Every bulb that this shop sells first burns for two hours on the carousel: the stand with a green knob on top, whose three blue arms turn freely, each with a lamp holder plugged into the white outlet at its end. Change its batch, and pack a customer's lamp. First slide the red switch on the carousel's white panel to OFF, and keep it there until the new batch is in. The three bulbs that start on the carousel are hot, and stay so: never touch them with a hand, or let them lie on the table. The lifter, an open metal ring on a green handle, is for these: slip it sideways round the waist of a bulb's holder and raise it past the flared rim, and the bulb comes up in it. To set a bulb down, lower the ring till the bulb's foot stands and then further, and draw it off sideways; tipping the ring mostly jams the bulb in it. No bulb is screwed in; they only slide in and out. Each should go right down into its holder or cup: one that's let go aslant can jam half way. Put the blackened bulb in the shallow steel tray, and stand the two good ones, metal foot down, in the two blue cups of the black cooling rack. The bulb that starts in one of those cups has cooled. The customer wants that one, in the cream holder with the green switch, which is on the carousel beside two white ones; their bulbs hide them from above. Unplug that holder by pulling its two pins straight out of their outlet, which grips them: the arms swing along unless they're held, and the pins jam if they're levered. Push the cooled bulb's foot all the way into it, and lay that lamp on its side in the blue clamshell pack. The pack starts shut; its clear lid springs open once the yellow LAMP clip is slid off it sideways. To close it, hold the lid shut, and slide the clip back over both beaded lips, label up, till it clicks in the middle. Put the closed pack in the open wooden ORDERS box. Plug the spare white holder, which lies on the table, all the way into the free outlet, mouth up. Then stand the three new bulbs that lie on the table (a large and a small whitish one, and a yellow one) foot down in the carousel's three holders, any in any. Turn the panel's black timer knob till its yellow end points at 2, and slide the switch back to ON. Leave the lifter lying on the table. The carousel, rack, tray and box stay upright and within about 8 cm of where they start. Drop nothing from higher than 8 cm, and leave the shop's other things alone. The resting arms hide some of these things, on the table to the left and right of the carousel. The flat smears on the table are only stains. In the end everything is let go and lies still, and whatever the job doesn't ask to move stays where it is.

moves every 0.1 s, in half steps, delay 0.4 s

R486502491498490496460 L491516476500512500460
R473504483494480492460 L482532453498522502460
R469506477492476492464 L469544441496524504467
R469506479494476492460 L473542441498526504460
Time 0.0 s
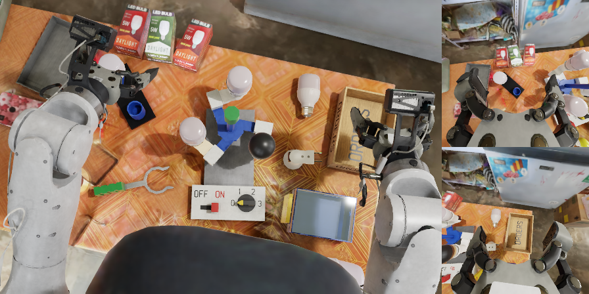C581 R577707300507553584600498492121e562706175 L457706324528559576594498466121e419701204

R469506477494476490460 L471544441498526504461
R471506477492476490471 L471544441496524504474
R469506477492476490485 L469546441496524504489
R469504479494476490494 L471546441496526504500
R467504479494476492500 L471546441496524504500
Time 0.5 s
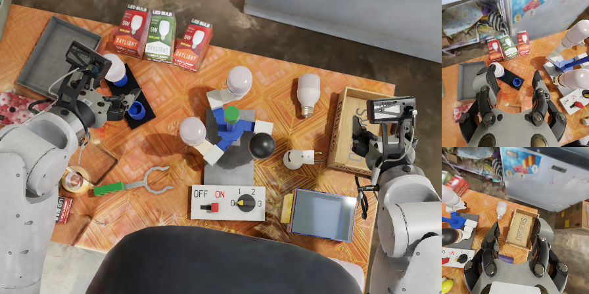C581 R569708295494558581599492512050e566705173 L453714311545559567583499445052e410697194

R469506479494476492500 L471546441496524504500
R469506477494474490500e546484496 L471546439496526504500
R469506477492474490500e552480500 L471544443496524504500e437452485
R471506477491474488500 L471544443496524504500e429446489
R469502481494476490500 L471550435494528506500
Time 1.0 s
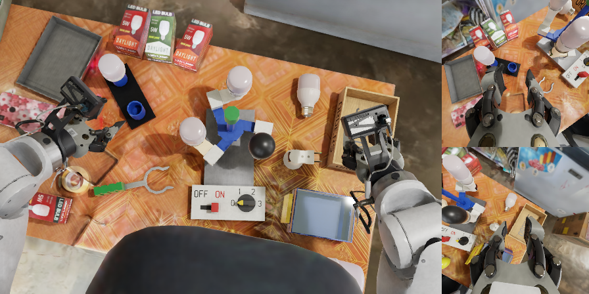C581 R561710290482564575593487534036e572702171 L447724296557562554568500427041e399689185

R469502481494476492500 L473548437494526504500
R469504479494476492500e554474510 L471544443496524504500e454456502
R469504479494476490500e563468511 L471544443496526504500e444450510
R471506479493474488500 L471548437496528506500
R471504479493474488500 L475546437496526504500
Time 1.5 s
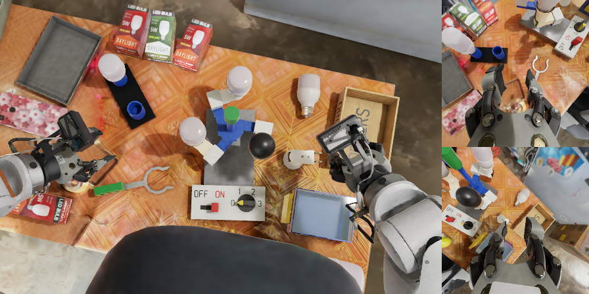C581 R553711284472570566583484553036e581699172 L442733282566564539551500414041e389680181

R469504479494474490500e547470522 L475544437496526502500e451452526
R469504481494476492500e553464526 L475544439496526504500e442440539
R469508475493472488500 L480532459494518506500
R459510470491466486500 L493514482496506502500
R448514466489462486500e532472551 Le477474523
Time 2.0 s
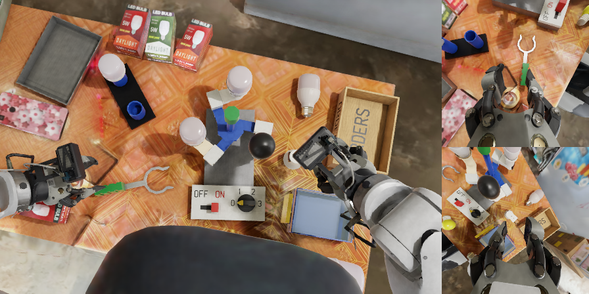C581 R544713278463576553567483572036e591694177 L436744267573565522528500404041e379671183

R445516468489464488500e531470557 Le471464529
R451524470491466486500 L496504492
R447530470493468488500 L498504492
R451526474494476492500e502492542 Le481472525
R451530476494482494500e504490536 Le475464533
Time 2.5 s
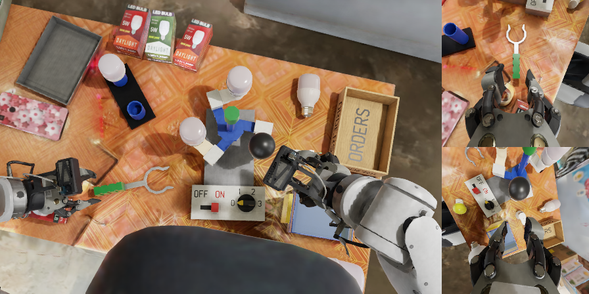C581 R533716271458583536544484588036e599688185 L434747263573566516521500402041e371663189

R455540480496484494500 L498502492
R447546476496484496500 L500502494
R459532482496490498500e497496526 Le489480523
R459534480496490498500e501492530 Le485476527
R461542484498488494500 L498502494
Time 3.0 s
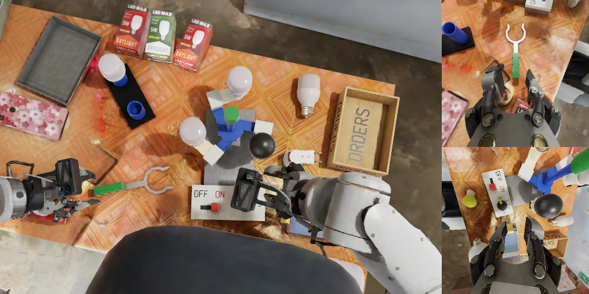C581 R522724264459589522523487596036e599687195 L434748262573567515521500402041e367657195

R453548476496488496500 L500502496
R461534482498492498500
R467528483498494498500e495496524 Le493486516
R469526485498494498500e499492528 Le491484520
R478526491500492498500 L498502496
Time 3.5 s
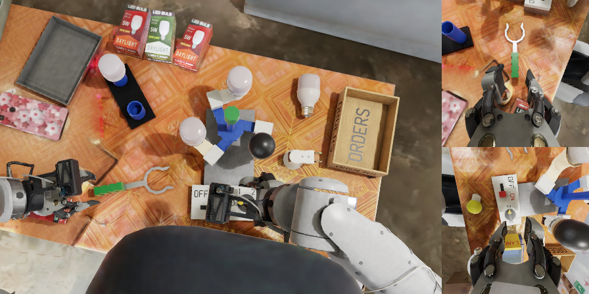C581 R511734259460591515513489599036e596688200 L434748262573567515521499402041e365653198

R480520493 L498502496
R482516493498496498500
R484514491e497494522
R486510493e503488522
R492510496500496498500 Le497490512
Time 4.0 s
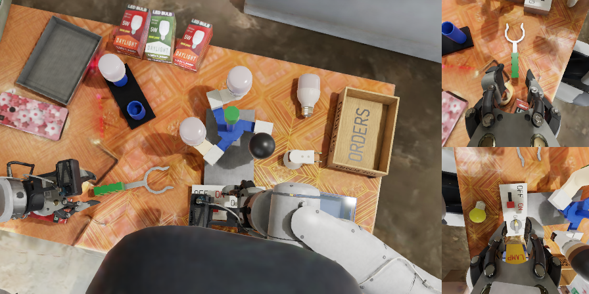C581 R504741256461591512507490599036e593689204 L434748262573567515520499402041e364651200

R492510498 Le497490512
R490510498 L500502496
R492506496
R496504496e505492512
R496502498e505490514
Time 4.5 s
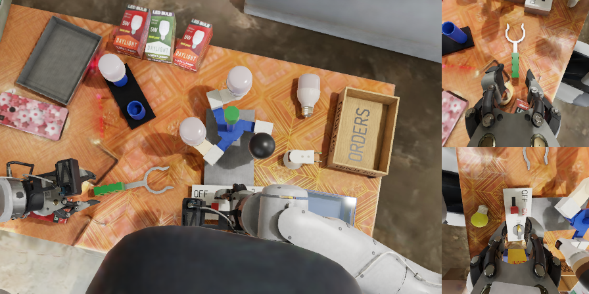C581 R500744254462592510505491600036e592689207 L433748262573567515521499402041e364651201

hold
hold
hold
hold
R494522500498498500500 L520520503
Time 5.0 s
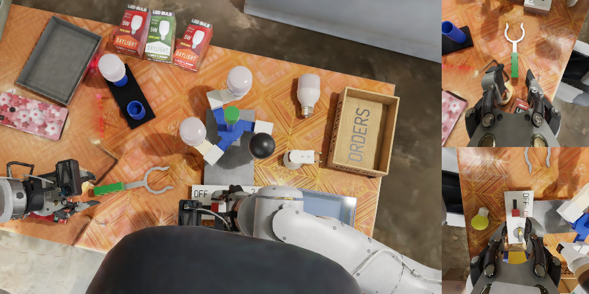C581 R499745254461592510504491600036e592688209 L434748262573567515521499402041e364651202

R488544501 L540540506
R486548501 L548542510
R484540497 L545534514
R488522499500498500464 L526516509500500498460
R494508496500498500464 L510504506500500498460
R498500498500500502476 L500500504500500500472
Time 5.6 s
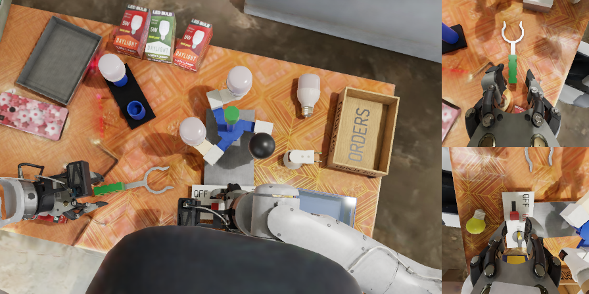C581 R498751254462592509504492600036e590689209 L439754262572567514521499402041e365656203

R498500500500500502481 L500500502500500500482
R500500500500500500480 L500500502500500500482
R500500500500500500480 L500500502500500500482
hold
hold
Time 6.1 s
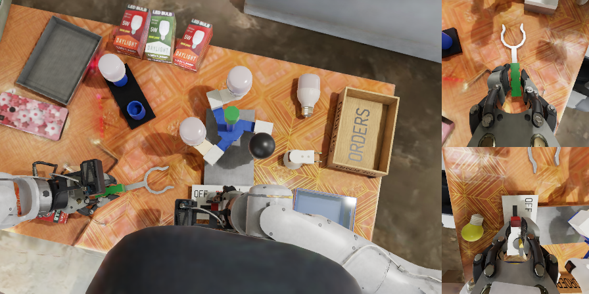C581 R496754254461592509503492600020e589690209 L442756263573567514520498402019e367661203

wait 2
R490500498 L502472510
R480500499 L505442518502502500490
R474500501 L507428522
R472500501 L509438532500506500490
R472500501 L512446544500508500490
R476500501 L512450554502506500490
R484500501 L510466538e494480540
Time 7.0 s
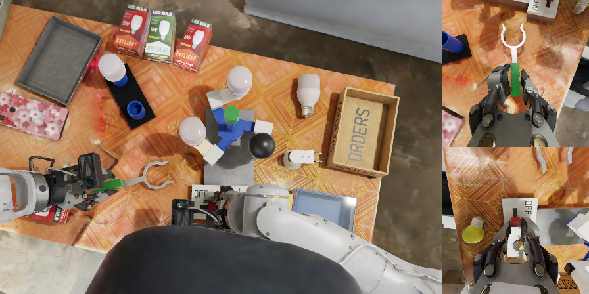C581 R494754254461592509503492600020e587691210 L443748267573567515520499402019e366657205

R492500500500500500516 L509470530502504500490e494476538
R494500500500500500516e501494512 L509474524500506500490
R496500500500500500514e503492512 L509474526
L507480522502504500490
L505484518e497482526
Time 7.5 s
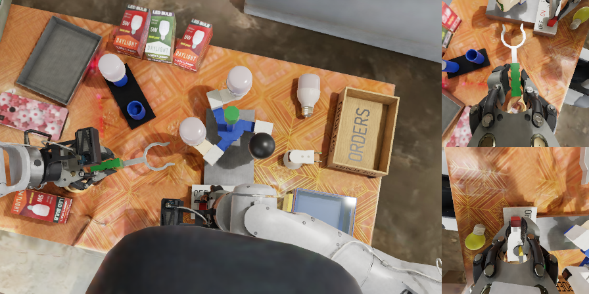C581 R490754254461592509503492600020e583693211 L444739275573567512517498402019e364653211

L503486516e495478526
L501488512
L502490510
L502490510
L502488510500502500490e499488518
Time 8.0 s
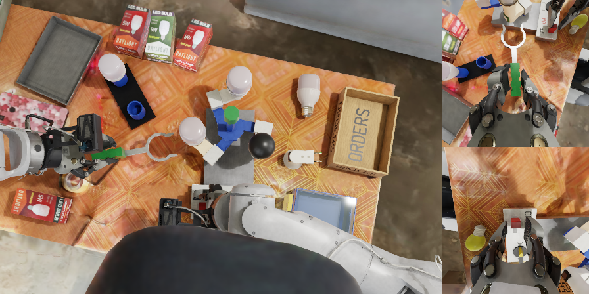C581 R489754254461592509503492600035e583692213 L446734281573567510514499401019e364651217

L502492508e499484520
L500496504
Re504494508
Re504494508
hold
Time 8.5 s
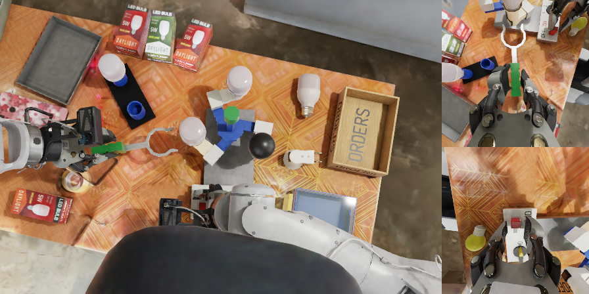C581 R489754255461592509503492600035e583692213 L446731283574567509514499401019e363649220

hold
hold
hold
R512472499500502502500 L510506502498504500490
R524444497 L520512505498506500490
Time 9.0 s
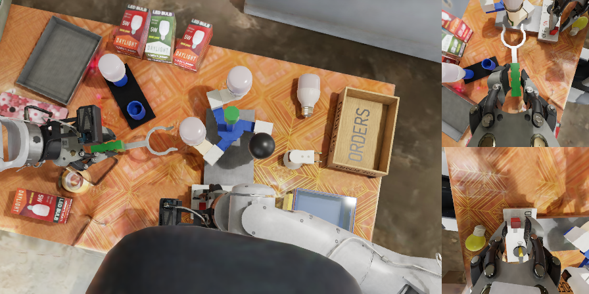C581 R489754255461592509503492600035e584691214 L446731283573567509514499401019e363649221

R530428503504504504500 L527514513498506500490
R518456505 L517508511
R525462513502512506500 L506500510e501494516
R535452518502520510500 L500500504e497480518
R539448522505522512500e547470480 L496502502
R541448520505522512500e549468476 L512500503
R545446526507524512500 L526500507
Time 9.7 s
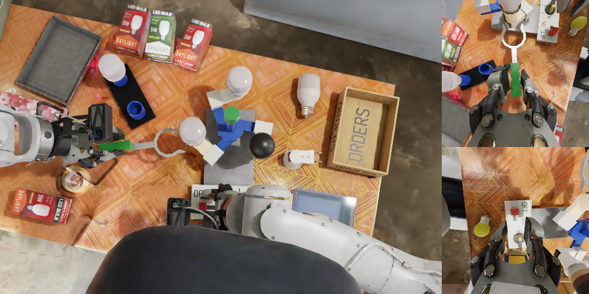C581 R494742254459590511508492599035e591687212 L450734284574567505510497401019e366656222

R539450524507520512500 L534496504
R539452518505520512500 L536496506e509512514
R541448522505524514500 L536496506e509512516
R539454520505522512500 L532496505
R543456522504522510500 L536496504
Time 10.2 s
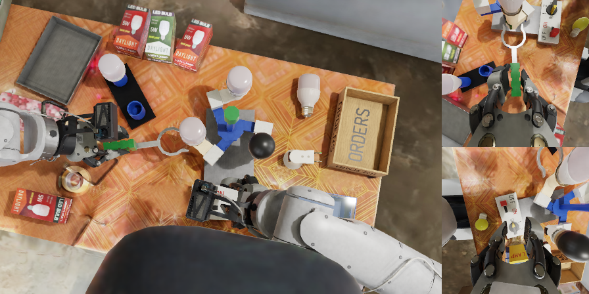C581 R504729261452585523529490595035e601681206 L454734284573568505510497401019e366656224

R547454524505524512500 L540496506
R541462522504520510500 L536496504
R549476524505520512500 L520496503
R557480529505524514500 L506498502e498492510
R555488526502522508500 L502498502e496488510
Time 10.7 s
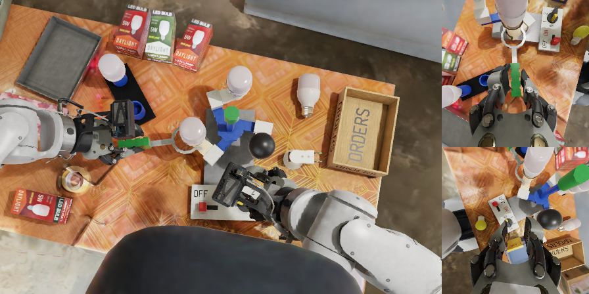C581 R513717266449578537549491587035e609674197 L461734286573568505510496401019e368659227

R553494526502520510500
R555498528503522512500
R561506527502522508500
R537504514500512504500
R529504511500510504500
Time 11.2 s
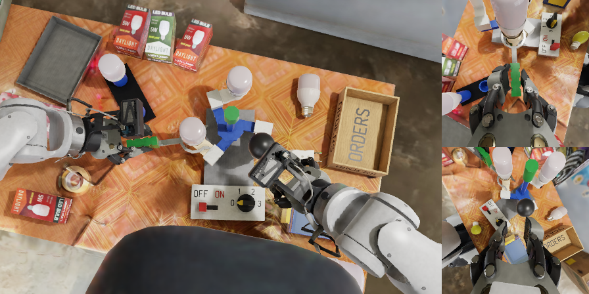C581 R524711273447570548564495577035e615667189 L464734286573568505509497401019e369661228

R527500515502510506500
R529504515502510504500 Le498490508
R525502511500508504500 Le496488508
R518502507500506504500
R516500507500506502500
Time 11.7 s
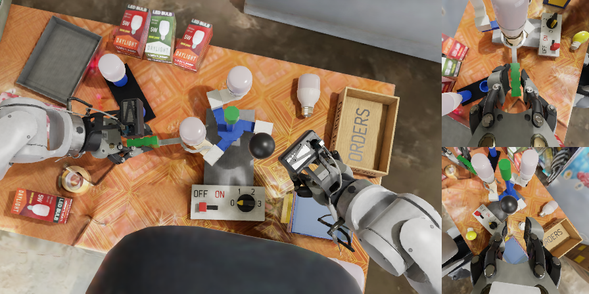C581 R534711278450566556573498568035e617662184 L464734286573568505509497400019e369660228

R514502505500506502500
R514500507
R514502505500504502500
R510500506
R506502502
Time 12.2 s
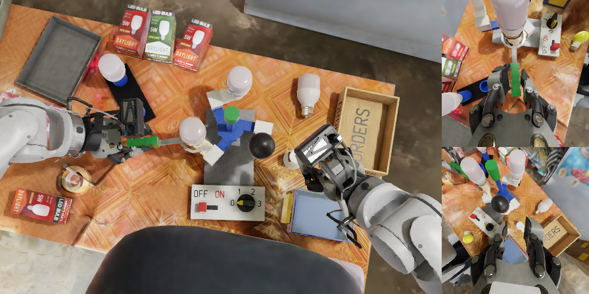C581 R539712281452564559577500563035e618659181 L464734286573568505509497400019e369659229

R502500502
hold
hold
hold
hold
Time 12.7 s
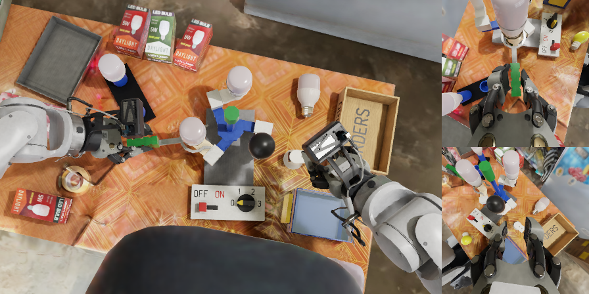C581 R541712282452564561579500561035e618658181 L464734286573568505509497400019e369659229

L502492502
L502486502498500498490
L502478502
L502472502
L502468500
L502468500
L500470500
L500470500
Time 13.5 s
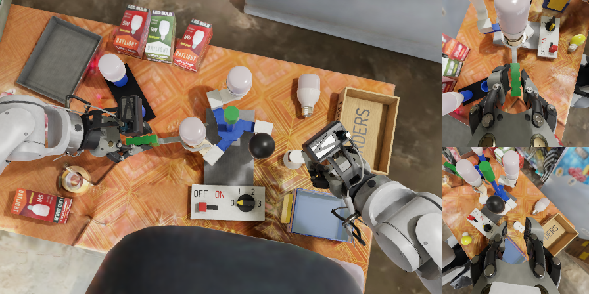C581 R541712282452563561579500561035e618658181 L464731286574567504510495401019e369658230

L500460500
L502452500
L502438502
L502430500
L475446513502496502490
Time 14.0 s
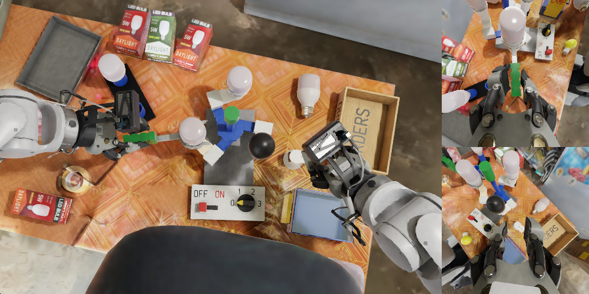C581 R541712282452564561579500562035e618659181 L464723286574567504510495401019e367652230

L447470524502494502490
L449492522502494502490
L451518520500494502490
L449536520498494500490
L439546523498492502490
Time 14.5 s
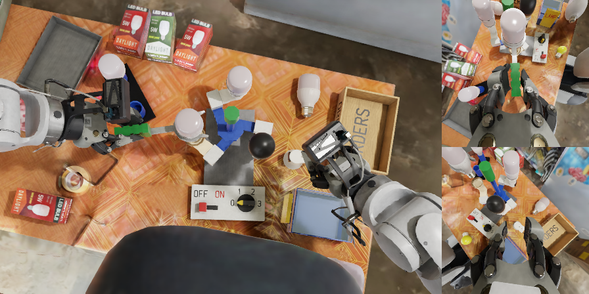C581 R541712282452564561579500562035e618659181 L461709288574567506511496401019e364641230

L459532514498494502490
L460534512498494502490
L455542518500492500490
L447550518498492500490
L464536510
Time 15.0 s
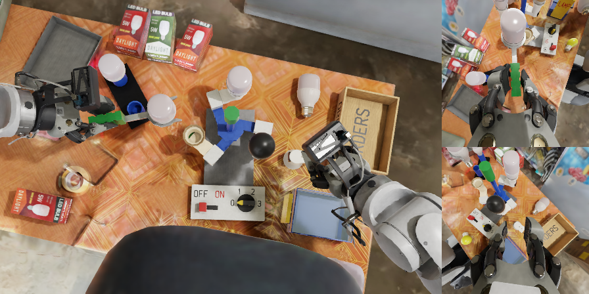C581 R541712282452564561579500562035e618659181 L449714294574567510517496402019e363636229

L470530511500494500490
L474528511
L472528507498496502490
L480522505
L484518505500498500490
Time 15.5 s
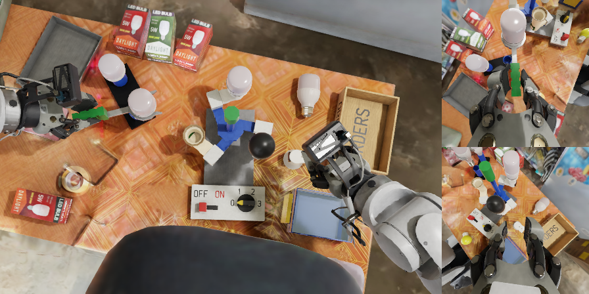C581 R541712282452564561579500562035e618659181 L438723299573567515523497403019e363639229

L488514505
L490512502498498500490
L490512502
L490512502500498498490
L490510504
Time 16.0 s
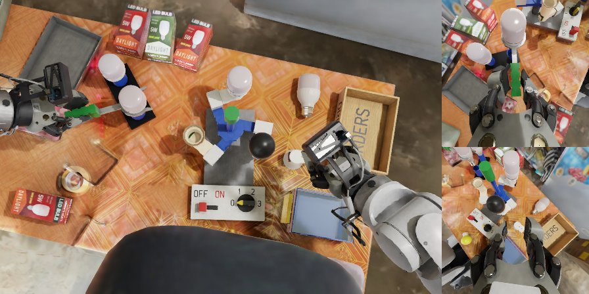C581 R541712282452564561579500562035e618659181 L433727301572567517525497403019e364642229

L492510500
L498508498
L502504498
Le500494506
Le500492506
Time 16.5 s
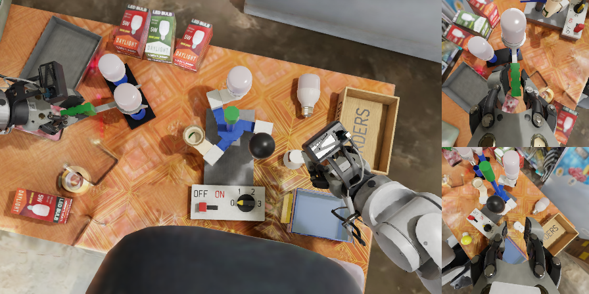C581 R541712282452564561579500562035e618659181 L430730302572567518527497404019e364644229

hold
hold
hold
hold
L500516500498500502490
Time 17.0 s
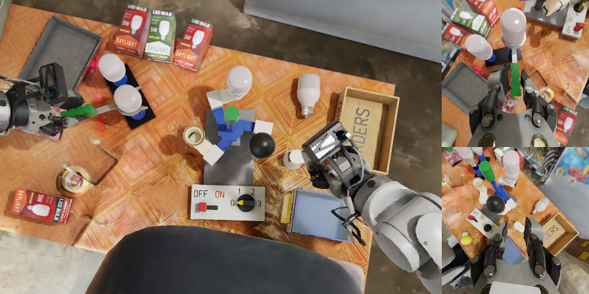C581 R541712282452564561579500562035e618659181 L431730302572567517526496404019e364644229

L500532500494500504490
L502540498
L504538500
L502530498
L504524498
L502524498
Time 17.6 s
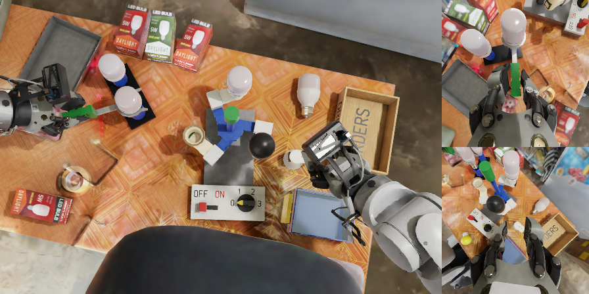C581 R541712282452564561579500562035e618659181 L430735302571569516527495404019e365647230

L502530498502500498490
L502534496
L502538496502498498490e508516508
L502526496e504506508
L500512496
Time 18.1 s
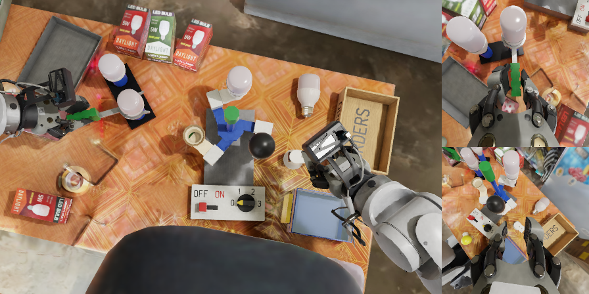C581 R541712282452564561579500562035e618659181 L430741302571569516527495404019e367652230

L482502495
L461502486
L449506480
L457506482
L465506486
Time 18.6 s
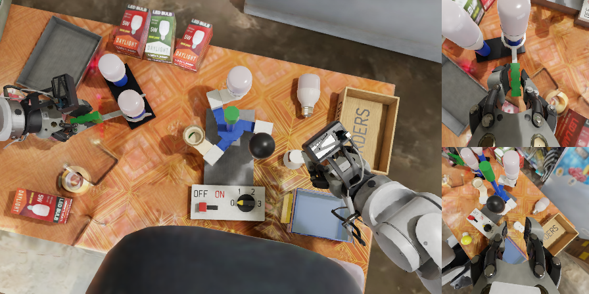C581 R541712282452564561579500562035e618659181 L430745302572567518527496404019e367654231

L479504489
L484506491
L486504491
L481504489
L483504489
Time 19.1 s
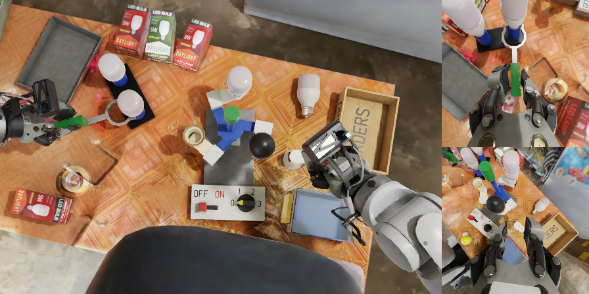C581 R541712282452564561579500562035e618659181 L421746299572567518528497404019e366651230

L484504491
L484506491
L486504493
L492504492e498490506
L496504494e500490506
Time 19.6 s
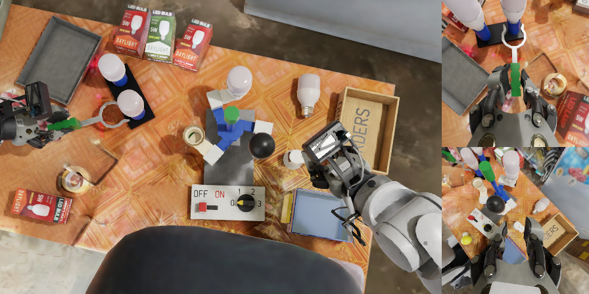C581 R541712282452564561579500562035e618659181 L418746298572567518528497404019e366650229

hold
hold
hold
hold
L505488472
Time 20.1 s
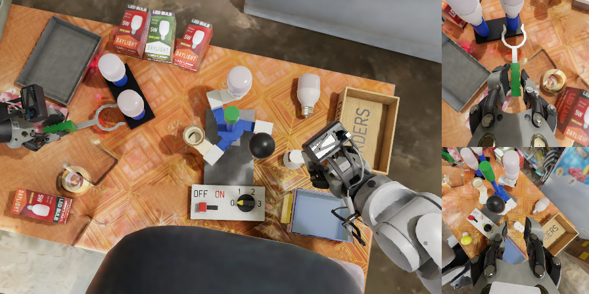C581 R541712282452564561579500562035e618659181 L416746297572567518527496404019e365647230

L510478446
L509484442
L532496447496506500490
L552498452498508500490
L552498454498508498490
L555506466498510500490
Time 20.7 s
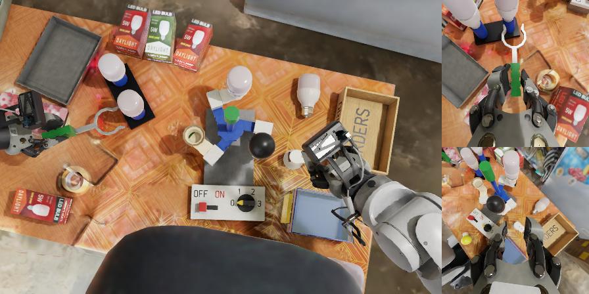C581 R541712282452564561579500562035e618659181 L417743291571567518528497404019e364642229

L565514475498512500490
L575510483500512496490
L564516489500510498490
L550524492500506498490
L542524492500504498490
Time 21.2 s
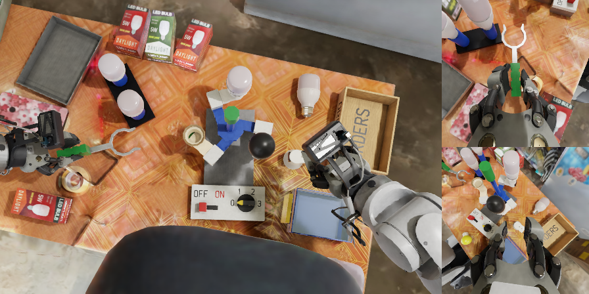C581 R541712282452564561579500562035e618659181 L429744282572569513521496402019e363640228

L524526497
L514524499
L508522500
L506514498
L506510500
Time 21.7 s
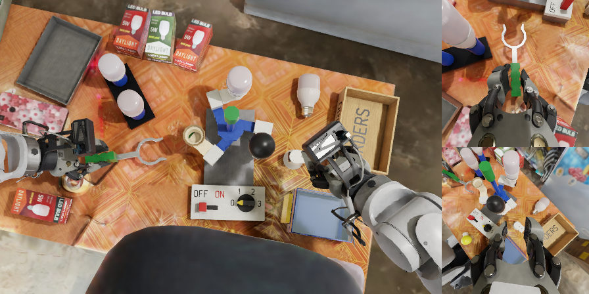C581 R541712282452564561579500562035e618659181 L440749280573568509516496401019e365648229

L506512500
L506516498
L506516498
L508512498
L506506500500502498524
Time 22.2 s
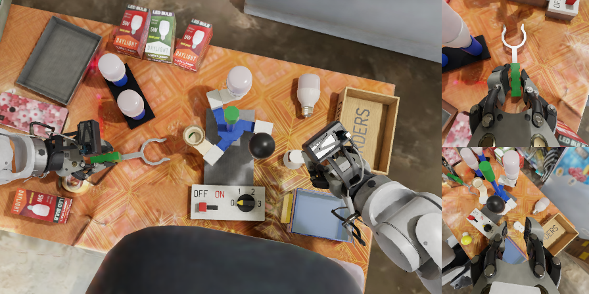C581 R541712282452564561579500562035e618659181 L440753281573568509516496401019e366652229

L504504498500502500524
L502502498500500500520
L504502498500500500505
L506500496
L504500496
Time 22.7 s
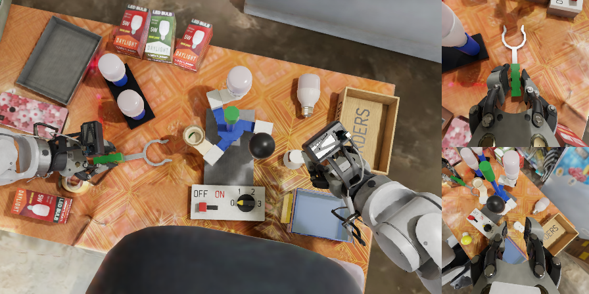C581 R541712282452564561579500562035e618659181 L441755281573568509516496401038e367655229

L504500496
L504502496
L504502496
L504500496
L504500496
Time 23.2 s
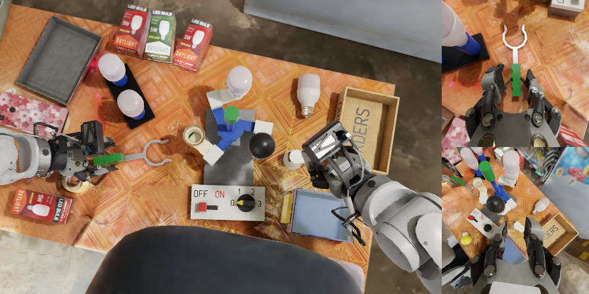C581 R541712282452564561579500562035e618659181 L441756281573568509516496401042e367653229

L504502496
L502502496
L502502496
L502502496
L502502496
L502502496
L502502496
L502502496
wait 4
L488456505
L472414509
L468420539502496500530
L481452559502494498530
L489464571504492496520
L492476552504494498505
L492478550504494498500
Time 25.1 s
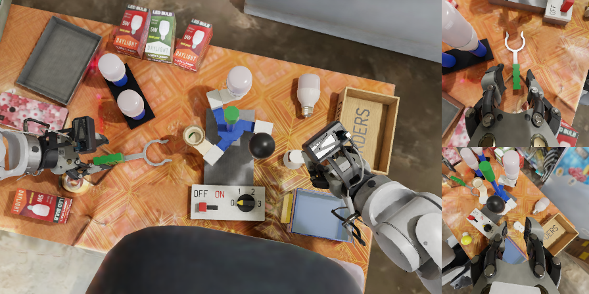C581 R541712282452564561579500562035e618659181 L438744283573567509517496401052e365648229

L493474560502494498500
L489466579504492498500
L494476556504494498500
L492480554504494498500
L493478562502492496500
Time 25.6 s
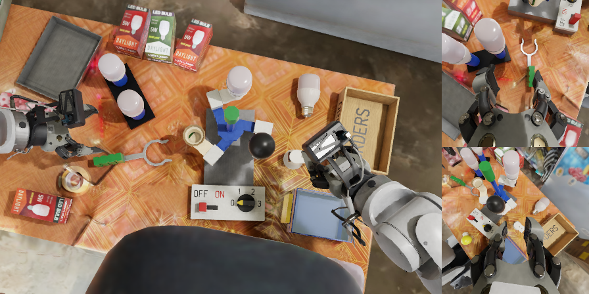C581 R541712282452564561579500562035e618659181 L436739294574566513521496402071e365647230

L491470574504490496500
L494478554504494498500
L494486546502496498500
L494492542502496498500
L494492542504494498500
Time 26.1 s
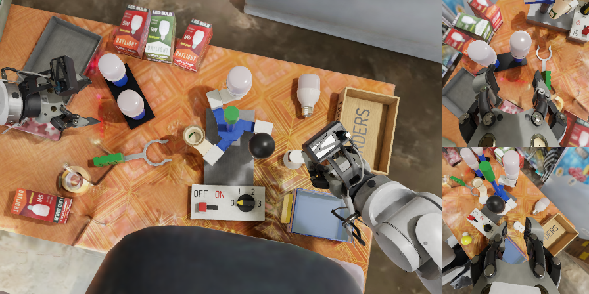C581 R541712282452564561579500562035e618659181 L434733310575564519527497404071e368652234

L494494534
L495496528e509498520
L495494524e505492520
L495494520500498500500
L493494520
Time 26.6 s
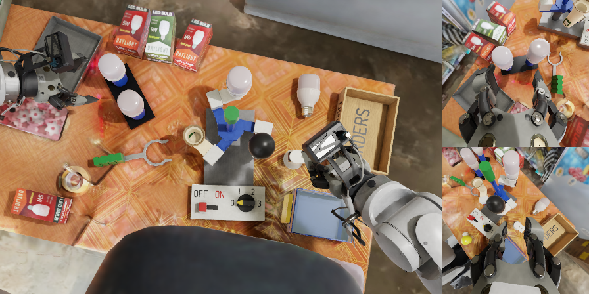C581 R541712282452564561579500562035e618659181 L434732319575562522530498405071e370655237

L497496518502496498500
L497496518
L497498512
L498496508
L498496506e500488508
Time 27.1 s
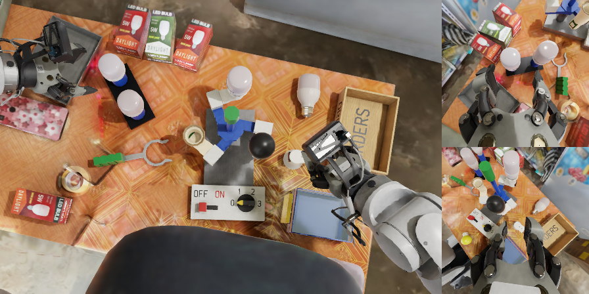C581 R541712282452564561579500562035e618659181 L433731323575562523531498405071e372656240

L498496504e498488508
L492496504
L494496504
L494496504
L494496504
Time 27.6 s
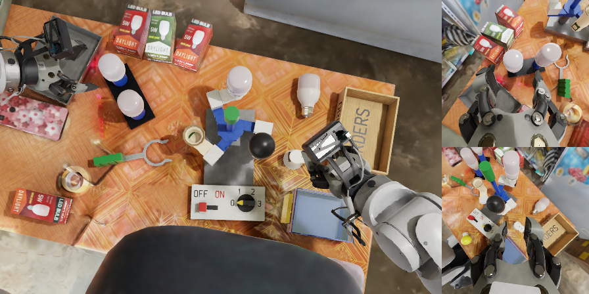C581 R541712282452564561579500562035e618659181 L433731325575561524531499405071e373656241

L494496504
L494496504
L494496504
L496498502
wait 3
L522518509
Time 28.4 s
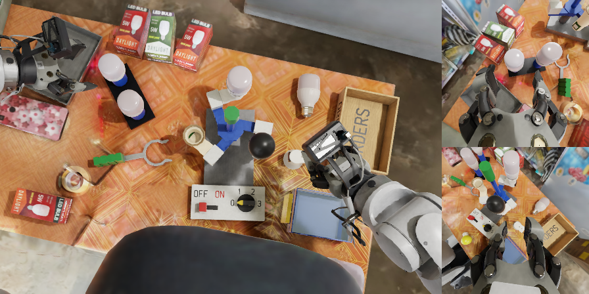C581 R541712282452564561579500562035e618659181 L433731325575561525532499405071e373656242

L545536516
L549536512
L541532512
L539534516
L532522509500502500460
L514508501500502500460e507498512
L500500502500500502460e500490506
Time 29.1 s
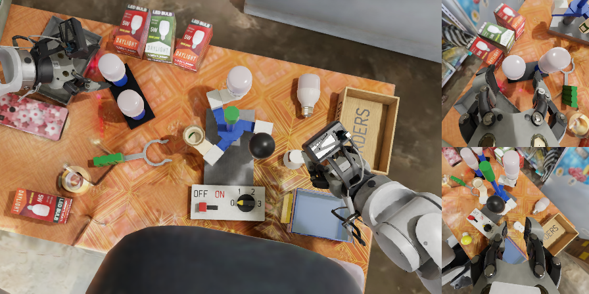C581 R541712282452564561579500562035e618659181 L440737328575561525532499405071e377660245

L500500500500500502460
L502500500500500500460
L502500500500500500460
L500472500
L500444500
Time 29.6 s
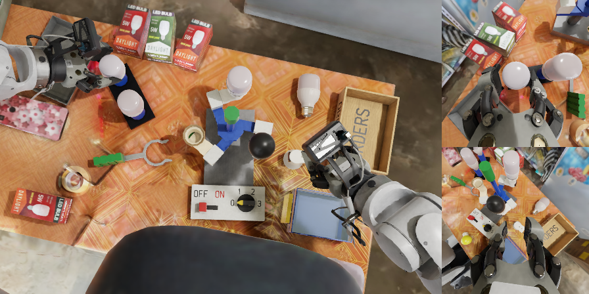C581 R541712282452564561579500562035e618659181 L444740329575562524532499405054e379662247

L504418502
L510410498
L518400491
L525392485
L539418470
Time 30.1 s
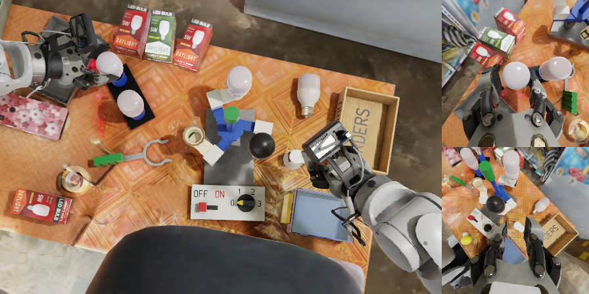C581 R541712282452564561579500562035e618659181 L443733329574562524532498405054e377658246

L550448460502504498490
L554470452498506498490
L556486449
L558498447500504500490
L559506441498506500490
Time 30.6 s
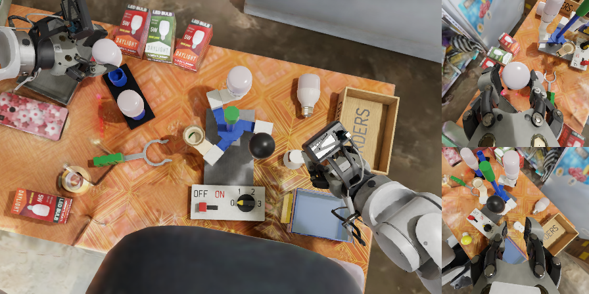C581 R541712282452564561579500562035e618659181 L449711325575562525532499405054e370648242

L536504462
L536502464
L546504458500502498490
L562506443498506498490
L538506462
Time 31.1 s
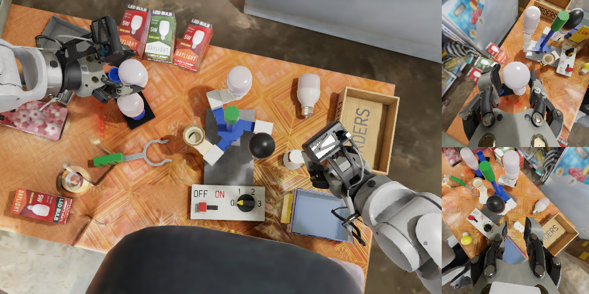C581 R541712282452564561579500562035e618659181 L463709313576561522529498404054e369646240

L542504462498506498490
L548506458
L560504447
L540502460
L533502469500506498490
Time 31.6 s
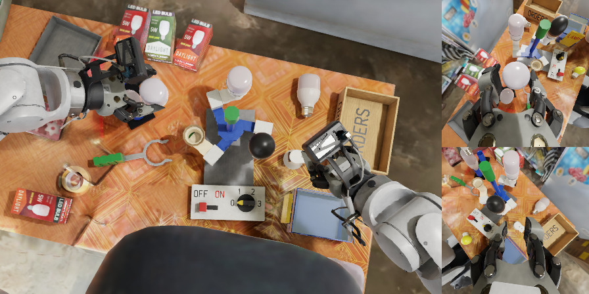C581 R541712282452564561579500562035e618659181 L472710305576561521528498404054e369647240

L531504473
L533504471
L527502473
L521502479
L517502483
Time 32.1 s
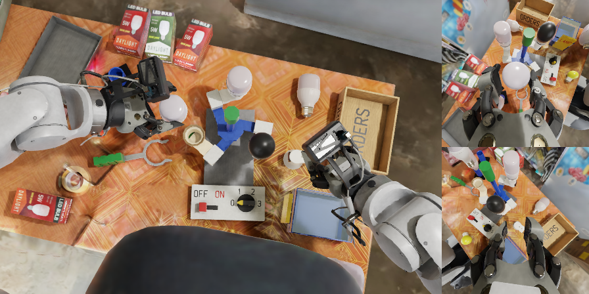C581 R541712282452564561579500562035e618659181 L482710297577561519526497403054e370650241

L515502485
L515500485498502498490
L515500485
L515502483
L511502487
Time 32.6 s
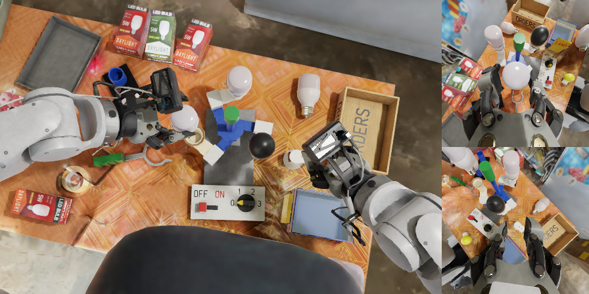C581 R541712282452564561579500562035e618659181 L486711293577561519525497403054e371652242

L508500492
L504500496
L504500496
L504500496
L504500496
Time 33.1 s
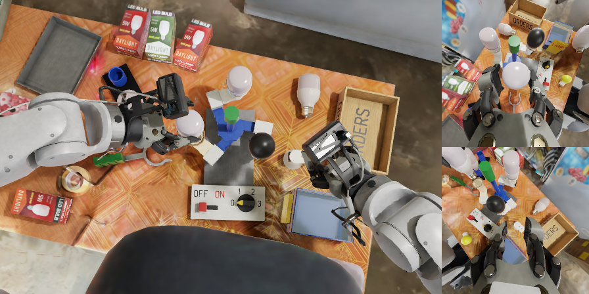C581 R541712282452564561579500562035e618659181 L488711291578560518525496403054e372653242

L506500496
L504498496
hold
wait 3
L498514502496498496490
L498526502492494492490
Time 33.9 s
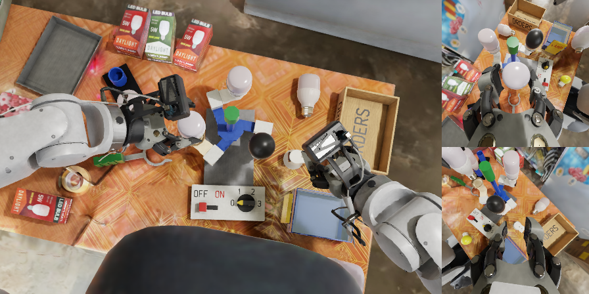C581 R541712282452564561579500562035e618659181 L489711290578560517524496403054e372654242

L498536502492494494490
L502534498496496496490
L502532500
L500530498
L500518500
L502516500
L502516500
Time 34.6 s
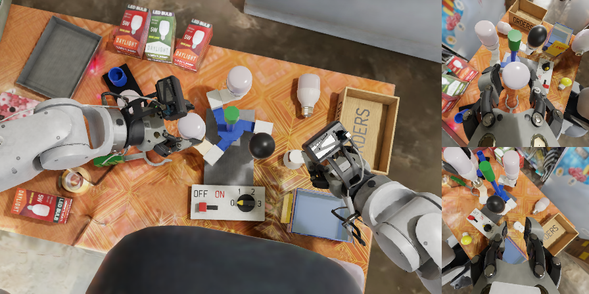C581 R541712282452564561579500562035e618659181 L489717291580557518527492404054e373656241

L502520498
L502514498
L502514498
L500514500
L500512500
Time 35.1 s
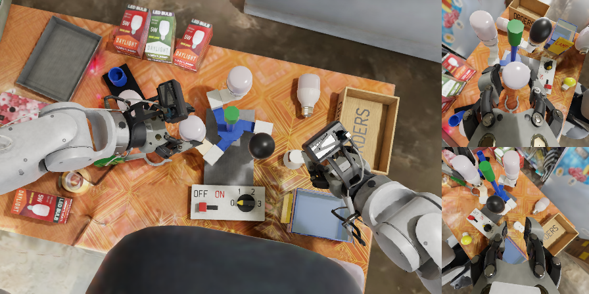C581 R541712282452564561579500562035e618659181 L489721291580557518528491404053e374658241

L500506500500502500515
L502506498500500502515
L502506498498500502513
L502500498
hold
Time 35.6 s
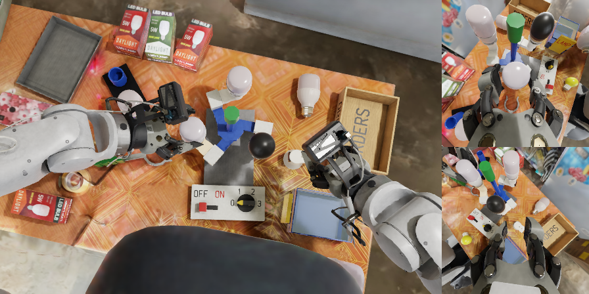C581 R541712282452564561579500562035e618659181 L489723291580557518527491404054e374659242

hold
hold
hold
hold
hold
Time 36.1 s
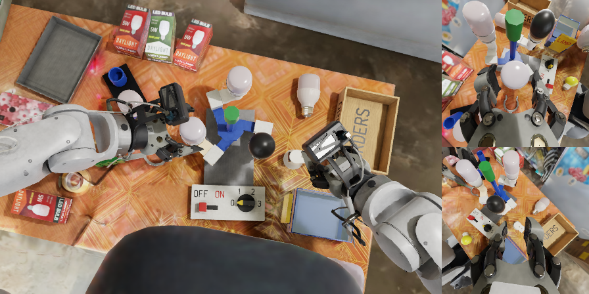C581 R541712282452564561579500562035e618659182 L489724290580558517527491404067e374658241

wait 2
R486492505492506496509 L478482495
R472486511484512495509 L454466490
R455470518484512495506 L437458489
R467476515490506498500 L460476490
R465476516490506498508 L456502490502502502482
R469482515482512493508 L443518484502504504482
R457472520482510493506 L427528485500502506488
R455472522484510495500 L431534487500504506489
R457476522484512495500 L433544487500504508490
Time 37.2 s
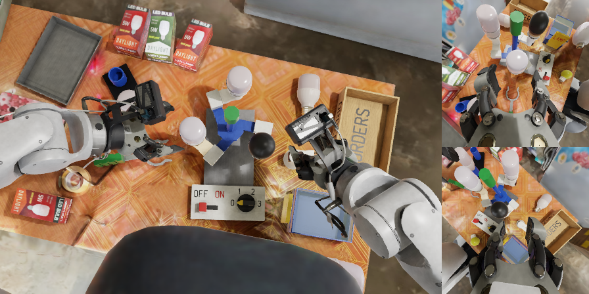C581 R536709284461574555584504554044e614667192 L479717289580557517527491404064e368649237

R457478520482512493500 L433550487500504508493
R471482515490506496500e483468567 L456534490
R471486515490504496500e487458563 L456534492500502506500
R479492517484510491500 L449536488502504504500
R465488520482512491500 L433548487500502508500
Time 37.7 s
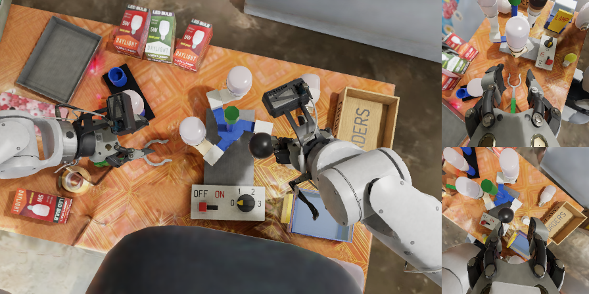C581 R529706287473586544591507542051e605672212 L464724286579560515523494403041e365642233

R473490513490506494500 L456534490
R475494513488506495500e478448551 L456532490500502504500
R473502513482512493500e471432559 L447538488502506504500
R469496523483514489500 L433550487500504508500
R479496517490506492500 L458532492
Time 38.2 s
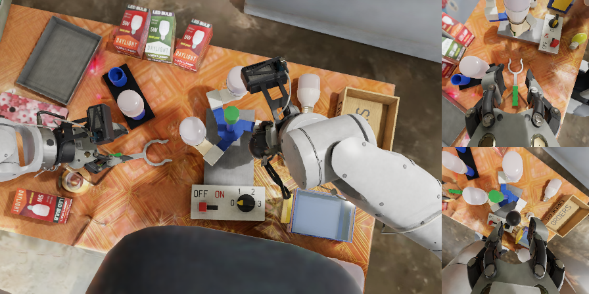C581 R522704290481592534594507533051e597664229 L452733284577563514521496402041e364640231

R477502513490506492500 L460530490500502504500
R476508511486510493500e462456538 L457532488502504504500
R477506513486508493500 L451536486500504506500
R483502515490508492500 L464528490
R484504509492506496500 L474522493
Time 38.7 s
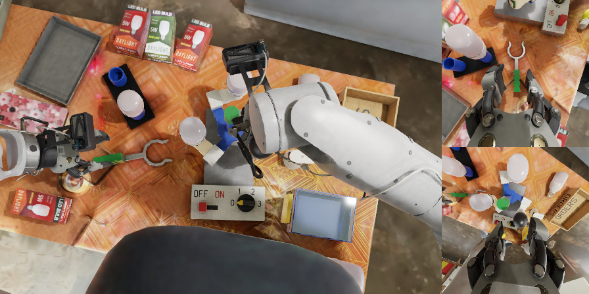C581 R515704293488597522597506524051e590653241 L441741282575565512518498402041e364641231

R482504509492506496500 L486514493
R484506509490506494500e467466519 L496506494
R484506509490506494500e465462520 L500502496
R488502511494506494500 L500502496
R490502510494506496500 L500502496
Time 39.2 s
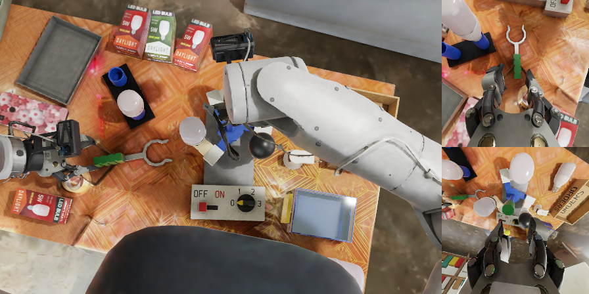C581 R511706295494599512599504517051e581646247 L432747280574567512516499401041e364642231

R488504507492504496500 L500502496
R488506507492504496500e470472511 L500502496
R488504505496504496500e476468509
R500498508
hold
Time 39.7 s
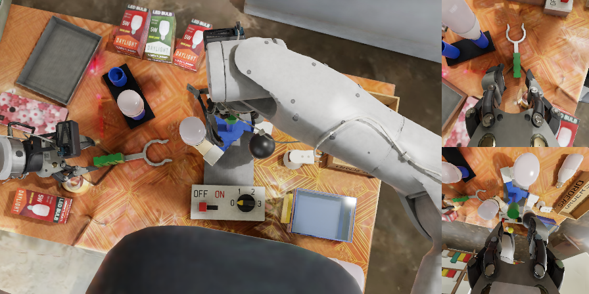C581 R507707296498600503599502511051e573640251 L432747280574567511516499401041e364642231

hold
hold
hold
R500524500 L522520503500502502500
R498548500 L542540504
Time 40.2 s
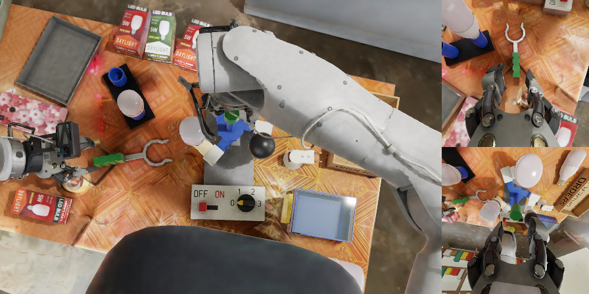C581 R506708297500600502600500509051e570638253 L432748280574567511516499401041e365644231

R500556496 L548540508
R500550496e492508502 L538534508
R500528498498498500460e494496502 L520518509500502500460
R504508500500498498460 L506504506500502500460
R500498502500500500460 L496500508502500500473
R498498500500500500470 L496500504502500500481
R498498500500500500470 L498500504500498500482
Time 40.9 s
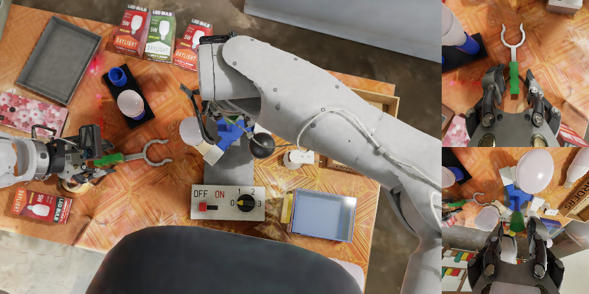C581 R505718297499600501600501509046e569641252 L441756280573567510515498401034e367651233

R500498500500500500470 L498500502500498502482
hold
hold
hold
hold
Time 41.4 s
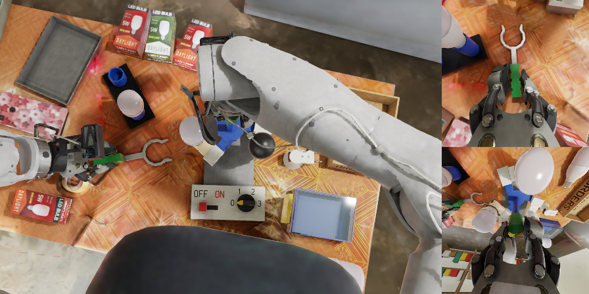C581 R506718297500600501600500510031e569641253 L441756281573567510514499401020e367651233

R498498500500478500490 L498470504
R498498500500458500490 L502440504
R500498502500466500490 L504442508
R500498502500468500490e494472502 L513444511
R498498500500464500490e492466502 L515444513500498498490
R500498502502466500490 L517442519
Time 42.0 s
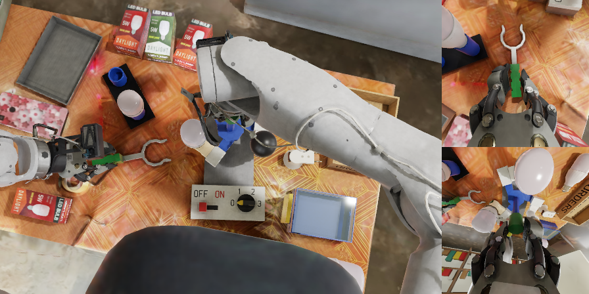C581 R506718297500600501597500525031e569639253 L441751280572568510515498401020e366648232

R498498502502480500490 L511466512
R498498500500484500490 L510472510502498498490
R498498500500482500490 L508472508
R498498500500484500490e490476502 L509470512
R498498500500486500490e490472500 L508474510
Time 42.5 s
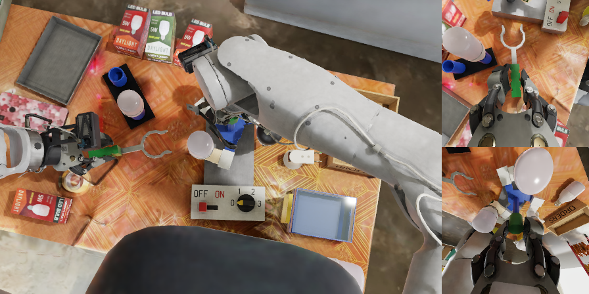C581 R506718297499600501588500548031e568635253 L443740283573568511516498401019e364641231

R498498502500488500490 L508478508
R498498500500490500490 L506482506500498500490
R498498500500490500490 L506482506
R498498500500490500490 L506482508
R498500500500490500490e492480500 L506482510
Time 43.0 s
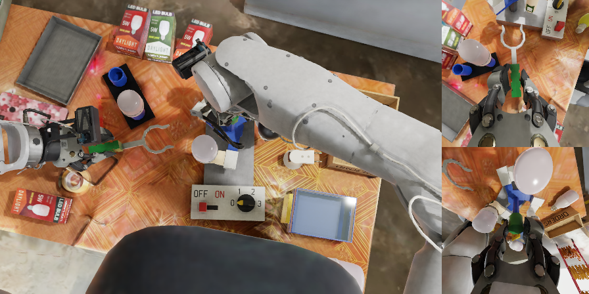C581 R506718297499600501581500559031e567631253 L445735284573567512517498401019e364638231

R498500500500470500490e490476500 L504486506
R498498502500450500490 L504492504
R498498500500444500490 L502496502
R498498500500444500490 L504496502
R498498500500444502490 L504496502
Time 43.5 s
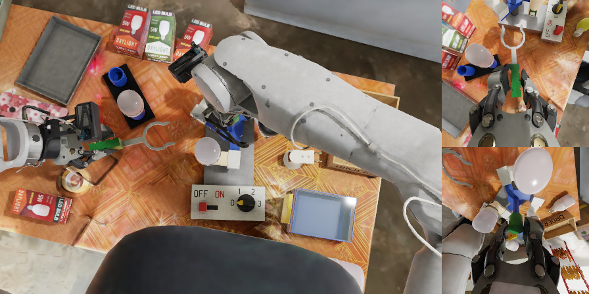C581 R506718297499600500573500568030e566629253 L445732285572568512518498402019e363636230

R498500500500444502490 L502496502
R498500500500446500490 L502496504
R498498500500446500490 L502496504
R496498500500444500490 L502496504
R496498500500444502490 L502496504
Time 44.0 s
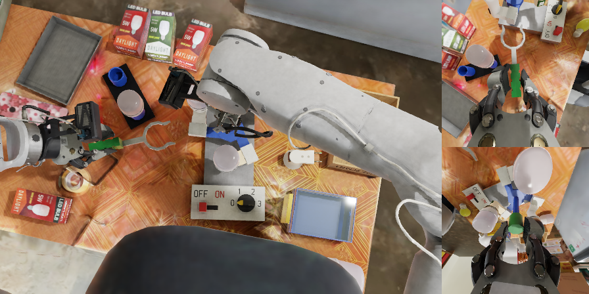C581 R505718297499600500526501597030e565627253 L446732285572568512518498402019e363636230

R496500498500444502490 L502496504
R496500498498444502490 L502496502
R496498498498468500490
R496498498498494502490
R496500498500500502524
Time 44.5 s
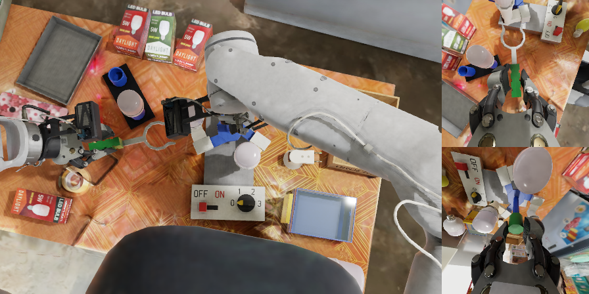C581 R505718297500600499480500598030e564626253 L446731285573568512518498402019e363636230

R496500498500500502524
R498500498500500502521
R500500498498500500505
hold
hold
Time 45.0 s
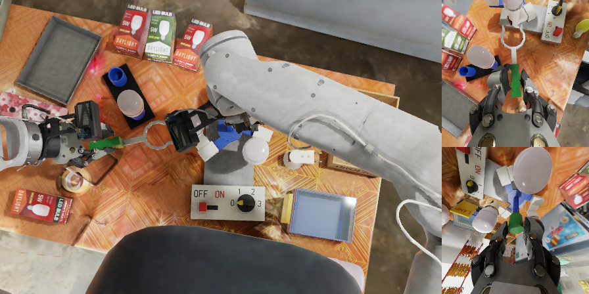C581 R505718297500600499462501592040e565627253 L446731285573568512518498402019e363636230

hold
hold
hold
hold
hold
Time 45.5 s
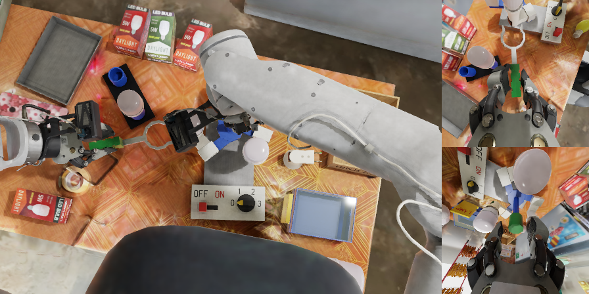C581 R505718297499600499461501592053e565626253 L446731285573568512518498402019e363636230

R502472498 L506504500
R504442496500502502500 L512508501
R508422500 L518508499498500500490
R506446502 L512506499
R527474487502506508500 L512506501498502498490
R549492466499510516500 L514508501
R566492459499514518500 L514510501498500500490
R545492474499510512500 L508508502
R543494472499510512500 L504504502
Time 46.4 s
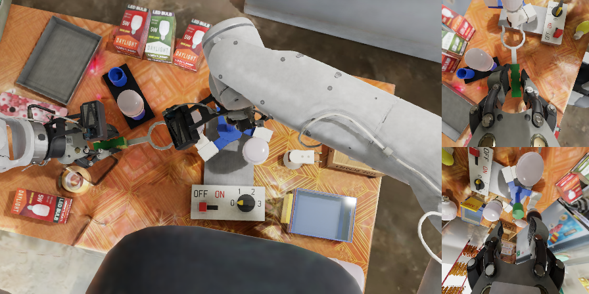C581 R507706294497600499463500593053e571619250 L449732285573567511518497402019e364638231

R551496466499512516500
R564498459499514518500
R545498472499510512500
R543500470499510512500 L512500503
R550502464499512516500 L522500505
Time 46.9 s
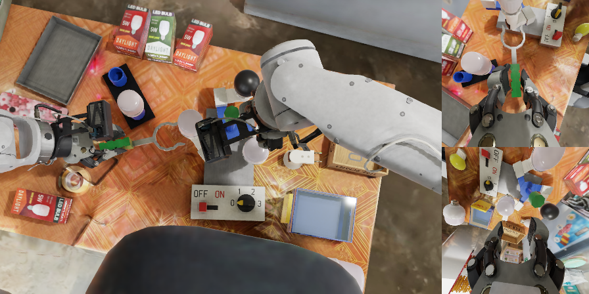C581 R518706287485599498471498596053e587619243 L450733285573567510517496402019e364640232

R562506457499516518500 L532498505
R545506468499512512500 L524498503
R539516466499512512500 L524496503
R540526460499512516500 L526498505
R550536452495516520500 L534496504
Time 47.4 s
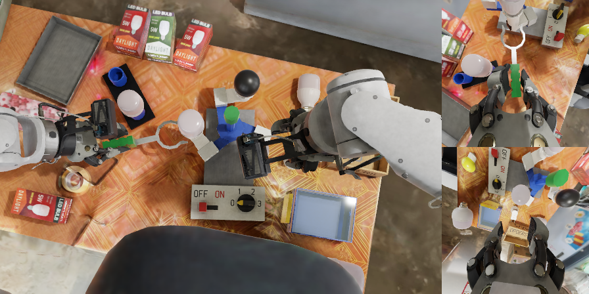C581 R531706277471596499482495598053e606624227 L453734286572568511518496402019e365642233

R535526466497512514500 L524496501
R529534469497512512540 L524496503
R524544465499512516540 L526500503
R532556457497516518540 L532498505
R523540467497512512537 L522498503
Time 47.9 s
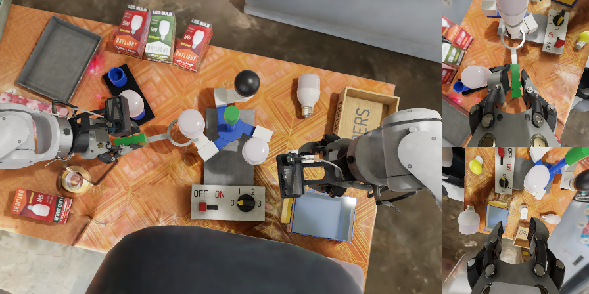C581 R541711268459591501493496600053e617631210 L459733287573568511518496402019e367646235

R521542469497512512525 L512496501
R521548467499512516512 L504498500
R528560459495514516500
R523544471494512510500
R519536477496510508500
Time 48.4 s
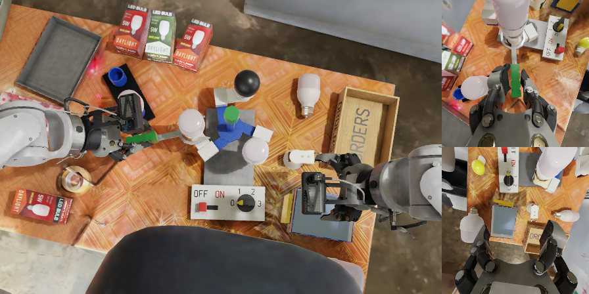C581 R546720262449586504501496600112e621637198 L464733288573568511518496402019e368649236

R515530481498508508500
R517532477498508508500
R513526483498506506500
R511522485498506504500
R508516492500504504500
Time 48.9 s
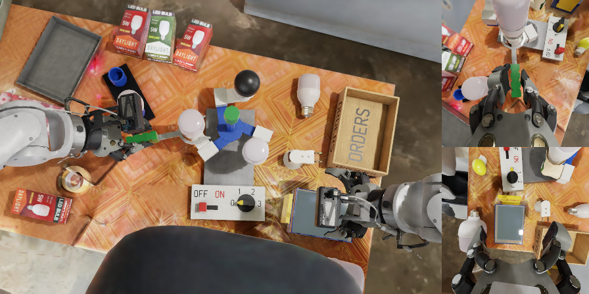C581 R551732255440580507511499599119e622641189 L464733288573568511518496402019e368649236

R508514490500504504500
R508512492
R508512492498504502500
R506512494498504504500
R506510496
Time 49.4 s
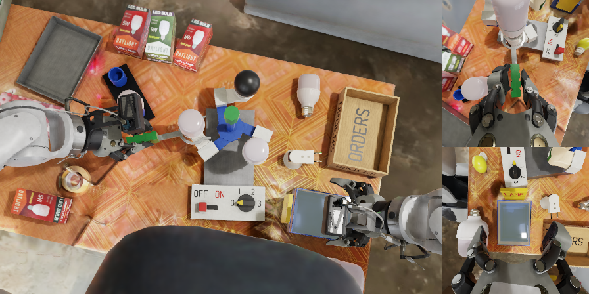C581 R552736252437577509514500599119e622642186 L464733288573568510518496402019e368649236

R504506498
hold
hold
hold
L498494500
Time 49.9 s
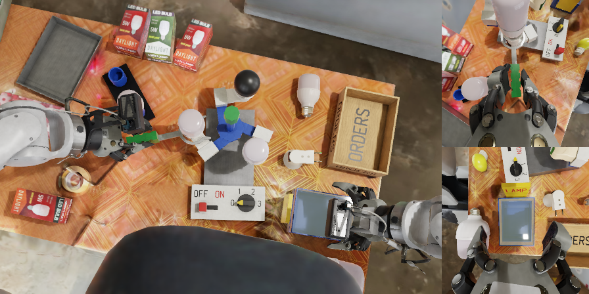C581 R554738250435575510516501599119e622643185 L464733288573568510517496402019e368649236

L498488502
L496480504
L496474502
L496470500
L496472500
L496472500
L496472500
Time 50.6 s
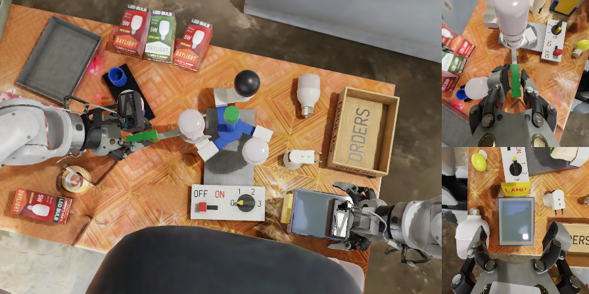C581 R554738250435575510516501599119e622643185 L464730289573567511518496402019e367647236

L496466500
L496460500
L498444502
L498434502
L489440525500496502490
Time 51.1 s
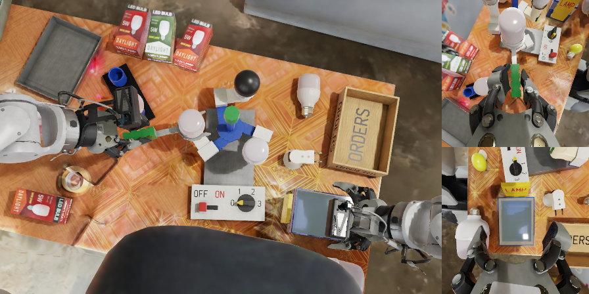C581 R554738250435575510516501599119e622643185 L464722288573567510518496402019e366643235

L480452545500492502490
L473474565502488500490
L469492573502486500490
L469502573500486500490
L482500547500490500490
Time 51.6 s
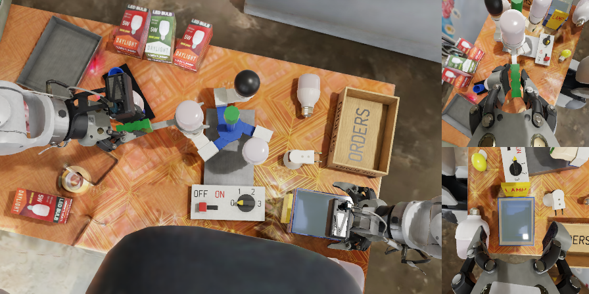C581 R554738250435575510516501599119e622643185 L463709292573568511520495402019e365638234

L474504545500488500490
L464510554500486500490
L455512566500484502490
L450522542500484500490
L441534523502484500490
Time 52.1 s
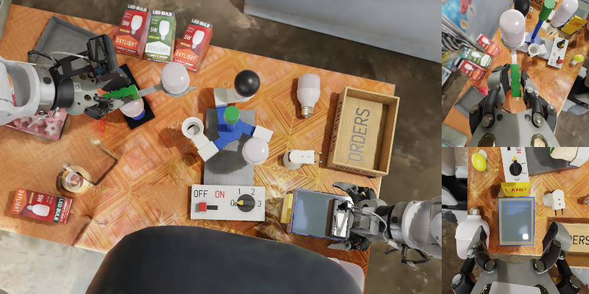C581 R554738250435575510516501599119e622643185 L457708306571568519530495405019e366640235

L430550507498484502490
L452536502498490502490
L454536498498490502490
L446540496500488502490
L432550493498486504490
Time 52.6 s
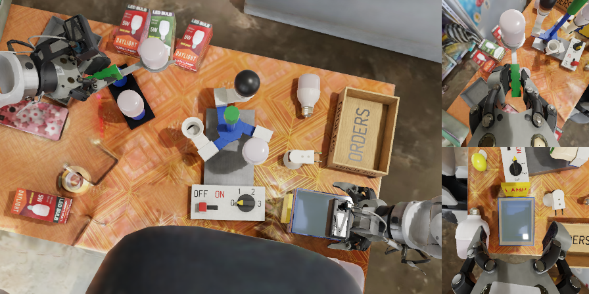C581 R554738250435575510516501599119e622643185 L445714316568567529542496410019e366640235

L452536494498490502490
L460530496498492502490
L464528498498492502490
L460528496498492502490
L468522495500494502490
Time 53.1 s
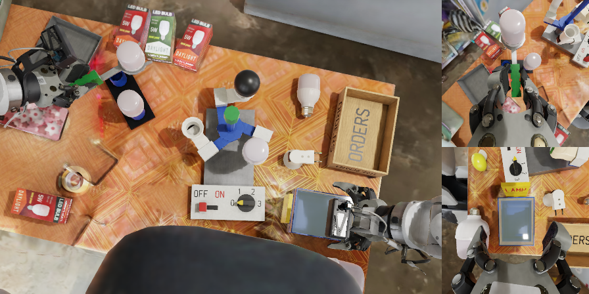C581 R554738250435575510516501599119e622643185 L435722316565567535550496414019e364638233

L472520497
L478516497498496502490
L480514497
L482512497500496500490
L480512497
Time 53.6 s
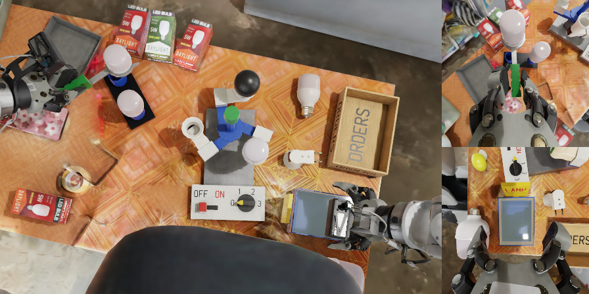C581 R554738250435575510516501599119e622643185 L429726316563567538554496416019e364638232

L480514497498496502490
L484510499
L488506499
L492504498
L492504498
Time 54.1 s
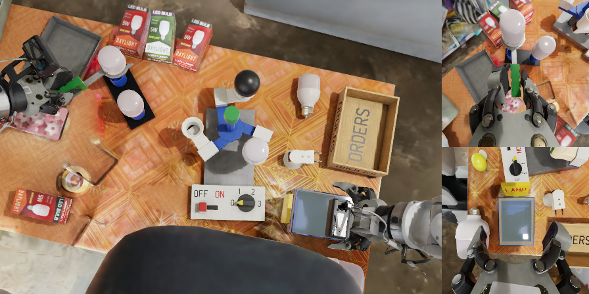C581 R554738250435575510516501599119e622643185 L425729315562567540557496418019e364638232

L494504498
L494504498
L494504498
L494504498
L494504498
L494502498
L496502498
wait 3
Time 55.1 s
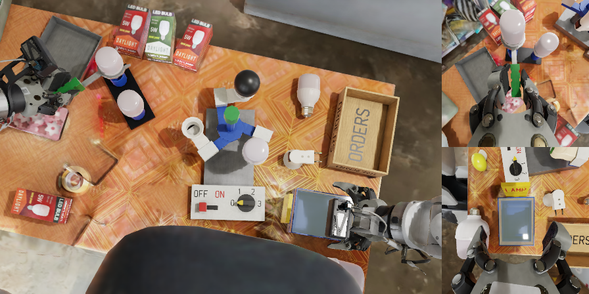C581 R554738250435575510516501599119e622643185 L424730315562568540557496418019e364638232

hold
L496516500
L494532498
L498540496
L502540498
L504532500
L504526498
L502524500
L502530500
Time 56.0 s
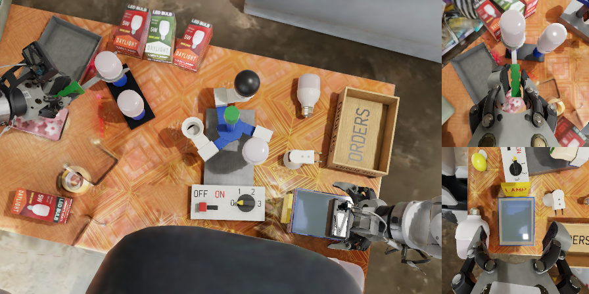C581 R554738250435575510516501599119e622643185 L423736315561568540558496418019e365641233

L504534498
L504536498502500500490
L502524500
L502510498
L485500487
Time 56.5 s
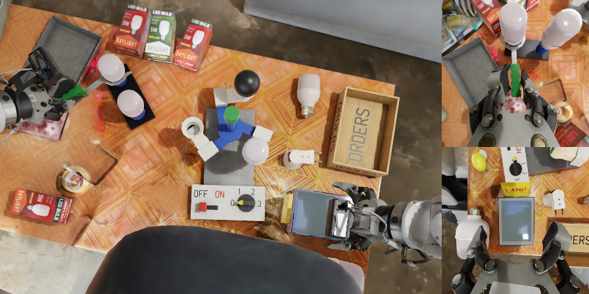C581 R554738250435575510516501599119e622643185 L423743315561568540558496418019e366646234

L471500473
L463502468
L469502471
L477502477
L489502484
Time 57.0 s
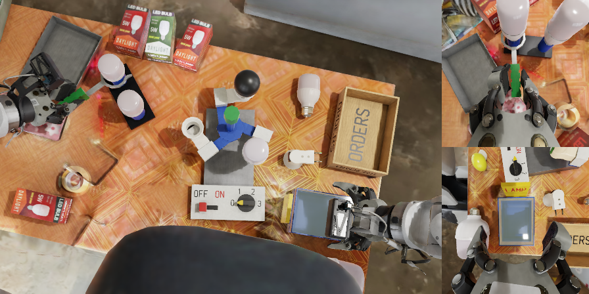C581 R554738250435575510516501599119e622643185 L421746314562567541558497419019e367648234

L491502486
L491500488
L489500486
L489500488
L489500488
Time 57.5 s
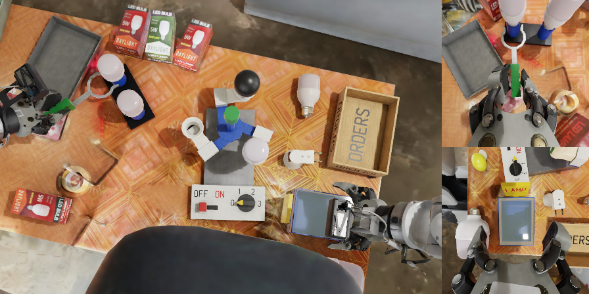C581 R554738250435575510516501599119e622643185 L415746309561568541558497419019e365644232

L489502488
L490502490
L494502494
hold
hold
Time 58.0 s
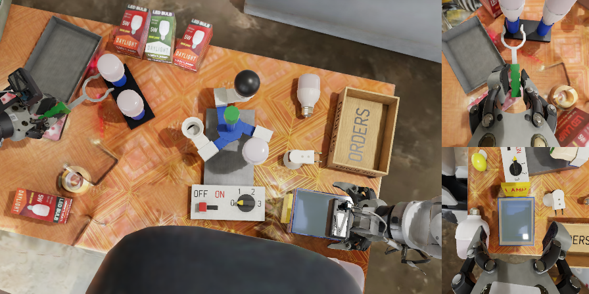C581 R554738250435575510516501599119e622643185 L412746306561567541558497418019e364642231

hold
L492454492498504500490
L483406485500508500490
L478378491502508500490
L483378489502508500490
L514392495502514500490
L544402500502520500490
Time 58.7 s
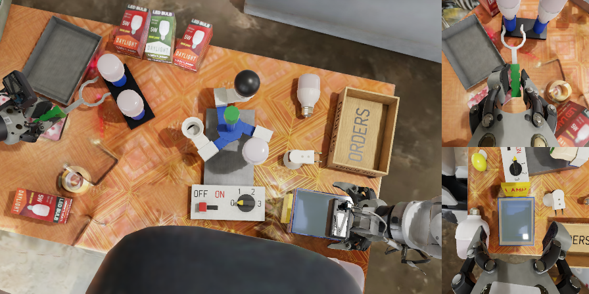C581 R554738250435575510516501599119e622643185 L409738304562568538556496417019e364635229

L571440511502520498490
L575476517502518498490
L585494512502518496490
L560494509502512498490
L559494511502512498490
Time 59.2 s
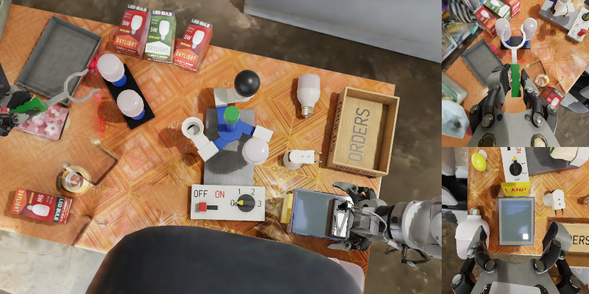C581 R554738250435575510516501599119e622643185 L413714302566569530545497411019e363621225

L569496513500514498490
L583494516502516496490
L559492513502510496490
L559494511502512498490
L569496511502514500490
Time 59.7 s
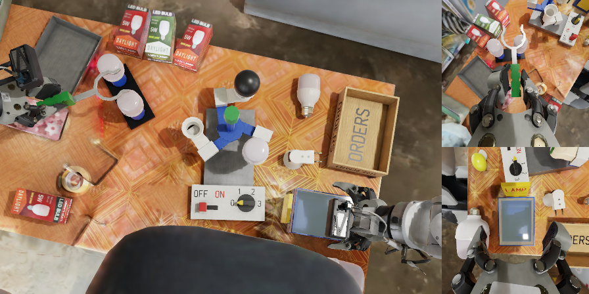C581 R554738250435575510516501599119e622643185 L427715304569569522535496406019e363627227

L583492516502516496490
L559492511502512496490
L557492514502510498490
L565496513500514500490
L585492514502516496490
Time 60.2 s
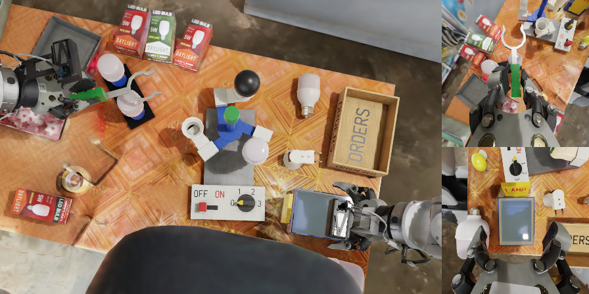C581 R554738250435575510516501599119e622643185 L442715306571569514523496403019e365638233

L559492513502510496490
L552508510500510498490
L557524512500510500490
L570526509500512498490
L548516508500508498490
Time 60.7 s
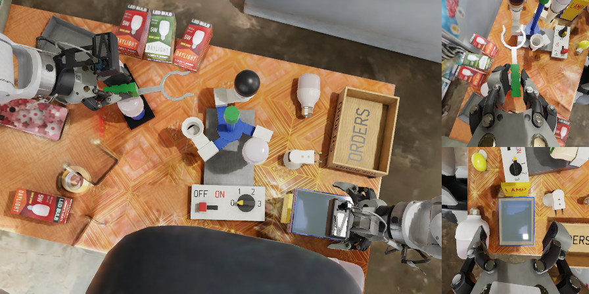C581 R554738250435575510516501599119e622643185 L457715308573568506512496401019e371650241

L528522507
L516530505
L516534499
L514528497
L512522499
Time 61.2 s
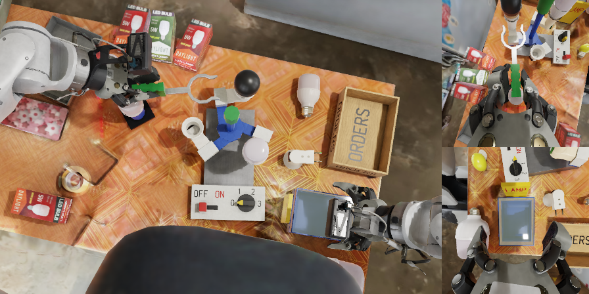C581 R554738250435575510516501599119e622643185 L469720311574568501505496400019e378658248

L510518500e507496512
L510514500e505492512
L504512502
L504510506
L510512502
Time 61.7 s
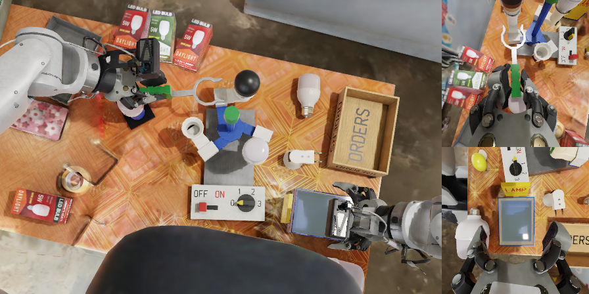C581 R554738250435575510516501599119e622643185 L472727311574567501505496400019e381662250

L510508500
L506504500e502492508
L504500500e500490508
hold
L502496504
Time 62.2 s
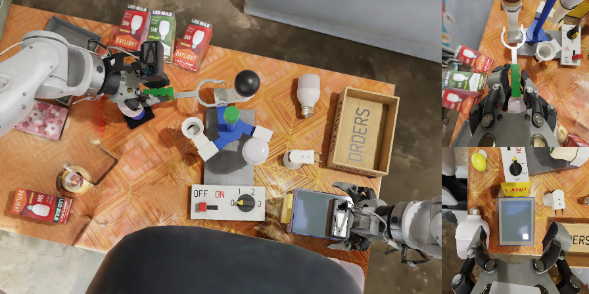C581 R554738250435575510516501599119e622643185 L472730311573568501505496400019e382661251

L504496502
L502496502
L502496502
L502496502
L502496502
L502496502
L502498502
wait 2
L518510503
L532520505
L528516501
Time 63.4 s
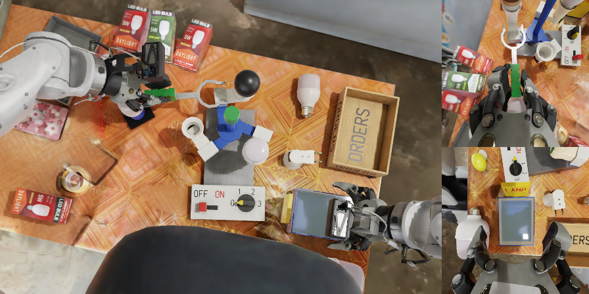C581 R554738250435575510516501599119e622643185 L473731311574568501505496400019e383661252

L510506500
L518502503
L538500504
L548498502
L540498502
L530500503e515496517
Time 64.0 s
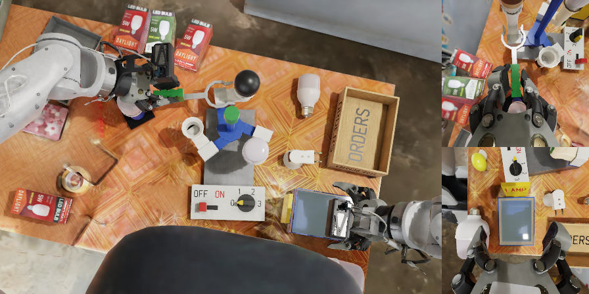C581 R554738250435575510516501599119e622643185 L477734312573568501505496400019e386663254

L520498501e509490516
L516498499
L516500501
L520500499
L518500501
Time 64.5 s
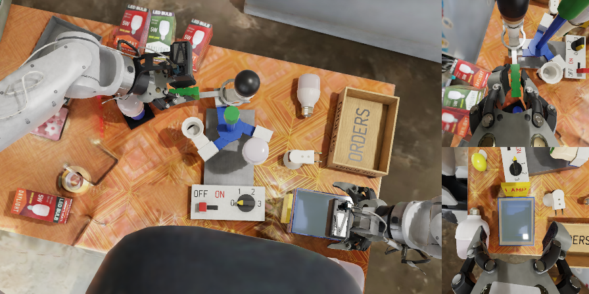C581 R554738250435575510516501599119e622643185 L486733312574568501505496400019e389664257

L518498501
L516500501
L512500499
L506500500
Le500492506
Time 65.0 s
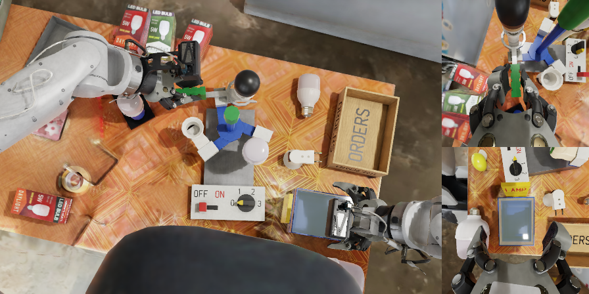C581 R554738250435575510516501599119e622643185 L489733313574568501505496400019e391664258

hold
hold
hold
hold
hold
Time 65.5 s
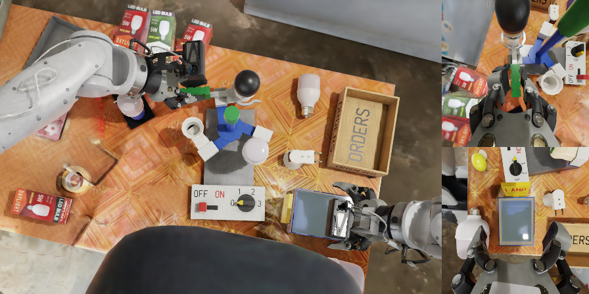C581 R554738250435575510516501599119e622643185 L491733312574568500504496400019e392664259

L500492500
L502486500
L502476500
L504470500
L502466500
L502466498
L502466500
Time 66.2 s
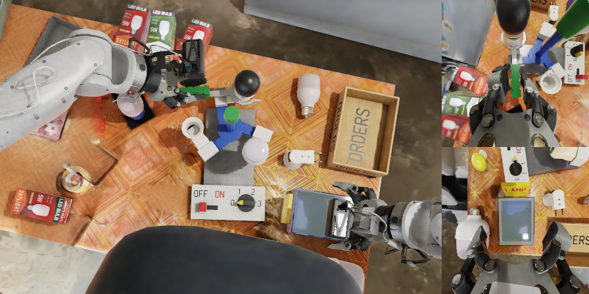C581 R554738250435575510516501599119e622643185 L491732313573568501505495400019e392663260

L502468500
L502454500
L502444500
L504428502
L504424500
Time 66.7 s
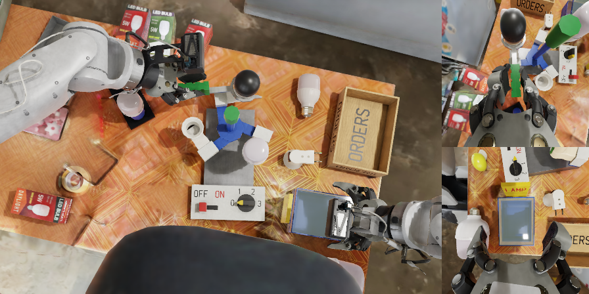C581 R554738250435575510516501599119e622643185 L491724313574568501505495400019e390660260

L474444501502492500490
L444468502502484500490
L424486499500478502490
L426490495500478500490
L428492493500480500490
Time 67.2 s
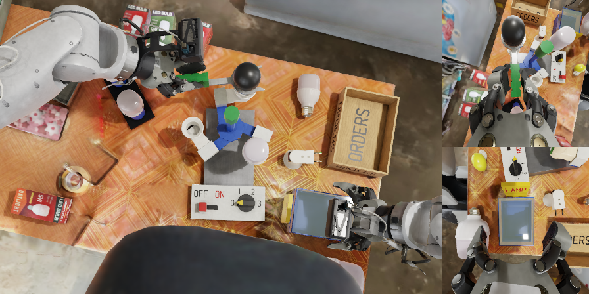C581 R554738250435575510516501599119e622643185 L490710313574568501506495400019e386654259

L426494495500480500490
L450494496500486500490
L448496496498486500490
L442494495498482500490
L424494497500478502490
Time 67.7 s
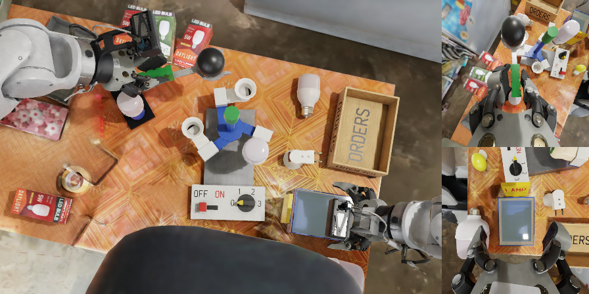C581 R554738250435575510516501599119e622643185 L471705314572567517527496404019e373646247

L450496494500486500490
L450496496500484500490
L440494495500480500490
L424496495498478502490
L448500494498486502490
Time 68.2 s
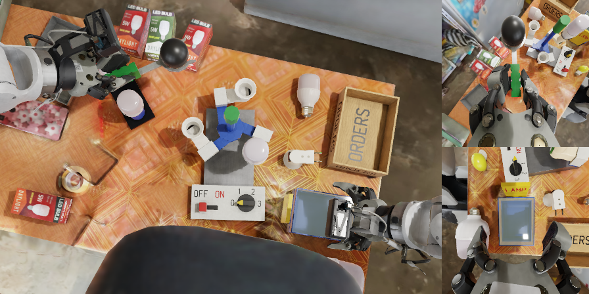C581 R554738250435575510516501599119e622643185 L457704314568568527540496408019e366638238

L450498494500486500490
L442496495500482500490
L424498495498478502490
L450498494498486500490
L450510496498484500490
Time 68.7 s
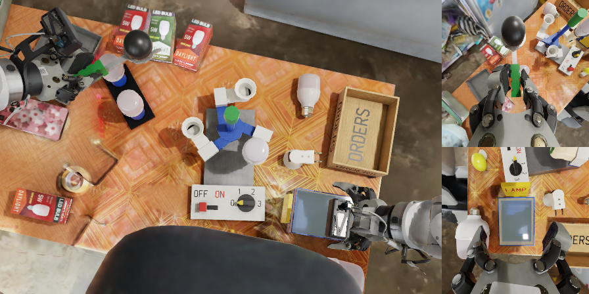C581 R554738250435575510516501599119e622643185 L442702314563567539555496417019e363629228

L440518497498478500490
L426524493498474502490
L454516494498484500490
L468532493498486500490e502488504
L464550498500482500490e503496512
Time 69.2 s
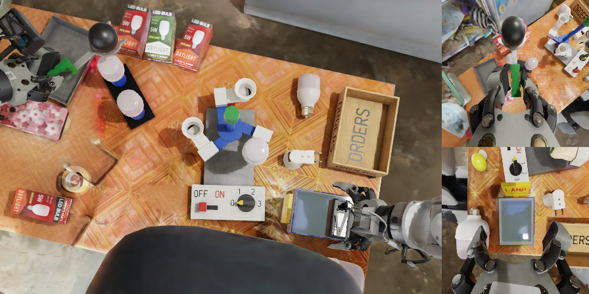C581 R554738250435575510516501599119e622643185 L426702315555567549569496428019e362622222

L452566492498478502490
L468548493496486500490
L474548493496486498490
L466554500500482500490
L462568492498480500490
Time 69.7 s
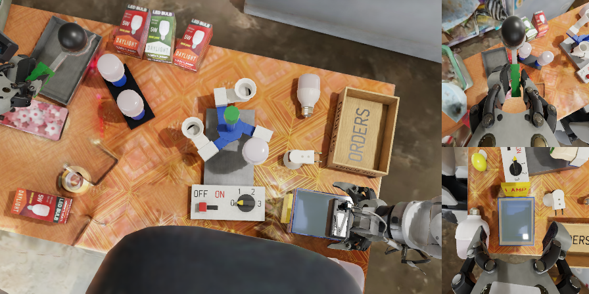C581 R554738250435575510516501599119e622643185 L415709315546567558580497440019e362619220

L476550493498486500490
L480542495496488500490
L482536499498488498490
L482536495498490498490
L486532495498492500490
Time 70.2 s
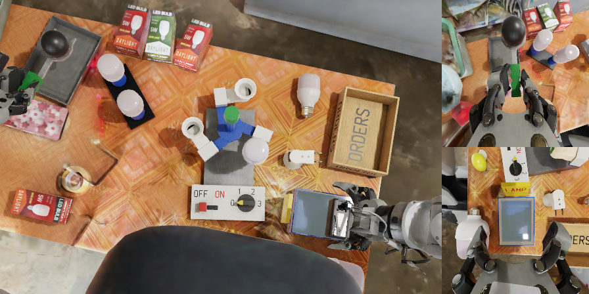C581 R554738250435575510516501599119e622643185 L405723315536568564589497454019e362622223

L488526497500494500490
L494520496500494500490
L494518496
L496516496498496498490
L496516498
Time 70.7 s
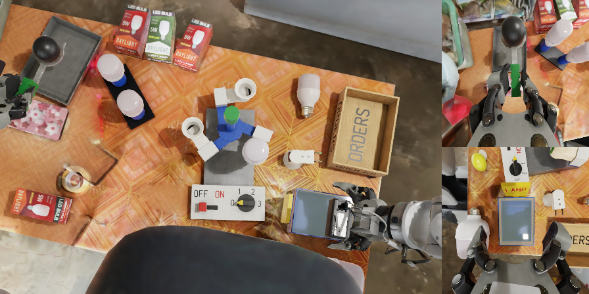C581 R554738250435575510516501599119e622643185 L401729315530567567592496462019e362626225

L496516496500496500490
L498512498
L502510496
L502504498
L504504498
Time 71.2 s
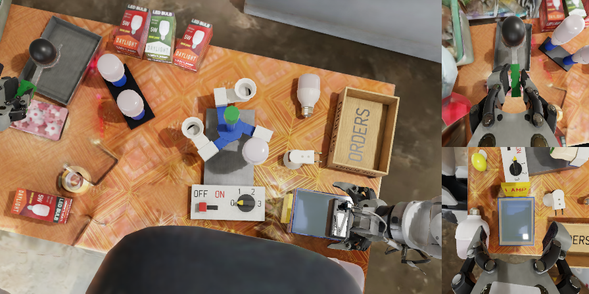C581 R554738250435575510516501599119e622643185 L398732316527567569594497466019e362627226

L504504496
L504504496
L504504498
L504502498
L504502498
L504502498
L504502498
L504502498
L504502498
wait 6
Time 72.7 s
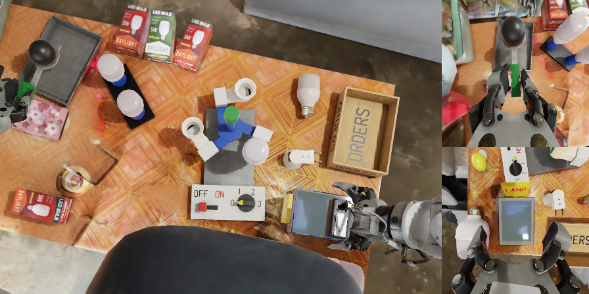C581 R554738250435575510516501599119e622643185 L398734315527568569594496467019e362628226

L500516500498500498490
L500532500496500496490
L494536500
L492532500496498500490
L494526500
L496522500
L496522498
L496522498502500502490
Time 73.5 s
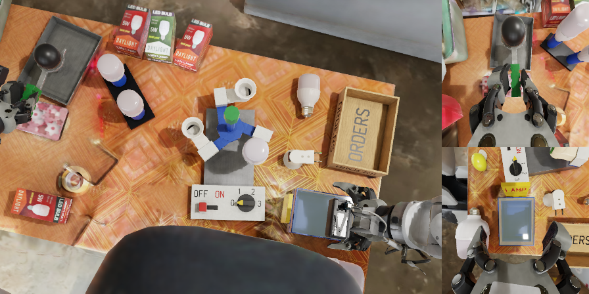C581 R554738250435575510516501599119e622643185 L399739315528569567594494467019e363632228

L496518498
L494516498
L494514500502500502490
L494516500
L494518498502500504490
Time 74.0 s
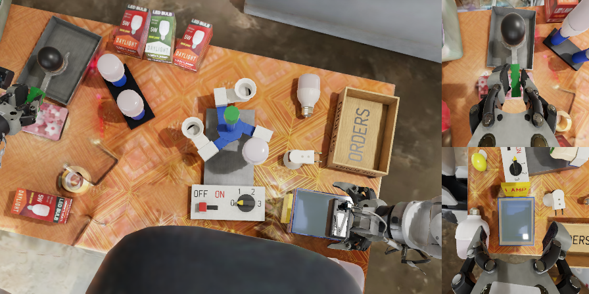C581 R554738250435575510516501599119e622643185 L399744315528569567594494467019e363636230

L494516498
L496510498
L494504500
L492500500
L494500500
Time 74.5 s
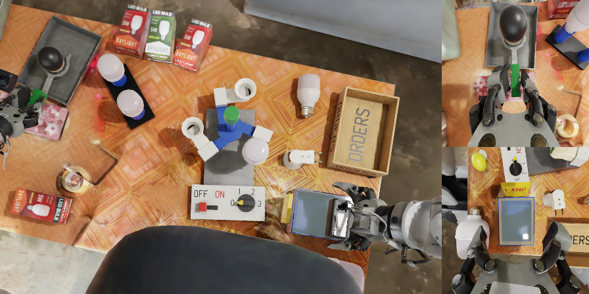C581 R554738250435575510516501599119e622643185 L399747315528568568594495466019e364638231

L496500500
L496500500
L496500500
L496500500
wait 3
L496500490
L493502480
L492504466
L492502462
L490502460
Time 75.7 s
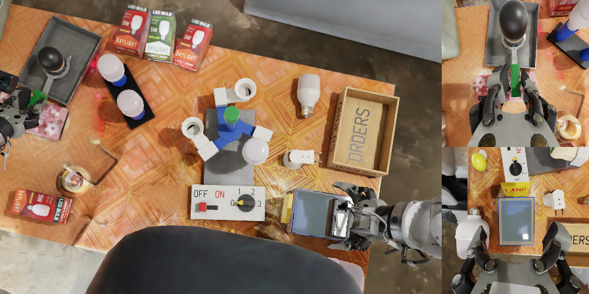C581 R554738250435575510516501599119e622643185 L399748315527568568594496466019e364638231

L490502460
L490500454
L488496452
L487484442500504500490
L489474434500510500490
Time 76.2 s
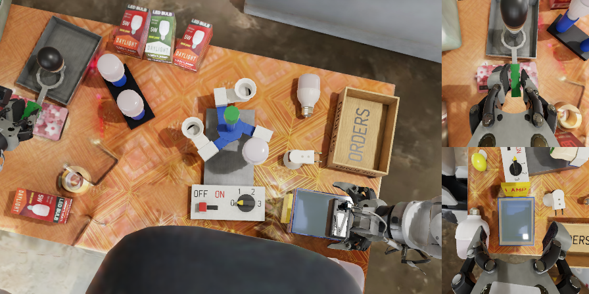C581 R554738250435575510516501599119e622643185 L395748307527568569594496466019e363634228

L504472444498522500490
L518472461498534500490
L525468473500538498490
L523468475500536500490
L521472477500536502490
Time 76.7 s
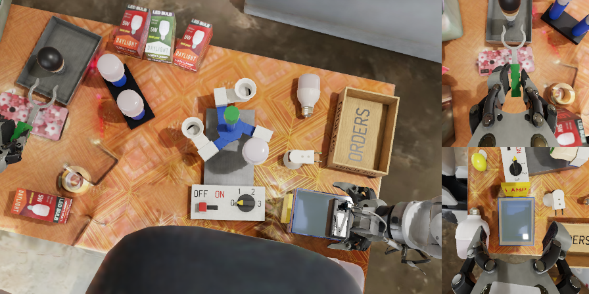C581 R554738250435575510516501599119e622643185 L393744293532568566591497459019e362627225

L529472477500538500490
L537476478500538500490
L541480482502536500490
L557490483502534500490
L571498485500532498490
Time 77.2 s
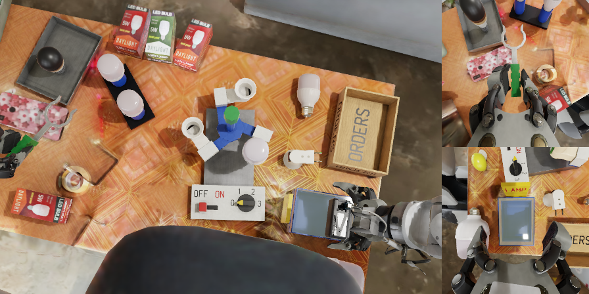C581 R554738250435575510516501599119e622643185 L400737286552568552574496432019e362621223

L566502489500524496490
L566504491502522498490
L571510487500524498490
L583510486500526496490
L552504494500516498490
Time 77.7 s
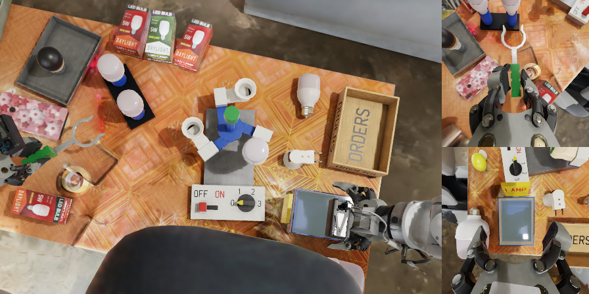C581 R554738250435575510516501599119e622643185 L411735280564569534550496414019e362621223

L554504494500516498490
L564510489500522498490
L583510486500526496490
L552504494502516498490
L548514498502512498490
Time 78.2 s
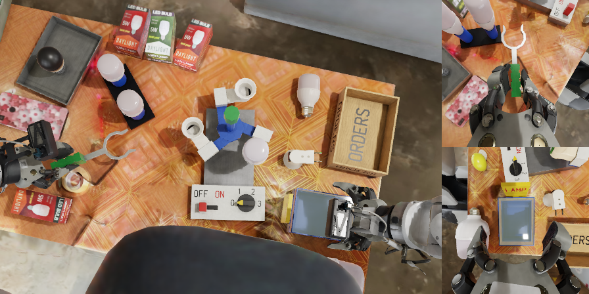C581 R554738250435575510516501599119e622643185 L425738277569569522534496406019e362627226

L548532498500514498490
L542524498500512496490
L520524505
L512530507
L512522503
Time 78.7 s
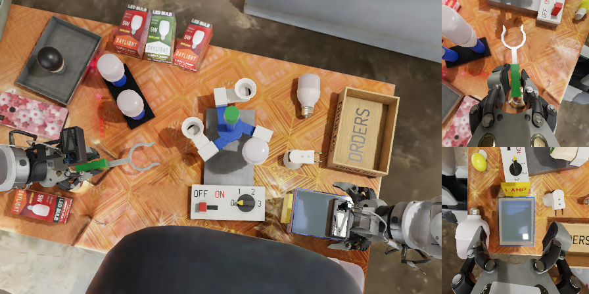C581 R554738250435575510516501599119e622643185 L438742275572569511518497402019e363635229

L508520500
L506522502
L508524500
L506514500
L506512498e502516494
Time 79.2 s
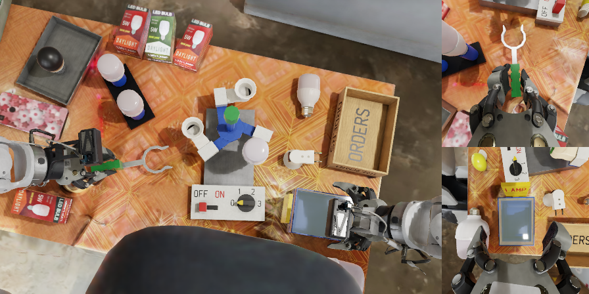C581 R554738250435575510516501599119e622643185 L442748276573568509515497401019e365643232

L506512500e502518494
L508514498
L506514500
L506514500
L504510500
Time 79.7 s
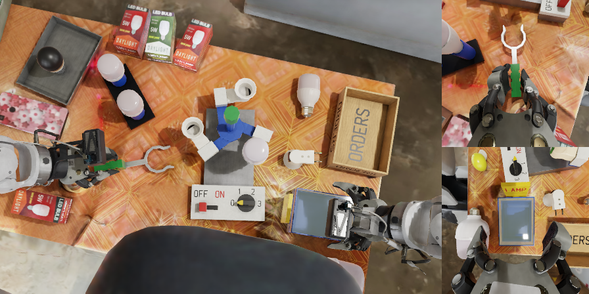C581 R554738250435575510516501599119e622643185 L443752276573568509515497401019e366647233

L504504498498500500524
L504502498498500500524
L506500498500500500520
L506500498500500498505
L506498498
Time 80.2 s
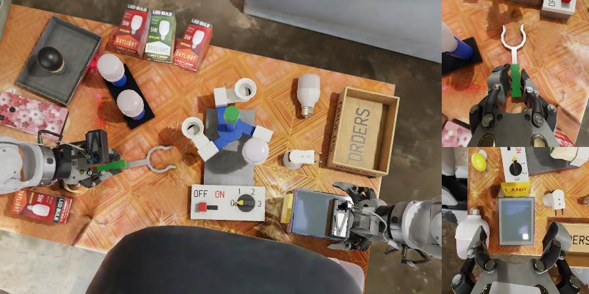C581 R554738250435575510516501599119e622643185 L443755277573568509515497401020e367650233

L504500498
L502502496
L502502498
L504500496
L504500496
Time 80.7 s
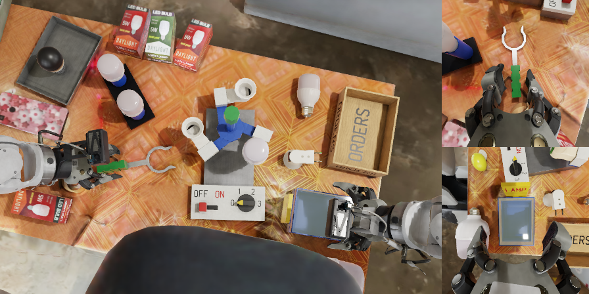C581 R554738250435575510516501599119e622643186 L444755277573568509515497401042e366648233

L504500496
L504500496
L504500496
L504500496
L504500498
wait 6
R502522500 L496470496
R504542498 L494440492500502500500
R504552494 L488430493
R500544494 L519454487502504504531
R498538496 L551478478502508504531
R498536496 L573482473502510502521
R500524496 L545488486502506500505
R500510496500500500460 L546488488502506500510
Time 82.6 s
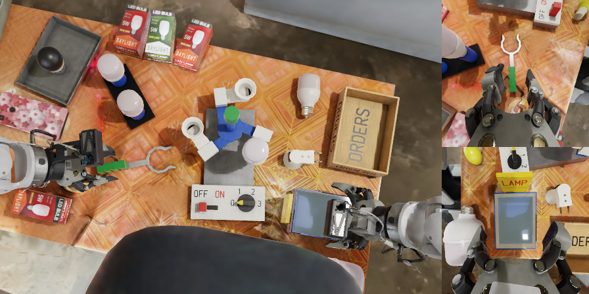C581 R554745250435575511517500599119e621644189 L444746274573568508514496401047e365643231

R498502500502500500460 L553492484502506504510
R498502496500500500460 L575484475502508500507
R498502496500500500460 L547488484
R500502496498500500460 L547488486500506500500
L555492484502506504500
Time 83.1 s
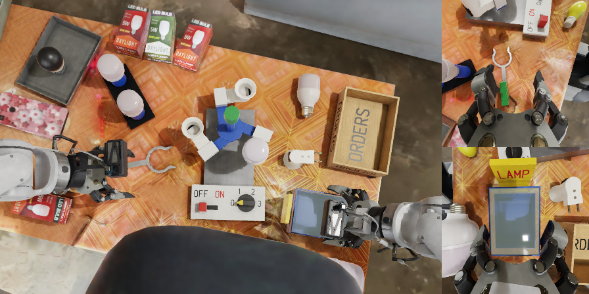C581 R554751250435575511517500599110e621646192 L456744269570571504508497400078e365644232

L577484475502508500500
L547488484500506500500
L545490484502506500500
L555492482502508504500
L575486471502510502500e526554509
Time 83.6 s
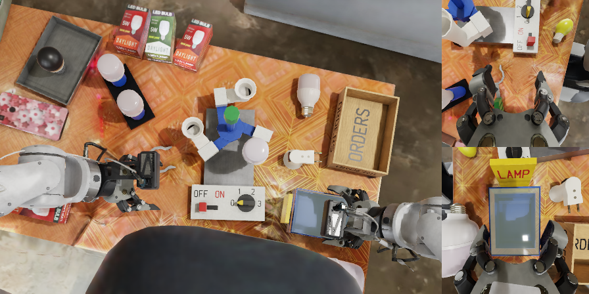C581 R554751250435575511517500599110e621646192 L470741263569572500502498400082e368650234

L547488486e518538501
L545490484500504500500
L553494480500506504500
L575484471500508500500
L547488484
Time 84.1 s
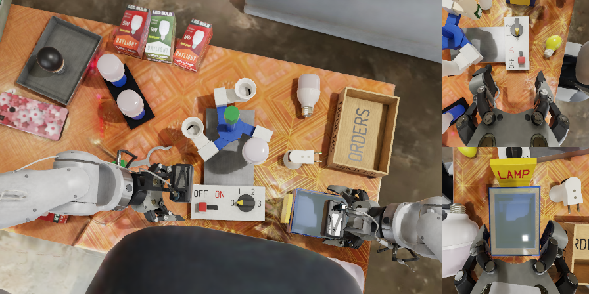C581 R554751250435575511517500599110e621646192 L483739258567574496496498400082e373660238

L547492486502506500500
L557496485502508504500
L573490479502508502500
L574496491502506500500
L574502497500506500500
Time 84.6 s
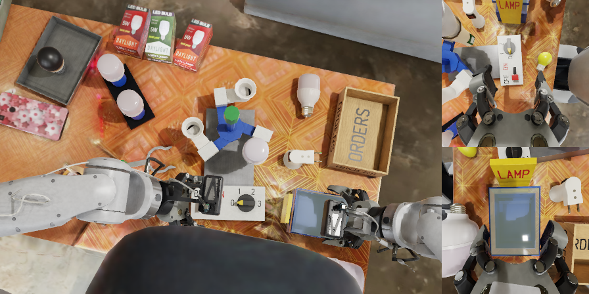C581 R554751250435575511517500599110e621646192 L495738253565575493491498400082e380669240

L562504503502504502500
L564504507502504502500e565538513
L563508513e565534511
L559508515500502500500
L531506511
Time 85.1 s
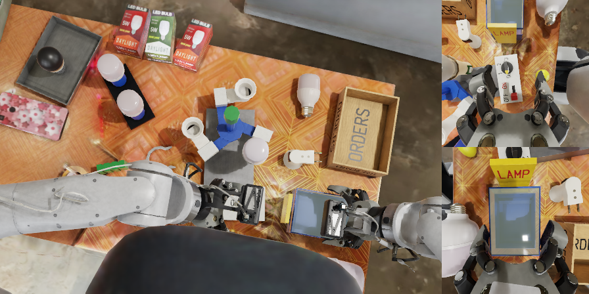C581 R554751250435575511517500599110e621646192 L512737249563577489485499401082e394679246

L524504509
L526506507
L528506507500502502500
L522506507
L518504507
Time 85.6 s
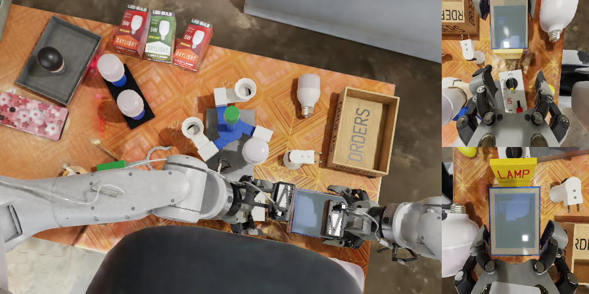C581 R554751250435575511517500599110e621646192 L524739251563577488483499402082e406686248

L514502505
L512504505
L512504505
L514504505502502500500
L510502506
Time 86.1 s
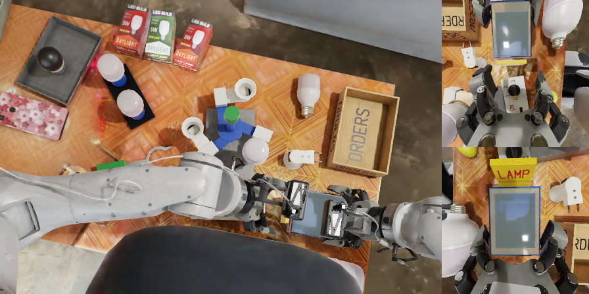C581 R554751250435575511517500599110e621646192 L530739252562578487482499402082e413687250

L504502506
L500502504
L500502504
hold
hold
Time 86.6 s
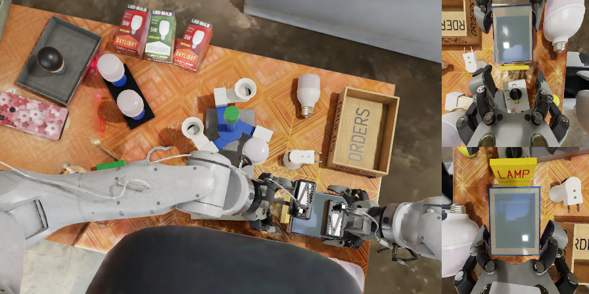C581 R554751250435575511517500599110e621646192 L533740252562578487481499402082e415687251

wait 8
L508522500
L514546499500502498500
L514552495
L510548496
L508526496498500502460
L500510496498500502460
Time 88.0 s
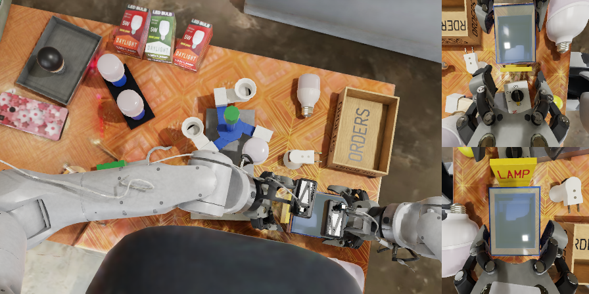C581 R554751250435575511517500599110e621646192 L535744253563577487480500402082e417688250

L500500496498500500460
L500500498498500500460
L500500498498500500460
L500500496500500500460
L495500478
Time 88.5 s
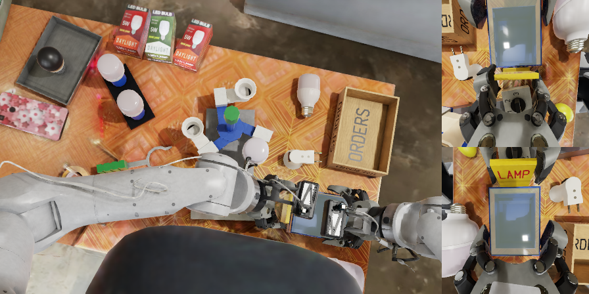C581 R554751250435575511517500599110e621646192 L536750253562577487480500402068e419689249

L492500460
L490502444
L490500446
L492500464
L495500468
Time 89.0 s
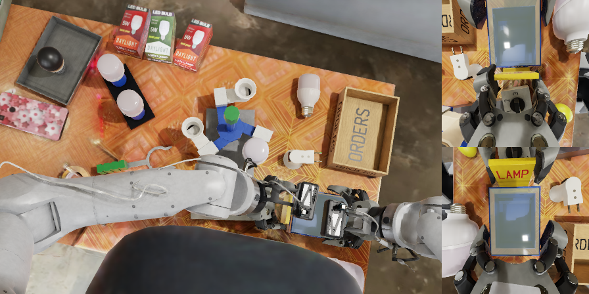C581 R554751250435575511517500599110e621646192 L536750250562578488480500402068e419690249

L493500472
L492502466
L493502480e493508482
L495500484e493508484
L495500484
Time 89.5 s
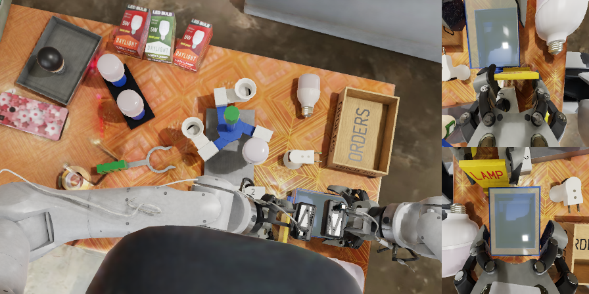C581 R554751250435575511517500599110e621646192 L534750242562577487480500402068e417691246

L495500482
L495500482
L493502482
L493502482
L495500488
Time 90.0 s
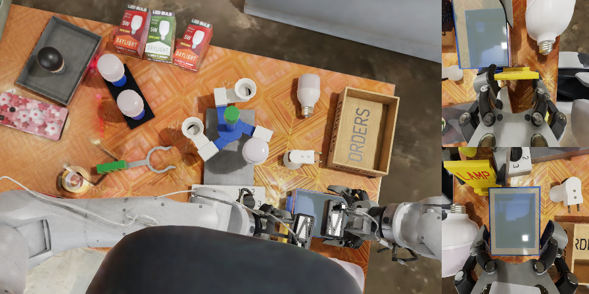C581 R554751250435575511517500599110e621646192 L534750237562577487480500402068e415692243

L498500494
hold
hold
hold
hold
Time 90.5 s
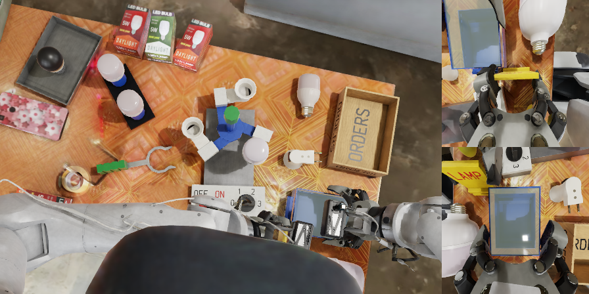C581 R554751250435575511517500599110e621646192 L533750234562577487480500402068e414693241

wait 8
R498502498500500500514 L477498479
R498502498500500500511 L456498458
R500502498500500500510 L456500454
L475510471
L489520486
L494526492
L496526498
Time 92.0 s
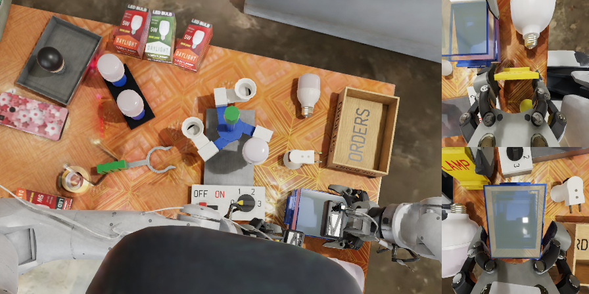C581 R554751250435575511517501599119e621646192 L526750228562578487480499402068e410692239

R498478500 L498514500500500502522
R498460500 L500506500500500500522
R498438504 L502500498500500500519
R502430508
R502422510
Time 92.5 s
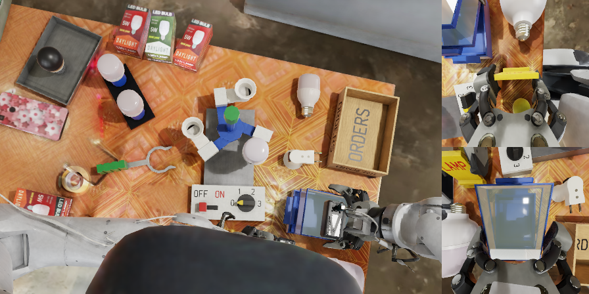C581 R554751250435576510517501599120e621646191 L525754227562577487480499402069e407692237

R502420510
R500446510
R500446510
R500434506
R500444510
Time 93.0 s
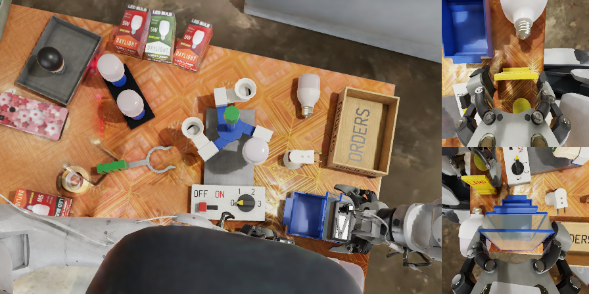C581 R554736249435576509517502599120e622642183 L525754227562578487480500402089e407692237

R481472531502508510460
R460486550499516522460
R470494537501510516470
R469508533499508516478
R460514546499514522486
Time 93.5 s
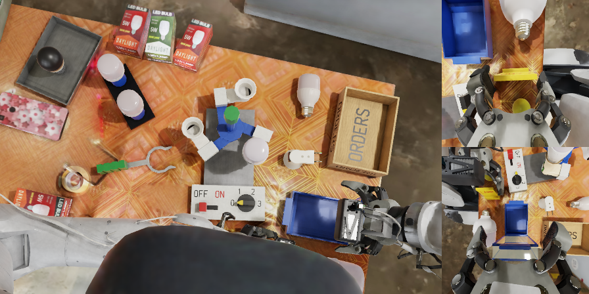C581 R553723250434574511518502598115e622640178 L525754227562578487480500402089e408692237

R462516542497514520492
R460518538497514520500
R458516544497514520500
R460516538497512518500
R475510523499506512500e493524522
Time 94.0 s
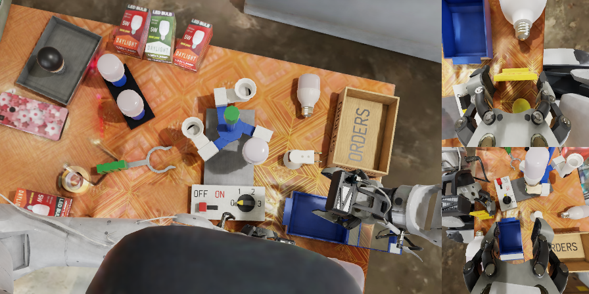C581 R543724262422560520530507595068e622642188 L525754227562578487480500402089e408692237

R481508517500504510500e493524514
R481508523500506510500
R481508523498506510500
R483504521500506508500
R487502517500506506500
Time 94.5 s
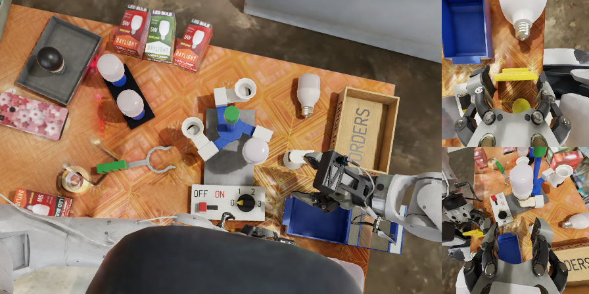C581 R536726269417549526537513592068e620646197 L525754227562578487480500402089e408692237

R489502513500504506500
R491502514500504506500
R491502514500504504500
R491500514500504504500
R493498512
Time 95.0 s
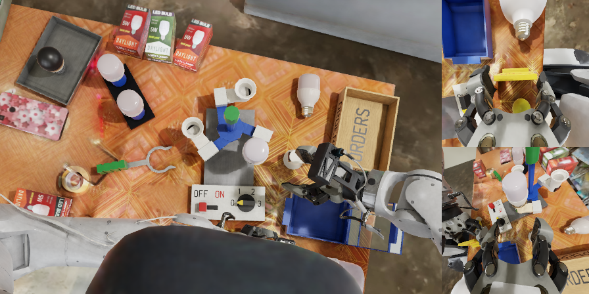C581 R532728274415543530540517590068e618650201 L525754227562578487480500402089e408692237

R496500508
R498498506
R500498504
R500496504
R500496504
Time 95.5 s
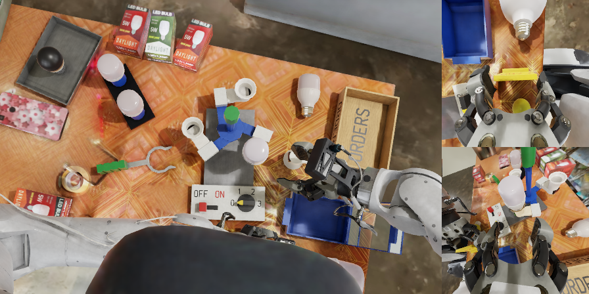C581 R530728276414541531542519589068e618651203 L525754227562578487480500402089e407692237

R500496506
R500498506
R500498506
R500496504
R502496504
R502496504
R502498506
R500498506
R500496504
R500496504
R500496504
R500496504
R500496504
R500496504 L474466511
R502498504 L451430522500498498500
R502498506 L454412554502492494472
R502498504 L469414571502486492472
R500498504 L478416583504484490472
R500498504 L478416583504484490487
R500498504 L478416585504482490494
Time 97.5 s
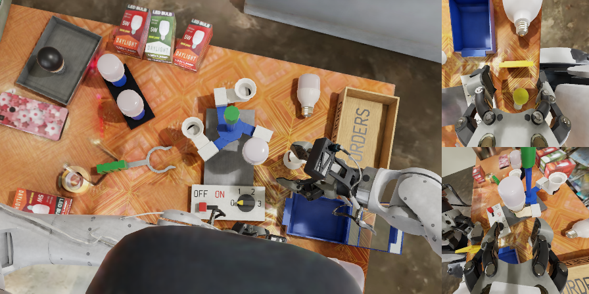C581 R530728276414541532542519589068e618652203 L518744230563577487482498402080e400688239

R500498504 L478416585504482490500e466470504
R500498502 L478418583504484490500e470472501
L478418581504484490500
L476418581504484492500
L476416583504484492500
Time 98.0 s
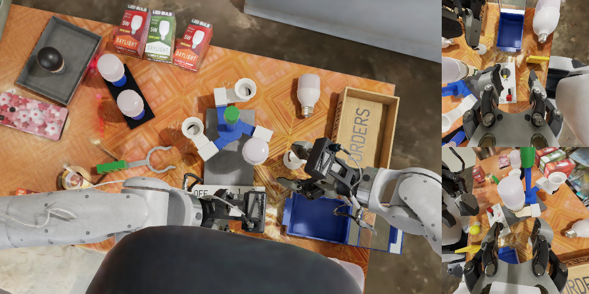C581 R530728276414541532542519589068e618652203 L513725248569572496495499400053e391680242

L476420587504482490500
L474426591504480490500
L476468585504482492500
L477506579504484494500
L479526565502488494500
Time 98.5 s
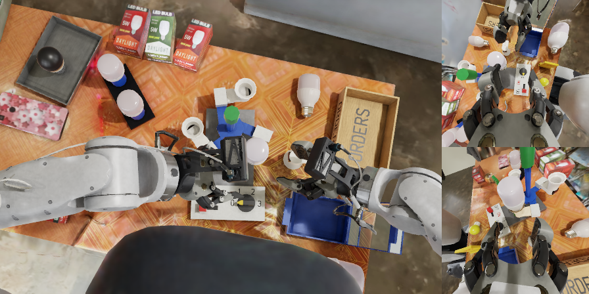C581 R530728276414541532542518589068e618652203 L508704269575565508511499401053e384673243

L486516539502492496500e497508488
L487520529500494500500e501510488
L493522526500496498500
L491522528500494498500
L493518520500496498500
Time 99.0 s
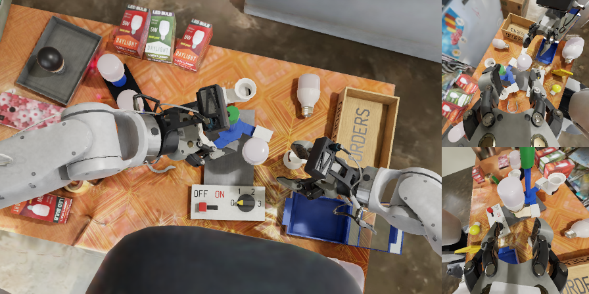C581 R530728276414541532542518589068e618652203 L503702286578560518523500403053e382670243

L495514516502496498500
L495512514
L497510512
L499510512500498498500
L499508512
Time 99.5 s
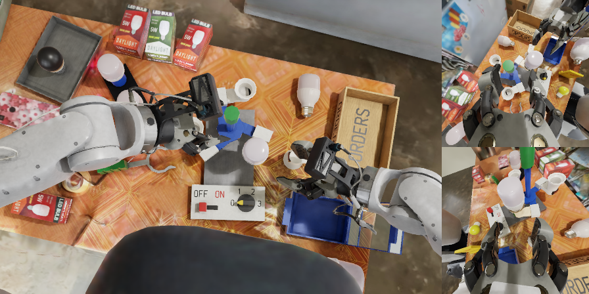C581 R530728276414541532542518589068e618652203 L502707291578559521527499404053e382671241

L496510510
L498506506
hold
hold
hold
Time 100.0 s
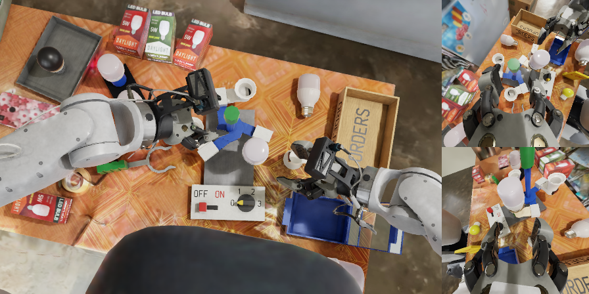C581 R530728276414541532542518589068e618652203 L501709294578558522528499404053e382672241

hold
L512508503500498498500
L520514507
L522516507
L518512507
L510506506
L508504504
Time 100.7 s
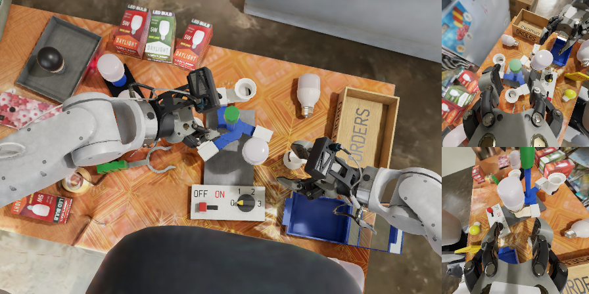C581 R530728276414541532542518589068e618652203 L503711295579558523529499404053e384673241

L510506506
L512508505
L510508506
L510506508
L508504506
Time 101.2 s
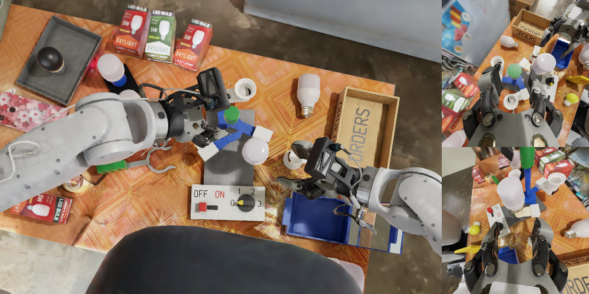C581 R530728276414541532542518589068e618652203 L506713296579557523529499404053e387676242

L504500504500500500460
L500498502500500500460
L500498502502500500460
L500498500500500500470
L500498500500500500470
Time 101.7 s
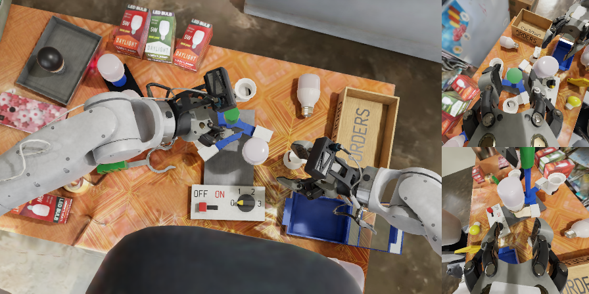C581 R530728276414541532542518589068e618652203 L508715296579557523529498404047e389678243

L500498500500500500470
L500498500500502500490
L502498500500504500490
hold
hold
hold
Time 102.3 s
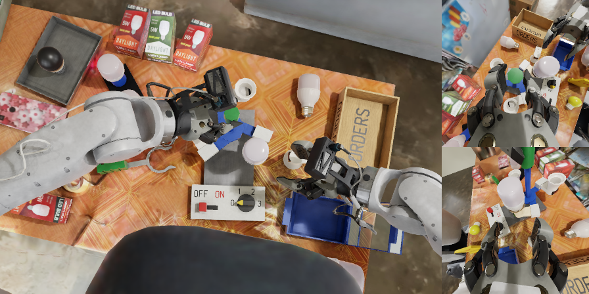C581 R530728276414541532542518589068e618652203 L508715297579558523529499404031e389678243

hold
R474512511
R449524520500498502500
R450522512
R456522508
R458522512
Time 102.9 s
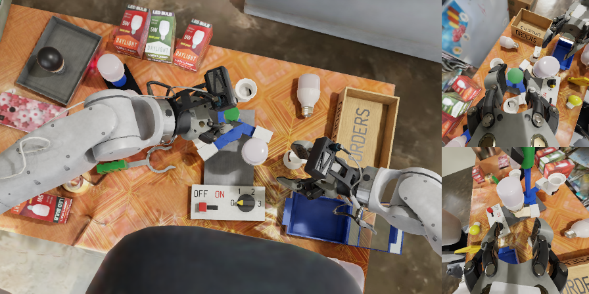C581 R529729277415541533543518589068e617653205 L508715297579558522528499404031e389678244

R450524512
R454522512
R468516505
R486508501500498500460
R496504500500498500460
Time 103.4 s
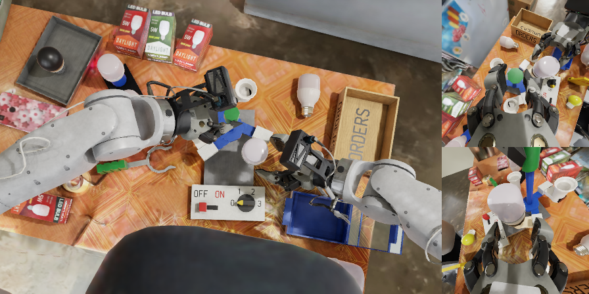C581 R519733281414540532541518589068e613657212 L508715297579558522528499404031e389678244

R500502500500500500460
R500502500500500500460e500508494
R500502498500500500460
R500502500498500500460
R500500502492500502490
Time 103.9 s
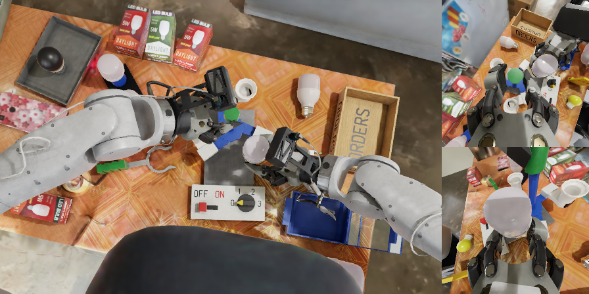C581 R514736282414540531541518590049e610659216 L508715297579558522528499404031e389678244

R500498502488500505490
R496500494492500502490
R493502484
R493502484
R493502480
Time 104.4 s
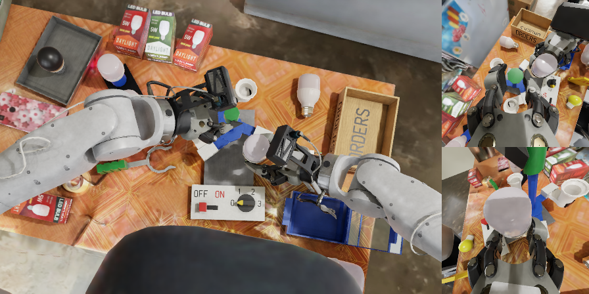C581 R514735283413539530540523589049e610660215 L508715297579558522527499404031e389678244

R493502482
R491502480
R491502482
R493504482
R493504482
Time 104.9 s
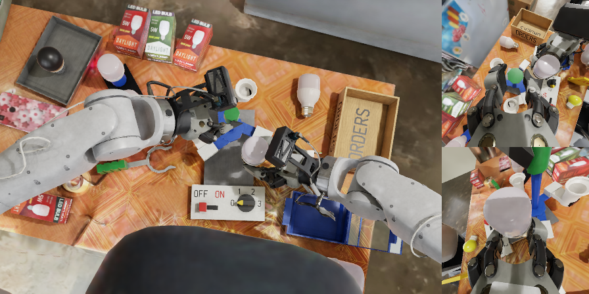C581 R513735280413540530541523588049e610660215 L508715297579558522527499404031e389678244

R495504486
R498502492
R500502496
R500502496
R500502496
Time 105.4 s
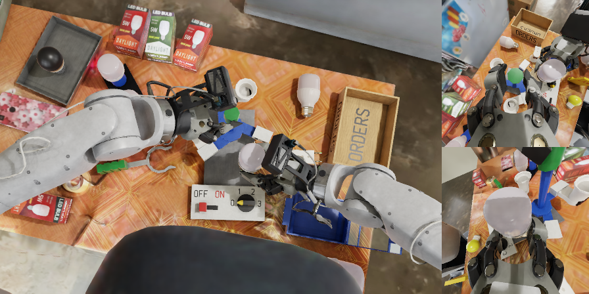C581 R511735277413539529540523588049e611659213 L508715297579558522527499404031e389678244

R500504496
R500504498
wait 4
R513504485493496486490 L500498500500500500524
R527508475487490475490 L500498500500500500524
R537500478487488471490 L500498500500500500521
R537500480487488469490 L500498500500500500505
R537500478487488469490
R535498476487486471490
R531498483489488474490 L477482489
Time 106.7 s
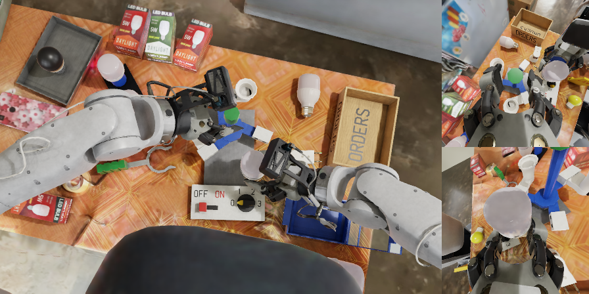C581 R516738272419554520539525589049e612656213 L508715297579558522527499404053e389677244

R523498487491492480490 L455466478500502500500
R519500485493492482490e500494504 L441460477
R514500489495494488490e500500500 L461474484
R512498491495494488490 L488490462502506504536
R519502487491494482490 L505498438500512508536
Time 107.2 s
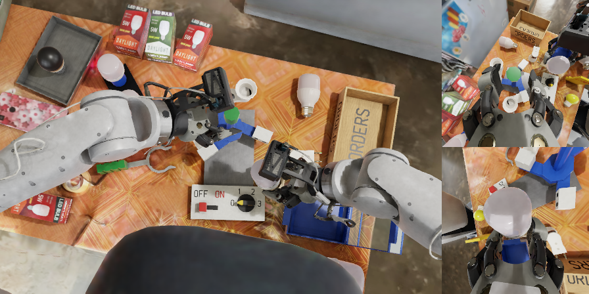C581 R524739266433574505536526589049e614650214 L504712295579558521527498404053e386675243

R519500487491492480490 L509500424498514508524
R512498493495494488490 L506500448500508504507
R512500491495494488490 L508504448500508506500
R519502485491492482490 L511506435500512508500
R521500485491492480490 L517502423498514508500
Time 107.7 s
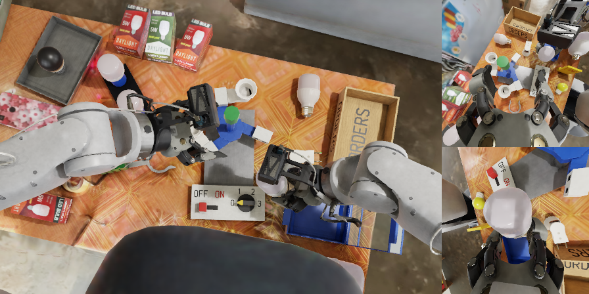C581 R529740262445584496535527590049e613648216 L501708283578560516520500402088e380670240

R514500493495494488490 L512500445498510504500
R514500491495494488490 L512510447500510504500e510518490
R519502485491492482490 L511522439500512508500e513524487
R521502485491492480490 L517526423498516508500
R514502493495494486490 L514518447498512504500
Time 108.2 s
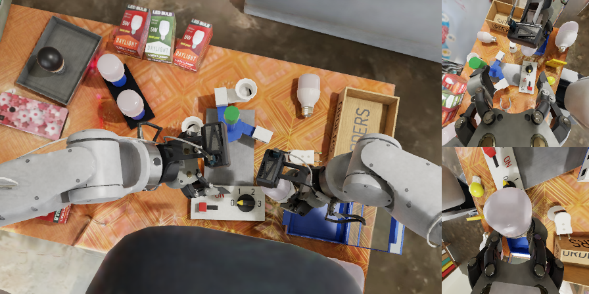C581 R534741259457589488534528590049e611645220 L504708269576565509512500401089e380671239

R514502491493494486490 L512528453498510504500
R519502487491494482490e491504514 L510540450500510506500
R521502487491492480490e489504515 L511550437498514508500
R512500491495496488490 L508538456498510506500
R512502491495494488490 L508538460498508506500
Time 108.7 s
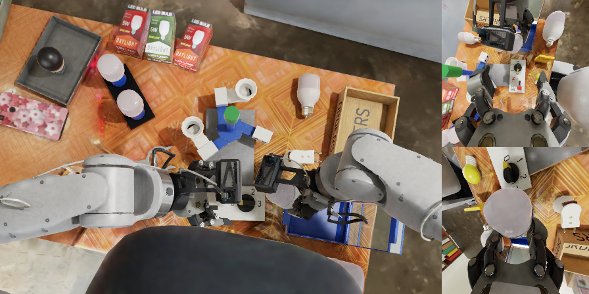C581 R538742255469593480532530590049e610644223 L506713257573569503503501400089e383675237

R519502487491492484490 L508546452498510508500
R521502485491492480490 L511552439496514508500
R516502491495496486490 L508538458498510506500
R514502489493494486490 L506538458498510506500
R519502487491494482490 L508544452500512506500
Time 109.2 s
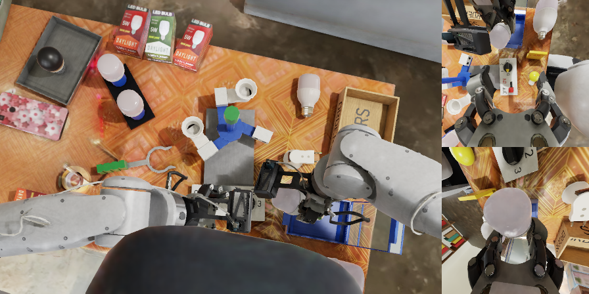C581 R544743251486595471531532589049e607644227 L508724244568573496492501400089e387680236

R518502489491492484490e475478531 L510546448498512508500
R516502491493494486490e475472529 L508538456498508506500
R524502491493492480490 L505522476e511514485
R525502485491490478490 L500510490
R521502485491492480490
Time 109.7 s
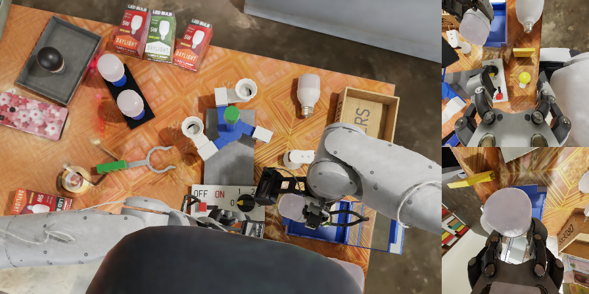C581 R548743248499594465532534589049e603644232 L510733233563577489483500401089e391684234

R512502491495496488490e471472527
R510502494496496492490e467466527
R518498497497494488490
R516500495495494488490
R512500493495496488490
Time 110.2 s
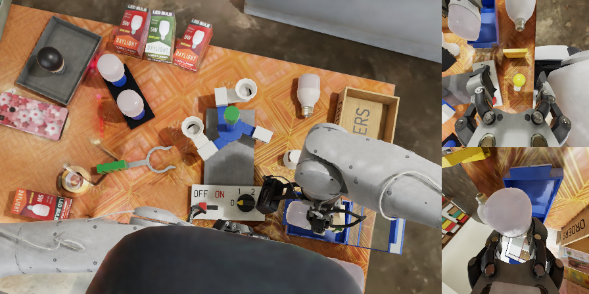C581 R553744245515590458531535588049e597641238 L511737229562577487481499402089e393687232

R512502491496496490490e463476524
R512502491494496490490e457470526
R514498501498494492490
R506500504
hold
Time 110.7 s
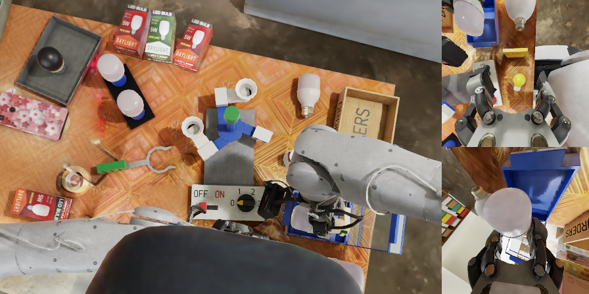C581 R556744242524586456532536588049e591637243 L511737229562578487481499402089e393687232

hold
hold
hold
R500516502506504498490
R500534504510508496490
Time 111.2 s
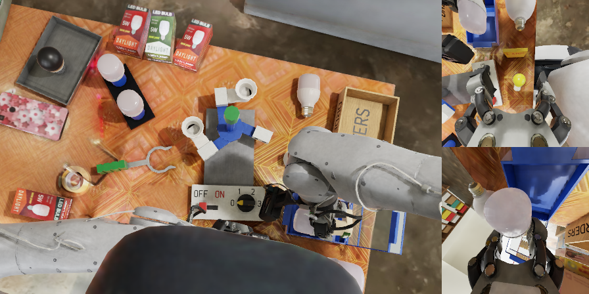C581 R558745242528585455531537588048e586634246 L511737229562578487481499402089e393687232

R500542498506504496490
R500542498e477520513
R500540498e476520511
R502538498
R500524498498500500514
R500510498498500500514
R500502500500502500512
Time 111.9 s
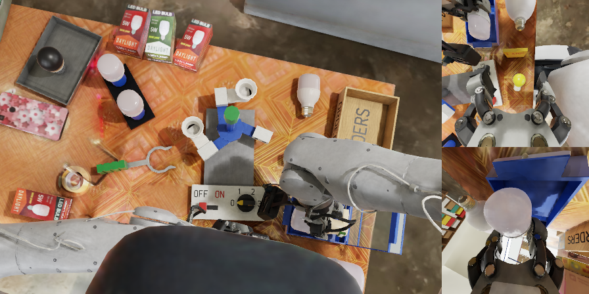C581 R558753243529586458534532589048e584637247 L511737229562578487481499402089e393687232

hold
hold
hold
hold
R490476510
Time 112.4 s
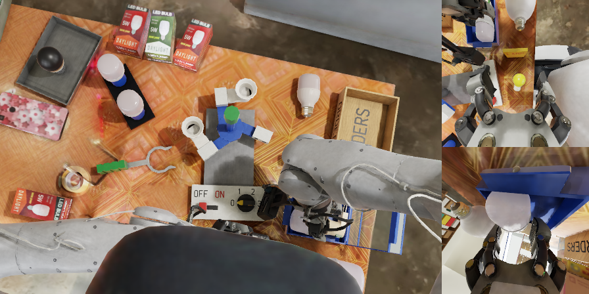C581 R558757243529586458534532588061e582639248 L511737229562578487481499402089e393687232

R481452523
R478428535
R479418533
R487402525e498420494
R495388516e501404486
R501380514
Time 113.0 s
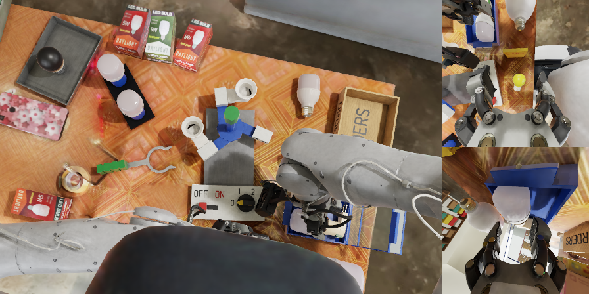C581 R556751244529585457535533588061e582636248 L511737229562578487481499402089e393687232

R501380512
R498428510
R500476510e494472494
Re490488500
hold
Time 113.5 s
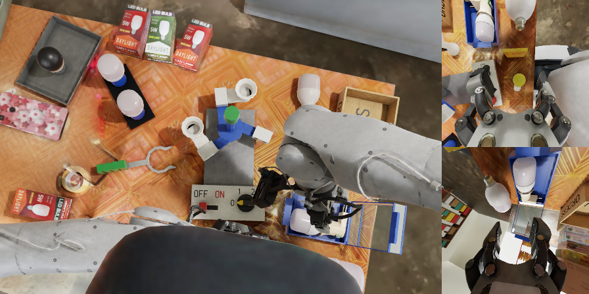C581 R553722248529585456535533588061e583618245 L511737229562578487481499402089e393687232

hold
hold
R502500504e500498500
R506504510504500502500e502496496
R515508521510502504500e508492492
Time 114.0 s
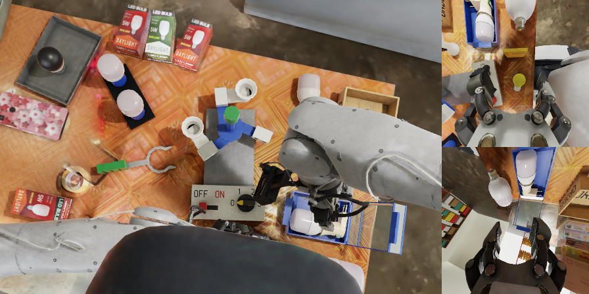C581 R553719249529586457535532588061e583612243 L511737229562578487481499402089e393687232

R525512533514504503500e513488487
R534514543518504505500e517486485
R540516550522504507500e519484481
R549514556524506507500e523482477
R557510562526504509500e527480473
R565506565529504511500e529478469
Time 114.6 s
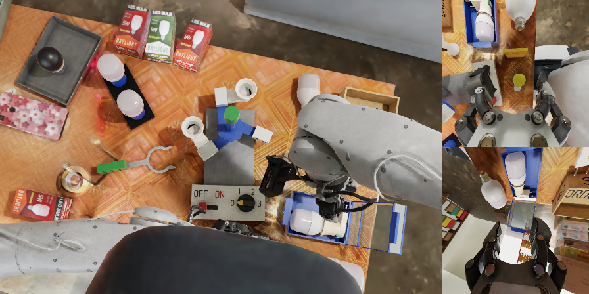C581 R556721254526590464535526590061e585610241 L511737229562578487481499402089e393687232

R571502565529504511500e530478465
R575498561529502511500e530480463
R576492555529500513500e532480459
R578488547527498513500e534480454
R580484537525496515500e534482452
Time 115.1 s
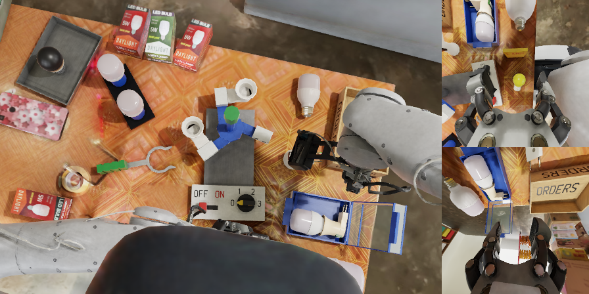C581 R568725270516598486535508593061e590606235 L511737229562578487481499402089e393687232

R575482525523496517500e534484448
R575480511519496517500e532486447
R566482497517494517500e532488447
R561482483515492519500e532492445
R551484470511492522500e529494443
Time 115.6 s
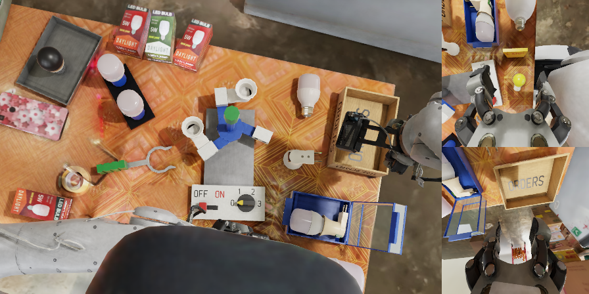C581 R586723283503599510532490594061e598601225 L511737229562578487481499402089e393687232

R544486458509494522500e527498443
R534488448505492524500e526502445
R525490441503492524500e526504447
R519492437501494524500e524508449
R509494430499494526500e522510451
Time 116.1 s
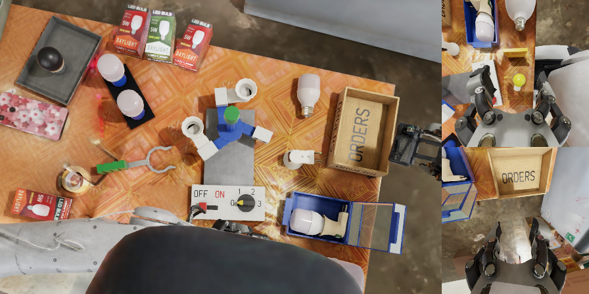C581 R599718280484596522526483595061e605598212 L511737229562578487481499402089e393687232

R503496430497496526500e520512453
R497496430497496526500e516512457
R493494434497496526500e514512461
R489496436495498524500e512514463
R487496442495498520500e513514467
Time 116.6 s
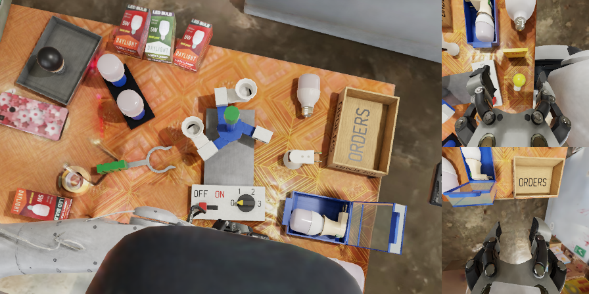C581 R602716262458589520522489597061e611600198 L511737229562578487481499402089e393687232

R488496448495498518500e509512472
R486494457497498518500e507512478
R489496466497498514500e505510484
R493498476496500510500e505508488
R497498488e504504492
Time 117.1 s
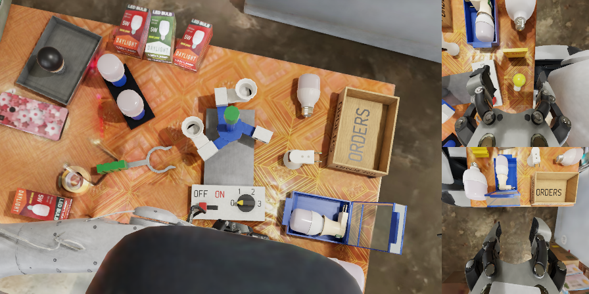C581 R599714246441579514519497598061e614603190 L511737229562578487481499402089e393687232

R500500494e502502496
hold
hold
hold
hold
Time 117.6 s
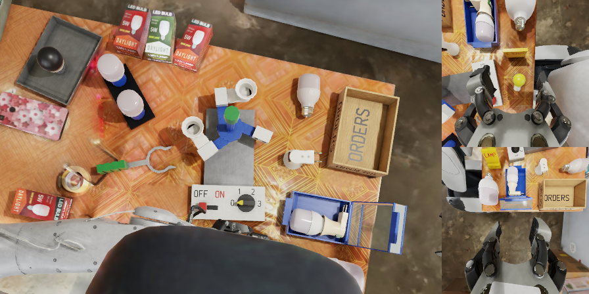C581 R597713241435575512519500598061e615605187 L511737229562578487481499402089e393687232

R496528500 L518524497
R494556502 L536548494
R492562500 L538552490
R492566500500500502492 L532544491
R492572502500500500492e517556515 L530540491
R492562500500500500494e511546518 L526532491
R492562496498500502495 L526532491
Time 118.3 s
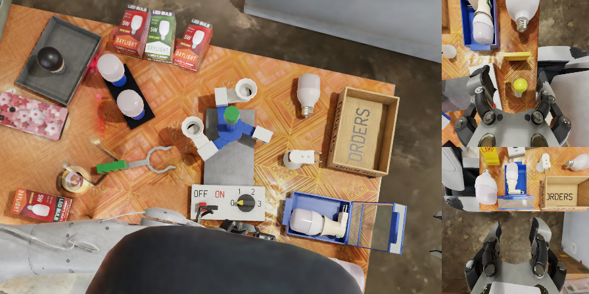C581 R596721241435575512519500598061e618611188 L516744229562578488481500402089e398690232

R492570498 L528536493
R494564496 L524532493
R466530500 L512516497498500502460
R442502509 L502504500498500502460
R446490510 L500500502500500500460
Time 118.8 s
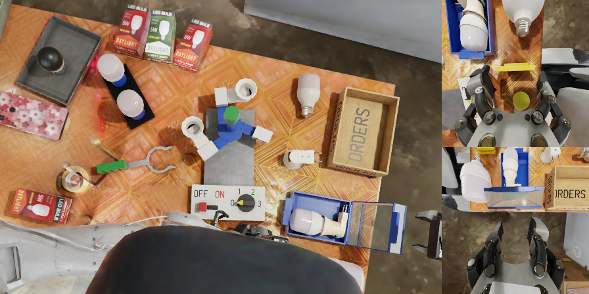C581 R595737242434574513518500598050e621621190 L523753227562578487481499402089e405694231

R448484512 L500500502500500500460
R439478513 L500500502500500500460
R441476513 L500500502500500500460
R438484511
R433490513
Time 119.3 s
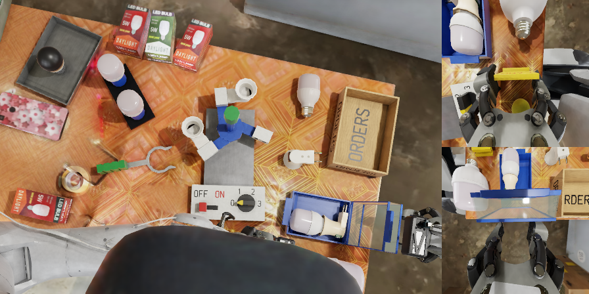C581 R585740243435575512519501598050e621625192 L525755226561578487481498402068e408695230

R436490511
R438504509 L500484502
R436516509 L500472502
R446516504 L502470502
R456518502 L509484518
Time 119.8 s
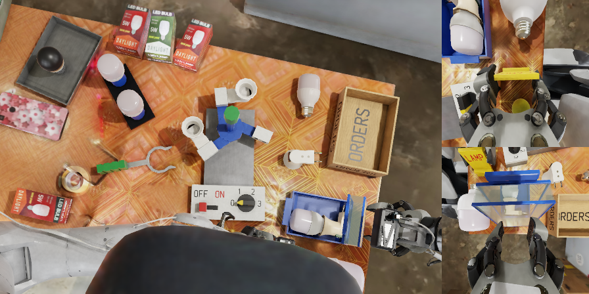C581 R570736246435575513519500598050e621624193 L525755226561578487481498402068e408695231

R462520502 L515492529502502500490
R466520502 L520494535
R478514499 L513496521
R482512499 L504498510
R484512501
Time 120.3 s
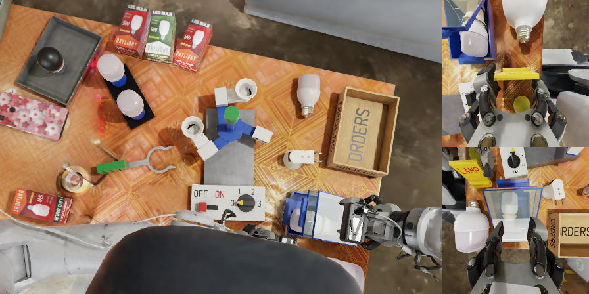C581 R558740249434574513519500598050e620626200 L526750229561578486480499402068e408695232

R486512501
R488512501
R492510500
R496510498
R498514498
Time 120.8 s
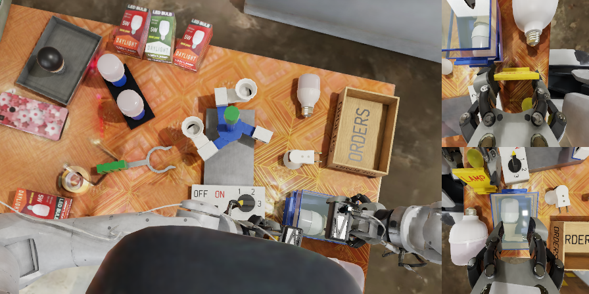C581 R554743249434574513519500598050e619627205 L528750232561578487480499402068e410695234

R500516498
R502512498
R504508496
R506508496
R506508496
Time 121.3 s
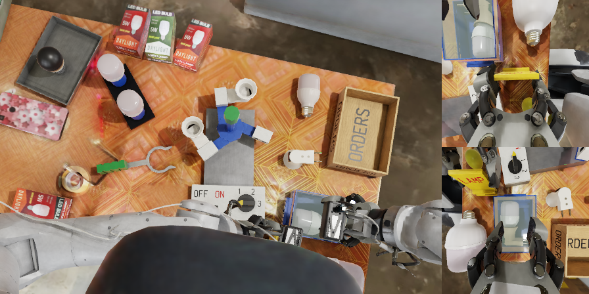C581 R552745250433574513519500598050e618629207 L528750232561578487480499402068e410695234

R506508494
R506508494
R506508494
R506508494
R506508494
R506508494
R506508494
R506508494
R506508494
R506508494 L506500504
R506508494 L512500507
R506508494 L517500511498500500490
R506508494 L515502513
R506508494 L515502515
R506508494 L515502513
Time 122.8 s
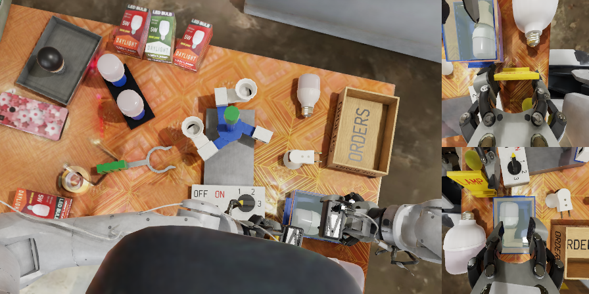C581 R551745250433573513519500598049e618629208 L529750233561578486479499402068e411695234

R506508494 L510502508
R506508494 L504502502
R506508494 L503502516
R506508494 L506502534
R506508494 L508502544
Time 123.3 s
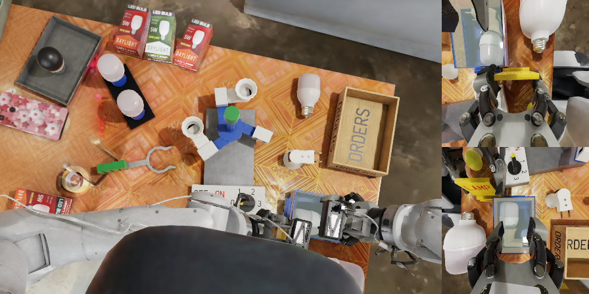C581 R551745250433573513519500598049e618629208 L532749235561578486479498402068e415695236

R506508494 L508500538
R506508494 L507500530
R506508494 L505500518
R506508494 L505500514
R506508494 L505500514
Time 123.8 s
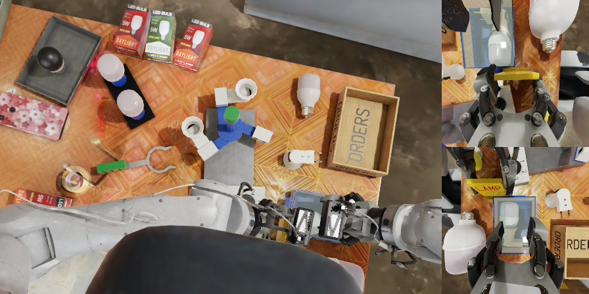C581 R551745250433573513519500598049e618629208 L533750241561578485479498402068e417695238

R506508494 L505500518
R506508494 L503500518
R506508494 L505500520
R506508494 L505500514
R506508494 L504500508
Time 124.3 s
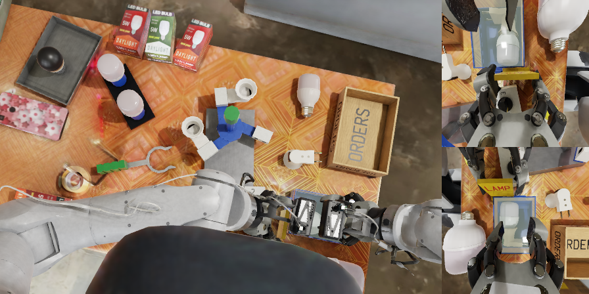C581 R551745250433573513519500598049e618629208 L534750245561578485479498402068e418694240

R506508494
R506508494
R506508494
R506508494
R506508494
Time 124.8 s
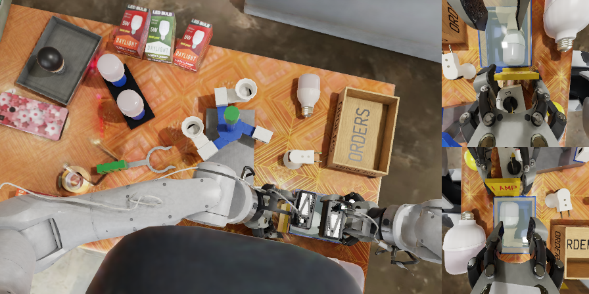C581 R551745250433573513519500598049e618629208 L534750248561578486479498402068e419694241

R506508494
R506508494
R506508494
R506508494
R506508494
R506508494
R506508494
R508504494498500496535
R510500492498500494535
R512494495498502494540
R506488500498502498540
R502490502500502500532
R502496500500500500517
hold
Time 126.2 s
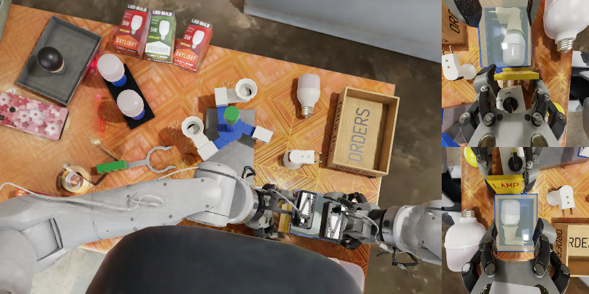C581 R553745249435575512519500598083e618628207 L535750248561578486479498402068e419694241

hold
R500516500
R500530500
R500538498
R500536498
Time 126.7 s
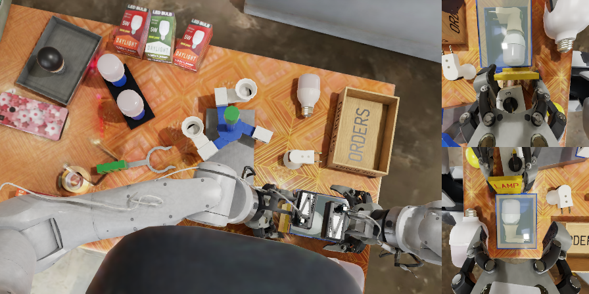C581 R553743249436576512519501598119e618628206 L535750248561578486479498402068e419694241

R500526498
R498512498500500500460
R498504500500500500460
R498502498500500500460
R498502496500500500460
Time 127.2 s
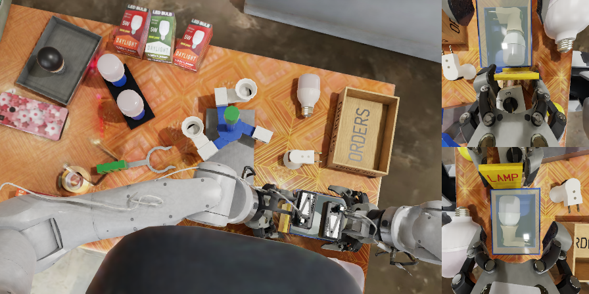C581 R553751249436576512519501598119e617631210 L535750248561578486479498402068e419694241

R498502496498500500460
hold
hold
hold
hold
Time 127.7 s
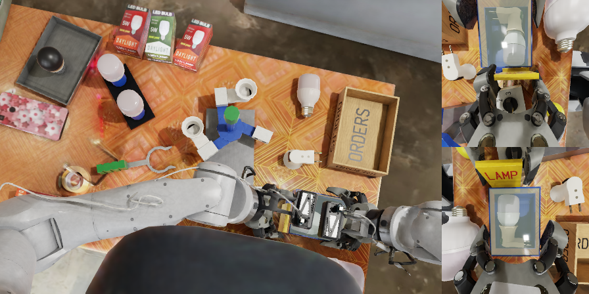C581 R553751250436576513520500598110e617632211 L535750248561578486479498402068e419694241

L500500508
L503500514
L503500518
R498502496 L503500516
R498502496 L503500516
L505500516
R500502496 L503500514
R500502496 L502500506
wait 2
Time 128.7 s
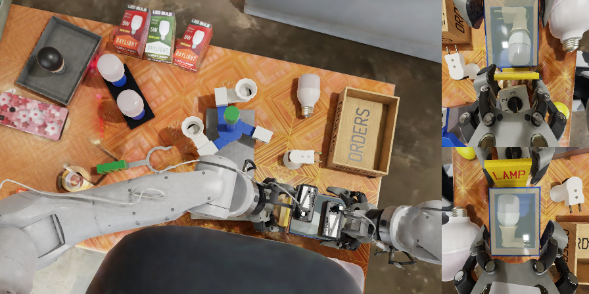C581 R553751250436576513520500598110e617632211 L535750251561578486479498402068e420694243

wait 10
R500502496500500500514 L500500502500498500515
R500502496500500500511 L500500502500498500515
R500502496500500500510 L500500500500500500513
L498502496
L498502496
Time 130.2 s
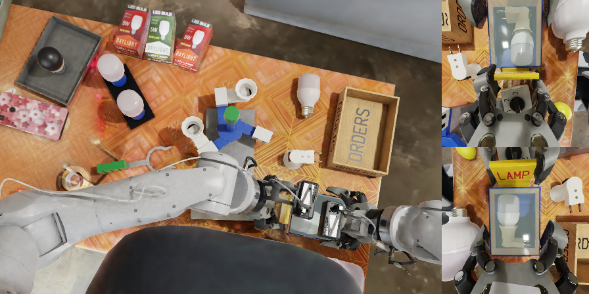C581 R553751250436576513520500598110e617632211 L536750252561578486479498402068e421693243

L496504496
L496504496
L496504496
L496504496
L496504496
L496504496
R498474502 L472472503
R498446502 L446440510
R490446508496504492460 L443432523500492500500
R485462513491508484460 L447444526500486502500
R478470509489506484460 L455456522500488502500
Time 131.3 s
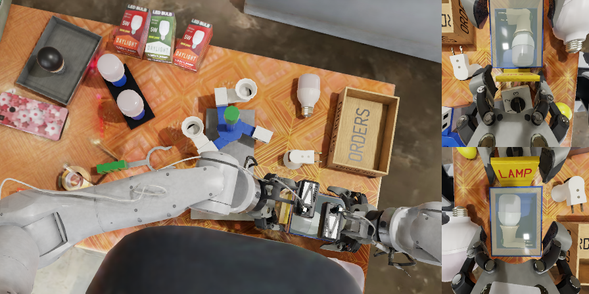C581 R553750249436576512520501598119e617631210 L535749252561578486480498402081e420693243

R476478509489506484460 L455460524502486502500
R476484511489506482460 L451458528502482502500
R476486507491504482470 L453460524500484502500
R476486507491504482486 L453460526500484504500
R474486507487506481500 L449458528500482504500
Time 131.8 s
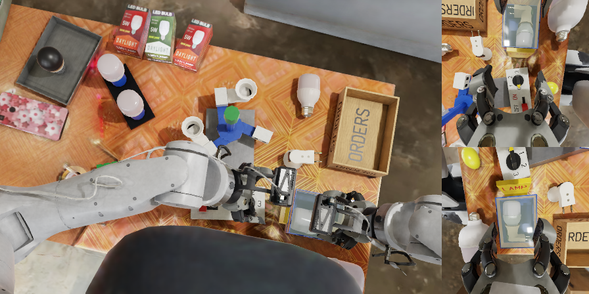C581 R551742250446584509527507596064e616623210 L521734258561579491489498401081e407689244

R476488509489506482500 L453460526502484502500e465486488
R474488509489504482500 L453460526502484502500e466484490
R478490505489504482500 L455462524500484502500
R476490507491502486500 L457464524500486504500
R484494503494502490500 L471476515500490502500
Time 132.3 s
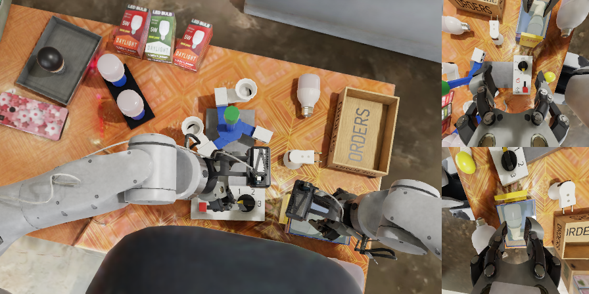C581 R547739251460592504535511593035e611619218 L510725264559581500502498400081e398685243

R480492505489506484500 L488488507
R476488507485510479500
R476490511491504484500 Le494488510
R486496507490544490500 Le493486512
R496500502484588493500
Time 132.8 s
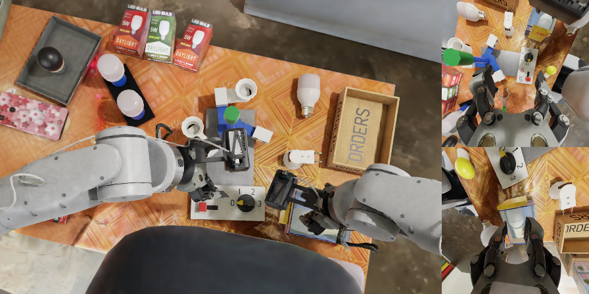C581 R543737252475597495543516589035e603616228 L501717269557582507513499401081e392681242

R498500500482604493500
R498500500482606493500
R494500500482606493500
R494500500482606493500
R486500503486564491500
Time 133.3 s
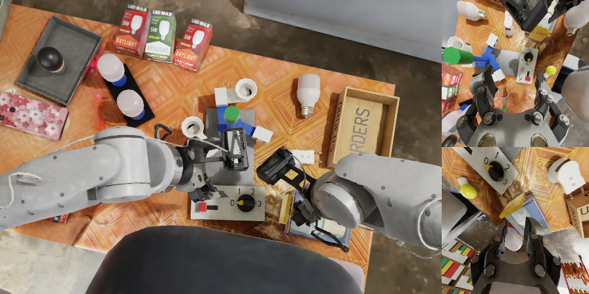C581 R540736253482598493578519560035e600617232 L501717269557582506513498401081e391679243

R482500505490522490500e469496533 Le496488510
R478498509494504490500e452476548 Le497488512
R492500508498500492500
R492500506496502492500
R490500506493504488500e457480534
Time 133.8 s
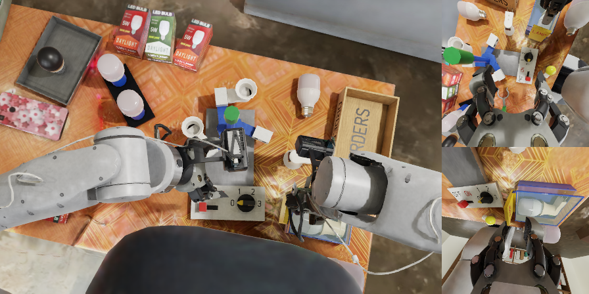C581 R539736252486598490598513483035e604626230 L502717269557582506514498401081e390679243

R482500509493504488500e444472541
R488500511495502488500
R494500508500500494500
R496500504e488490507
R496500500e492492504
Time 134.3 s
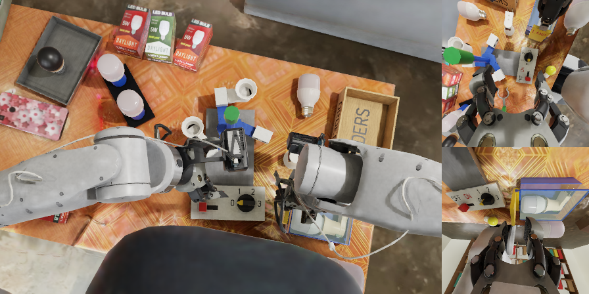C581 R536736253494599484598503479035e596622238 L501717269557582507514498401081e390678244

R500498502
hold
hold
hold
hold
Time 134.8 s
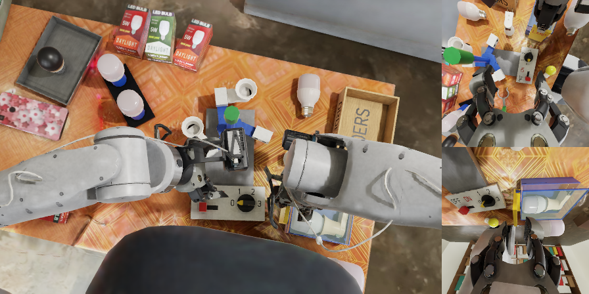C581 R536736254496599484598500479035e590620241 L501717269557582507514498401081e390678244

R498524496
R496548492500498498500
R497554486e463516526
R495546488e461506526
R504526496500500498465
R502510500500500498465
R500502500500500500477
R500500500500500500492
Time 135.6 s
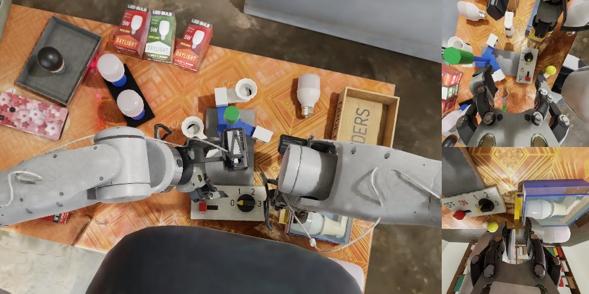C581 R535744252496599484598500480035e587623244 L501717269557582507514498401081e390678244

R500500500500500500492
R500500500500500500492
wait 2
R500478500
R500456500
R498438504500498500492
R498432506502496502492e483424485
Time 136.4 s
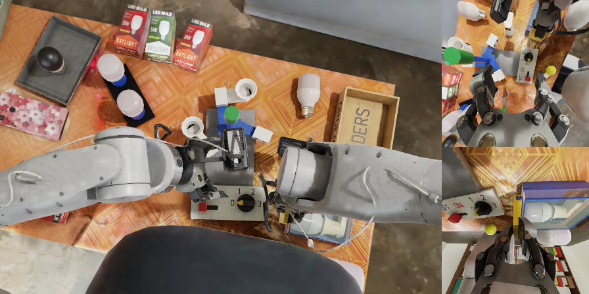C581 R535746252497599484598499480008e585622245 L501717269557582507514498401081e390678244

R511430514502482500492e471412483
R523430519502466498492
R527440525504462498492
R527446523502462500492
R531458523502462498492
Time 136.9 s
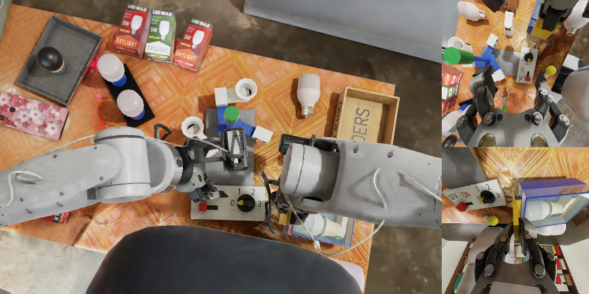C581 R535734251497598483599500484008e584612242 L501717269557582507514498401081e390678244

R533466527502464498492
R537478530502464498492
R541484530502464500492
R543492530502462500492
R543496530502464498492
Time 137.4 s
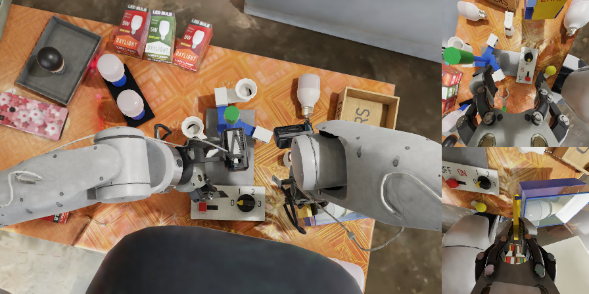C581 R542721256503599483598500521008e580598237 L501717269557582507514498401081e390678244

R545498532502464498492
R545500532500464500492
R545500532500464500492
R545502532502464498492
R545502530502464498492
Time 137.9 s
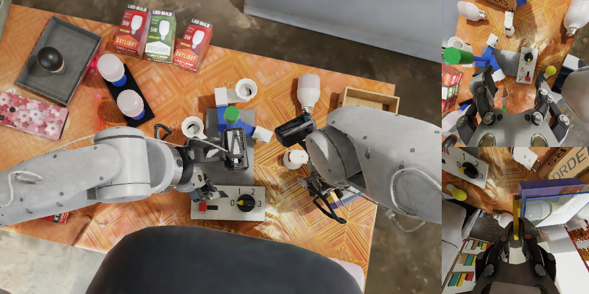C581 R552720263509599486584500554008e578594236 L501717269557582507514498401081e390678244

R545502532500464500492
R545502532500464500492
R545502532502464500492
R539502528502466500492
R533502525500474500492
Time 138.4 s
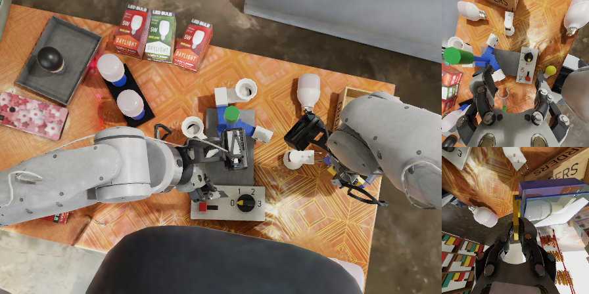C581 R562720269513599489563501577008e579595235 L501717269557582507514498401081e390678244

R527502521500480500492
R517500513502488502492
R515500511502490502492
R515498511500488500492
R515498513502490500492
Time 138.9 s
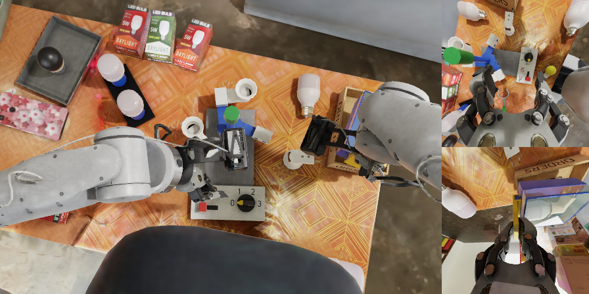C581 R572721275516598493538501593008e581596235 L501717269557582507514498401081e390678244

R513500513502490500492
R513500511500490500492
R513498513502490500492
R511498512502492500492
R506498508
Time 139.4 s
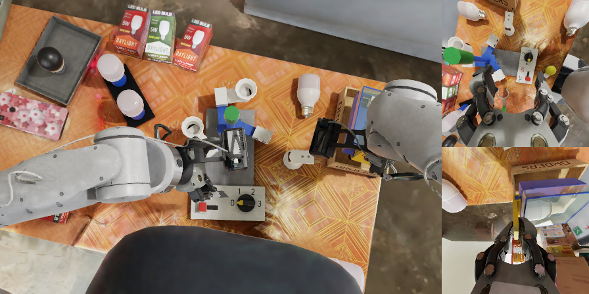C581 R575721277516599494527501596008e582596235 L501717269557582507514498401081e390678244

R502498506
R500498504
R500498504
R500498504
R500498504
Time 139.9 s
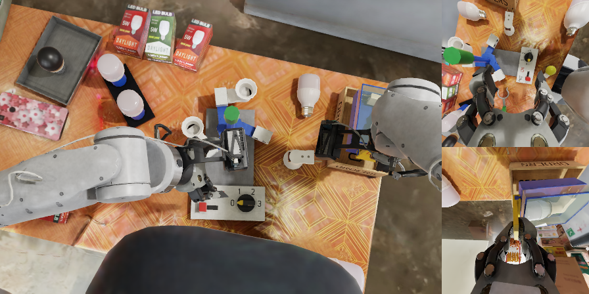C581 R578721279516599495521501598008e583597235 L501717269557582507514498401081e390678244

R500498504
R500498504
R500498504
R500498504
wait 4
R500520506
R501540512
R500560506
R500566498
R500546494
R500540494
R500538498
R500534494
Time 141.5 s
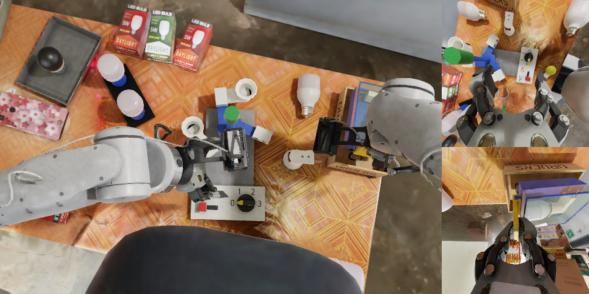C581 R578730282516599497521500598008e583603239 L501717269557582507514498401081e390678244

R500530494
R502526498
R502524496
R502516496
R500514496
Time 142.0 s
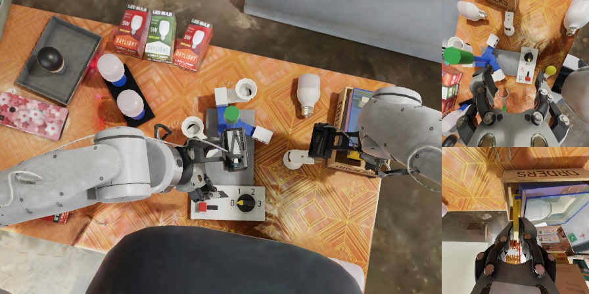C581 R578738281516599496521500598008e582609242 L501717269557582507514498401081e390678244

R500516496
R500518496
R502518496
R502516496
R502510494498498500532
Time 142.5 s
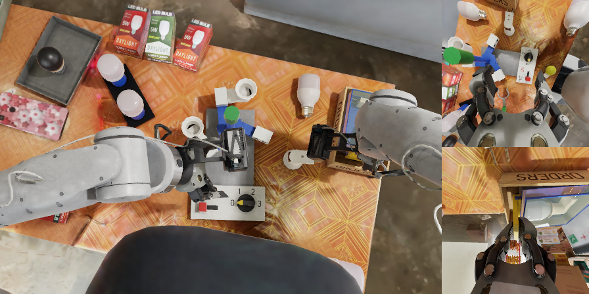C581 R578742281516599496521500598008e582612244 L501717269557582507514498401081e390678244

R500506494498498500532
R500504494498500500525
R500504492498500500507
R500504492
R500504492
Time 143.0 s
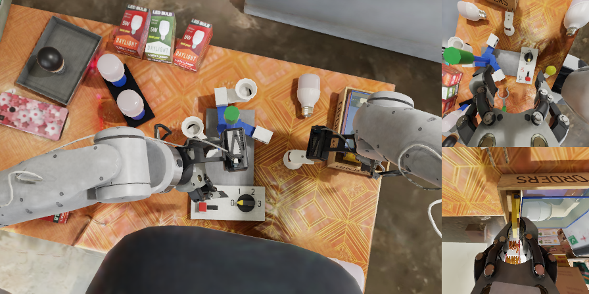C581 R578744282516599497521500598023e582614244 L501717269557582507514498401081e390678244

R500504492
R500504492
R500504492
R500504494
R500502496
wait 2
R496470496502498502500
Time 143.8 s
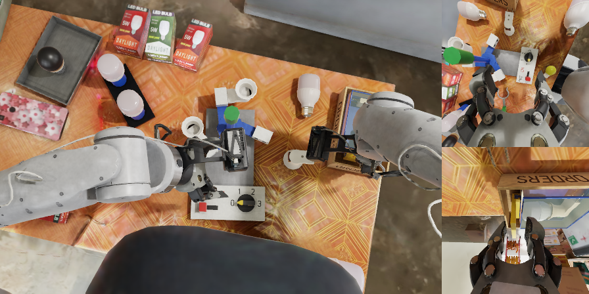C581 R578745281516599496520500598038e582613244 L501717269557582507514498401081e390678244

R494442494504496506500
R494422498506496508500
R498450500504500506500
R504458490511494516500
R509454474517488525500
R516444465521488529500
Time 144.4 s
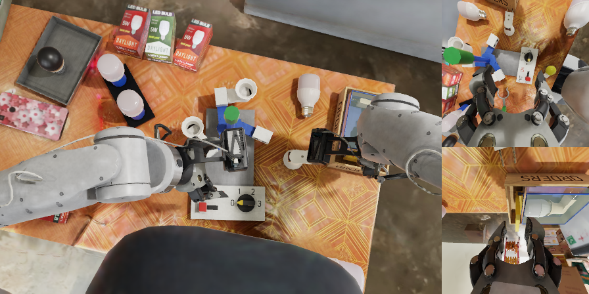C581 R577736280513599498518500598038e585607239 L501717269557582507514498401081e390678244

R514446465523488531500
R511454469519492529500 L526512509500502506471e531508527
R509460476515494525500 L553524516500506510471e566518543
R509462480515492521500 L569526517500508510480
R509464480515492521500 L569526517500506510495
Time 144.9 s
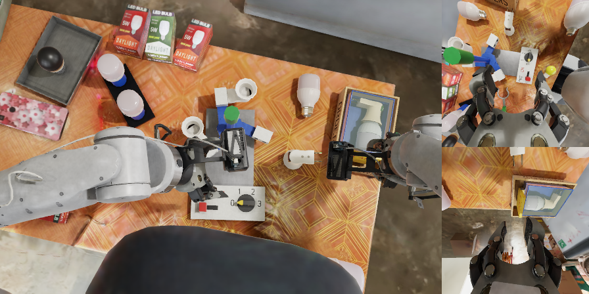C581 R578726275495599510508490599038e596598225 L501717269557582507514498401081e391678245

R509464480515494521500 L571526517500506510500
R509464480515494521500 L569526517500508508500
R509462480515492521500 L567526517498508510500e576488543
R509462480515492521500 L567528517499506512500e578482545
R511464481515494519500 L567526519500506510500
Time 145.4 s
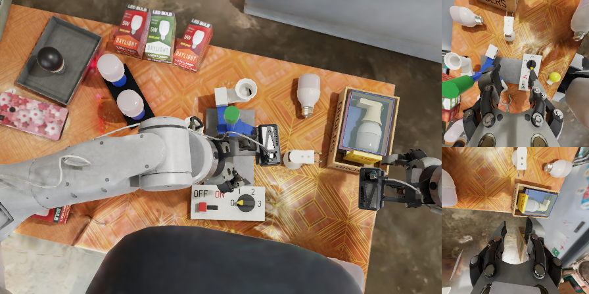C581 R579716268472593523502477597038e608597201 L516724273549587504509499400053e408681254

R511464481517494519500 L565532517500506510500
R511464481517492521500 L561538517500506510500
R513468483513492519500 L555536514500506508500
R512480491508496510500 L534524508500504506500e543482514
R508492500 L528522507e535480514
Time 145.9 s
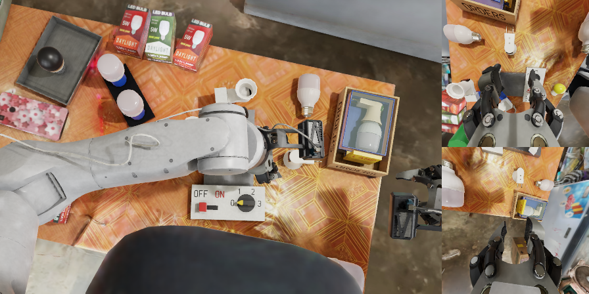C581 R580707262453583530499465594038e612598186 L532731277542591500503499400053e427680262

R502496502 L527522511500502504500
L524522507500504506500
L522516505
L518512503
L514512503500502502500
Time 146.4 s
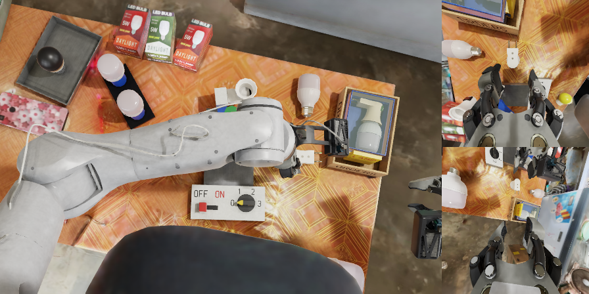C581 R582702259445576533499459591038e612598180 L541739279537593499500499400053e440677264

L512510503
L512508503
L512508501500500502500
L512508501500502504500e520488503
L510504502e514488505
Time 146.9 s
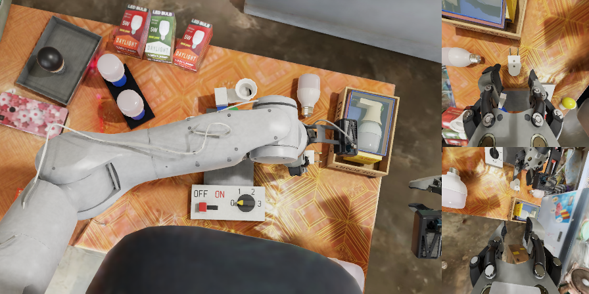C581 R582702259445576533499459591038e612598180 L545742280535594498499499400053e446676264

L504502502
hold
hold
hold
L510522500
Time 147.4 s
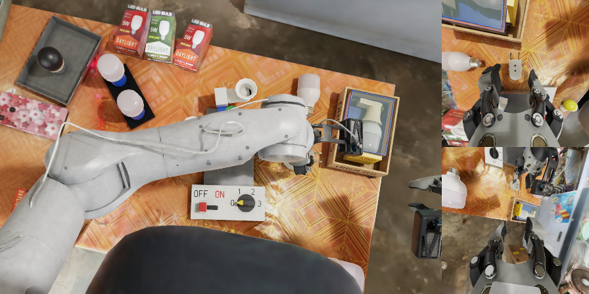C581 R582702259445576534499459591038e612598180 L547744281534594498498499400053e450675264

L516546501
L514552499
L512546497
L508524498500498500460
L502510496500498500460
L500502498500500500460
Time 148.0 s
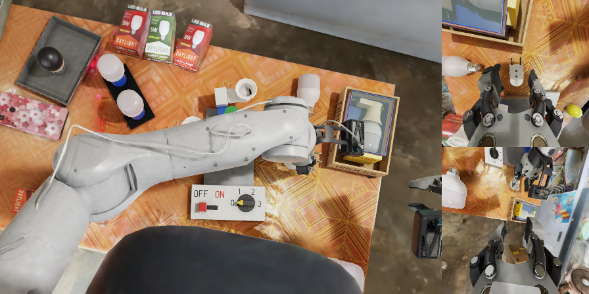C581 R582702259445576534499459591038e612598180 L549749281534594498498499400053e452675263

L500502498500500500469
L500502498500500500469
L500502498500500500469
R500500500479530515524 L500500498
R500500500457562528524 L500500498
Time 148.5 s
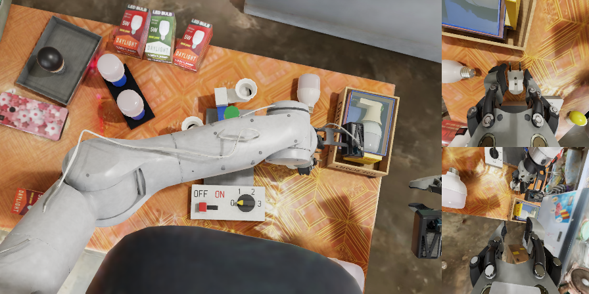C581 R582702259445576534499459591038e612598180 L550753281534594498498499400032e455676261

R502504498449570530521 L498502498
R502504496449568530508 L498502500
R502504494447568530500 L500474506
R502504494447568530500 L503446512
R502506494447566528500e461462560 L498424510503506486490
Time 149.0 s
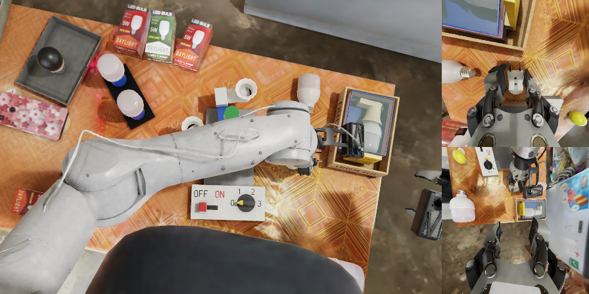C581 R582701260444575535531479593061e611596182 L550753281534594498498499400032e455676261

R504508492447564526500 L490422502505512476490
R504506492467540515500 L484454501503510484490
R506508490467540515500 L486456493503512482490
R502504494455560528500 L481444487505516474490
R502508492445568530500e466488550 L473436489507518470490e414514496
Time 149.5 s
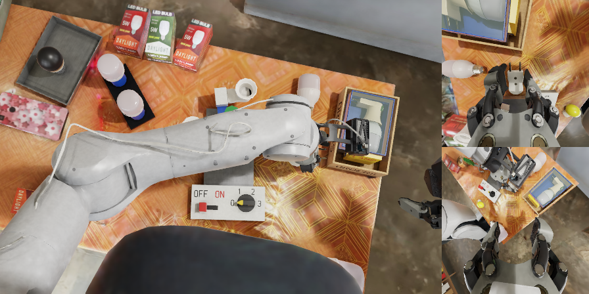C581 R582701261444574537579533552067e604588194 L550743282539592498495500400032e450674264

R504508492443570531500e485496523 L473438487505518468490e417514490
R498502494445574534500 L475436485505518468490
R498500496445576534500 L471436489507516470490
R498502494447572534500 L473436489507516470490
R496500496449570534500e515506483 L473436489505518470490
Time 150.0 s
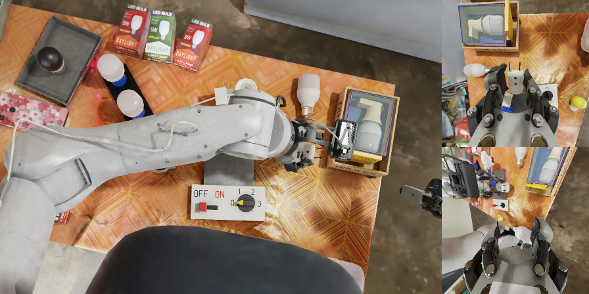C581 R583702260446576536580560493067e595583206 L546729279558581495482507402032e432676266

R473498517465544530500e522516489 L473442489505516472490
R448496540485518527500 L476446493505514474490
R448498538493508520500 L482462493503510480490
R449502534491508522500 L490482498533524487490
R444500539489510525500 L496496498563542487490
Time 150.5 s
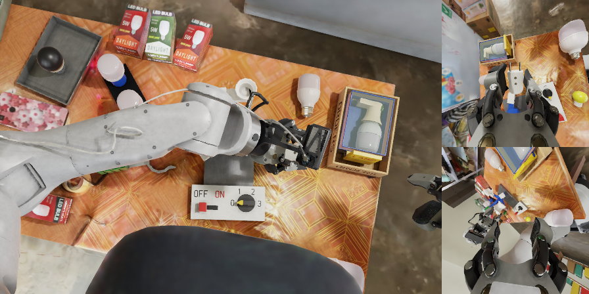C581 R582703260446577534529555422067e596585207 L540711275578561486469519407032e415675263

R449502534493508520500 L498498498558538489490
R447500534493506520500 L496500502556536490490
R448500536489508523500 L498500502562540489490
R451500534491508520500e519534515 L498500502556536492490
R473504517495504512500e516524503 L498498502532520495490
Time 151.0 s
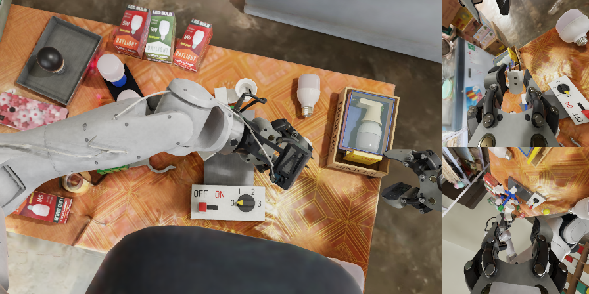C581 R568702270435568534512554416067e600590210 L537706274583554484452552429032e409673263

R479502515496504510500 L498500502526516497490
R477500517496506510500 L498498500530518495490e497472516
R475500517496504510500 L498498500528518495490
R481502513496502508500 L496500502524516497490
R484500511496502508500 L498500504520512497490
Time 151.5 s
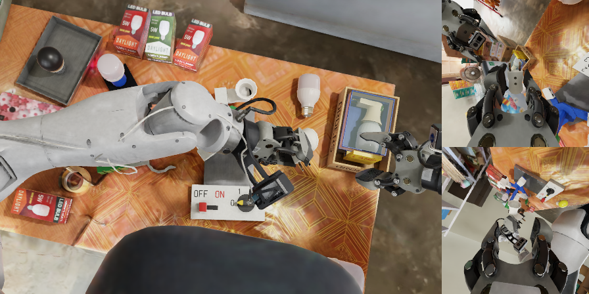C581 R559702276429561534501549413067e602596214 L537707275582554484444576466032e408667267

R486500509496502506500 L498500506516508497490
R486500509498502506500 L498500504514508497490
R486500509498502506500 L500498502514508497490
R486502509498502506500 L500498504516508497490
R490500506 L500498502512506497490
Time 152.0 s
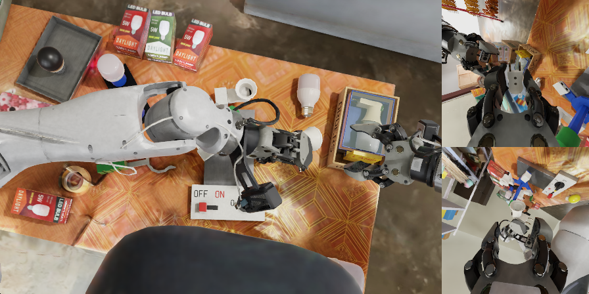C581 R555702280426557534494546411067e603599216 L537707275582554484444582491032e408662269

R496500502 L498498502544528492490
L498498500577552485490
L496500502552534492490
L496502502514508499490
L498498504
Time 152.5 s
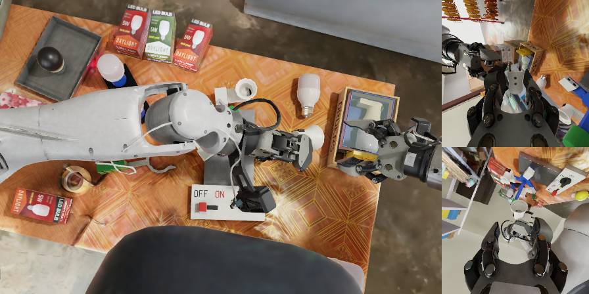C581 R552702282424555535492544411067e603600218 L537707275583553484449584516032e408660271

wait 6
R484512503496504498500
R472522505494504498500
R466522502494502500500
R472520503494502500500
R484512501
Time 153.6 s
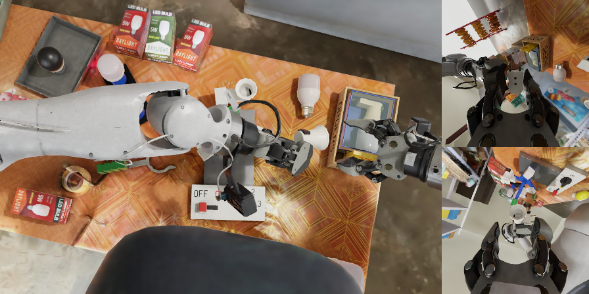C581 R552702282424555535491544411067e603601218 L537707276583554484456579542032e408656272

R488508501
R488510505
R486510505
R488510505
R490508504
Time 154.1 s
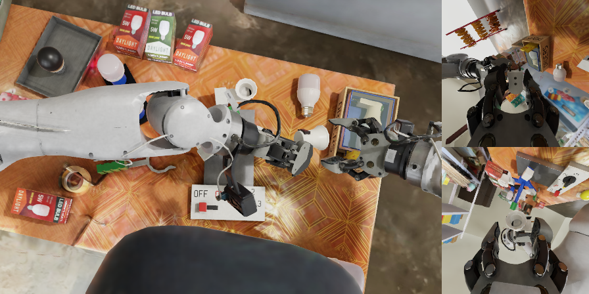C581 R546706283425556534489540409067e601602222 L537707276583554484456579542032e408656272

R490508504
R490508504
R494506502500500498460
R498502502500500498460
R500500500500500500460
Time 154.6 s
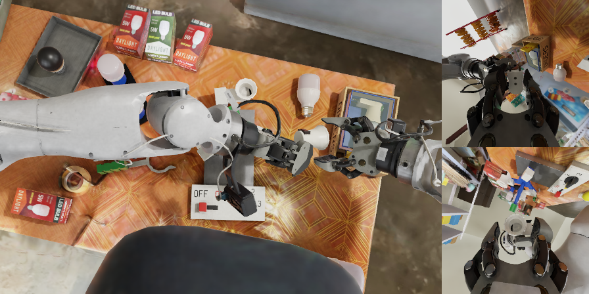C581 R543708284425557534489540409067e601604224 L537707276583554484456579542032e408656272

R500500500500500500460
R500500500500500500460
R500500498500500500460
hold
hold
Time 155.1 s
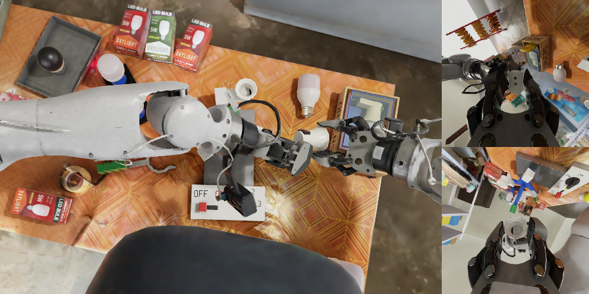C581 R542709285425557534489540409048e600604225 L537707276583554484456579542032e408656272

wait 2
L502500500500500500525
L502500500500500500525
L500500500500500502522
L500502498500500502506
L500502496
L500502494
L500504494
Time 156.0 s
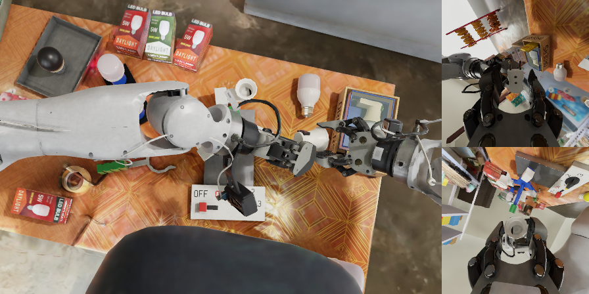C581 R542709284425557534489540409048e600604225 L537706276583554485456579542055e407656272

L500504496
L500504496
L500504496
L500504496
R500500502524482489490 L472494505
R500500502547466480490 L445486514
R498500500547466480490 L437482523
R498502496545466478490 L439480521
R498502496549462476490 L435478521
R498500498545464478490e494496504 L439478523
R500502498555458474490e490496506 L467488513466478506500
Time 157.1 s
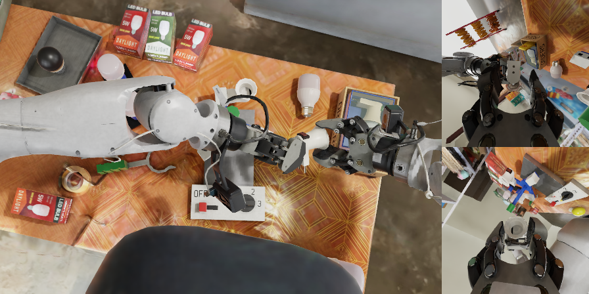C581 R543709285425556535506559420048e599604225 L530705278582554485456579542055e402654271

R498498502569450471490 L490494502434458511500
R498500498571446469490 L500500498423450513500
R500504496571446467490 L500500498421450516500
R500504496571446465490e514504489 L502500496421450514500
R498504496571446465490e549516466 L502500498423450513500e503542484
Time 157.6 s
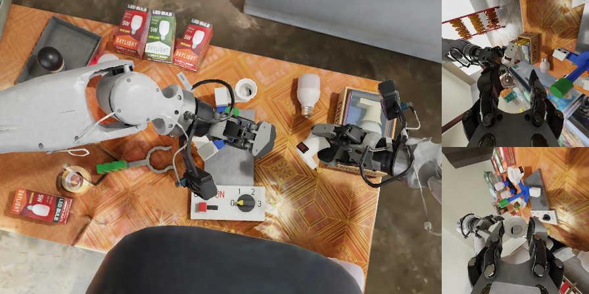C581 R543708285425555536545583466048e597602227 L518701282583554485450583524055e393650266

R496492506581444468490e558522457 L500502496423450513500
R496490508587438468490e548522464 L502500498421450514500
R472506493567456479490e533530483 L500502496433458513500
R449524482544474492490 L502500496444466510500
R434536465522484501490 L500500498448468508500
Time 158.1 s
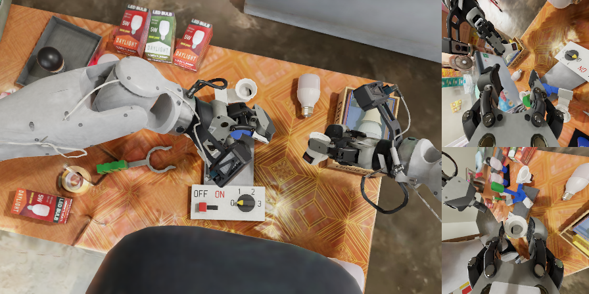C581 R543710285425557534566564540048e595602229 L518700281582555484448562442055e393657264

R459526478510492502490 L500500498468480505500
R459528476508494502490 L486504509488486503500
R451534476516492501490 L475502517494484502500
R436542463516488501490 L467502521494480502500
R459528474508492502490 L478500511496488500500
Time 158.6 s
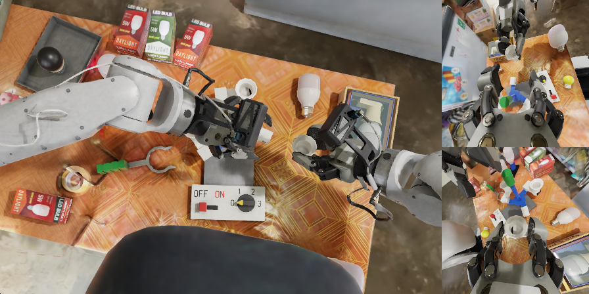C581 R535714282423552536556530577048e601609227 L519699281583554483471516406055e393660262

R457530480508492502490 L478502511496486500500
R449538484516490499490 L473502517494482502500
R441546477516488499490 L467502519494480502500
R445552488516488501490 L465502522494478502500
R448556500516488501490 L463504522494478502500
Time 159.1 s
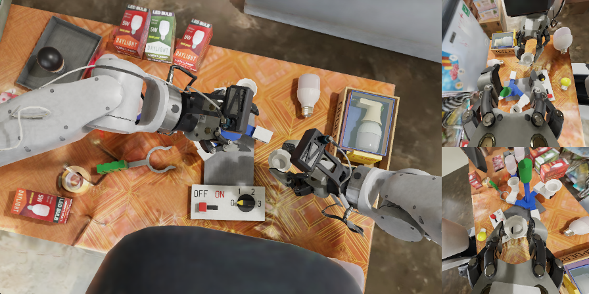C581 R525721277420548537551520584048e600617232 L514700285584554492484511402055e388659259

R456550504514490499490 L469504517494482502500
R474526499506496500490 L469512517494478502500
R488508497 L469518519492474502500
R496500500 L476516511494482502500
L490518502496488500500
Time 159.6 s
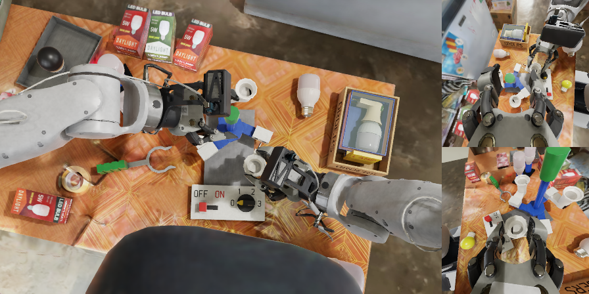C581 R513732276417542537543506590048e594630240 L506700291583556505502506400055e382656255

L496522498496490500500
L496526494496492500500
L498520496498494500500
L500518496498494502500
L500516496496494500500
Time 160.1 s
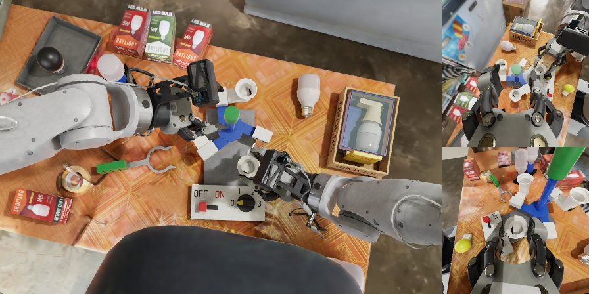C581 R511734276417542536542504591048e593633242 L501704296580557517520502402055e379656252

L502516494496496500500
L500518496498494500500
L500514496
L502508492
L502502494
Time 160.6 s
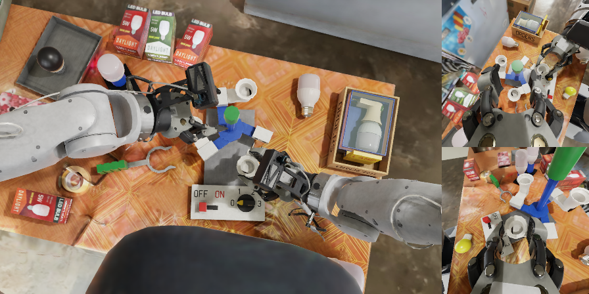C581 R511734276417542536542505591048e593633242 L501707296579558521525500403055e379657251

L502500496
L502500496
L502500496
L502500496
L502500496
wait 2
L514510499
L524518501
L522520503498500500500
L516518505
L508510504
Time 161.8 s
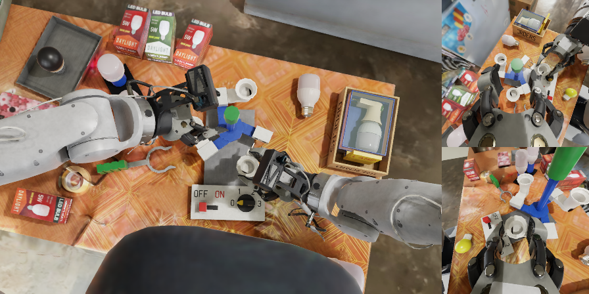C581 R510734276417542536542505591048e593633242 L501709295578558522528500404055e380658251

L506508504
L508510506
L510512508
L508510508
L508510508
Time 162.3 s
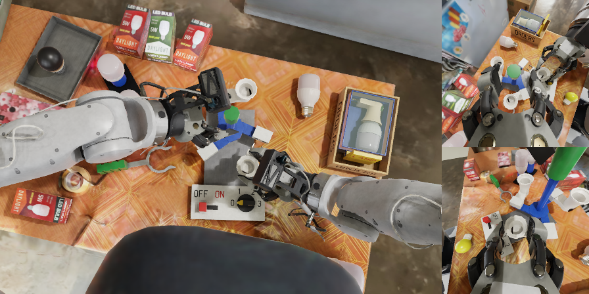C581 R510734276417542536542505591048e593633242 L506713295579558521527499404055e383661253

L506508506
L502504506500500500460
L500502506500500500460
L500500504500500500460
L502498498500500500470
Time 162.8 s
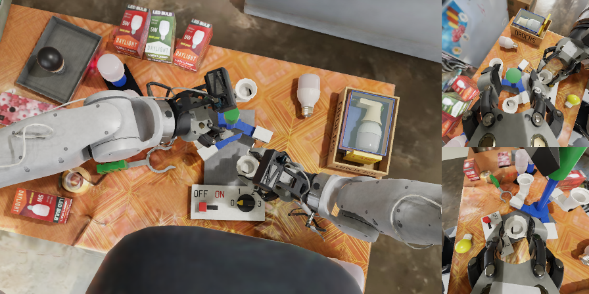C581 R510734276417542536542505591048e593633242 L508715296579558521527499404055e385663254

L502498498500500500470
L502498498500500498470
hold
hold
hold
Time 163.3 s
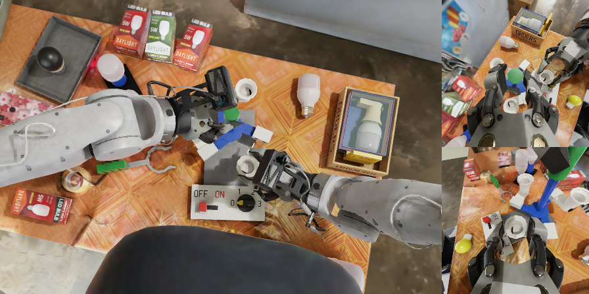C581 R510734276417542536542505591048e593633242 L508715297578558522528499404031e386663254

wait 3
R504500506500496502490
R508500510498496504490
R513502513
R508502506
R504500502
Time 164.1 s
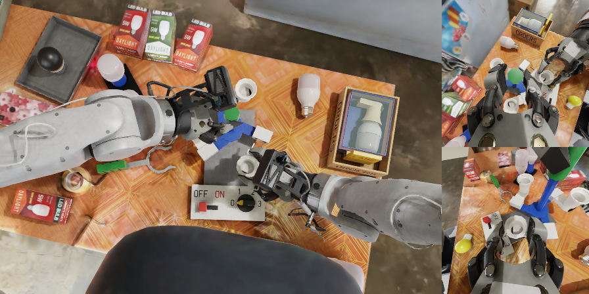C581 R510734276416542536541505591048e593633242 L508715297579558522528499404031e386664254

R504500502
R504500504
R506500508
R506500508
R504500508
R504500508
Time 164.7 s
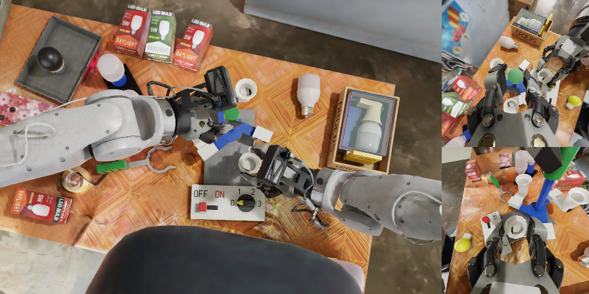C581 R511734277415541534540506591048e592634242 L508715297579558522528499404031e386664254

R504500508
R504500510
R505500512
R505500514
R505498512
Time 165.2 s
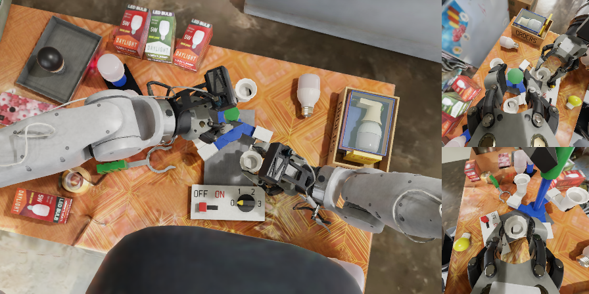C581 R512734278415541534540507591048e592634242 L508715297579558522528499404031e386664254

R502498508
R502498504
R502498504
R500498504
R500498504
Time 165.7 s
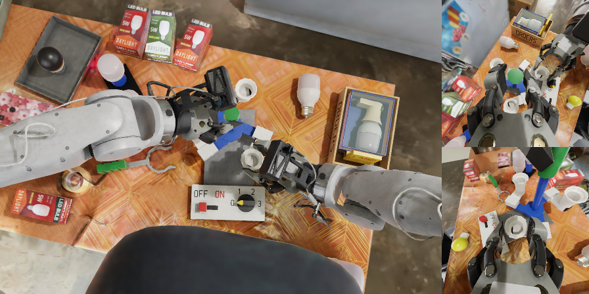C581 R513735279415541534540507591048e592634242 L508715297579558522528499404031e386664254

R502498504
R502498504
R500498504
R500498504
R502498504
R502498504
R500498504
R502498510
R505498516
R507496516
R507498516
R507498516
R505498516
R502498510
R502498508
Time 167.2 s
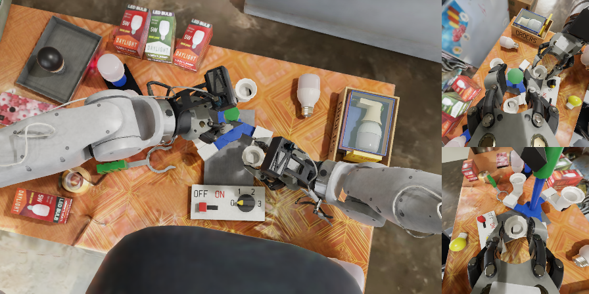C581 R514735281415541534540507591048e592634242 L508715297579558522528499404031e386664254

R502498508
R502498508
R502498508
R502498508
R502498508
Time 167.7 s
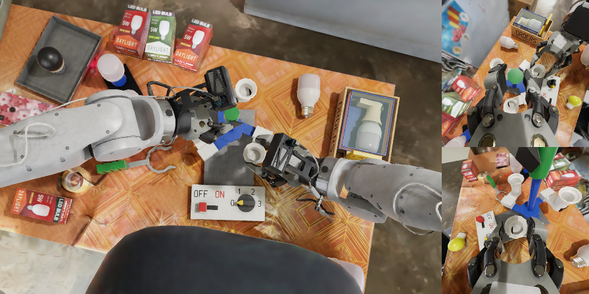C581 R514735282415541534540507591048e592634242 L508715297579558522528499404031e386664254

R502498508
R502498508
R502498506
R502498508
R502498508
R502498506
R502498506
R502498508
R502498504500502500518
R500498502500502500518
R500498502500502500516
hold
R525488487
R551476476
R565472473500500498500
R560480463496498492529 L500500500500502500524
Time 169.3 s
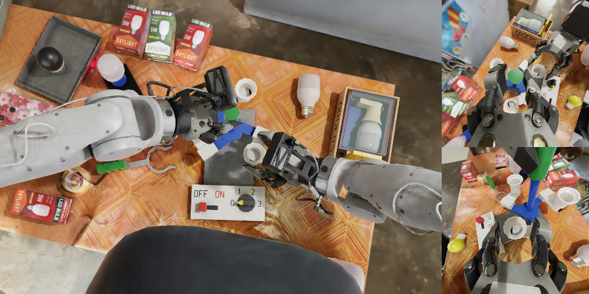C581 R514734283415541535541507591065e593633241 L508715297579558522528499404031e386664254

R554490452491494486529 L500500500500502500524
R548494448491494484519 L500500500500500502521
R546496446491494482516 L494504508500498502505
R545500440491492482512 L494504510
R543500440491492482508 L493506512
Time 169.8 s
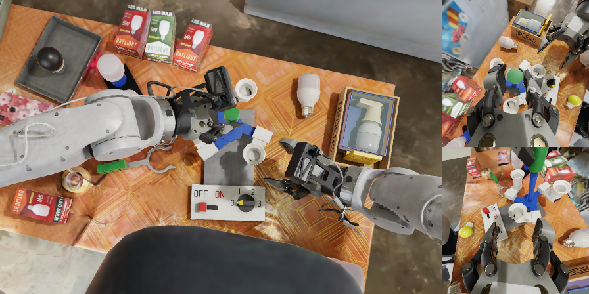C581 R526730274417546531538508592090e598625236 L509715296580557520526498403049e386663254

R543500440489492480500 L493508512500496504500
R543500438489492480500 L493506512500496504500
R541500440489492482500 L493506512
R539500440489492482500 L470490501
R539500442489492482500 L448472492502498504500
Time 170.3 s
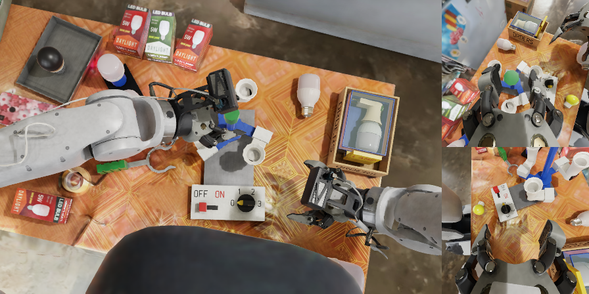C581 R536731261422559522534509594105e599615232 L509714295580557519525498403054e385663254

R541500440489492482500 L433464489502498506500
R526500463493494488500 L454480496500496506500
R526500461493494488500 L477496479501504512508
R536502446491492482500 L490504456501510520508
R541502438489492480500 L492500450501512522506
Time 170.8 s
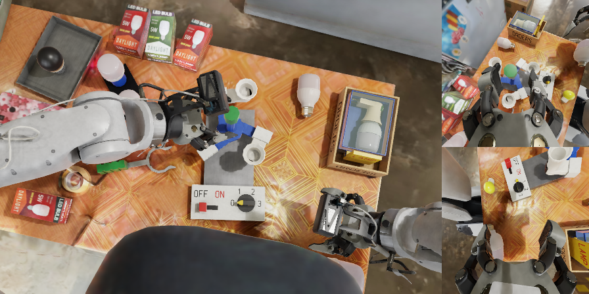C581 R547731245433573510529513595105e597605229 L503709292580557519524499403054e381659252

R539510440489492482500 L496508452501512522500
R539522438489492480500 L498516454501514522500
R537524440489492482500 L502518454501514520500
R531532441489492484500e502516510 L502524458501514520500
R531542443491494482500 L502532456499514522500e529528515
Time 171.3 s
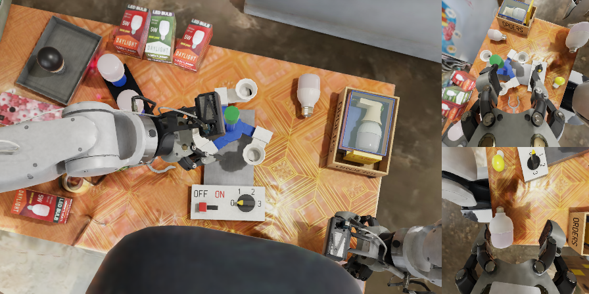C581 R555733233443582500524517596105e594601229 L500709281572568511515501401061e379656251

R526542445489494484500 L502536458499514522500e531530515
R512524463492496492500 L504538454499514522500
R503508486 L502546450501516524500
L502536460501512518500
L502538460499512520500
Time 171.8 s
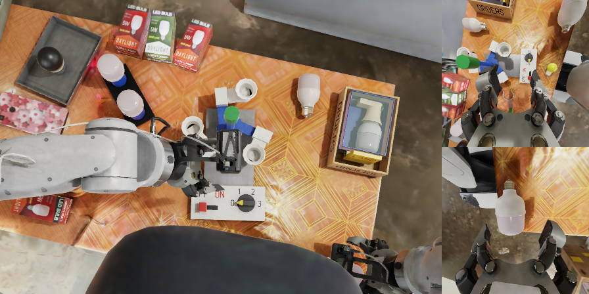C581 R563740221456589492522520596105e593603231 L501714268561579502501502400061e384659255

L500544456501514524500
L502538462501512520500
L500538462501512522500
L500544460501514526500
L502538462499512520500
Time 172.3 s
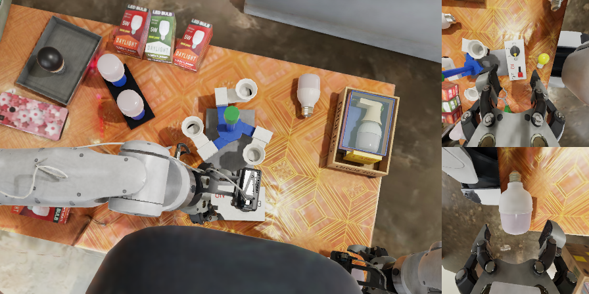C581 R564742218458590489521522595105e593605233 L502725253544590493484500401061e395666260

L502540462501512520500
L500542464501512522500e565498527
L502538462501512520500e567490531
L497524488503506514500
L496520490503504512500
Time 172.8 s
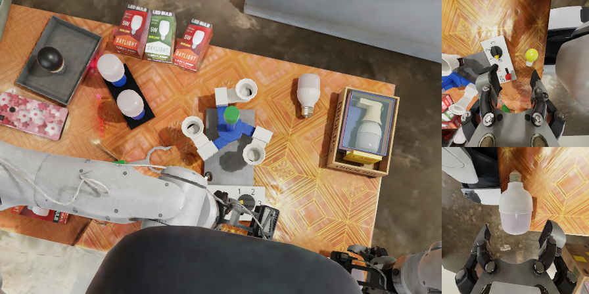C581 R564742218458590489521522595105e593605233 L502733242526596488471496405061e408671264

L496520490503504514500e539482520
L499520486501504512500e545476526
L498518496502504510500
L496516500504502510500
L496514498502502508500e531478517
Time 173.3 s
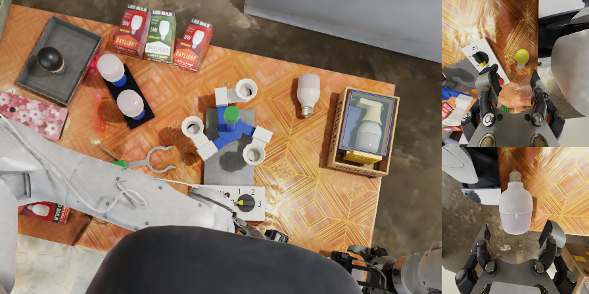C581 R564742218458590489521522595105e593605233 L503739233514598484463491408061e419670268

L498514498502500506500e531470521
L496514506504500508500
L498512502502500508500
L498510504502500506500
L496508508e517480511
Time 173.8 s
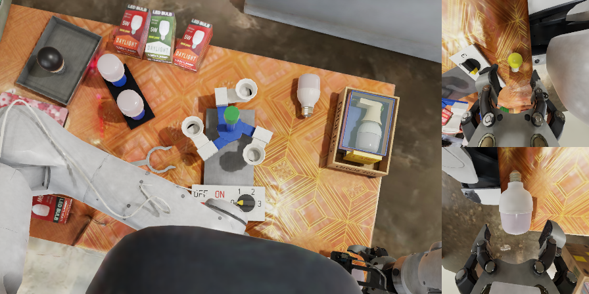C581 R564742218458590489521522595105e593605233 L503742229509598484459489410061e427666272

L496506510e513480511
L497504516504496504500
L497504512504496502500
L497504512
L499502512
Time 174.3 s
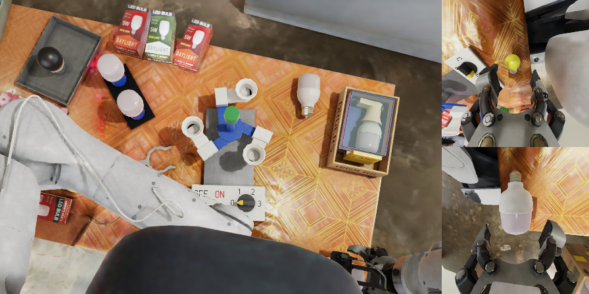C581 R564742218458590489521522595105e593605233 L503743227506598484457488411061e431664274

L499502512
L499504512
L499504512
L499504512
L499504512
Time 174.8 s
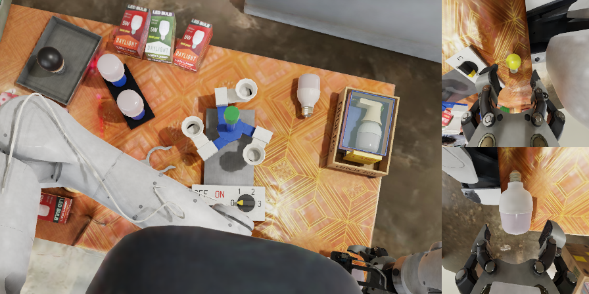C581 R564742218458590489521522595105e593605233 L503743228506599484457488411061e432663274

L499502512
L498502508
L498502506
L498502506
L498502506
L498502504
L498502504
L498500504
L498500504
L498500504
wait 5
R492522498 L500524498
R486538495502502502500 L502544496500498502500
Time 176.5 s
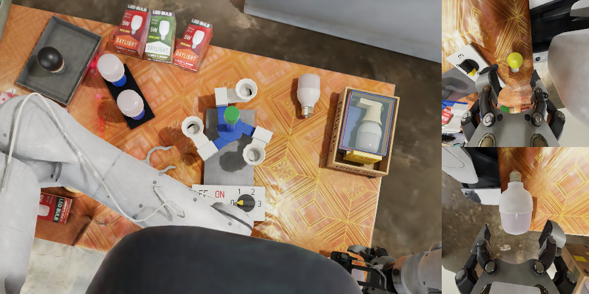C581 R564742218458590489521522595105e593607233 L503743229505599485458489410061e432663274

R482540493 L500550490
R484534493 L501540488
R490518498 L500522492e512498501
R492514500 L500518492e512494503
R492516502 L502518498
R492518500 L500520496
R492516498 L502518494
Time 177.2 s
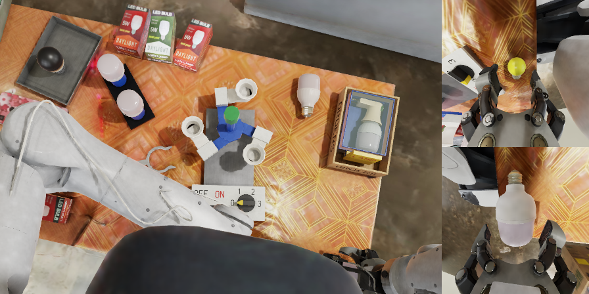C581 R561750216457590490521521595105e595614235 L503752229505599486460489409061e433666273

R494514500 L502516492
R492512500 L502516492
R494512502 L500516492
R494510500 L500514492
R498506502 L500508494
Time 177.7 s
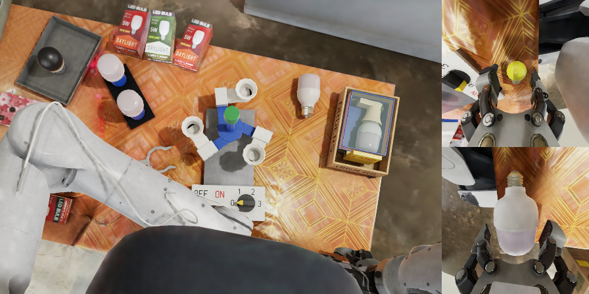C581 R560754216457590490521521595105e596618236 L503756228504599486460489409061e435666272

L502502494
L502502496
L502502496
L502500496
L502500494
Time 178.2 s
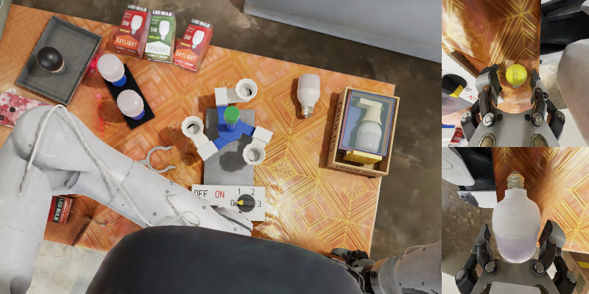C581 R559756216457590490521521595105e596620237 L503758228504599486460489409061e435667272

L502500494
L502500494
L502500494
L502500494
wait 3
R500500500500500500460 L500500500500500500460
R500500500500500500460 L498500500500500500460
R500500500500500500460 L498500500500500500460
R500500500500500500460 L500500500500500500460
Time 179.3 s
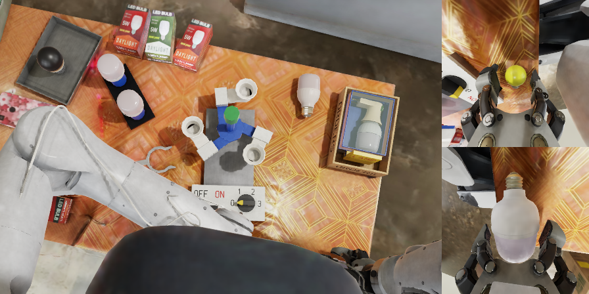C581 R559756216457590490521521595105e596620237 L503758227504599486459489409061e436667272

R500500500500500500460 L500500500500500500460
L498500500500500500460
hold
hold
hold
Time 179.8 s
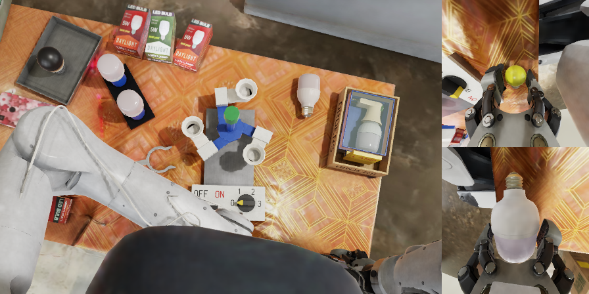C581 R559756216457590490521521595094e596619237 L503758227504599486459489409042e435667272

hold
R504468506 L498472502
R511438514 L498444504
R517420521 L503428518500494492490
R519420523 L499426530501492486490
R513450515488532495490 L490440546501486476490
R508482510473564489490 L490450554501482468490
R502498500466574490490 L483460563501478468490
R498498500466574492490 L485458559501480468490
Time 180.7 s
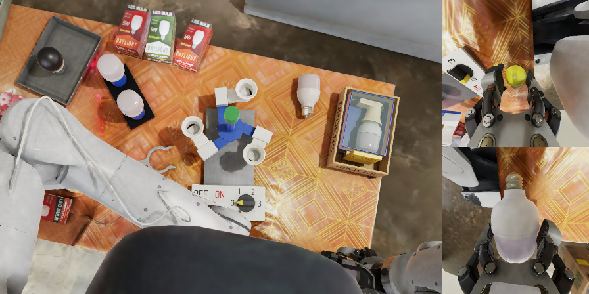C581 R560744218456589489521522595094e594609234 L503748229507599485460489409042e430663274

R498498502468574491490 L483458559503480468490
R500500502468574491490e515500485 L483458559503480468490
R500500500468574493490e513502487 L481460559501480468490
R498498502468574493490 L483460561501478468490
R502498500466574492490 L481462559501478468490
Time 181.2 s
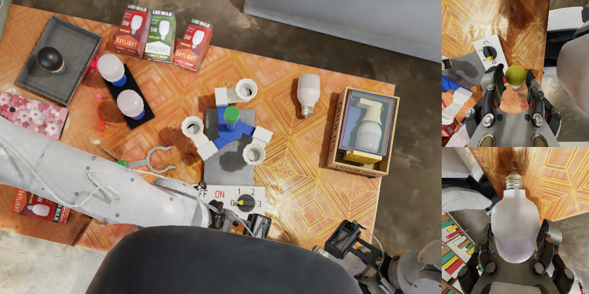C581 R562740219458590490571539559094e595603230 L501736241536592489474499404042e406655272

R502500500466574492490 L481462557501480468490
R500500502466574492490 L481462559501480468490
R500498502466574492490 L481462559501478468490e449488444
R500498502468574491490 L479464561501478470490e458490448
R500498502468574491490 L479466561501478470490
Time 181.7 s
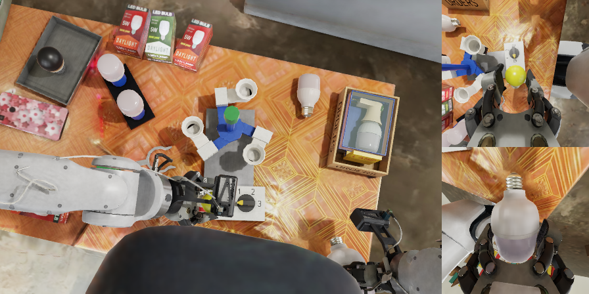C581 R562740219459591491590539479094e598603227 L497725257566575499493505400042e382647258

R496498500466576492490e530506465 L479470563501480468490
R496498500466576492490e532508463 L479476563499480468490
R489484531480546503490 L480490553499482476490
R486472557494516510490 L484500543499484480490
R489470577502506510490 L486502541499486480490
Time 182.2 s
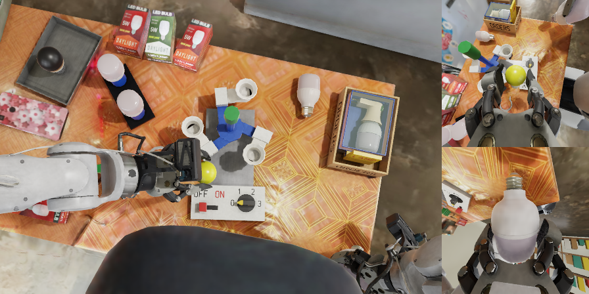C581 R563740218461592490554514417094e601603223 L494714271585552513512505401042e372644247

R494478550500504506490 L489506529499490488490
R494478550500504508490 L491510526499492488490
R493472558498506510490 L491512532499490482490
R491468572500506510490 L486520541499486482490
R494478550500504508490 L491516526499490488490
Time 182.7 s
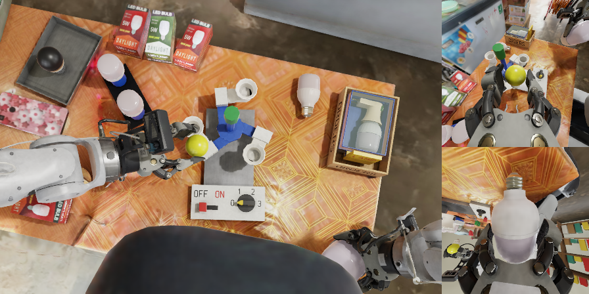C581 R560735229454588491533507406094e604603219 L490712282590535524525501403042e371645245

R494478550500504508490 L491516526499492486490
R490474556496506510490 L492516534499490482490
R489470571498506510490 L488522541499488482490
R494480548500504506490e502508504 L493516526499492488490
R494480546498504508490e502510504 L497510512500496496490
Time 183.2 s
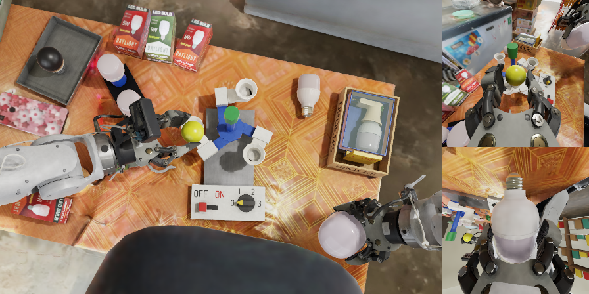C581 R558729242446584492527508404094e603602220 L489713290593521531533497406042e373649246

R490474554497506512490 L500502504
R489470571499506512490
R492480548500504506490
R492480548500504506490
R490474554496504510490
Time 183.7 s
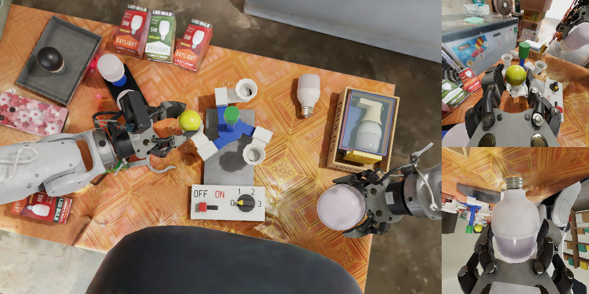C581 R555722256438578493521508403094e602604222 L487716295592513536537494407042e376654248

R489470569499506512490
R492480546498504506490
R486482545498504508490
R476478555497506512490
R473478567499508512490
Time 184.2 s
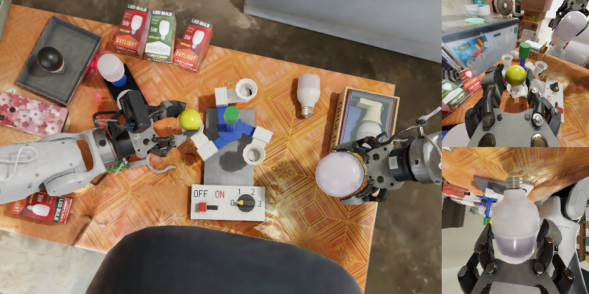C581 R553716269432573495516509402094e600606226 L487716295592513537538494408042e376654248

R482486545498504508490
R472490539498504510490
R458492548497508514490
R448490554497508516490
R466496536496504510490
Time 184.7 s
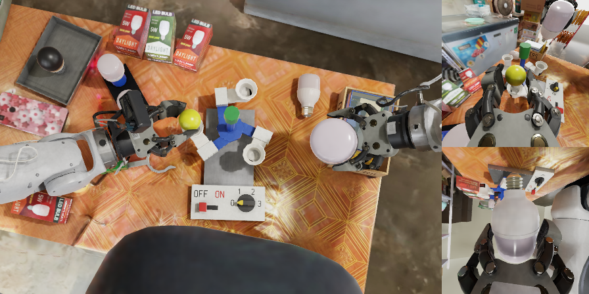C581 R548710284425566498510508401094e597611232 L487716295592513537538494408042e376654248

R461500532496504510490
R448500538497508512490
R436500543497508514490
R455502526498504510490
R457502528498504510490
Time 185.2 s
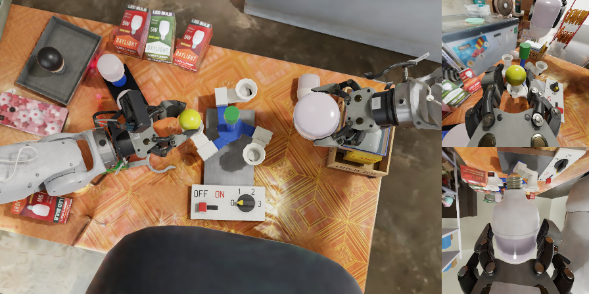C581 R540709294419558502503507400094e594616238 L487716295592513537538494408042e376654248

R448500538497508514490
R438500541497508514490
R455504526496504510490
R463502522496502508490
R465500524498504508490
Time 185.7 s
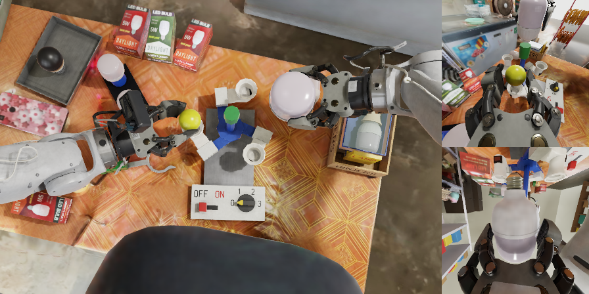C581 R526708305412548507494504400094e588623243 L487716295592513537538494408042e376654248

R465500520498504508490
R473502515498502506490
R479502513498502504490
R482500511500502504490
R484498507500500504490
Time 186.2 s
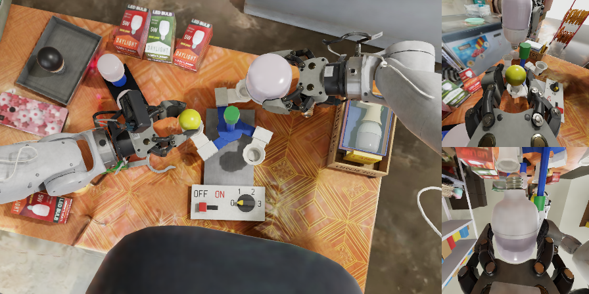C581 R516708311409541511489501401094e583629247 L487716295592513537538494408042e376654248

R486498509498500504490
R484498509498502504490
R484500509e506516498
R488500505e508516496
R494496504
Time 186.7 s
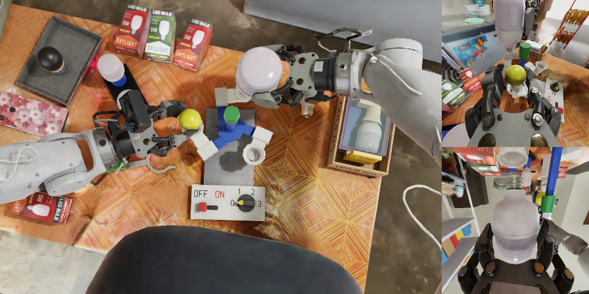C581 R513708314408538512488500401094e581632248 L487716295592513537538494408042e376654248

hold
hold
hold
L502514502498500504490
L502530502496500508490
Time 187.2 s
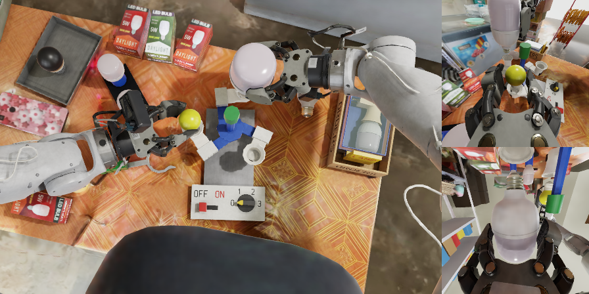C581 R510708315408537512487500401094e581635248 L487716295592513537538494408042e376654248

L502536500496500506490
L500532498
L500522498
L500520498
L500518498
L500520496
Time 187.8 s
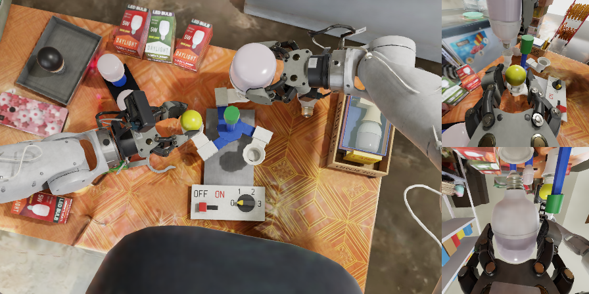C581 R510708315408537512487500401094e581635248 L487721296592517537538493408042e377655249

L500516496
L500516496
L500518496
L500522494
L500520492498502504517
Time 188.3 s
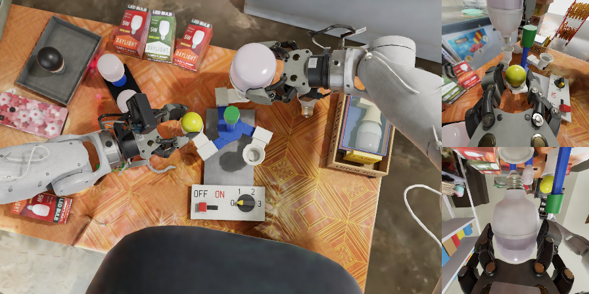C581 R510708315408537512487500401094e581635248 L487726296591517537538493408042e379658250

L499520488496502504517
L501518488496502504515
L502504496
hold
hold
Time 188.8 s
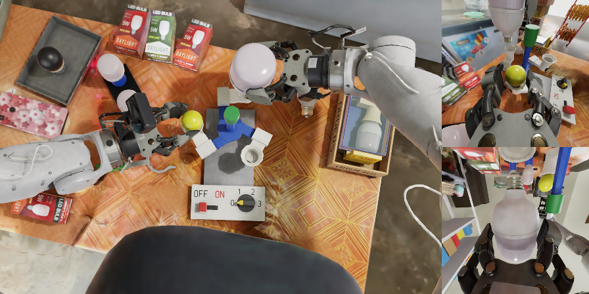C581 R510708315408537512487500401094e581635248 L487727296591516537539494408049e380659250

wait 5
R502508498498500500490 L475484489
R504518496496502498490 L453468478
R504526494494502496490 L439460477
R504520494 L463472486
R502518496 L459478488498502510500
R502522500 L447474482497506516500
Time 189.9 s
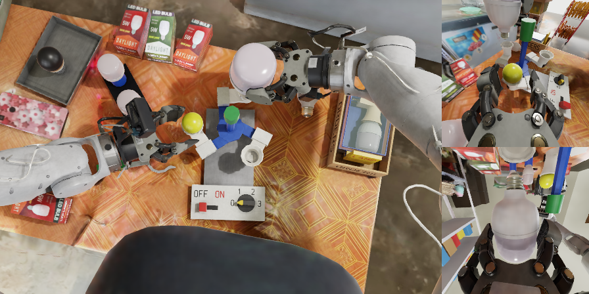C581 R511709315408537512486499401094e581636248 L483726293592518536538493408057e377656248

R500526500e502530498 L431468485497506518500
R500518498e506524496 L458478492498502510500
R500514500 L458478492499502512500
R502520500 L445476484497506518500
R500526498 L429470489499506522500
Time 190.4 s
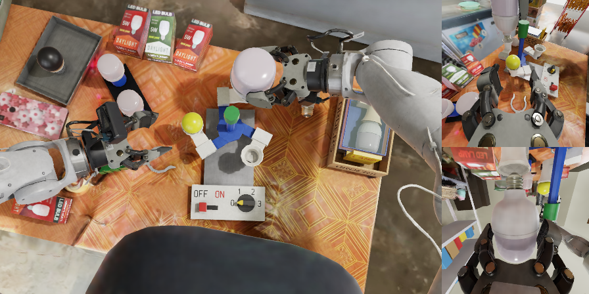C581 R511713315408539512486497401094e581638248 L472721289591526533536494407057e369646241

R500516498 L458478496501504514500
R500512500 L460478494499504514500
R500514500 L447474484497506518500
R500516498 L436470491499504520500
R500512498 L458478494501502512500
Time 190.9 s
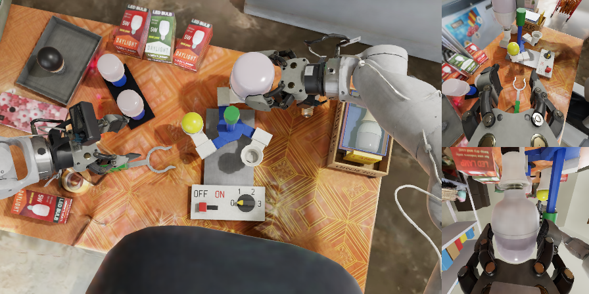C581 R511717315408538512486497401094e581643248 L459717285587540528532496405057e363634230

R500506500500500500516 L468482495500502510500
R500502500500500500516 L468484491498504510500
R500502500500500500514 L468482495500504510500
L476486497500502508500
L482488497500502506500
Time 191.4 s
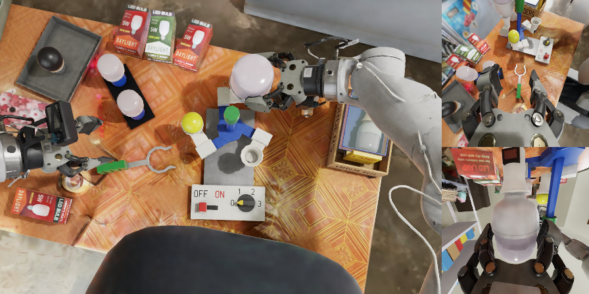C581 R511720315408538512486497401094e580645248 L446712281582553522528498404057e361625220

L484490497498502504500
L486490499500500504500
L486492501500500504500e502484494
L488492499500502504500e502484496
L488494495498502504500
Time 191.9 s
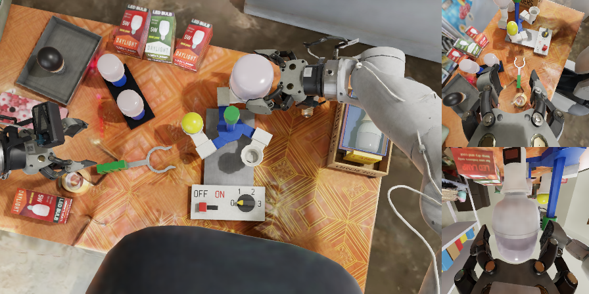C581 R511720315408538512486497401108e579645248 L440710280579558520526498403057e361622215

L490496496
L496496498
hold
hold
hold
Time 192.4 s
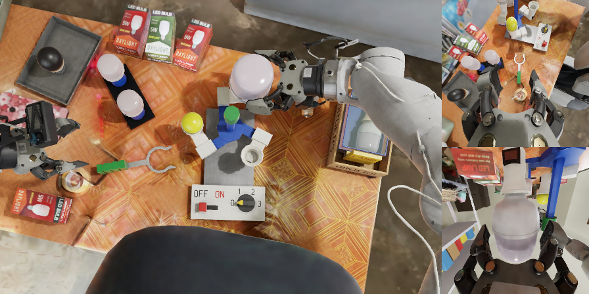C581 R511720315408538512486497401108e580645248 L437709280577562519525499403057e361619214

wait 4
R528490495
R556478492
R576470495
R552478500
R550478498
R560474493
R576470497
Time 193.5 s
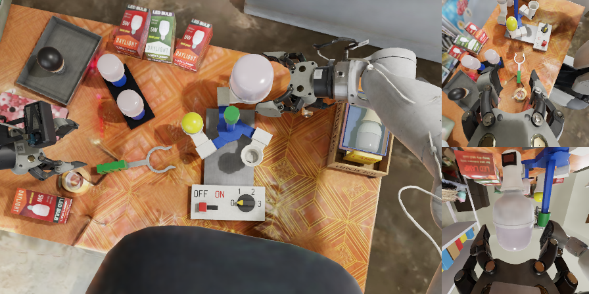C581 R519717313408538511487497401108e584643247 L437708279577561519525499403057e361619213

R552478500
R524490503536488496475e502490500
R504496502572472491475e496496502
R500500498584466488472
R498492500584466492485
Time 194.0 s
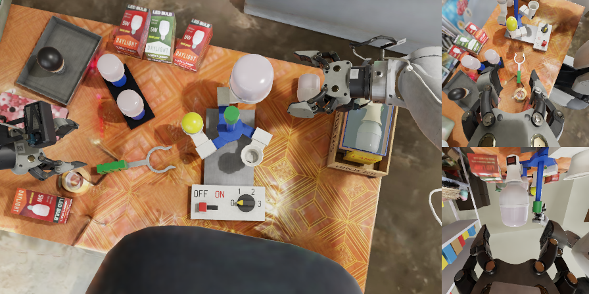C581 R531712311408538511487497401108e589639244 L437708279577561519525499403057e361619213

R500496500582466490492
R502498500582468490500
R500496502584466490500
R500496500584466490500
R500496502584466490500e510506494
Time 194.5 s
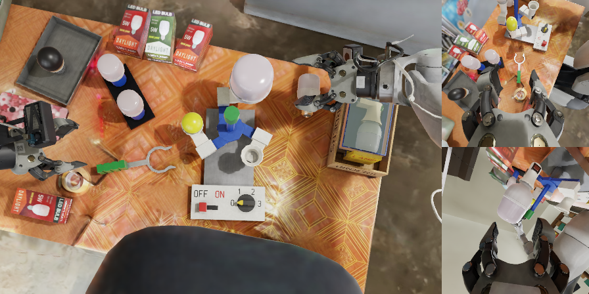C581 R533712312408538512513558420074e590638243 L437708279577561519525499403057e361619213

R500496500582466490500e510506494
R510506506545482482500
R518522507509498470500
R520524509498502464500
R520522509498502464500
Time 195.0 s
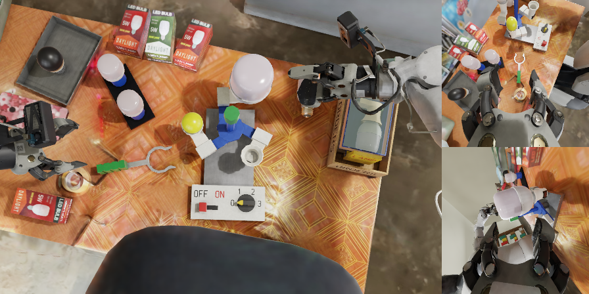C581 R533712312408538512537592490073e590638243 L437708279577561519525499403057e361619213

R520522507496502464500
R520522507496502464500
R518522507498502464500
R520522507498500464500
R520524507496500464500
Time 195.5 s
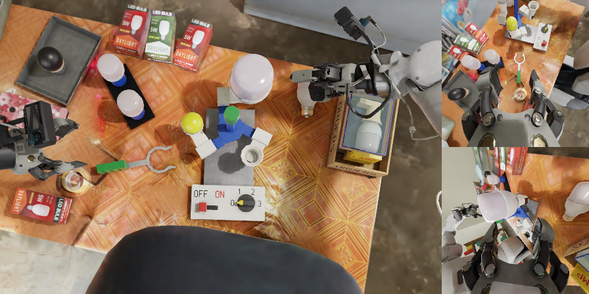C581 R538719314421560514561579500073e588631244 L437708279577561519525499403057e361619213

R518524509496502464500
R516524507496502464500
R518524507496500464500
R518528507498500462500
R516532509498502462500
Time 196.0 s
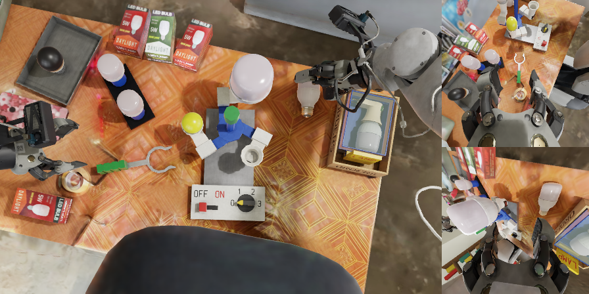C581 R544726316445583513583556496073e581623247 L437708279577561519525499403057e361619213

R510536510496500466500
R506536510497500470500
R504530504497500478500
R500524504499500484500
R502522506499500486500
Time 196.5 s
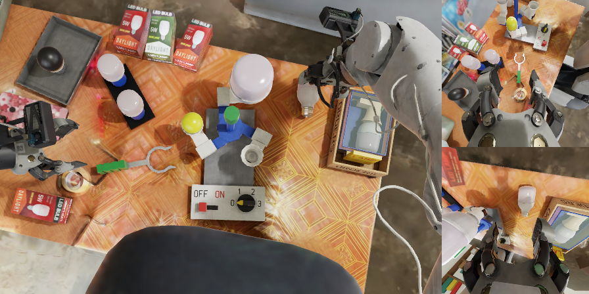C581 R550733318475596512596526492073e570621251 L437708279577561519525499403057e361619213

R500520504497500488500
R500518502498500490500
R500516502500500492500
R500514502500500492500e496516502
R502514502500500492500
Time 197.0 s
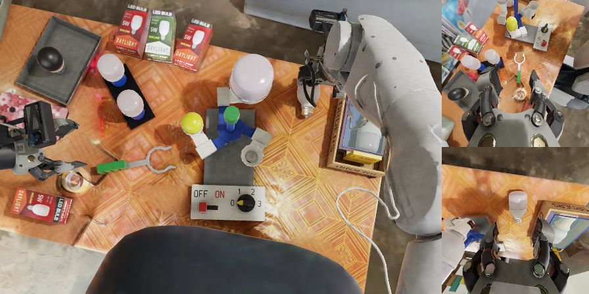C581 R551740320493599510599508491073e562625254 L437708279577561519525499403057e361619213

R496512502500502496500
R498508500
hold
hold
hold
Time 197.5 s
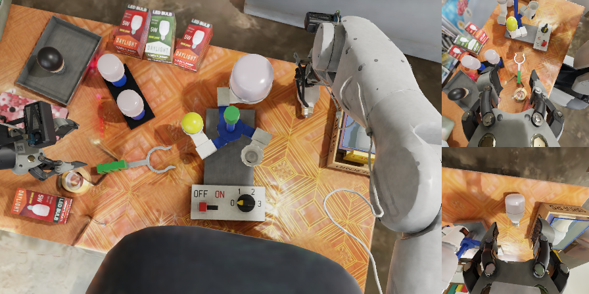C581 R552744320500600510600501491073e559629254 L437708279577561519525499403058e361619213

hold
R500530502
R498558504
R496560498500498498500
R496556498
R498556504
R500540500498500500460
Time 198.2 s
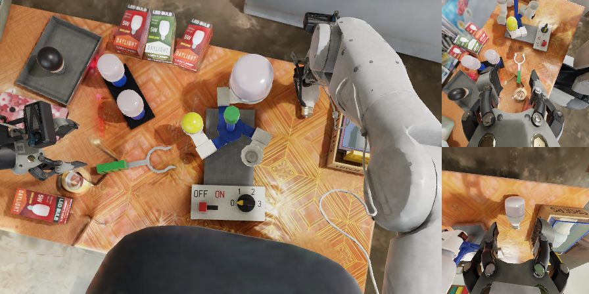C581 R552749322501599510599500490073e558635255 L437708279577561519525499403058e361619213

R498518496498500502460
R498500500500498502460
R500498500500500500460
R502498500500500500460
R500498502500500500460
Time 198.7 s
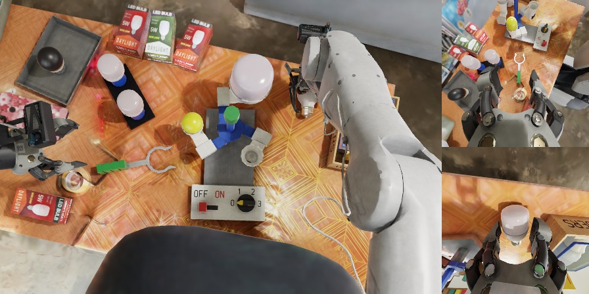C581 R552759321502599510600499490058e556646254 L437708279577561519525499403058e361619213

R500464500
R500432500
R500406502504498502490
R500404500506498502490
R497414482516492507490
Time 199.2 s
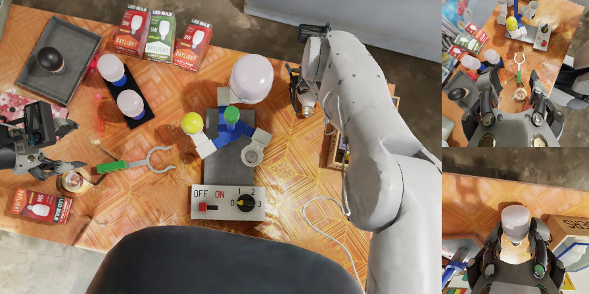C581 R551759321501600510600499491055e556644254 L437708279577561519525499403058e361619213

R495422470527486511490e565382467
R496438452529484513490e572400459
R492450454529484517490
R494460452529484517490
R496460454529484515490
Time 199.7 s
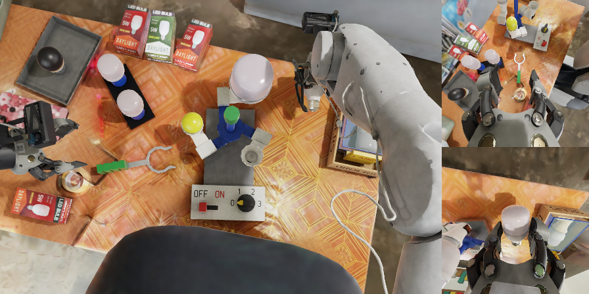C581 R551740320498598519600503496055e562622253 L437708279577561519525499403058e361619213

R496462452529484515490
R494462454529484515490
R494464454529484515490
R492466454531484515490
R490470456529486515490
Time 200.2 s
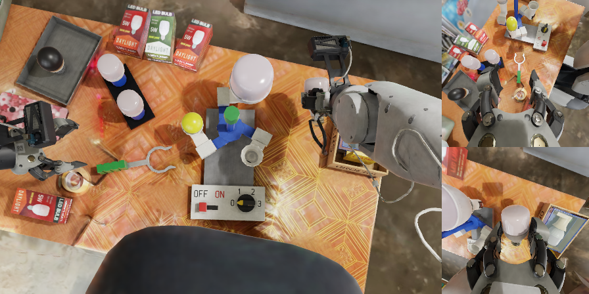C581 R548727309480586546598514516055e577604242 L437708279577561519525499403058e361619213

R486474457527486515490
R480476461529484515490
R478480461529484515490
R474488463529484515490
R472490465529484513490
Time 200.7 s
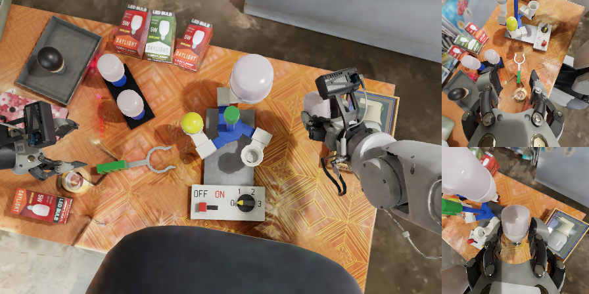C581 R545719301464570562592518534055e586601235 L437708279577561519525499403058e361619213

R466496465527484513490
R463498468527484515490
R459502472529484515490
R457504476529486515490
R451506476529484515490
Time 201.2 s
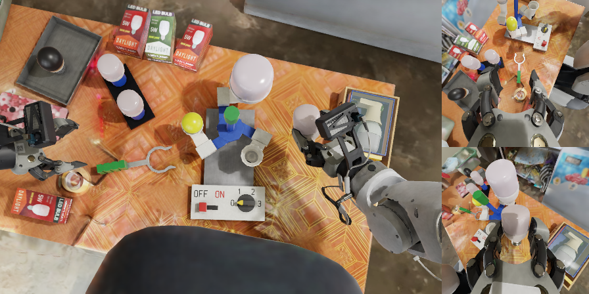C581 R537712292444542572582516555055e593610235 L437708279577561519525499403058e361619213

R447506476529484515490
R451508480527484513490
R457508482523486511490e508566500
R465506488518490507490e514556491
R484504495508496506490
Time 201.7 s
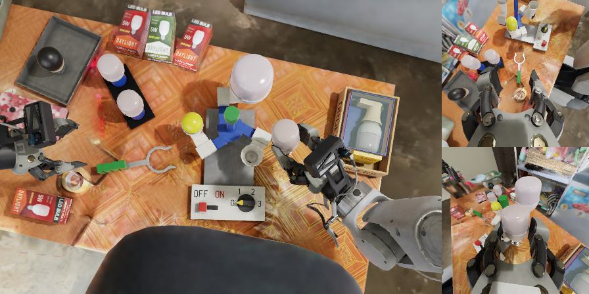C581 R527711287431517571573509568054e595624239 L437708279577561519525499403058e361619213

R486500497508496506490
R484498495510496506490
R482502493508494504490e515532485
R484502495508494504490e519530481
R494498500508500506490
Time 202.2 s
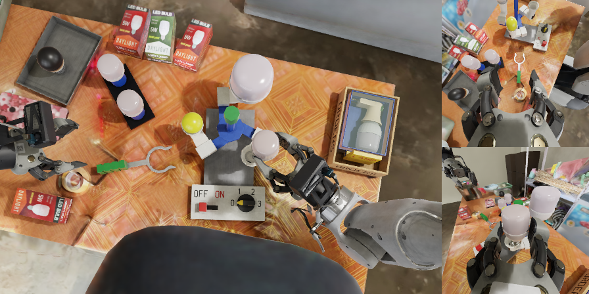C581 R519712283424500565565502576054e595637239 L437708279577561519525499403058e361619213

R490500496508498504490
R486500495508496504490
R490500498504496504490e513520485
R496500500e517514483
R504498504
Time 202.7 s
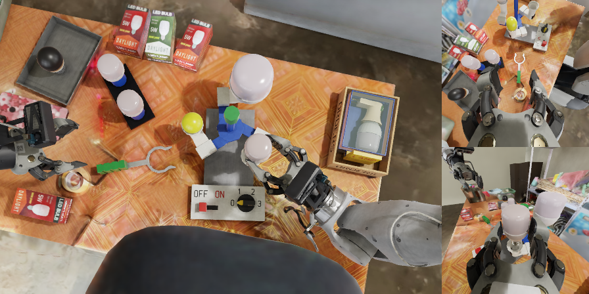C581 R515712282422493562562498578054e597643238 L437708279577561519525499403058e361619213

hold
hold
hold
R500512502
R502526504496500500490
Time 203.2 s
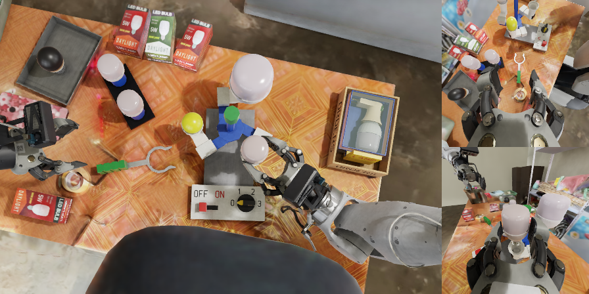C581 R513712281421490560561497580054e598647236 L437708279577561519525499403058e361619213

R500532502
R500528502e503530488
R500528500e505532486
R504526502
R502518502
R498514500
R498514502
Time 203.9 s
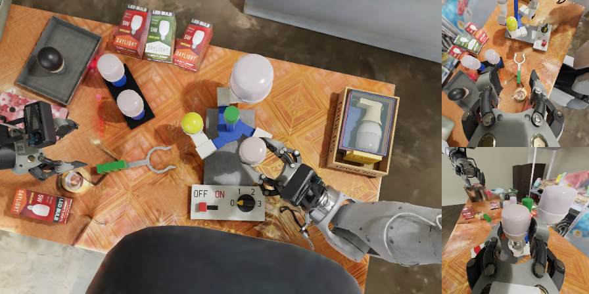C581 R513718282421491560560498580054e597652235 L437708279577561519525499403058e361619213

R498514500e505520486
R500510502e509518484
R504512502
R504514502
R500510500
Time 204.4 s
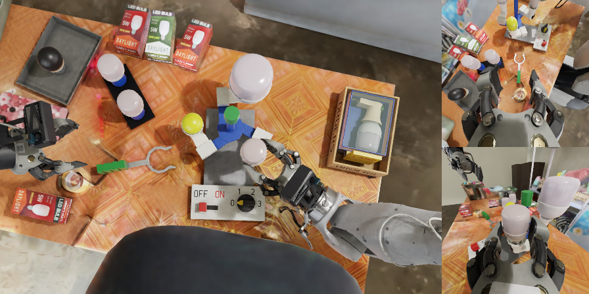C581 R513722282420491560560498580054e597656234 L437708279577561519525499403058e361619213

R498504502500500500516
R498502500500500500516
R498502500500500500514
R500500500
hold
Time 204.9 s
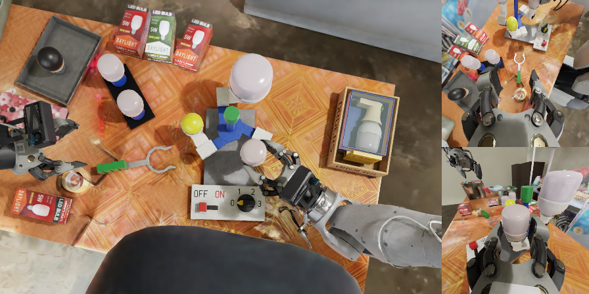C581 R514725282421491560561498579055e597659232 L437708279577561519525499403058e361619213

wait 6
R523502483
R547504466
R562510453500500498500
R543508470
R531506469503490488500e531484473
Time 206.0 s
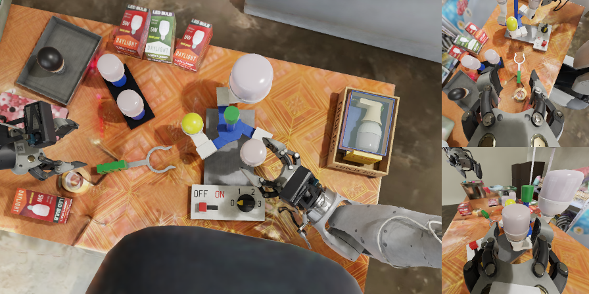C581 R514725281421490560561498580069e598659232 L437708279577561519525499403058e361619213

R528504459509480478500e533468475
R533502467511480473488
R519500473513478473488
R511498475513476473492
R509500476513476471500
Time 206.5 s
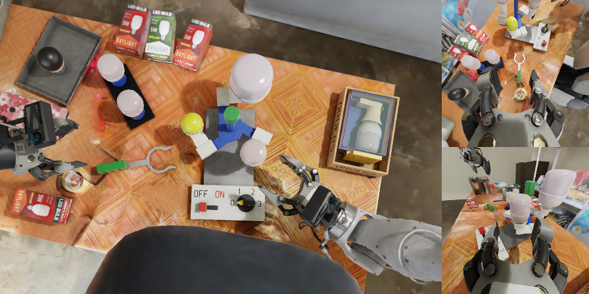C581 R523726271417493555555493583069e603656227 L437708279577561519525499403058e361619213

R509500476513476471500
R509498474513476473500
R509498474513476473500
R507500474513474473500
R505500476513474473500
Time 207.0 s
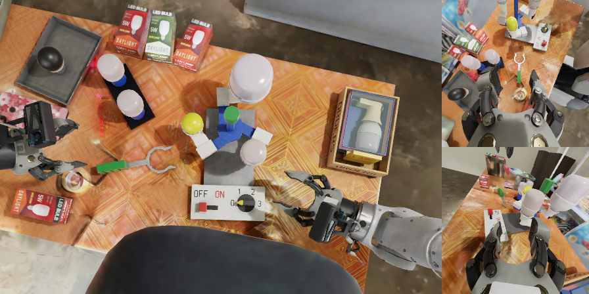C581 R527727263407512535530470591058e606643228 L437708279577561519525499403058e361619213

R505500478513476473500
R501502480513476473500
R499504484513474473500
R497506486513474473500
R495506488515474471500e469454519
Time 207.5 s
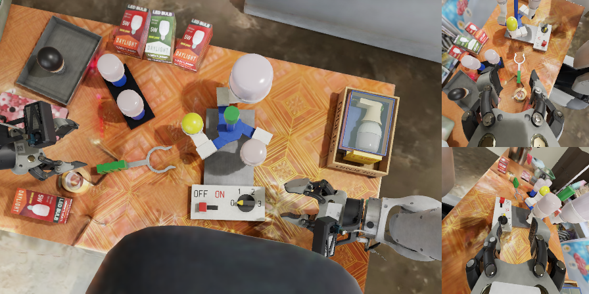C581 R529728256406531516501456590058e603631232 L437708279577561519525499403058e361619213

R492508490513474471500
R488508497513476473500
R486512499513474473500
R484512499513474473500
R482512501513474473500
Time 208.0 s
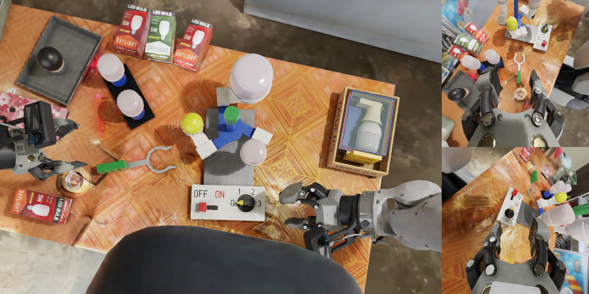C581 R528730253415552501470450581058e595620237 L437708279577561519525499403058e361619213

R480514501513472473500
R480514501513472473500
R480514501513474473500
R482514501511474473500
R482514501511472471500
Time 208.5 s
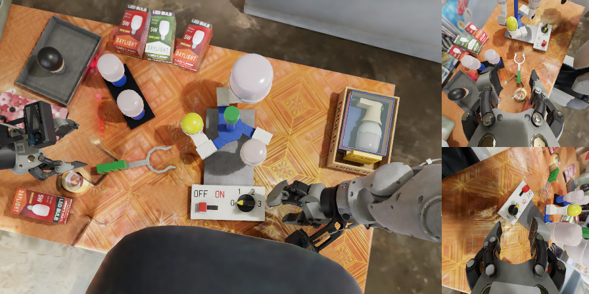C581 R525734253431572492442452566058e582611243 L437708279577561519525499403058e361619213

R480514503513472471500
R480514501513474473500
R482514501513474473500
R482514501513472473500
R480514501513472473500
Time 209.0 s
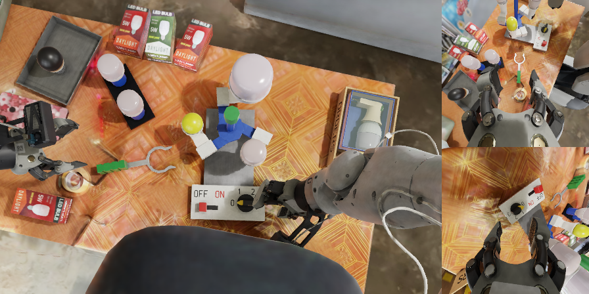C581 R522738254450586487421461548058e567606247 L437708279577561519525499403058e361619213

R482514503513474473500e460502502
R482512503513476475500e480508503
R478510503509480482500
R482510499507482484500
R488510503507484484500e492516506
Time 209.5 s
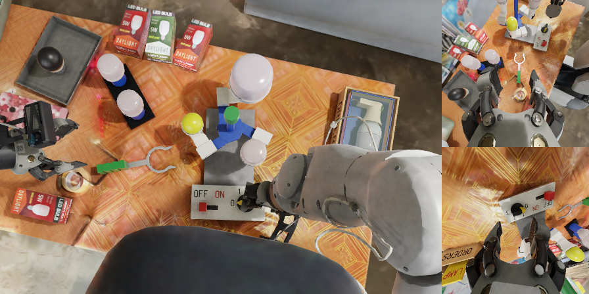C581 R518743255479597490404481522058e549604248 L437708279577561519525499403058e361619213

R490510500507484484500e506520510
R482510501507486488500
R486508499504490492500
R492504498502494496500e510512506
Re520510507
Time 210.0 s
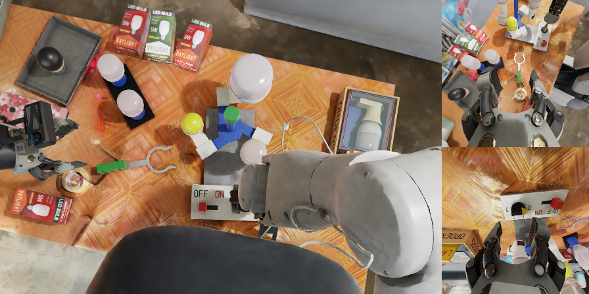C581 R516745256496600496400497505058e544606249 L437708279577561519525499403058e361619213

hold
hold
hold
hold
R502516498500502500500
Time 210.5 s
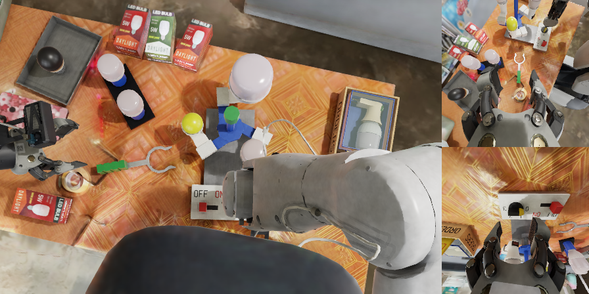C581 R514746256500600498400500501058e545609250 L437708279577561519525499403058e361619213

R502528498500504500500
R502532498e533544517
R500526498498504500500e541542516
R496514496498506502500
R498510500
R500512500
R500516500e524528507
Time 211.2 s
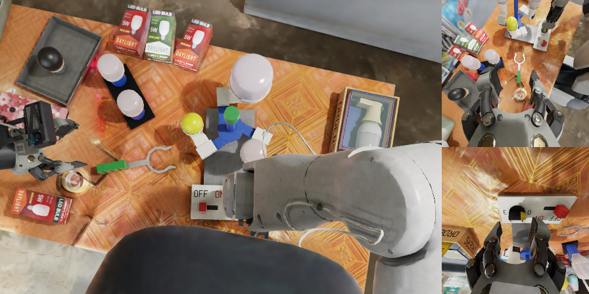C581 R514751256501600498400501503058e547614252 L437708279577561519525499403058e361619213

R500516500e528530507
R496516498
R498512500
R500506502500500500460
R502502502500500500460e508506500
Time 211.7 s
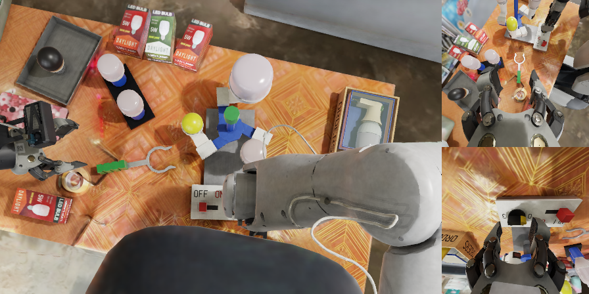C581 R514754256501600498400501503058e551620253 L437708279577561519525499403058e361619213

R502502502500500500460e508504500
R502502500500500500460
R502500500500500500460
R502500500500500500460
R502502500500530500490
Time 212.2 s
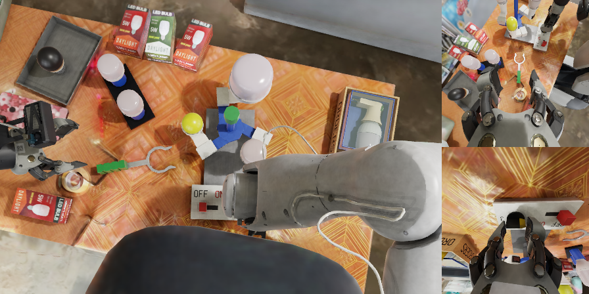C581 R514756256500600498400500503041e554622254 L437708279577561519525499403058e361619213

R502502500500560500490
R502502500500572500490
R502502500500572500490
R502502500498570500490
R502502500498570500490
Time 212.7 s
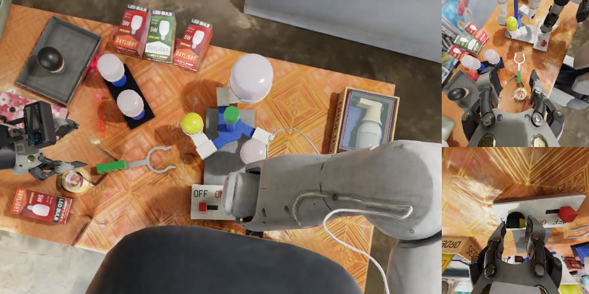C581 R514756256500600498403500524041e557624254 L437708279577561519525499403058e361619213

R502502500500572500490
R502502500500572500490
R502502500500570500490
R502502500500570500490
R500502500500572500490
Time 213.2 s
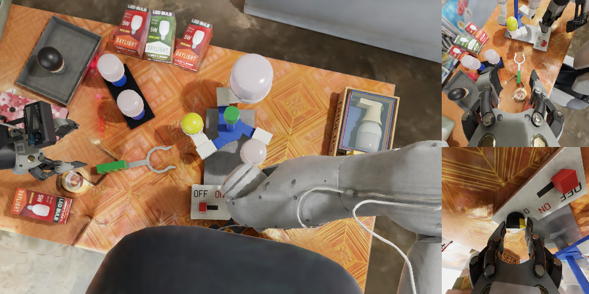C581 R514755256499600498438501579041e565630254 L437708279577561519525499403058e361619213

R500502500498572500490
R500502498498572500490e518520495
R500502500500572500490e518520493
R500502500500570500490
R500502500500570500490
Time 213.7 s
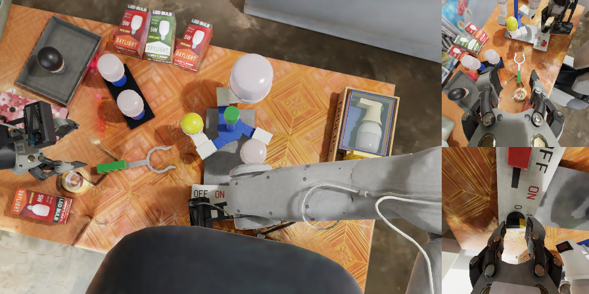C581 R514755257498600499492501600040e570636252 L437708279577561519525499403058e361619213

R500502500500542500490
R500502500500512500490
R500502500500500500518
R500502500500500500518
R500502500500500500516
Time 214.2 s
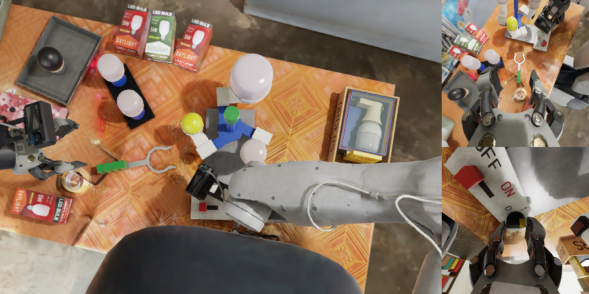C581 R514755257499600500552501585040e575642251 L437708279577561519525499403058e361619213

hold
hold
hold
hold
hold
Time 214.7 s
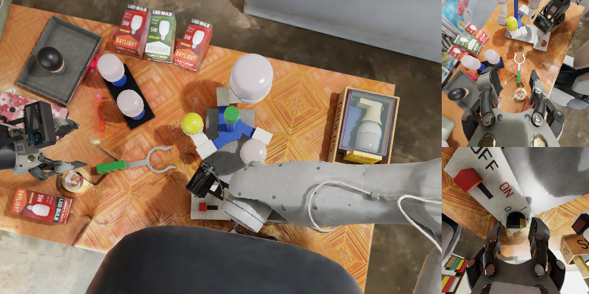C581 R514756256499600500553501585057e576641250 L437708279577561519525499403058e361619213

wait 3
R488470499500492504500
R476440495502484506500
R458452500504474510494
R446480498505466512494
R442496495505462512480
R440498497505462512483
R440498497505462512489
R440500497505462512500
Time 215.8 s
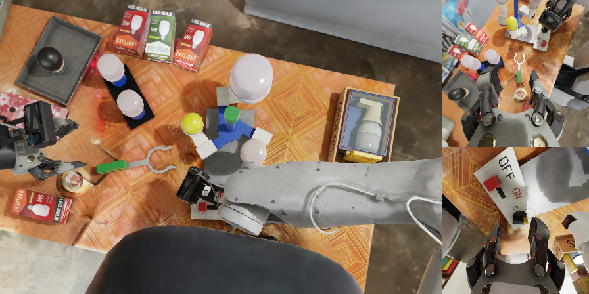C581 R507749255492600501537502593052e574638251 L437708279577561519525499403058e361619213

R454520496502474508500
R470536497502488504500
R484540497500492502500
R490522496500496502464
R498506498500500500464e490498502
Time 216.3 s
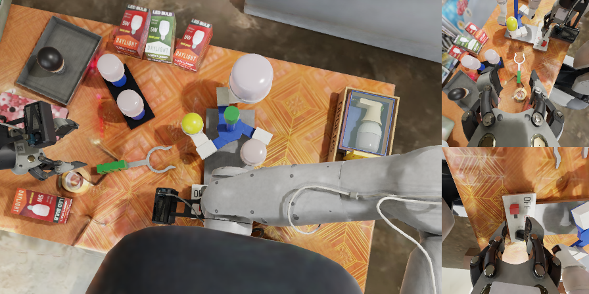C581 R492749255482598501506501600036e567638253 L437708279577561519525499403058e361619213

R500500500500500500476e492492502
R500500500500500500480
R500500500500500500480
R500500500500500500480
R512500499
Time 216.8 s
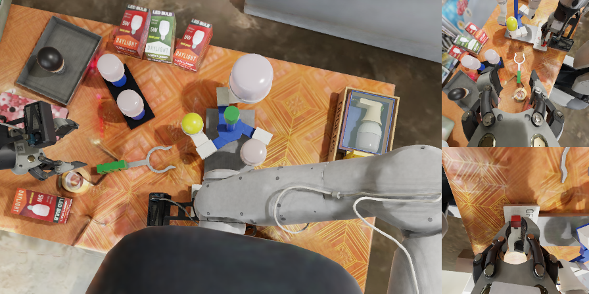C581 R490754254481598500503500600020e563641254 L437708279577561519525499403058e361619213

R520500499
R526500499
R518500499
R516500499
R516500499
R518500499
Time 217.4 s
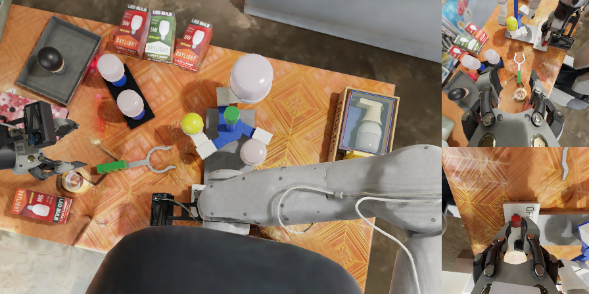C581 R492754254481598500503500600020e564640254 L437708279577561519525499403058e361619213

R518500499
R520500499
R514500499
R508500500500500498516
R506500500500500498516
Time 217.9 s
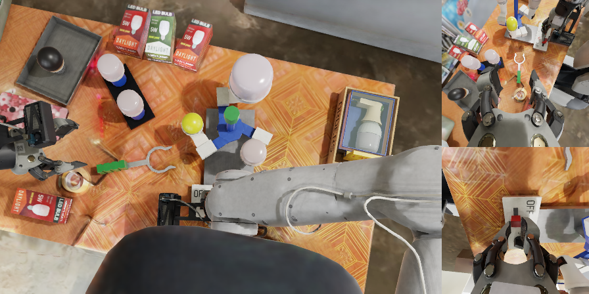C581 R495754254481598500503500600020e566639253 L437708279577561519525499403058e361619213

R504500500500500498514
hold
hold
hold
hold
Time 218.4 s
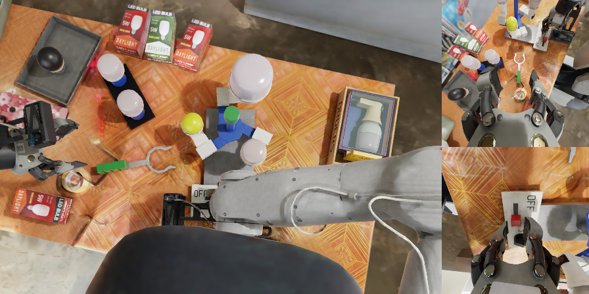C581 R497755254481598500503500600034e569638253 L437708279577561519525499403058e361619213

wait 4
R516456499500502504500
R532412497500506508500
R560412499505516518500
R578434499507524526500
R586454492503526526523
R574462495503522522522
R560470495503518518515
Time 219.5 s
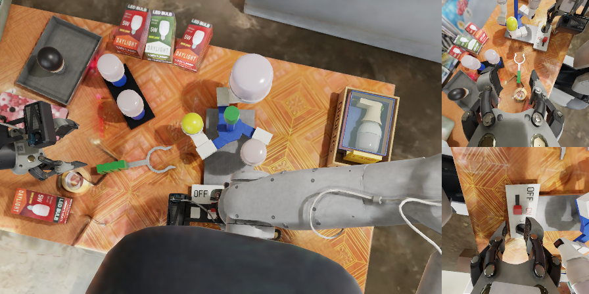C581 R502742253475597502507499600034e579631248 L437708279577561519525499403058e361619213

R536482496500512510500
R530486497500510508513e532486461
R528484497502510510513
R530486497502510508508
R524488497500508508500
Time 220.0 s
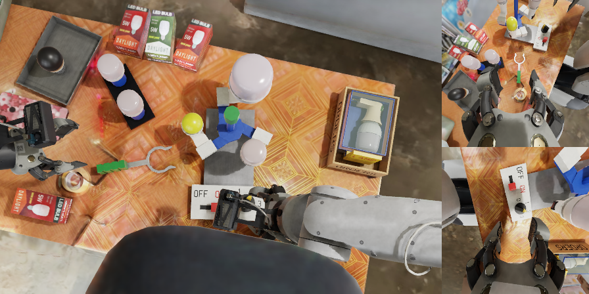C581 R518733252460591510524499597057e602624232 L437708279577561519525499403058e361619213

R518490497500506506500
R516492499500506506500
R514492497500504506500
R514494497500504504500
R512494497502504504500
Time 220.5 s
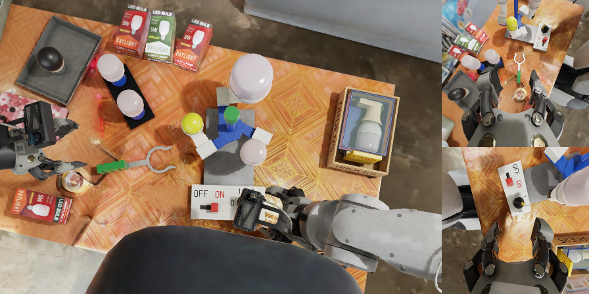C581 R523730251455588514530500596069e609623223 L437708279577561519525499403058e361619213

R510494498
R506498498
hold
hold
hold
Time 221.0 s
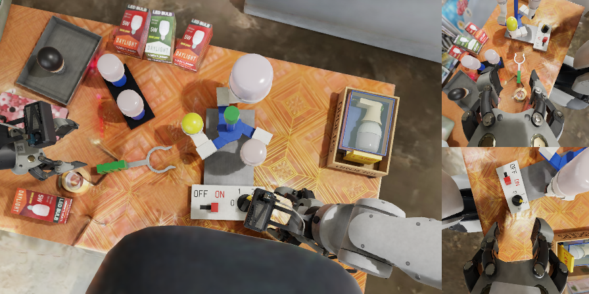C581 R526728251452586517533500594069e612622217 L437708279577561519525499403058e361619213

hold
hold
hold
hold
hold
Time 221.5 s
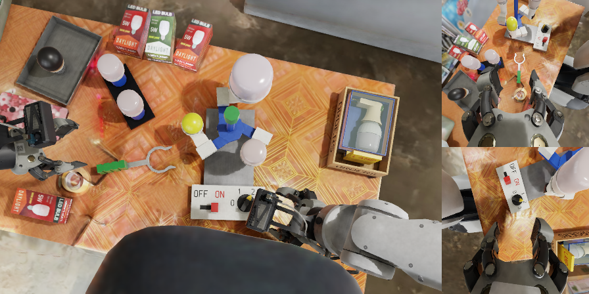C581 R526728251452586517533500594069e613622216 L437708279577561519525499403058e361619213

hold
hold
hold
hold
hold
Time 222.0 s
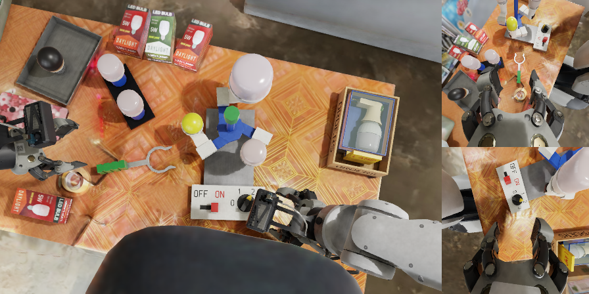C581 R526728251452586517533500594069e613622216 L437708279577561519525499403058e361619213

done
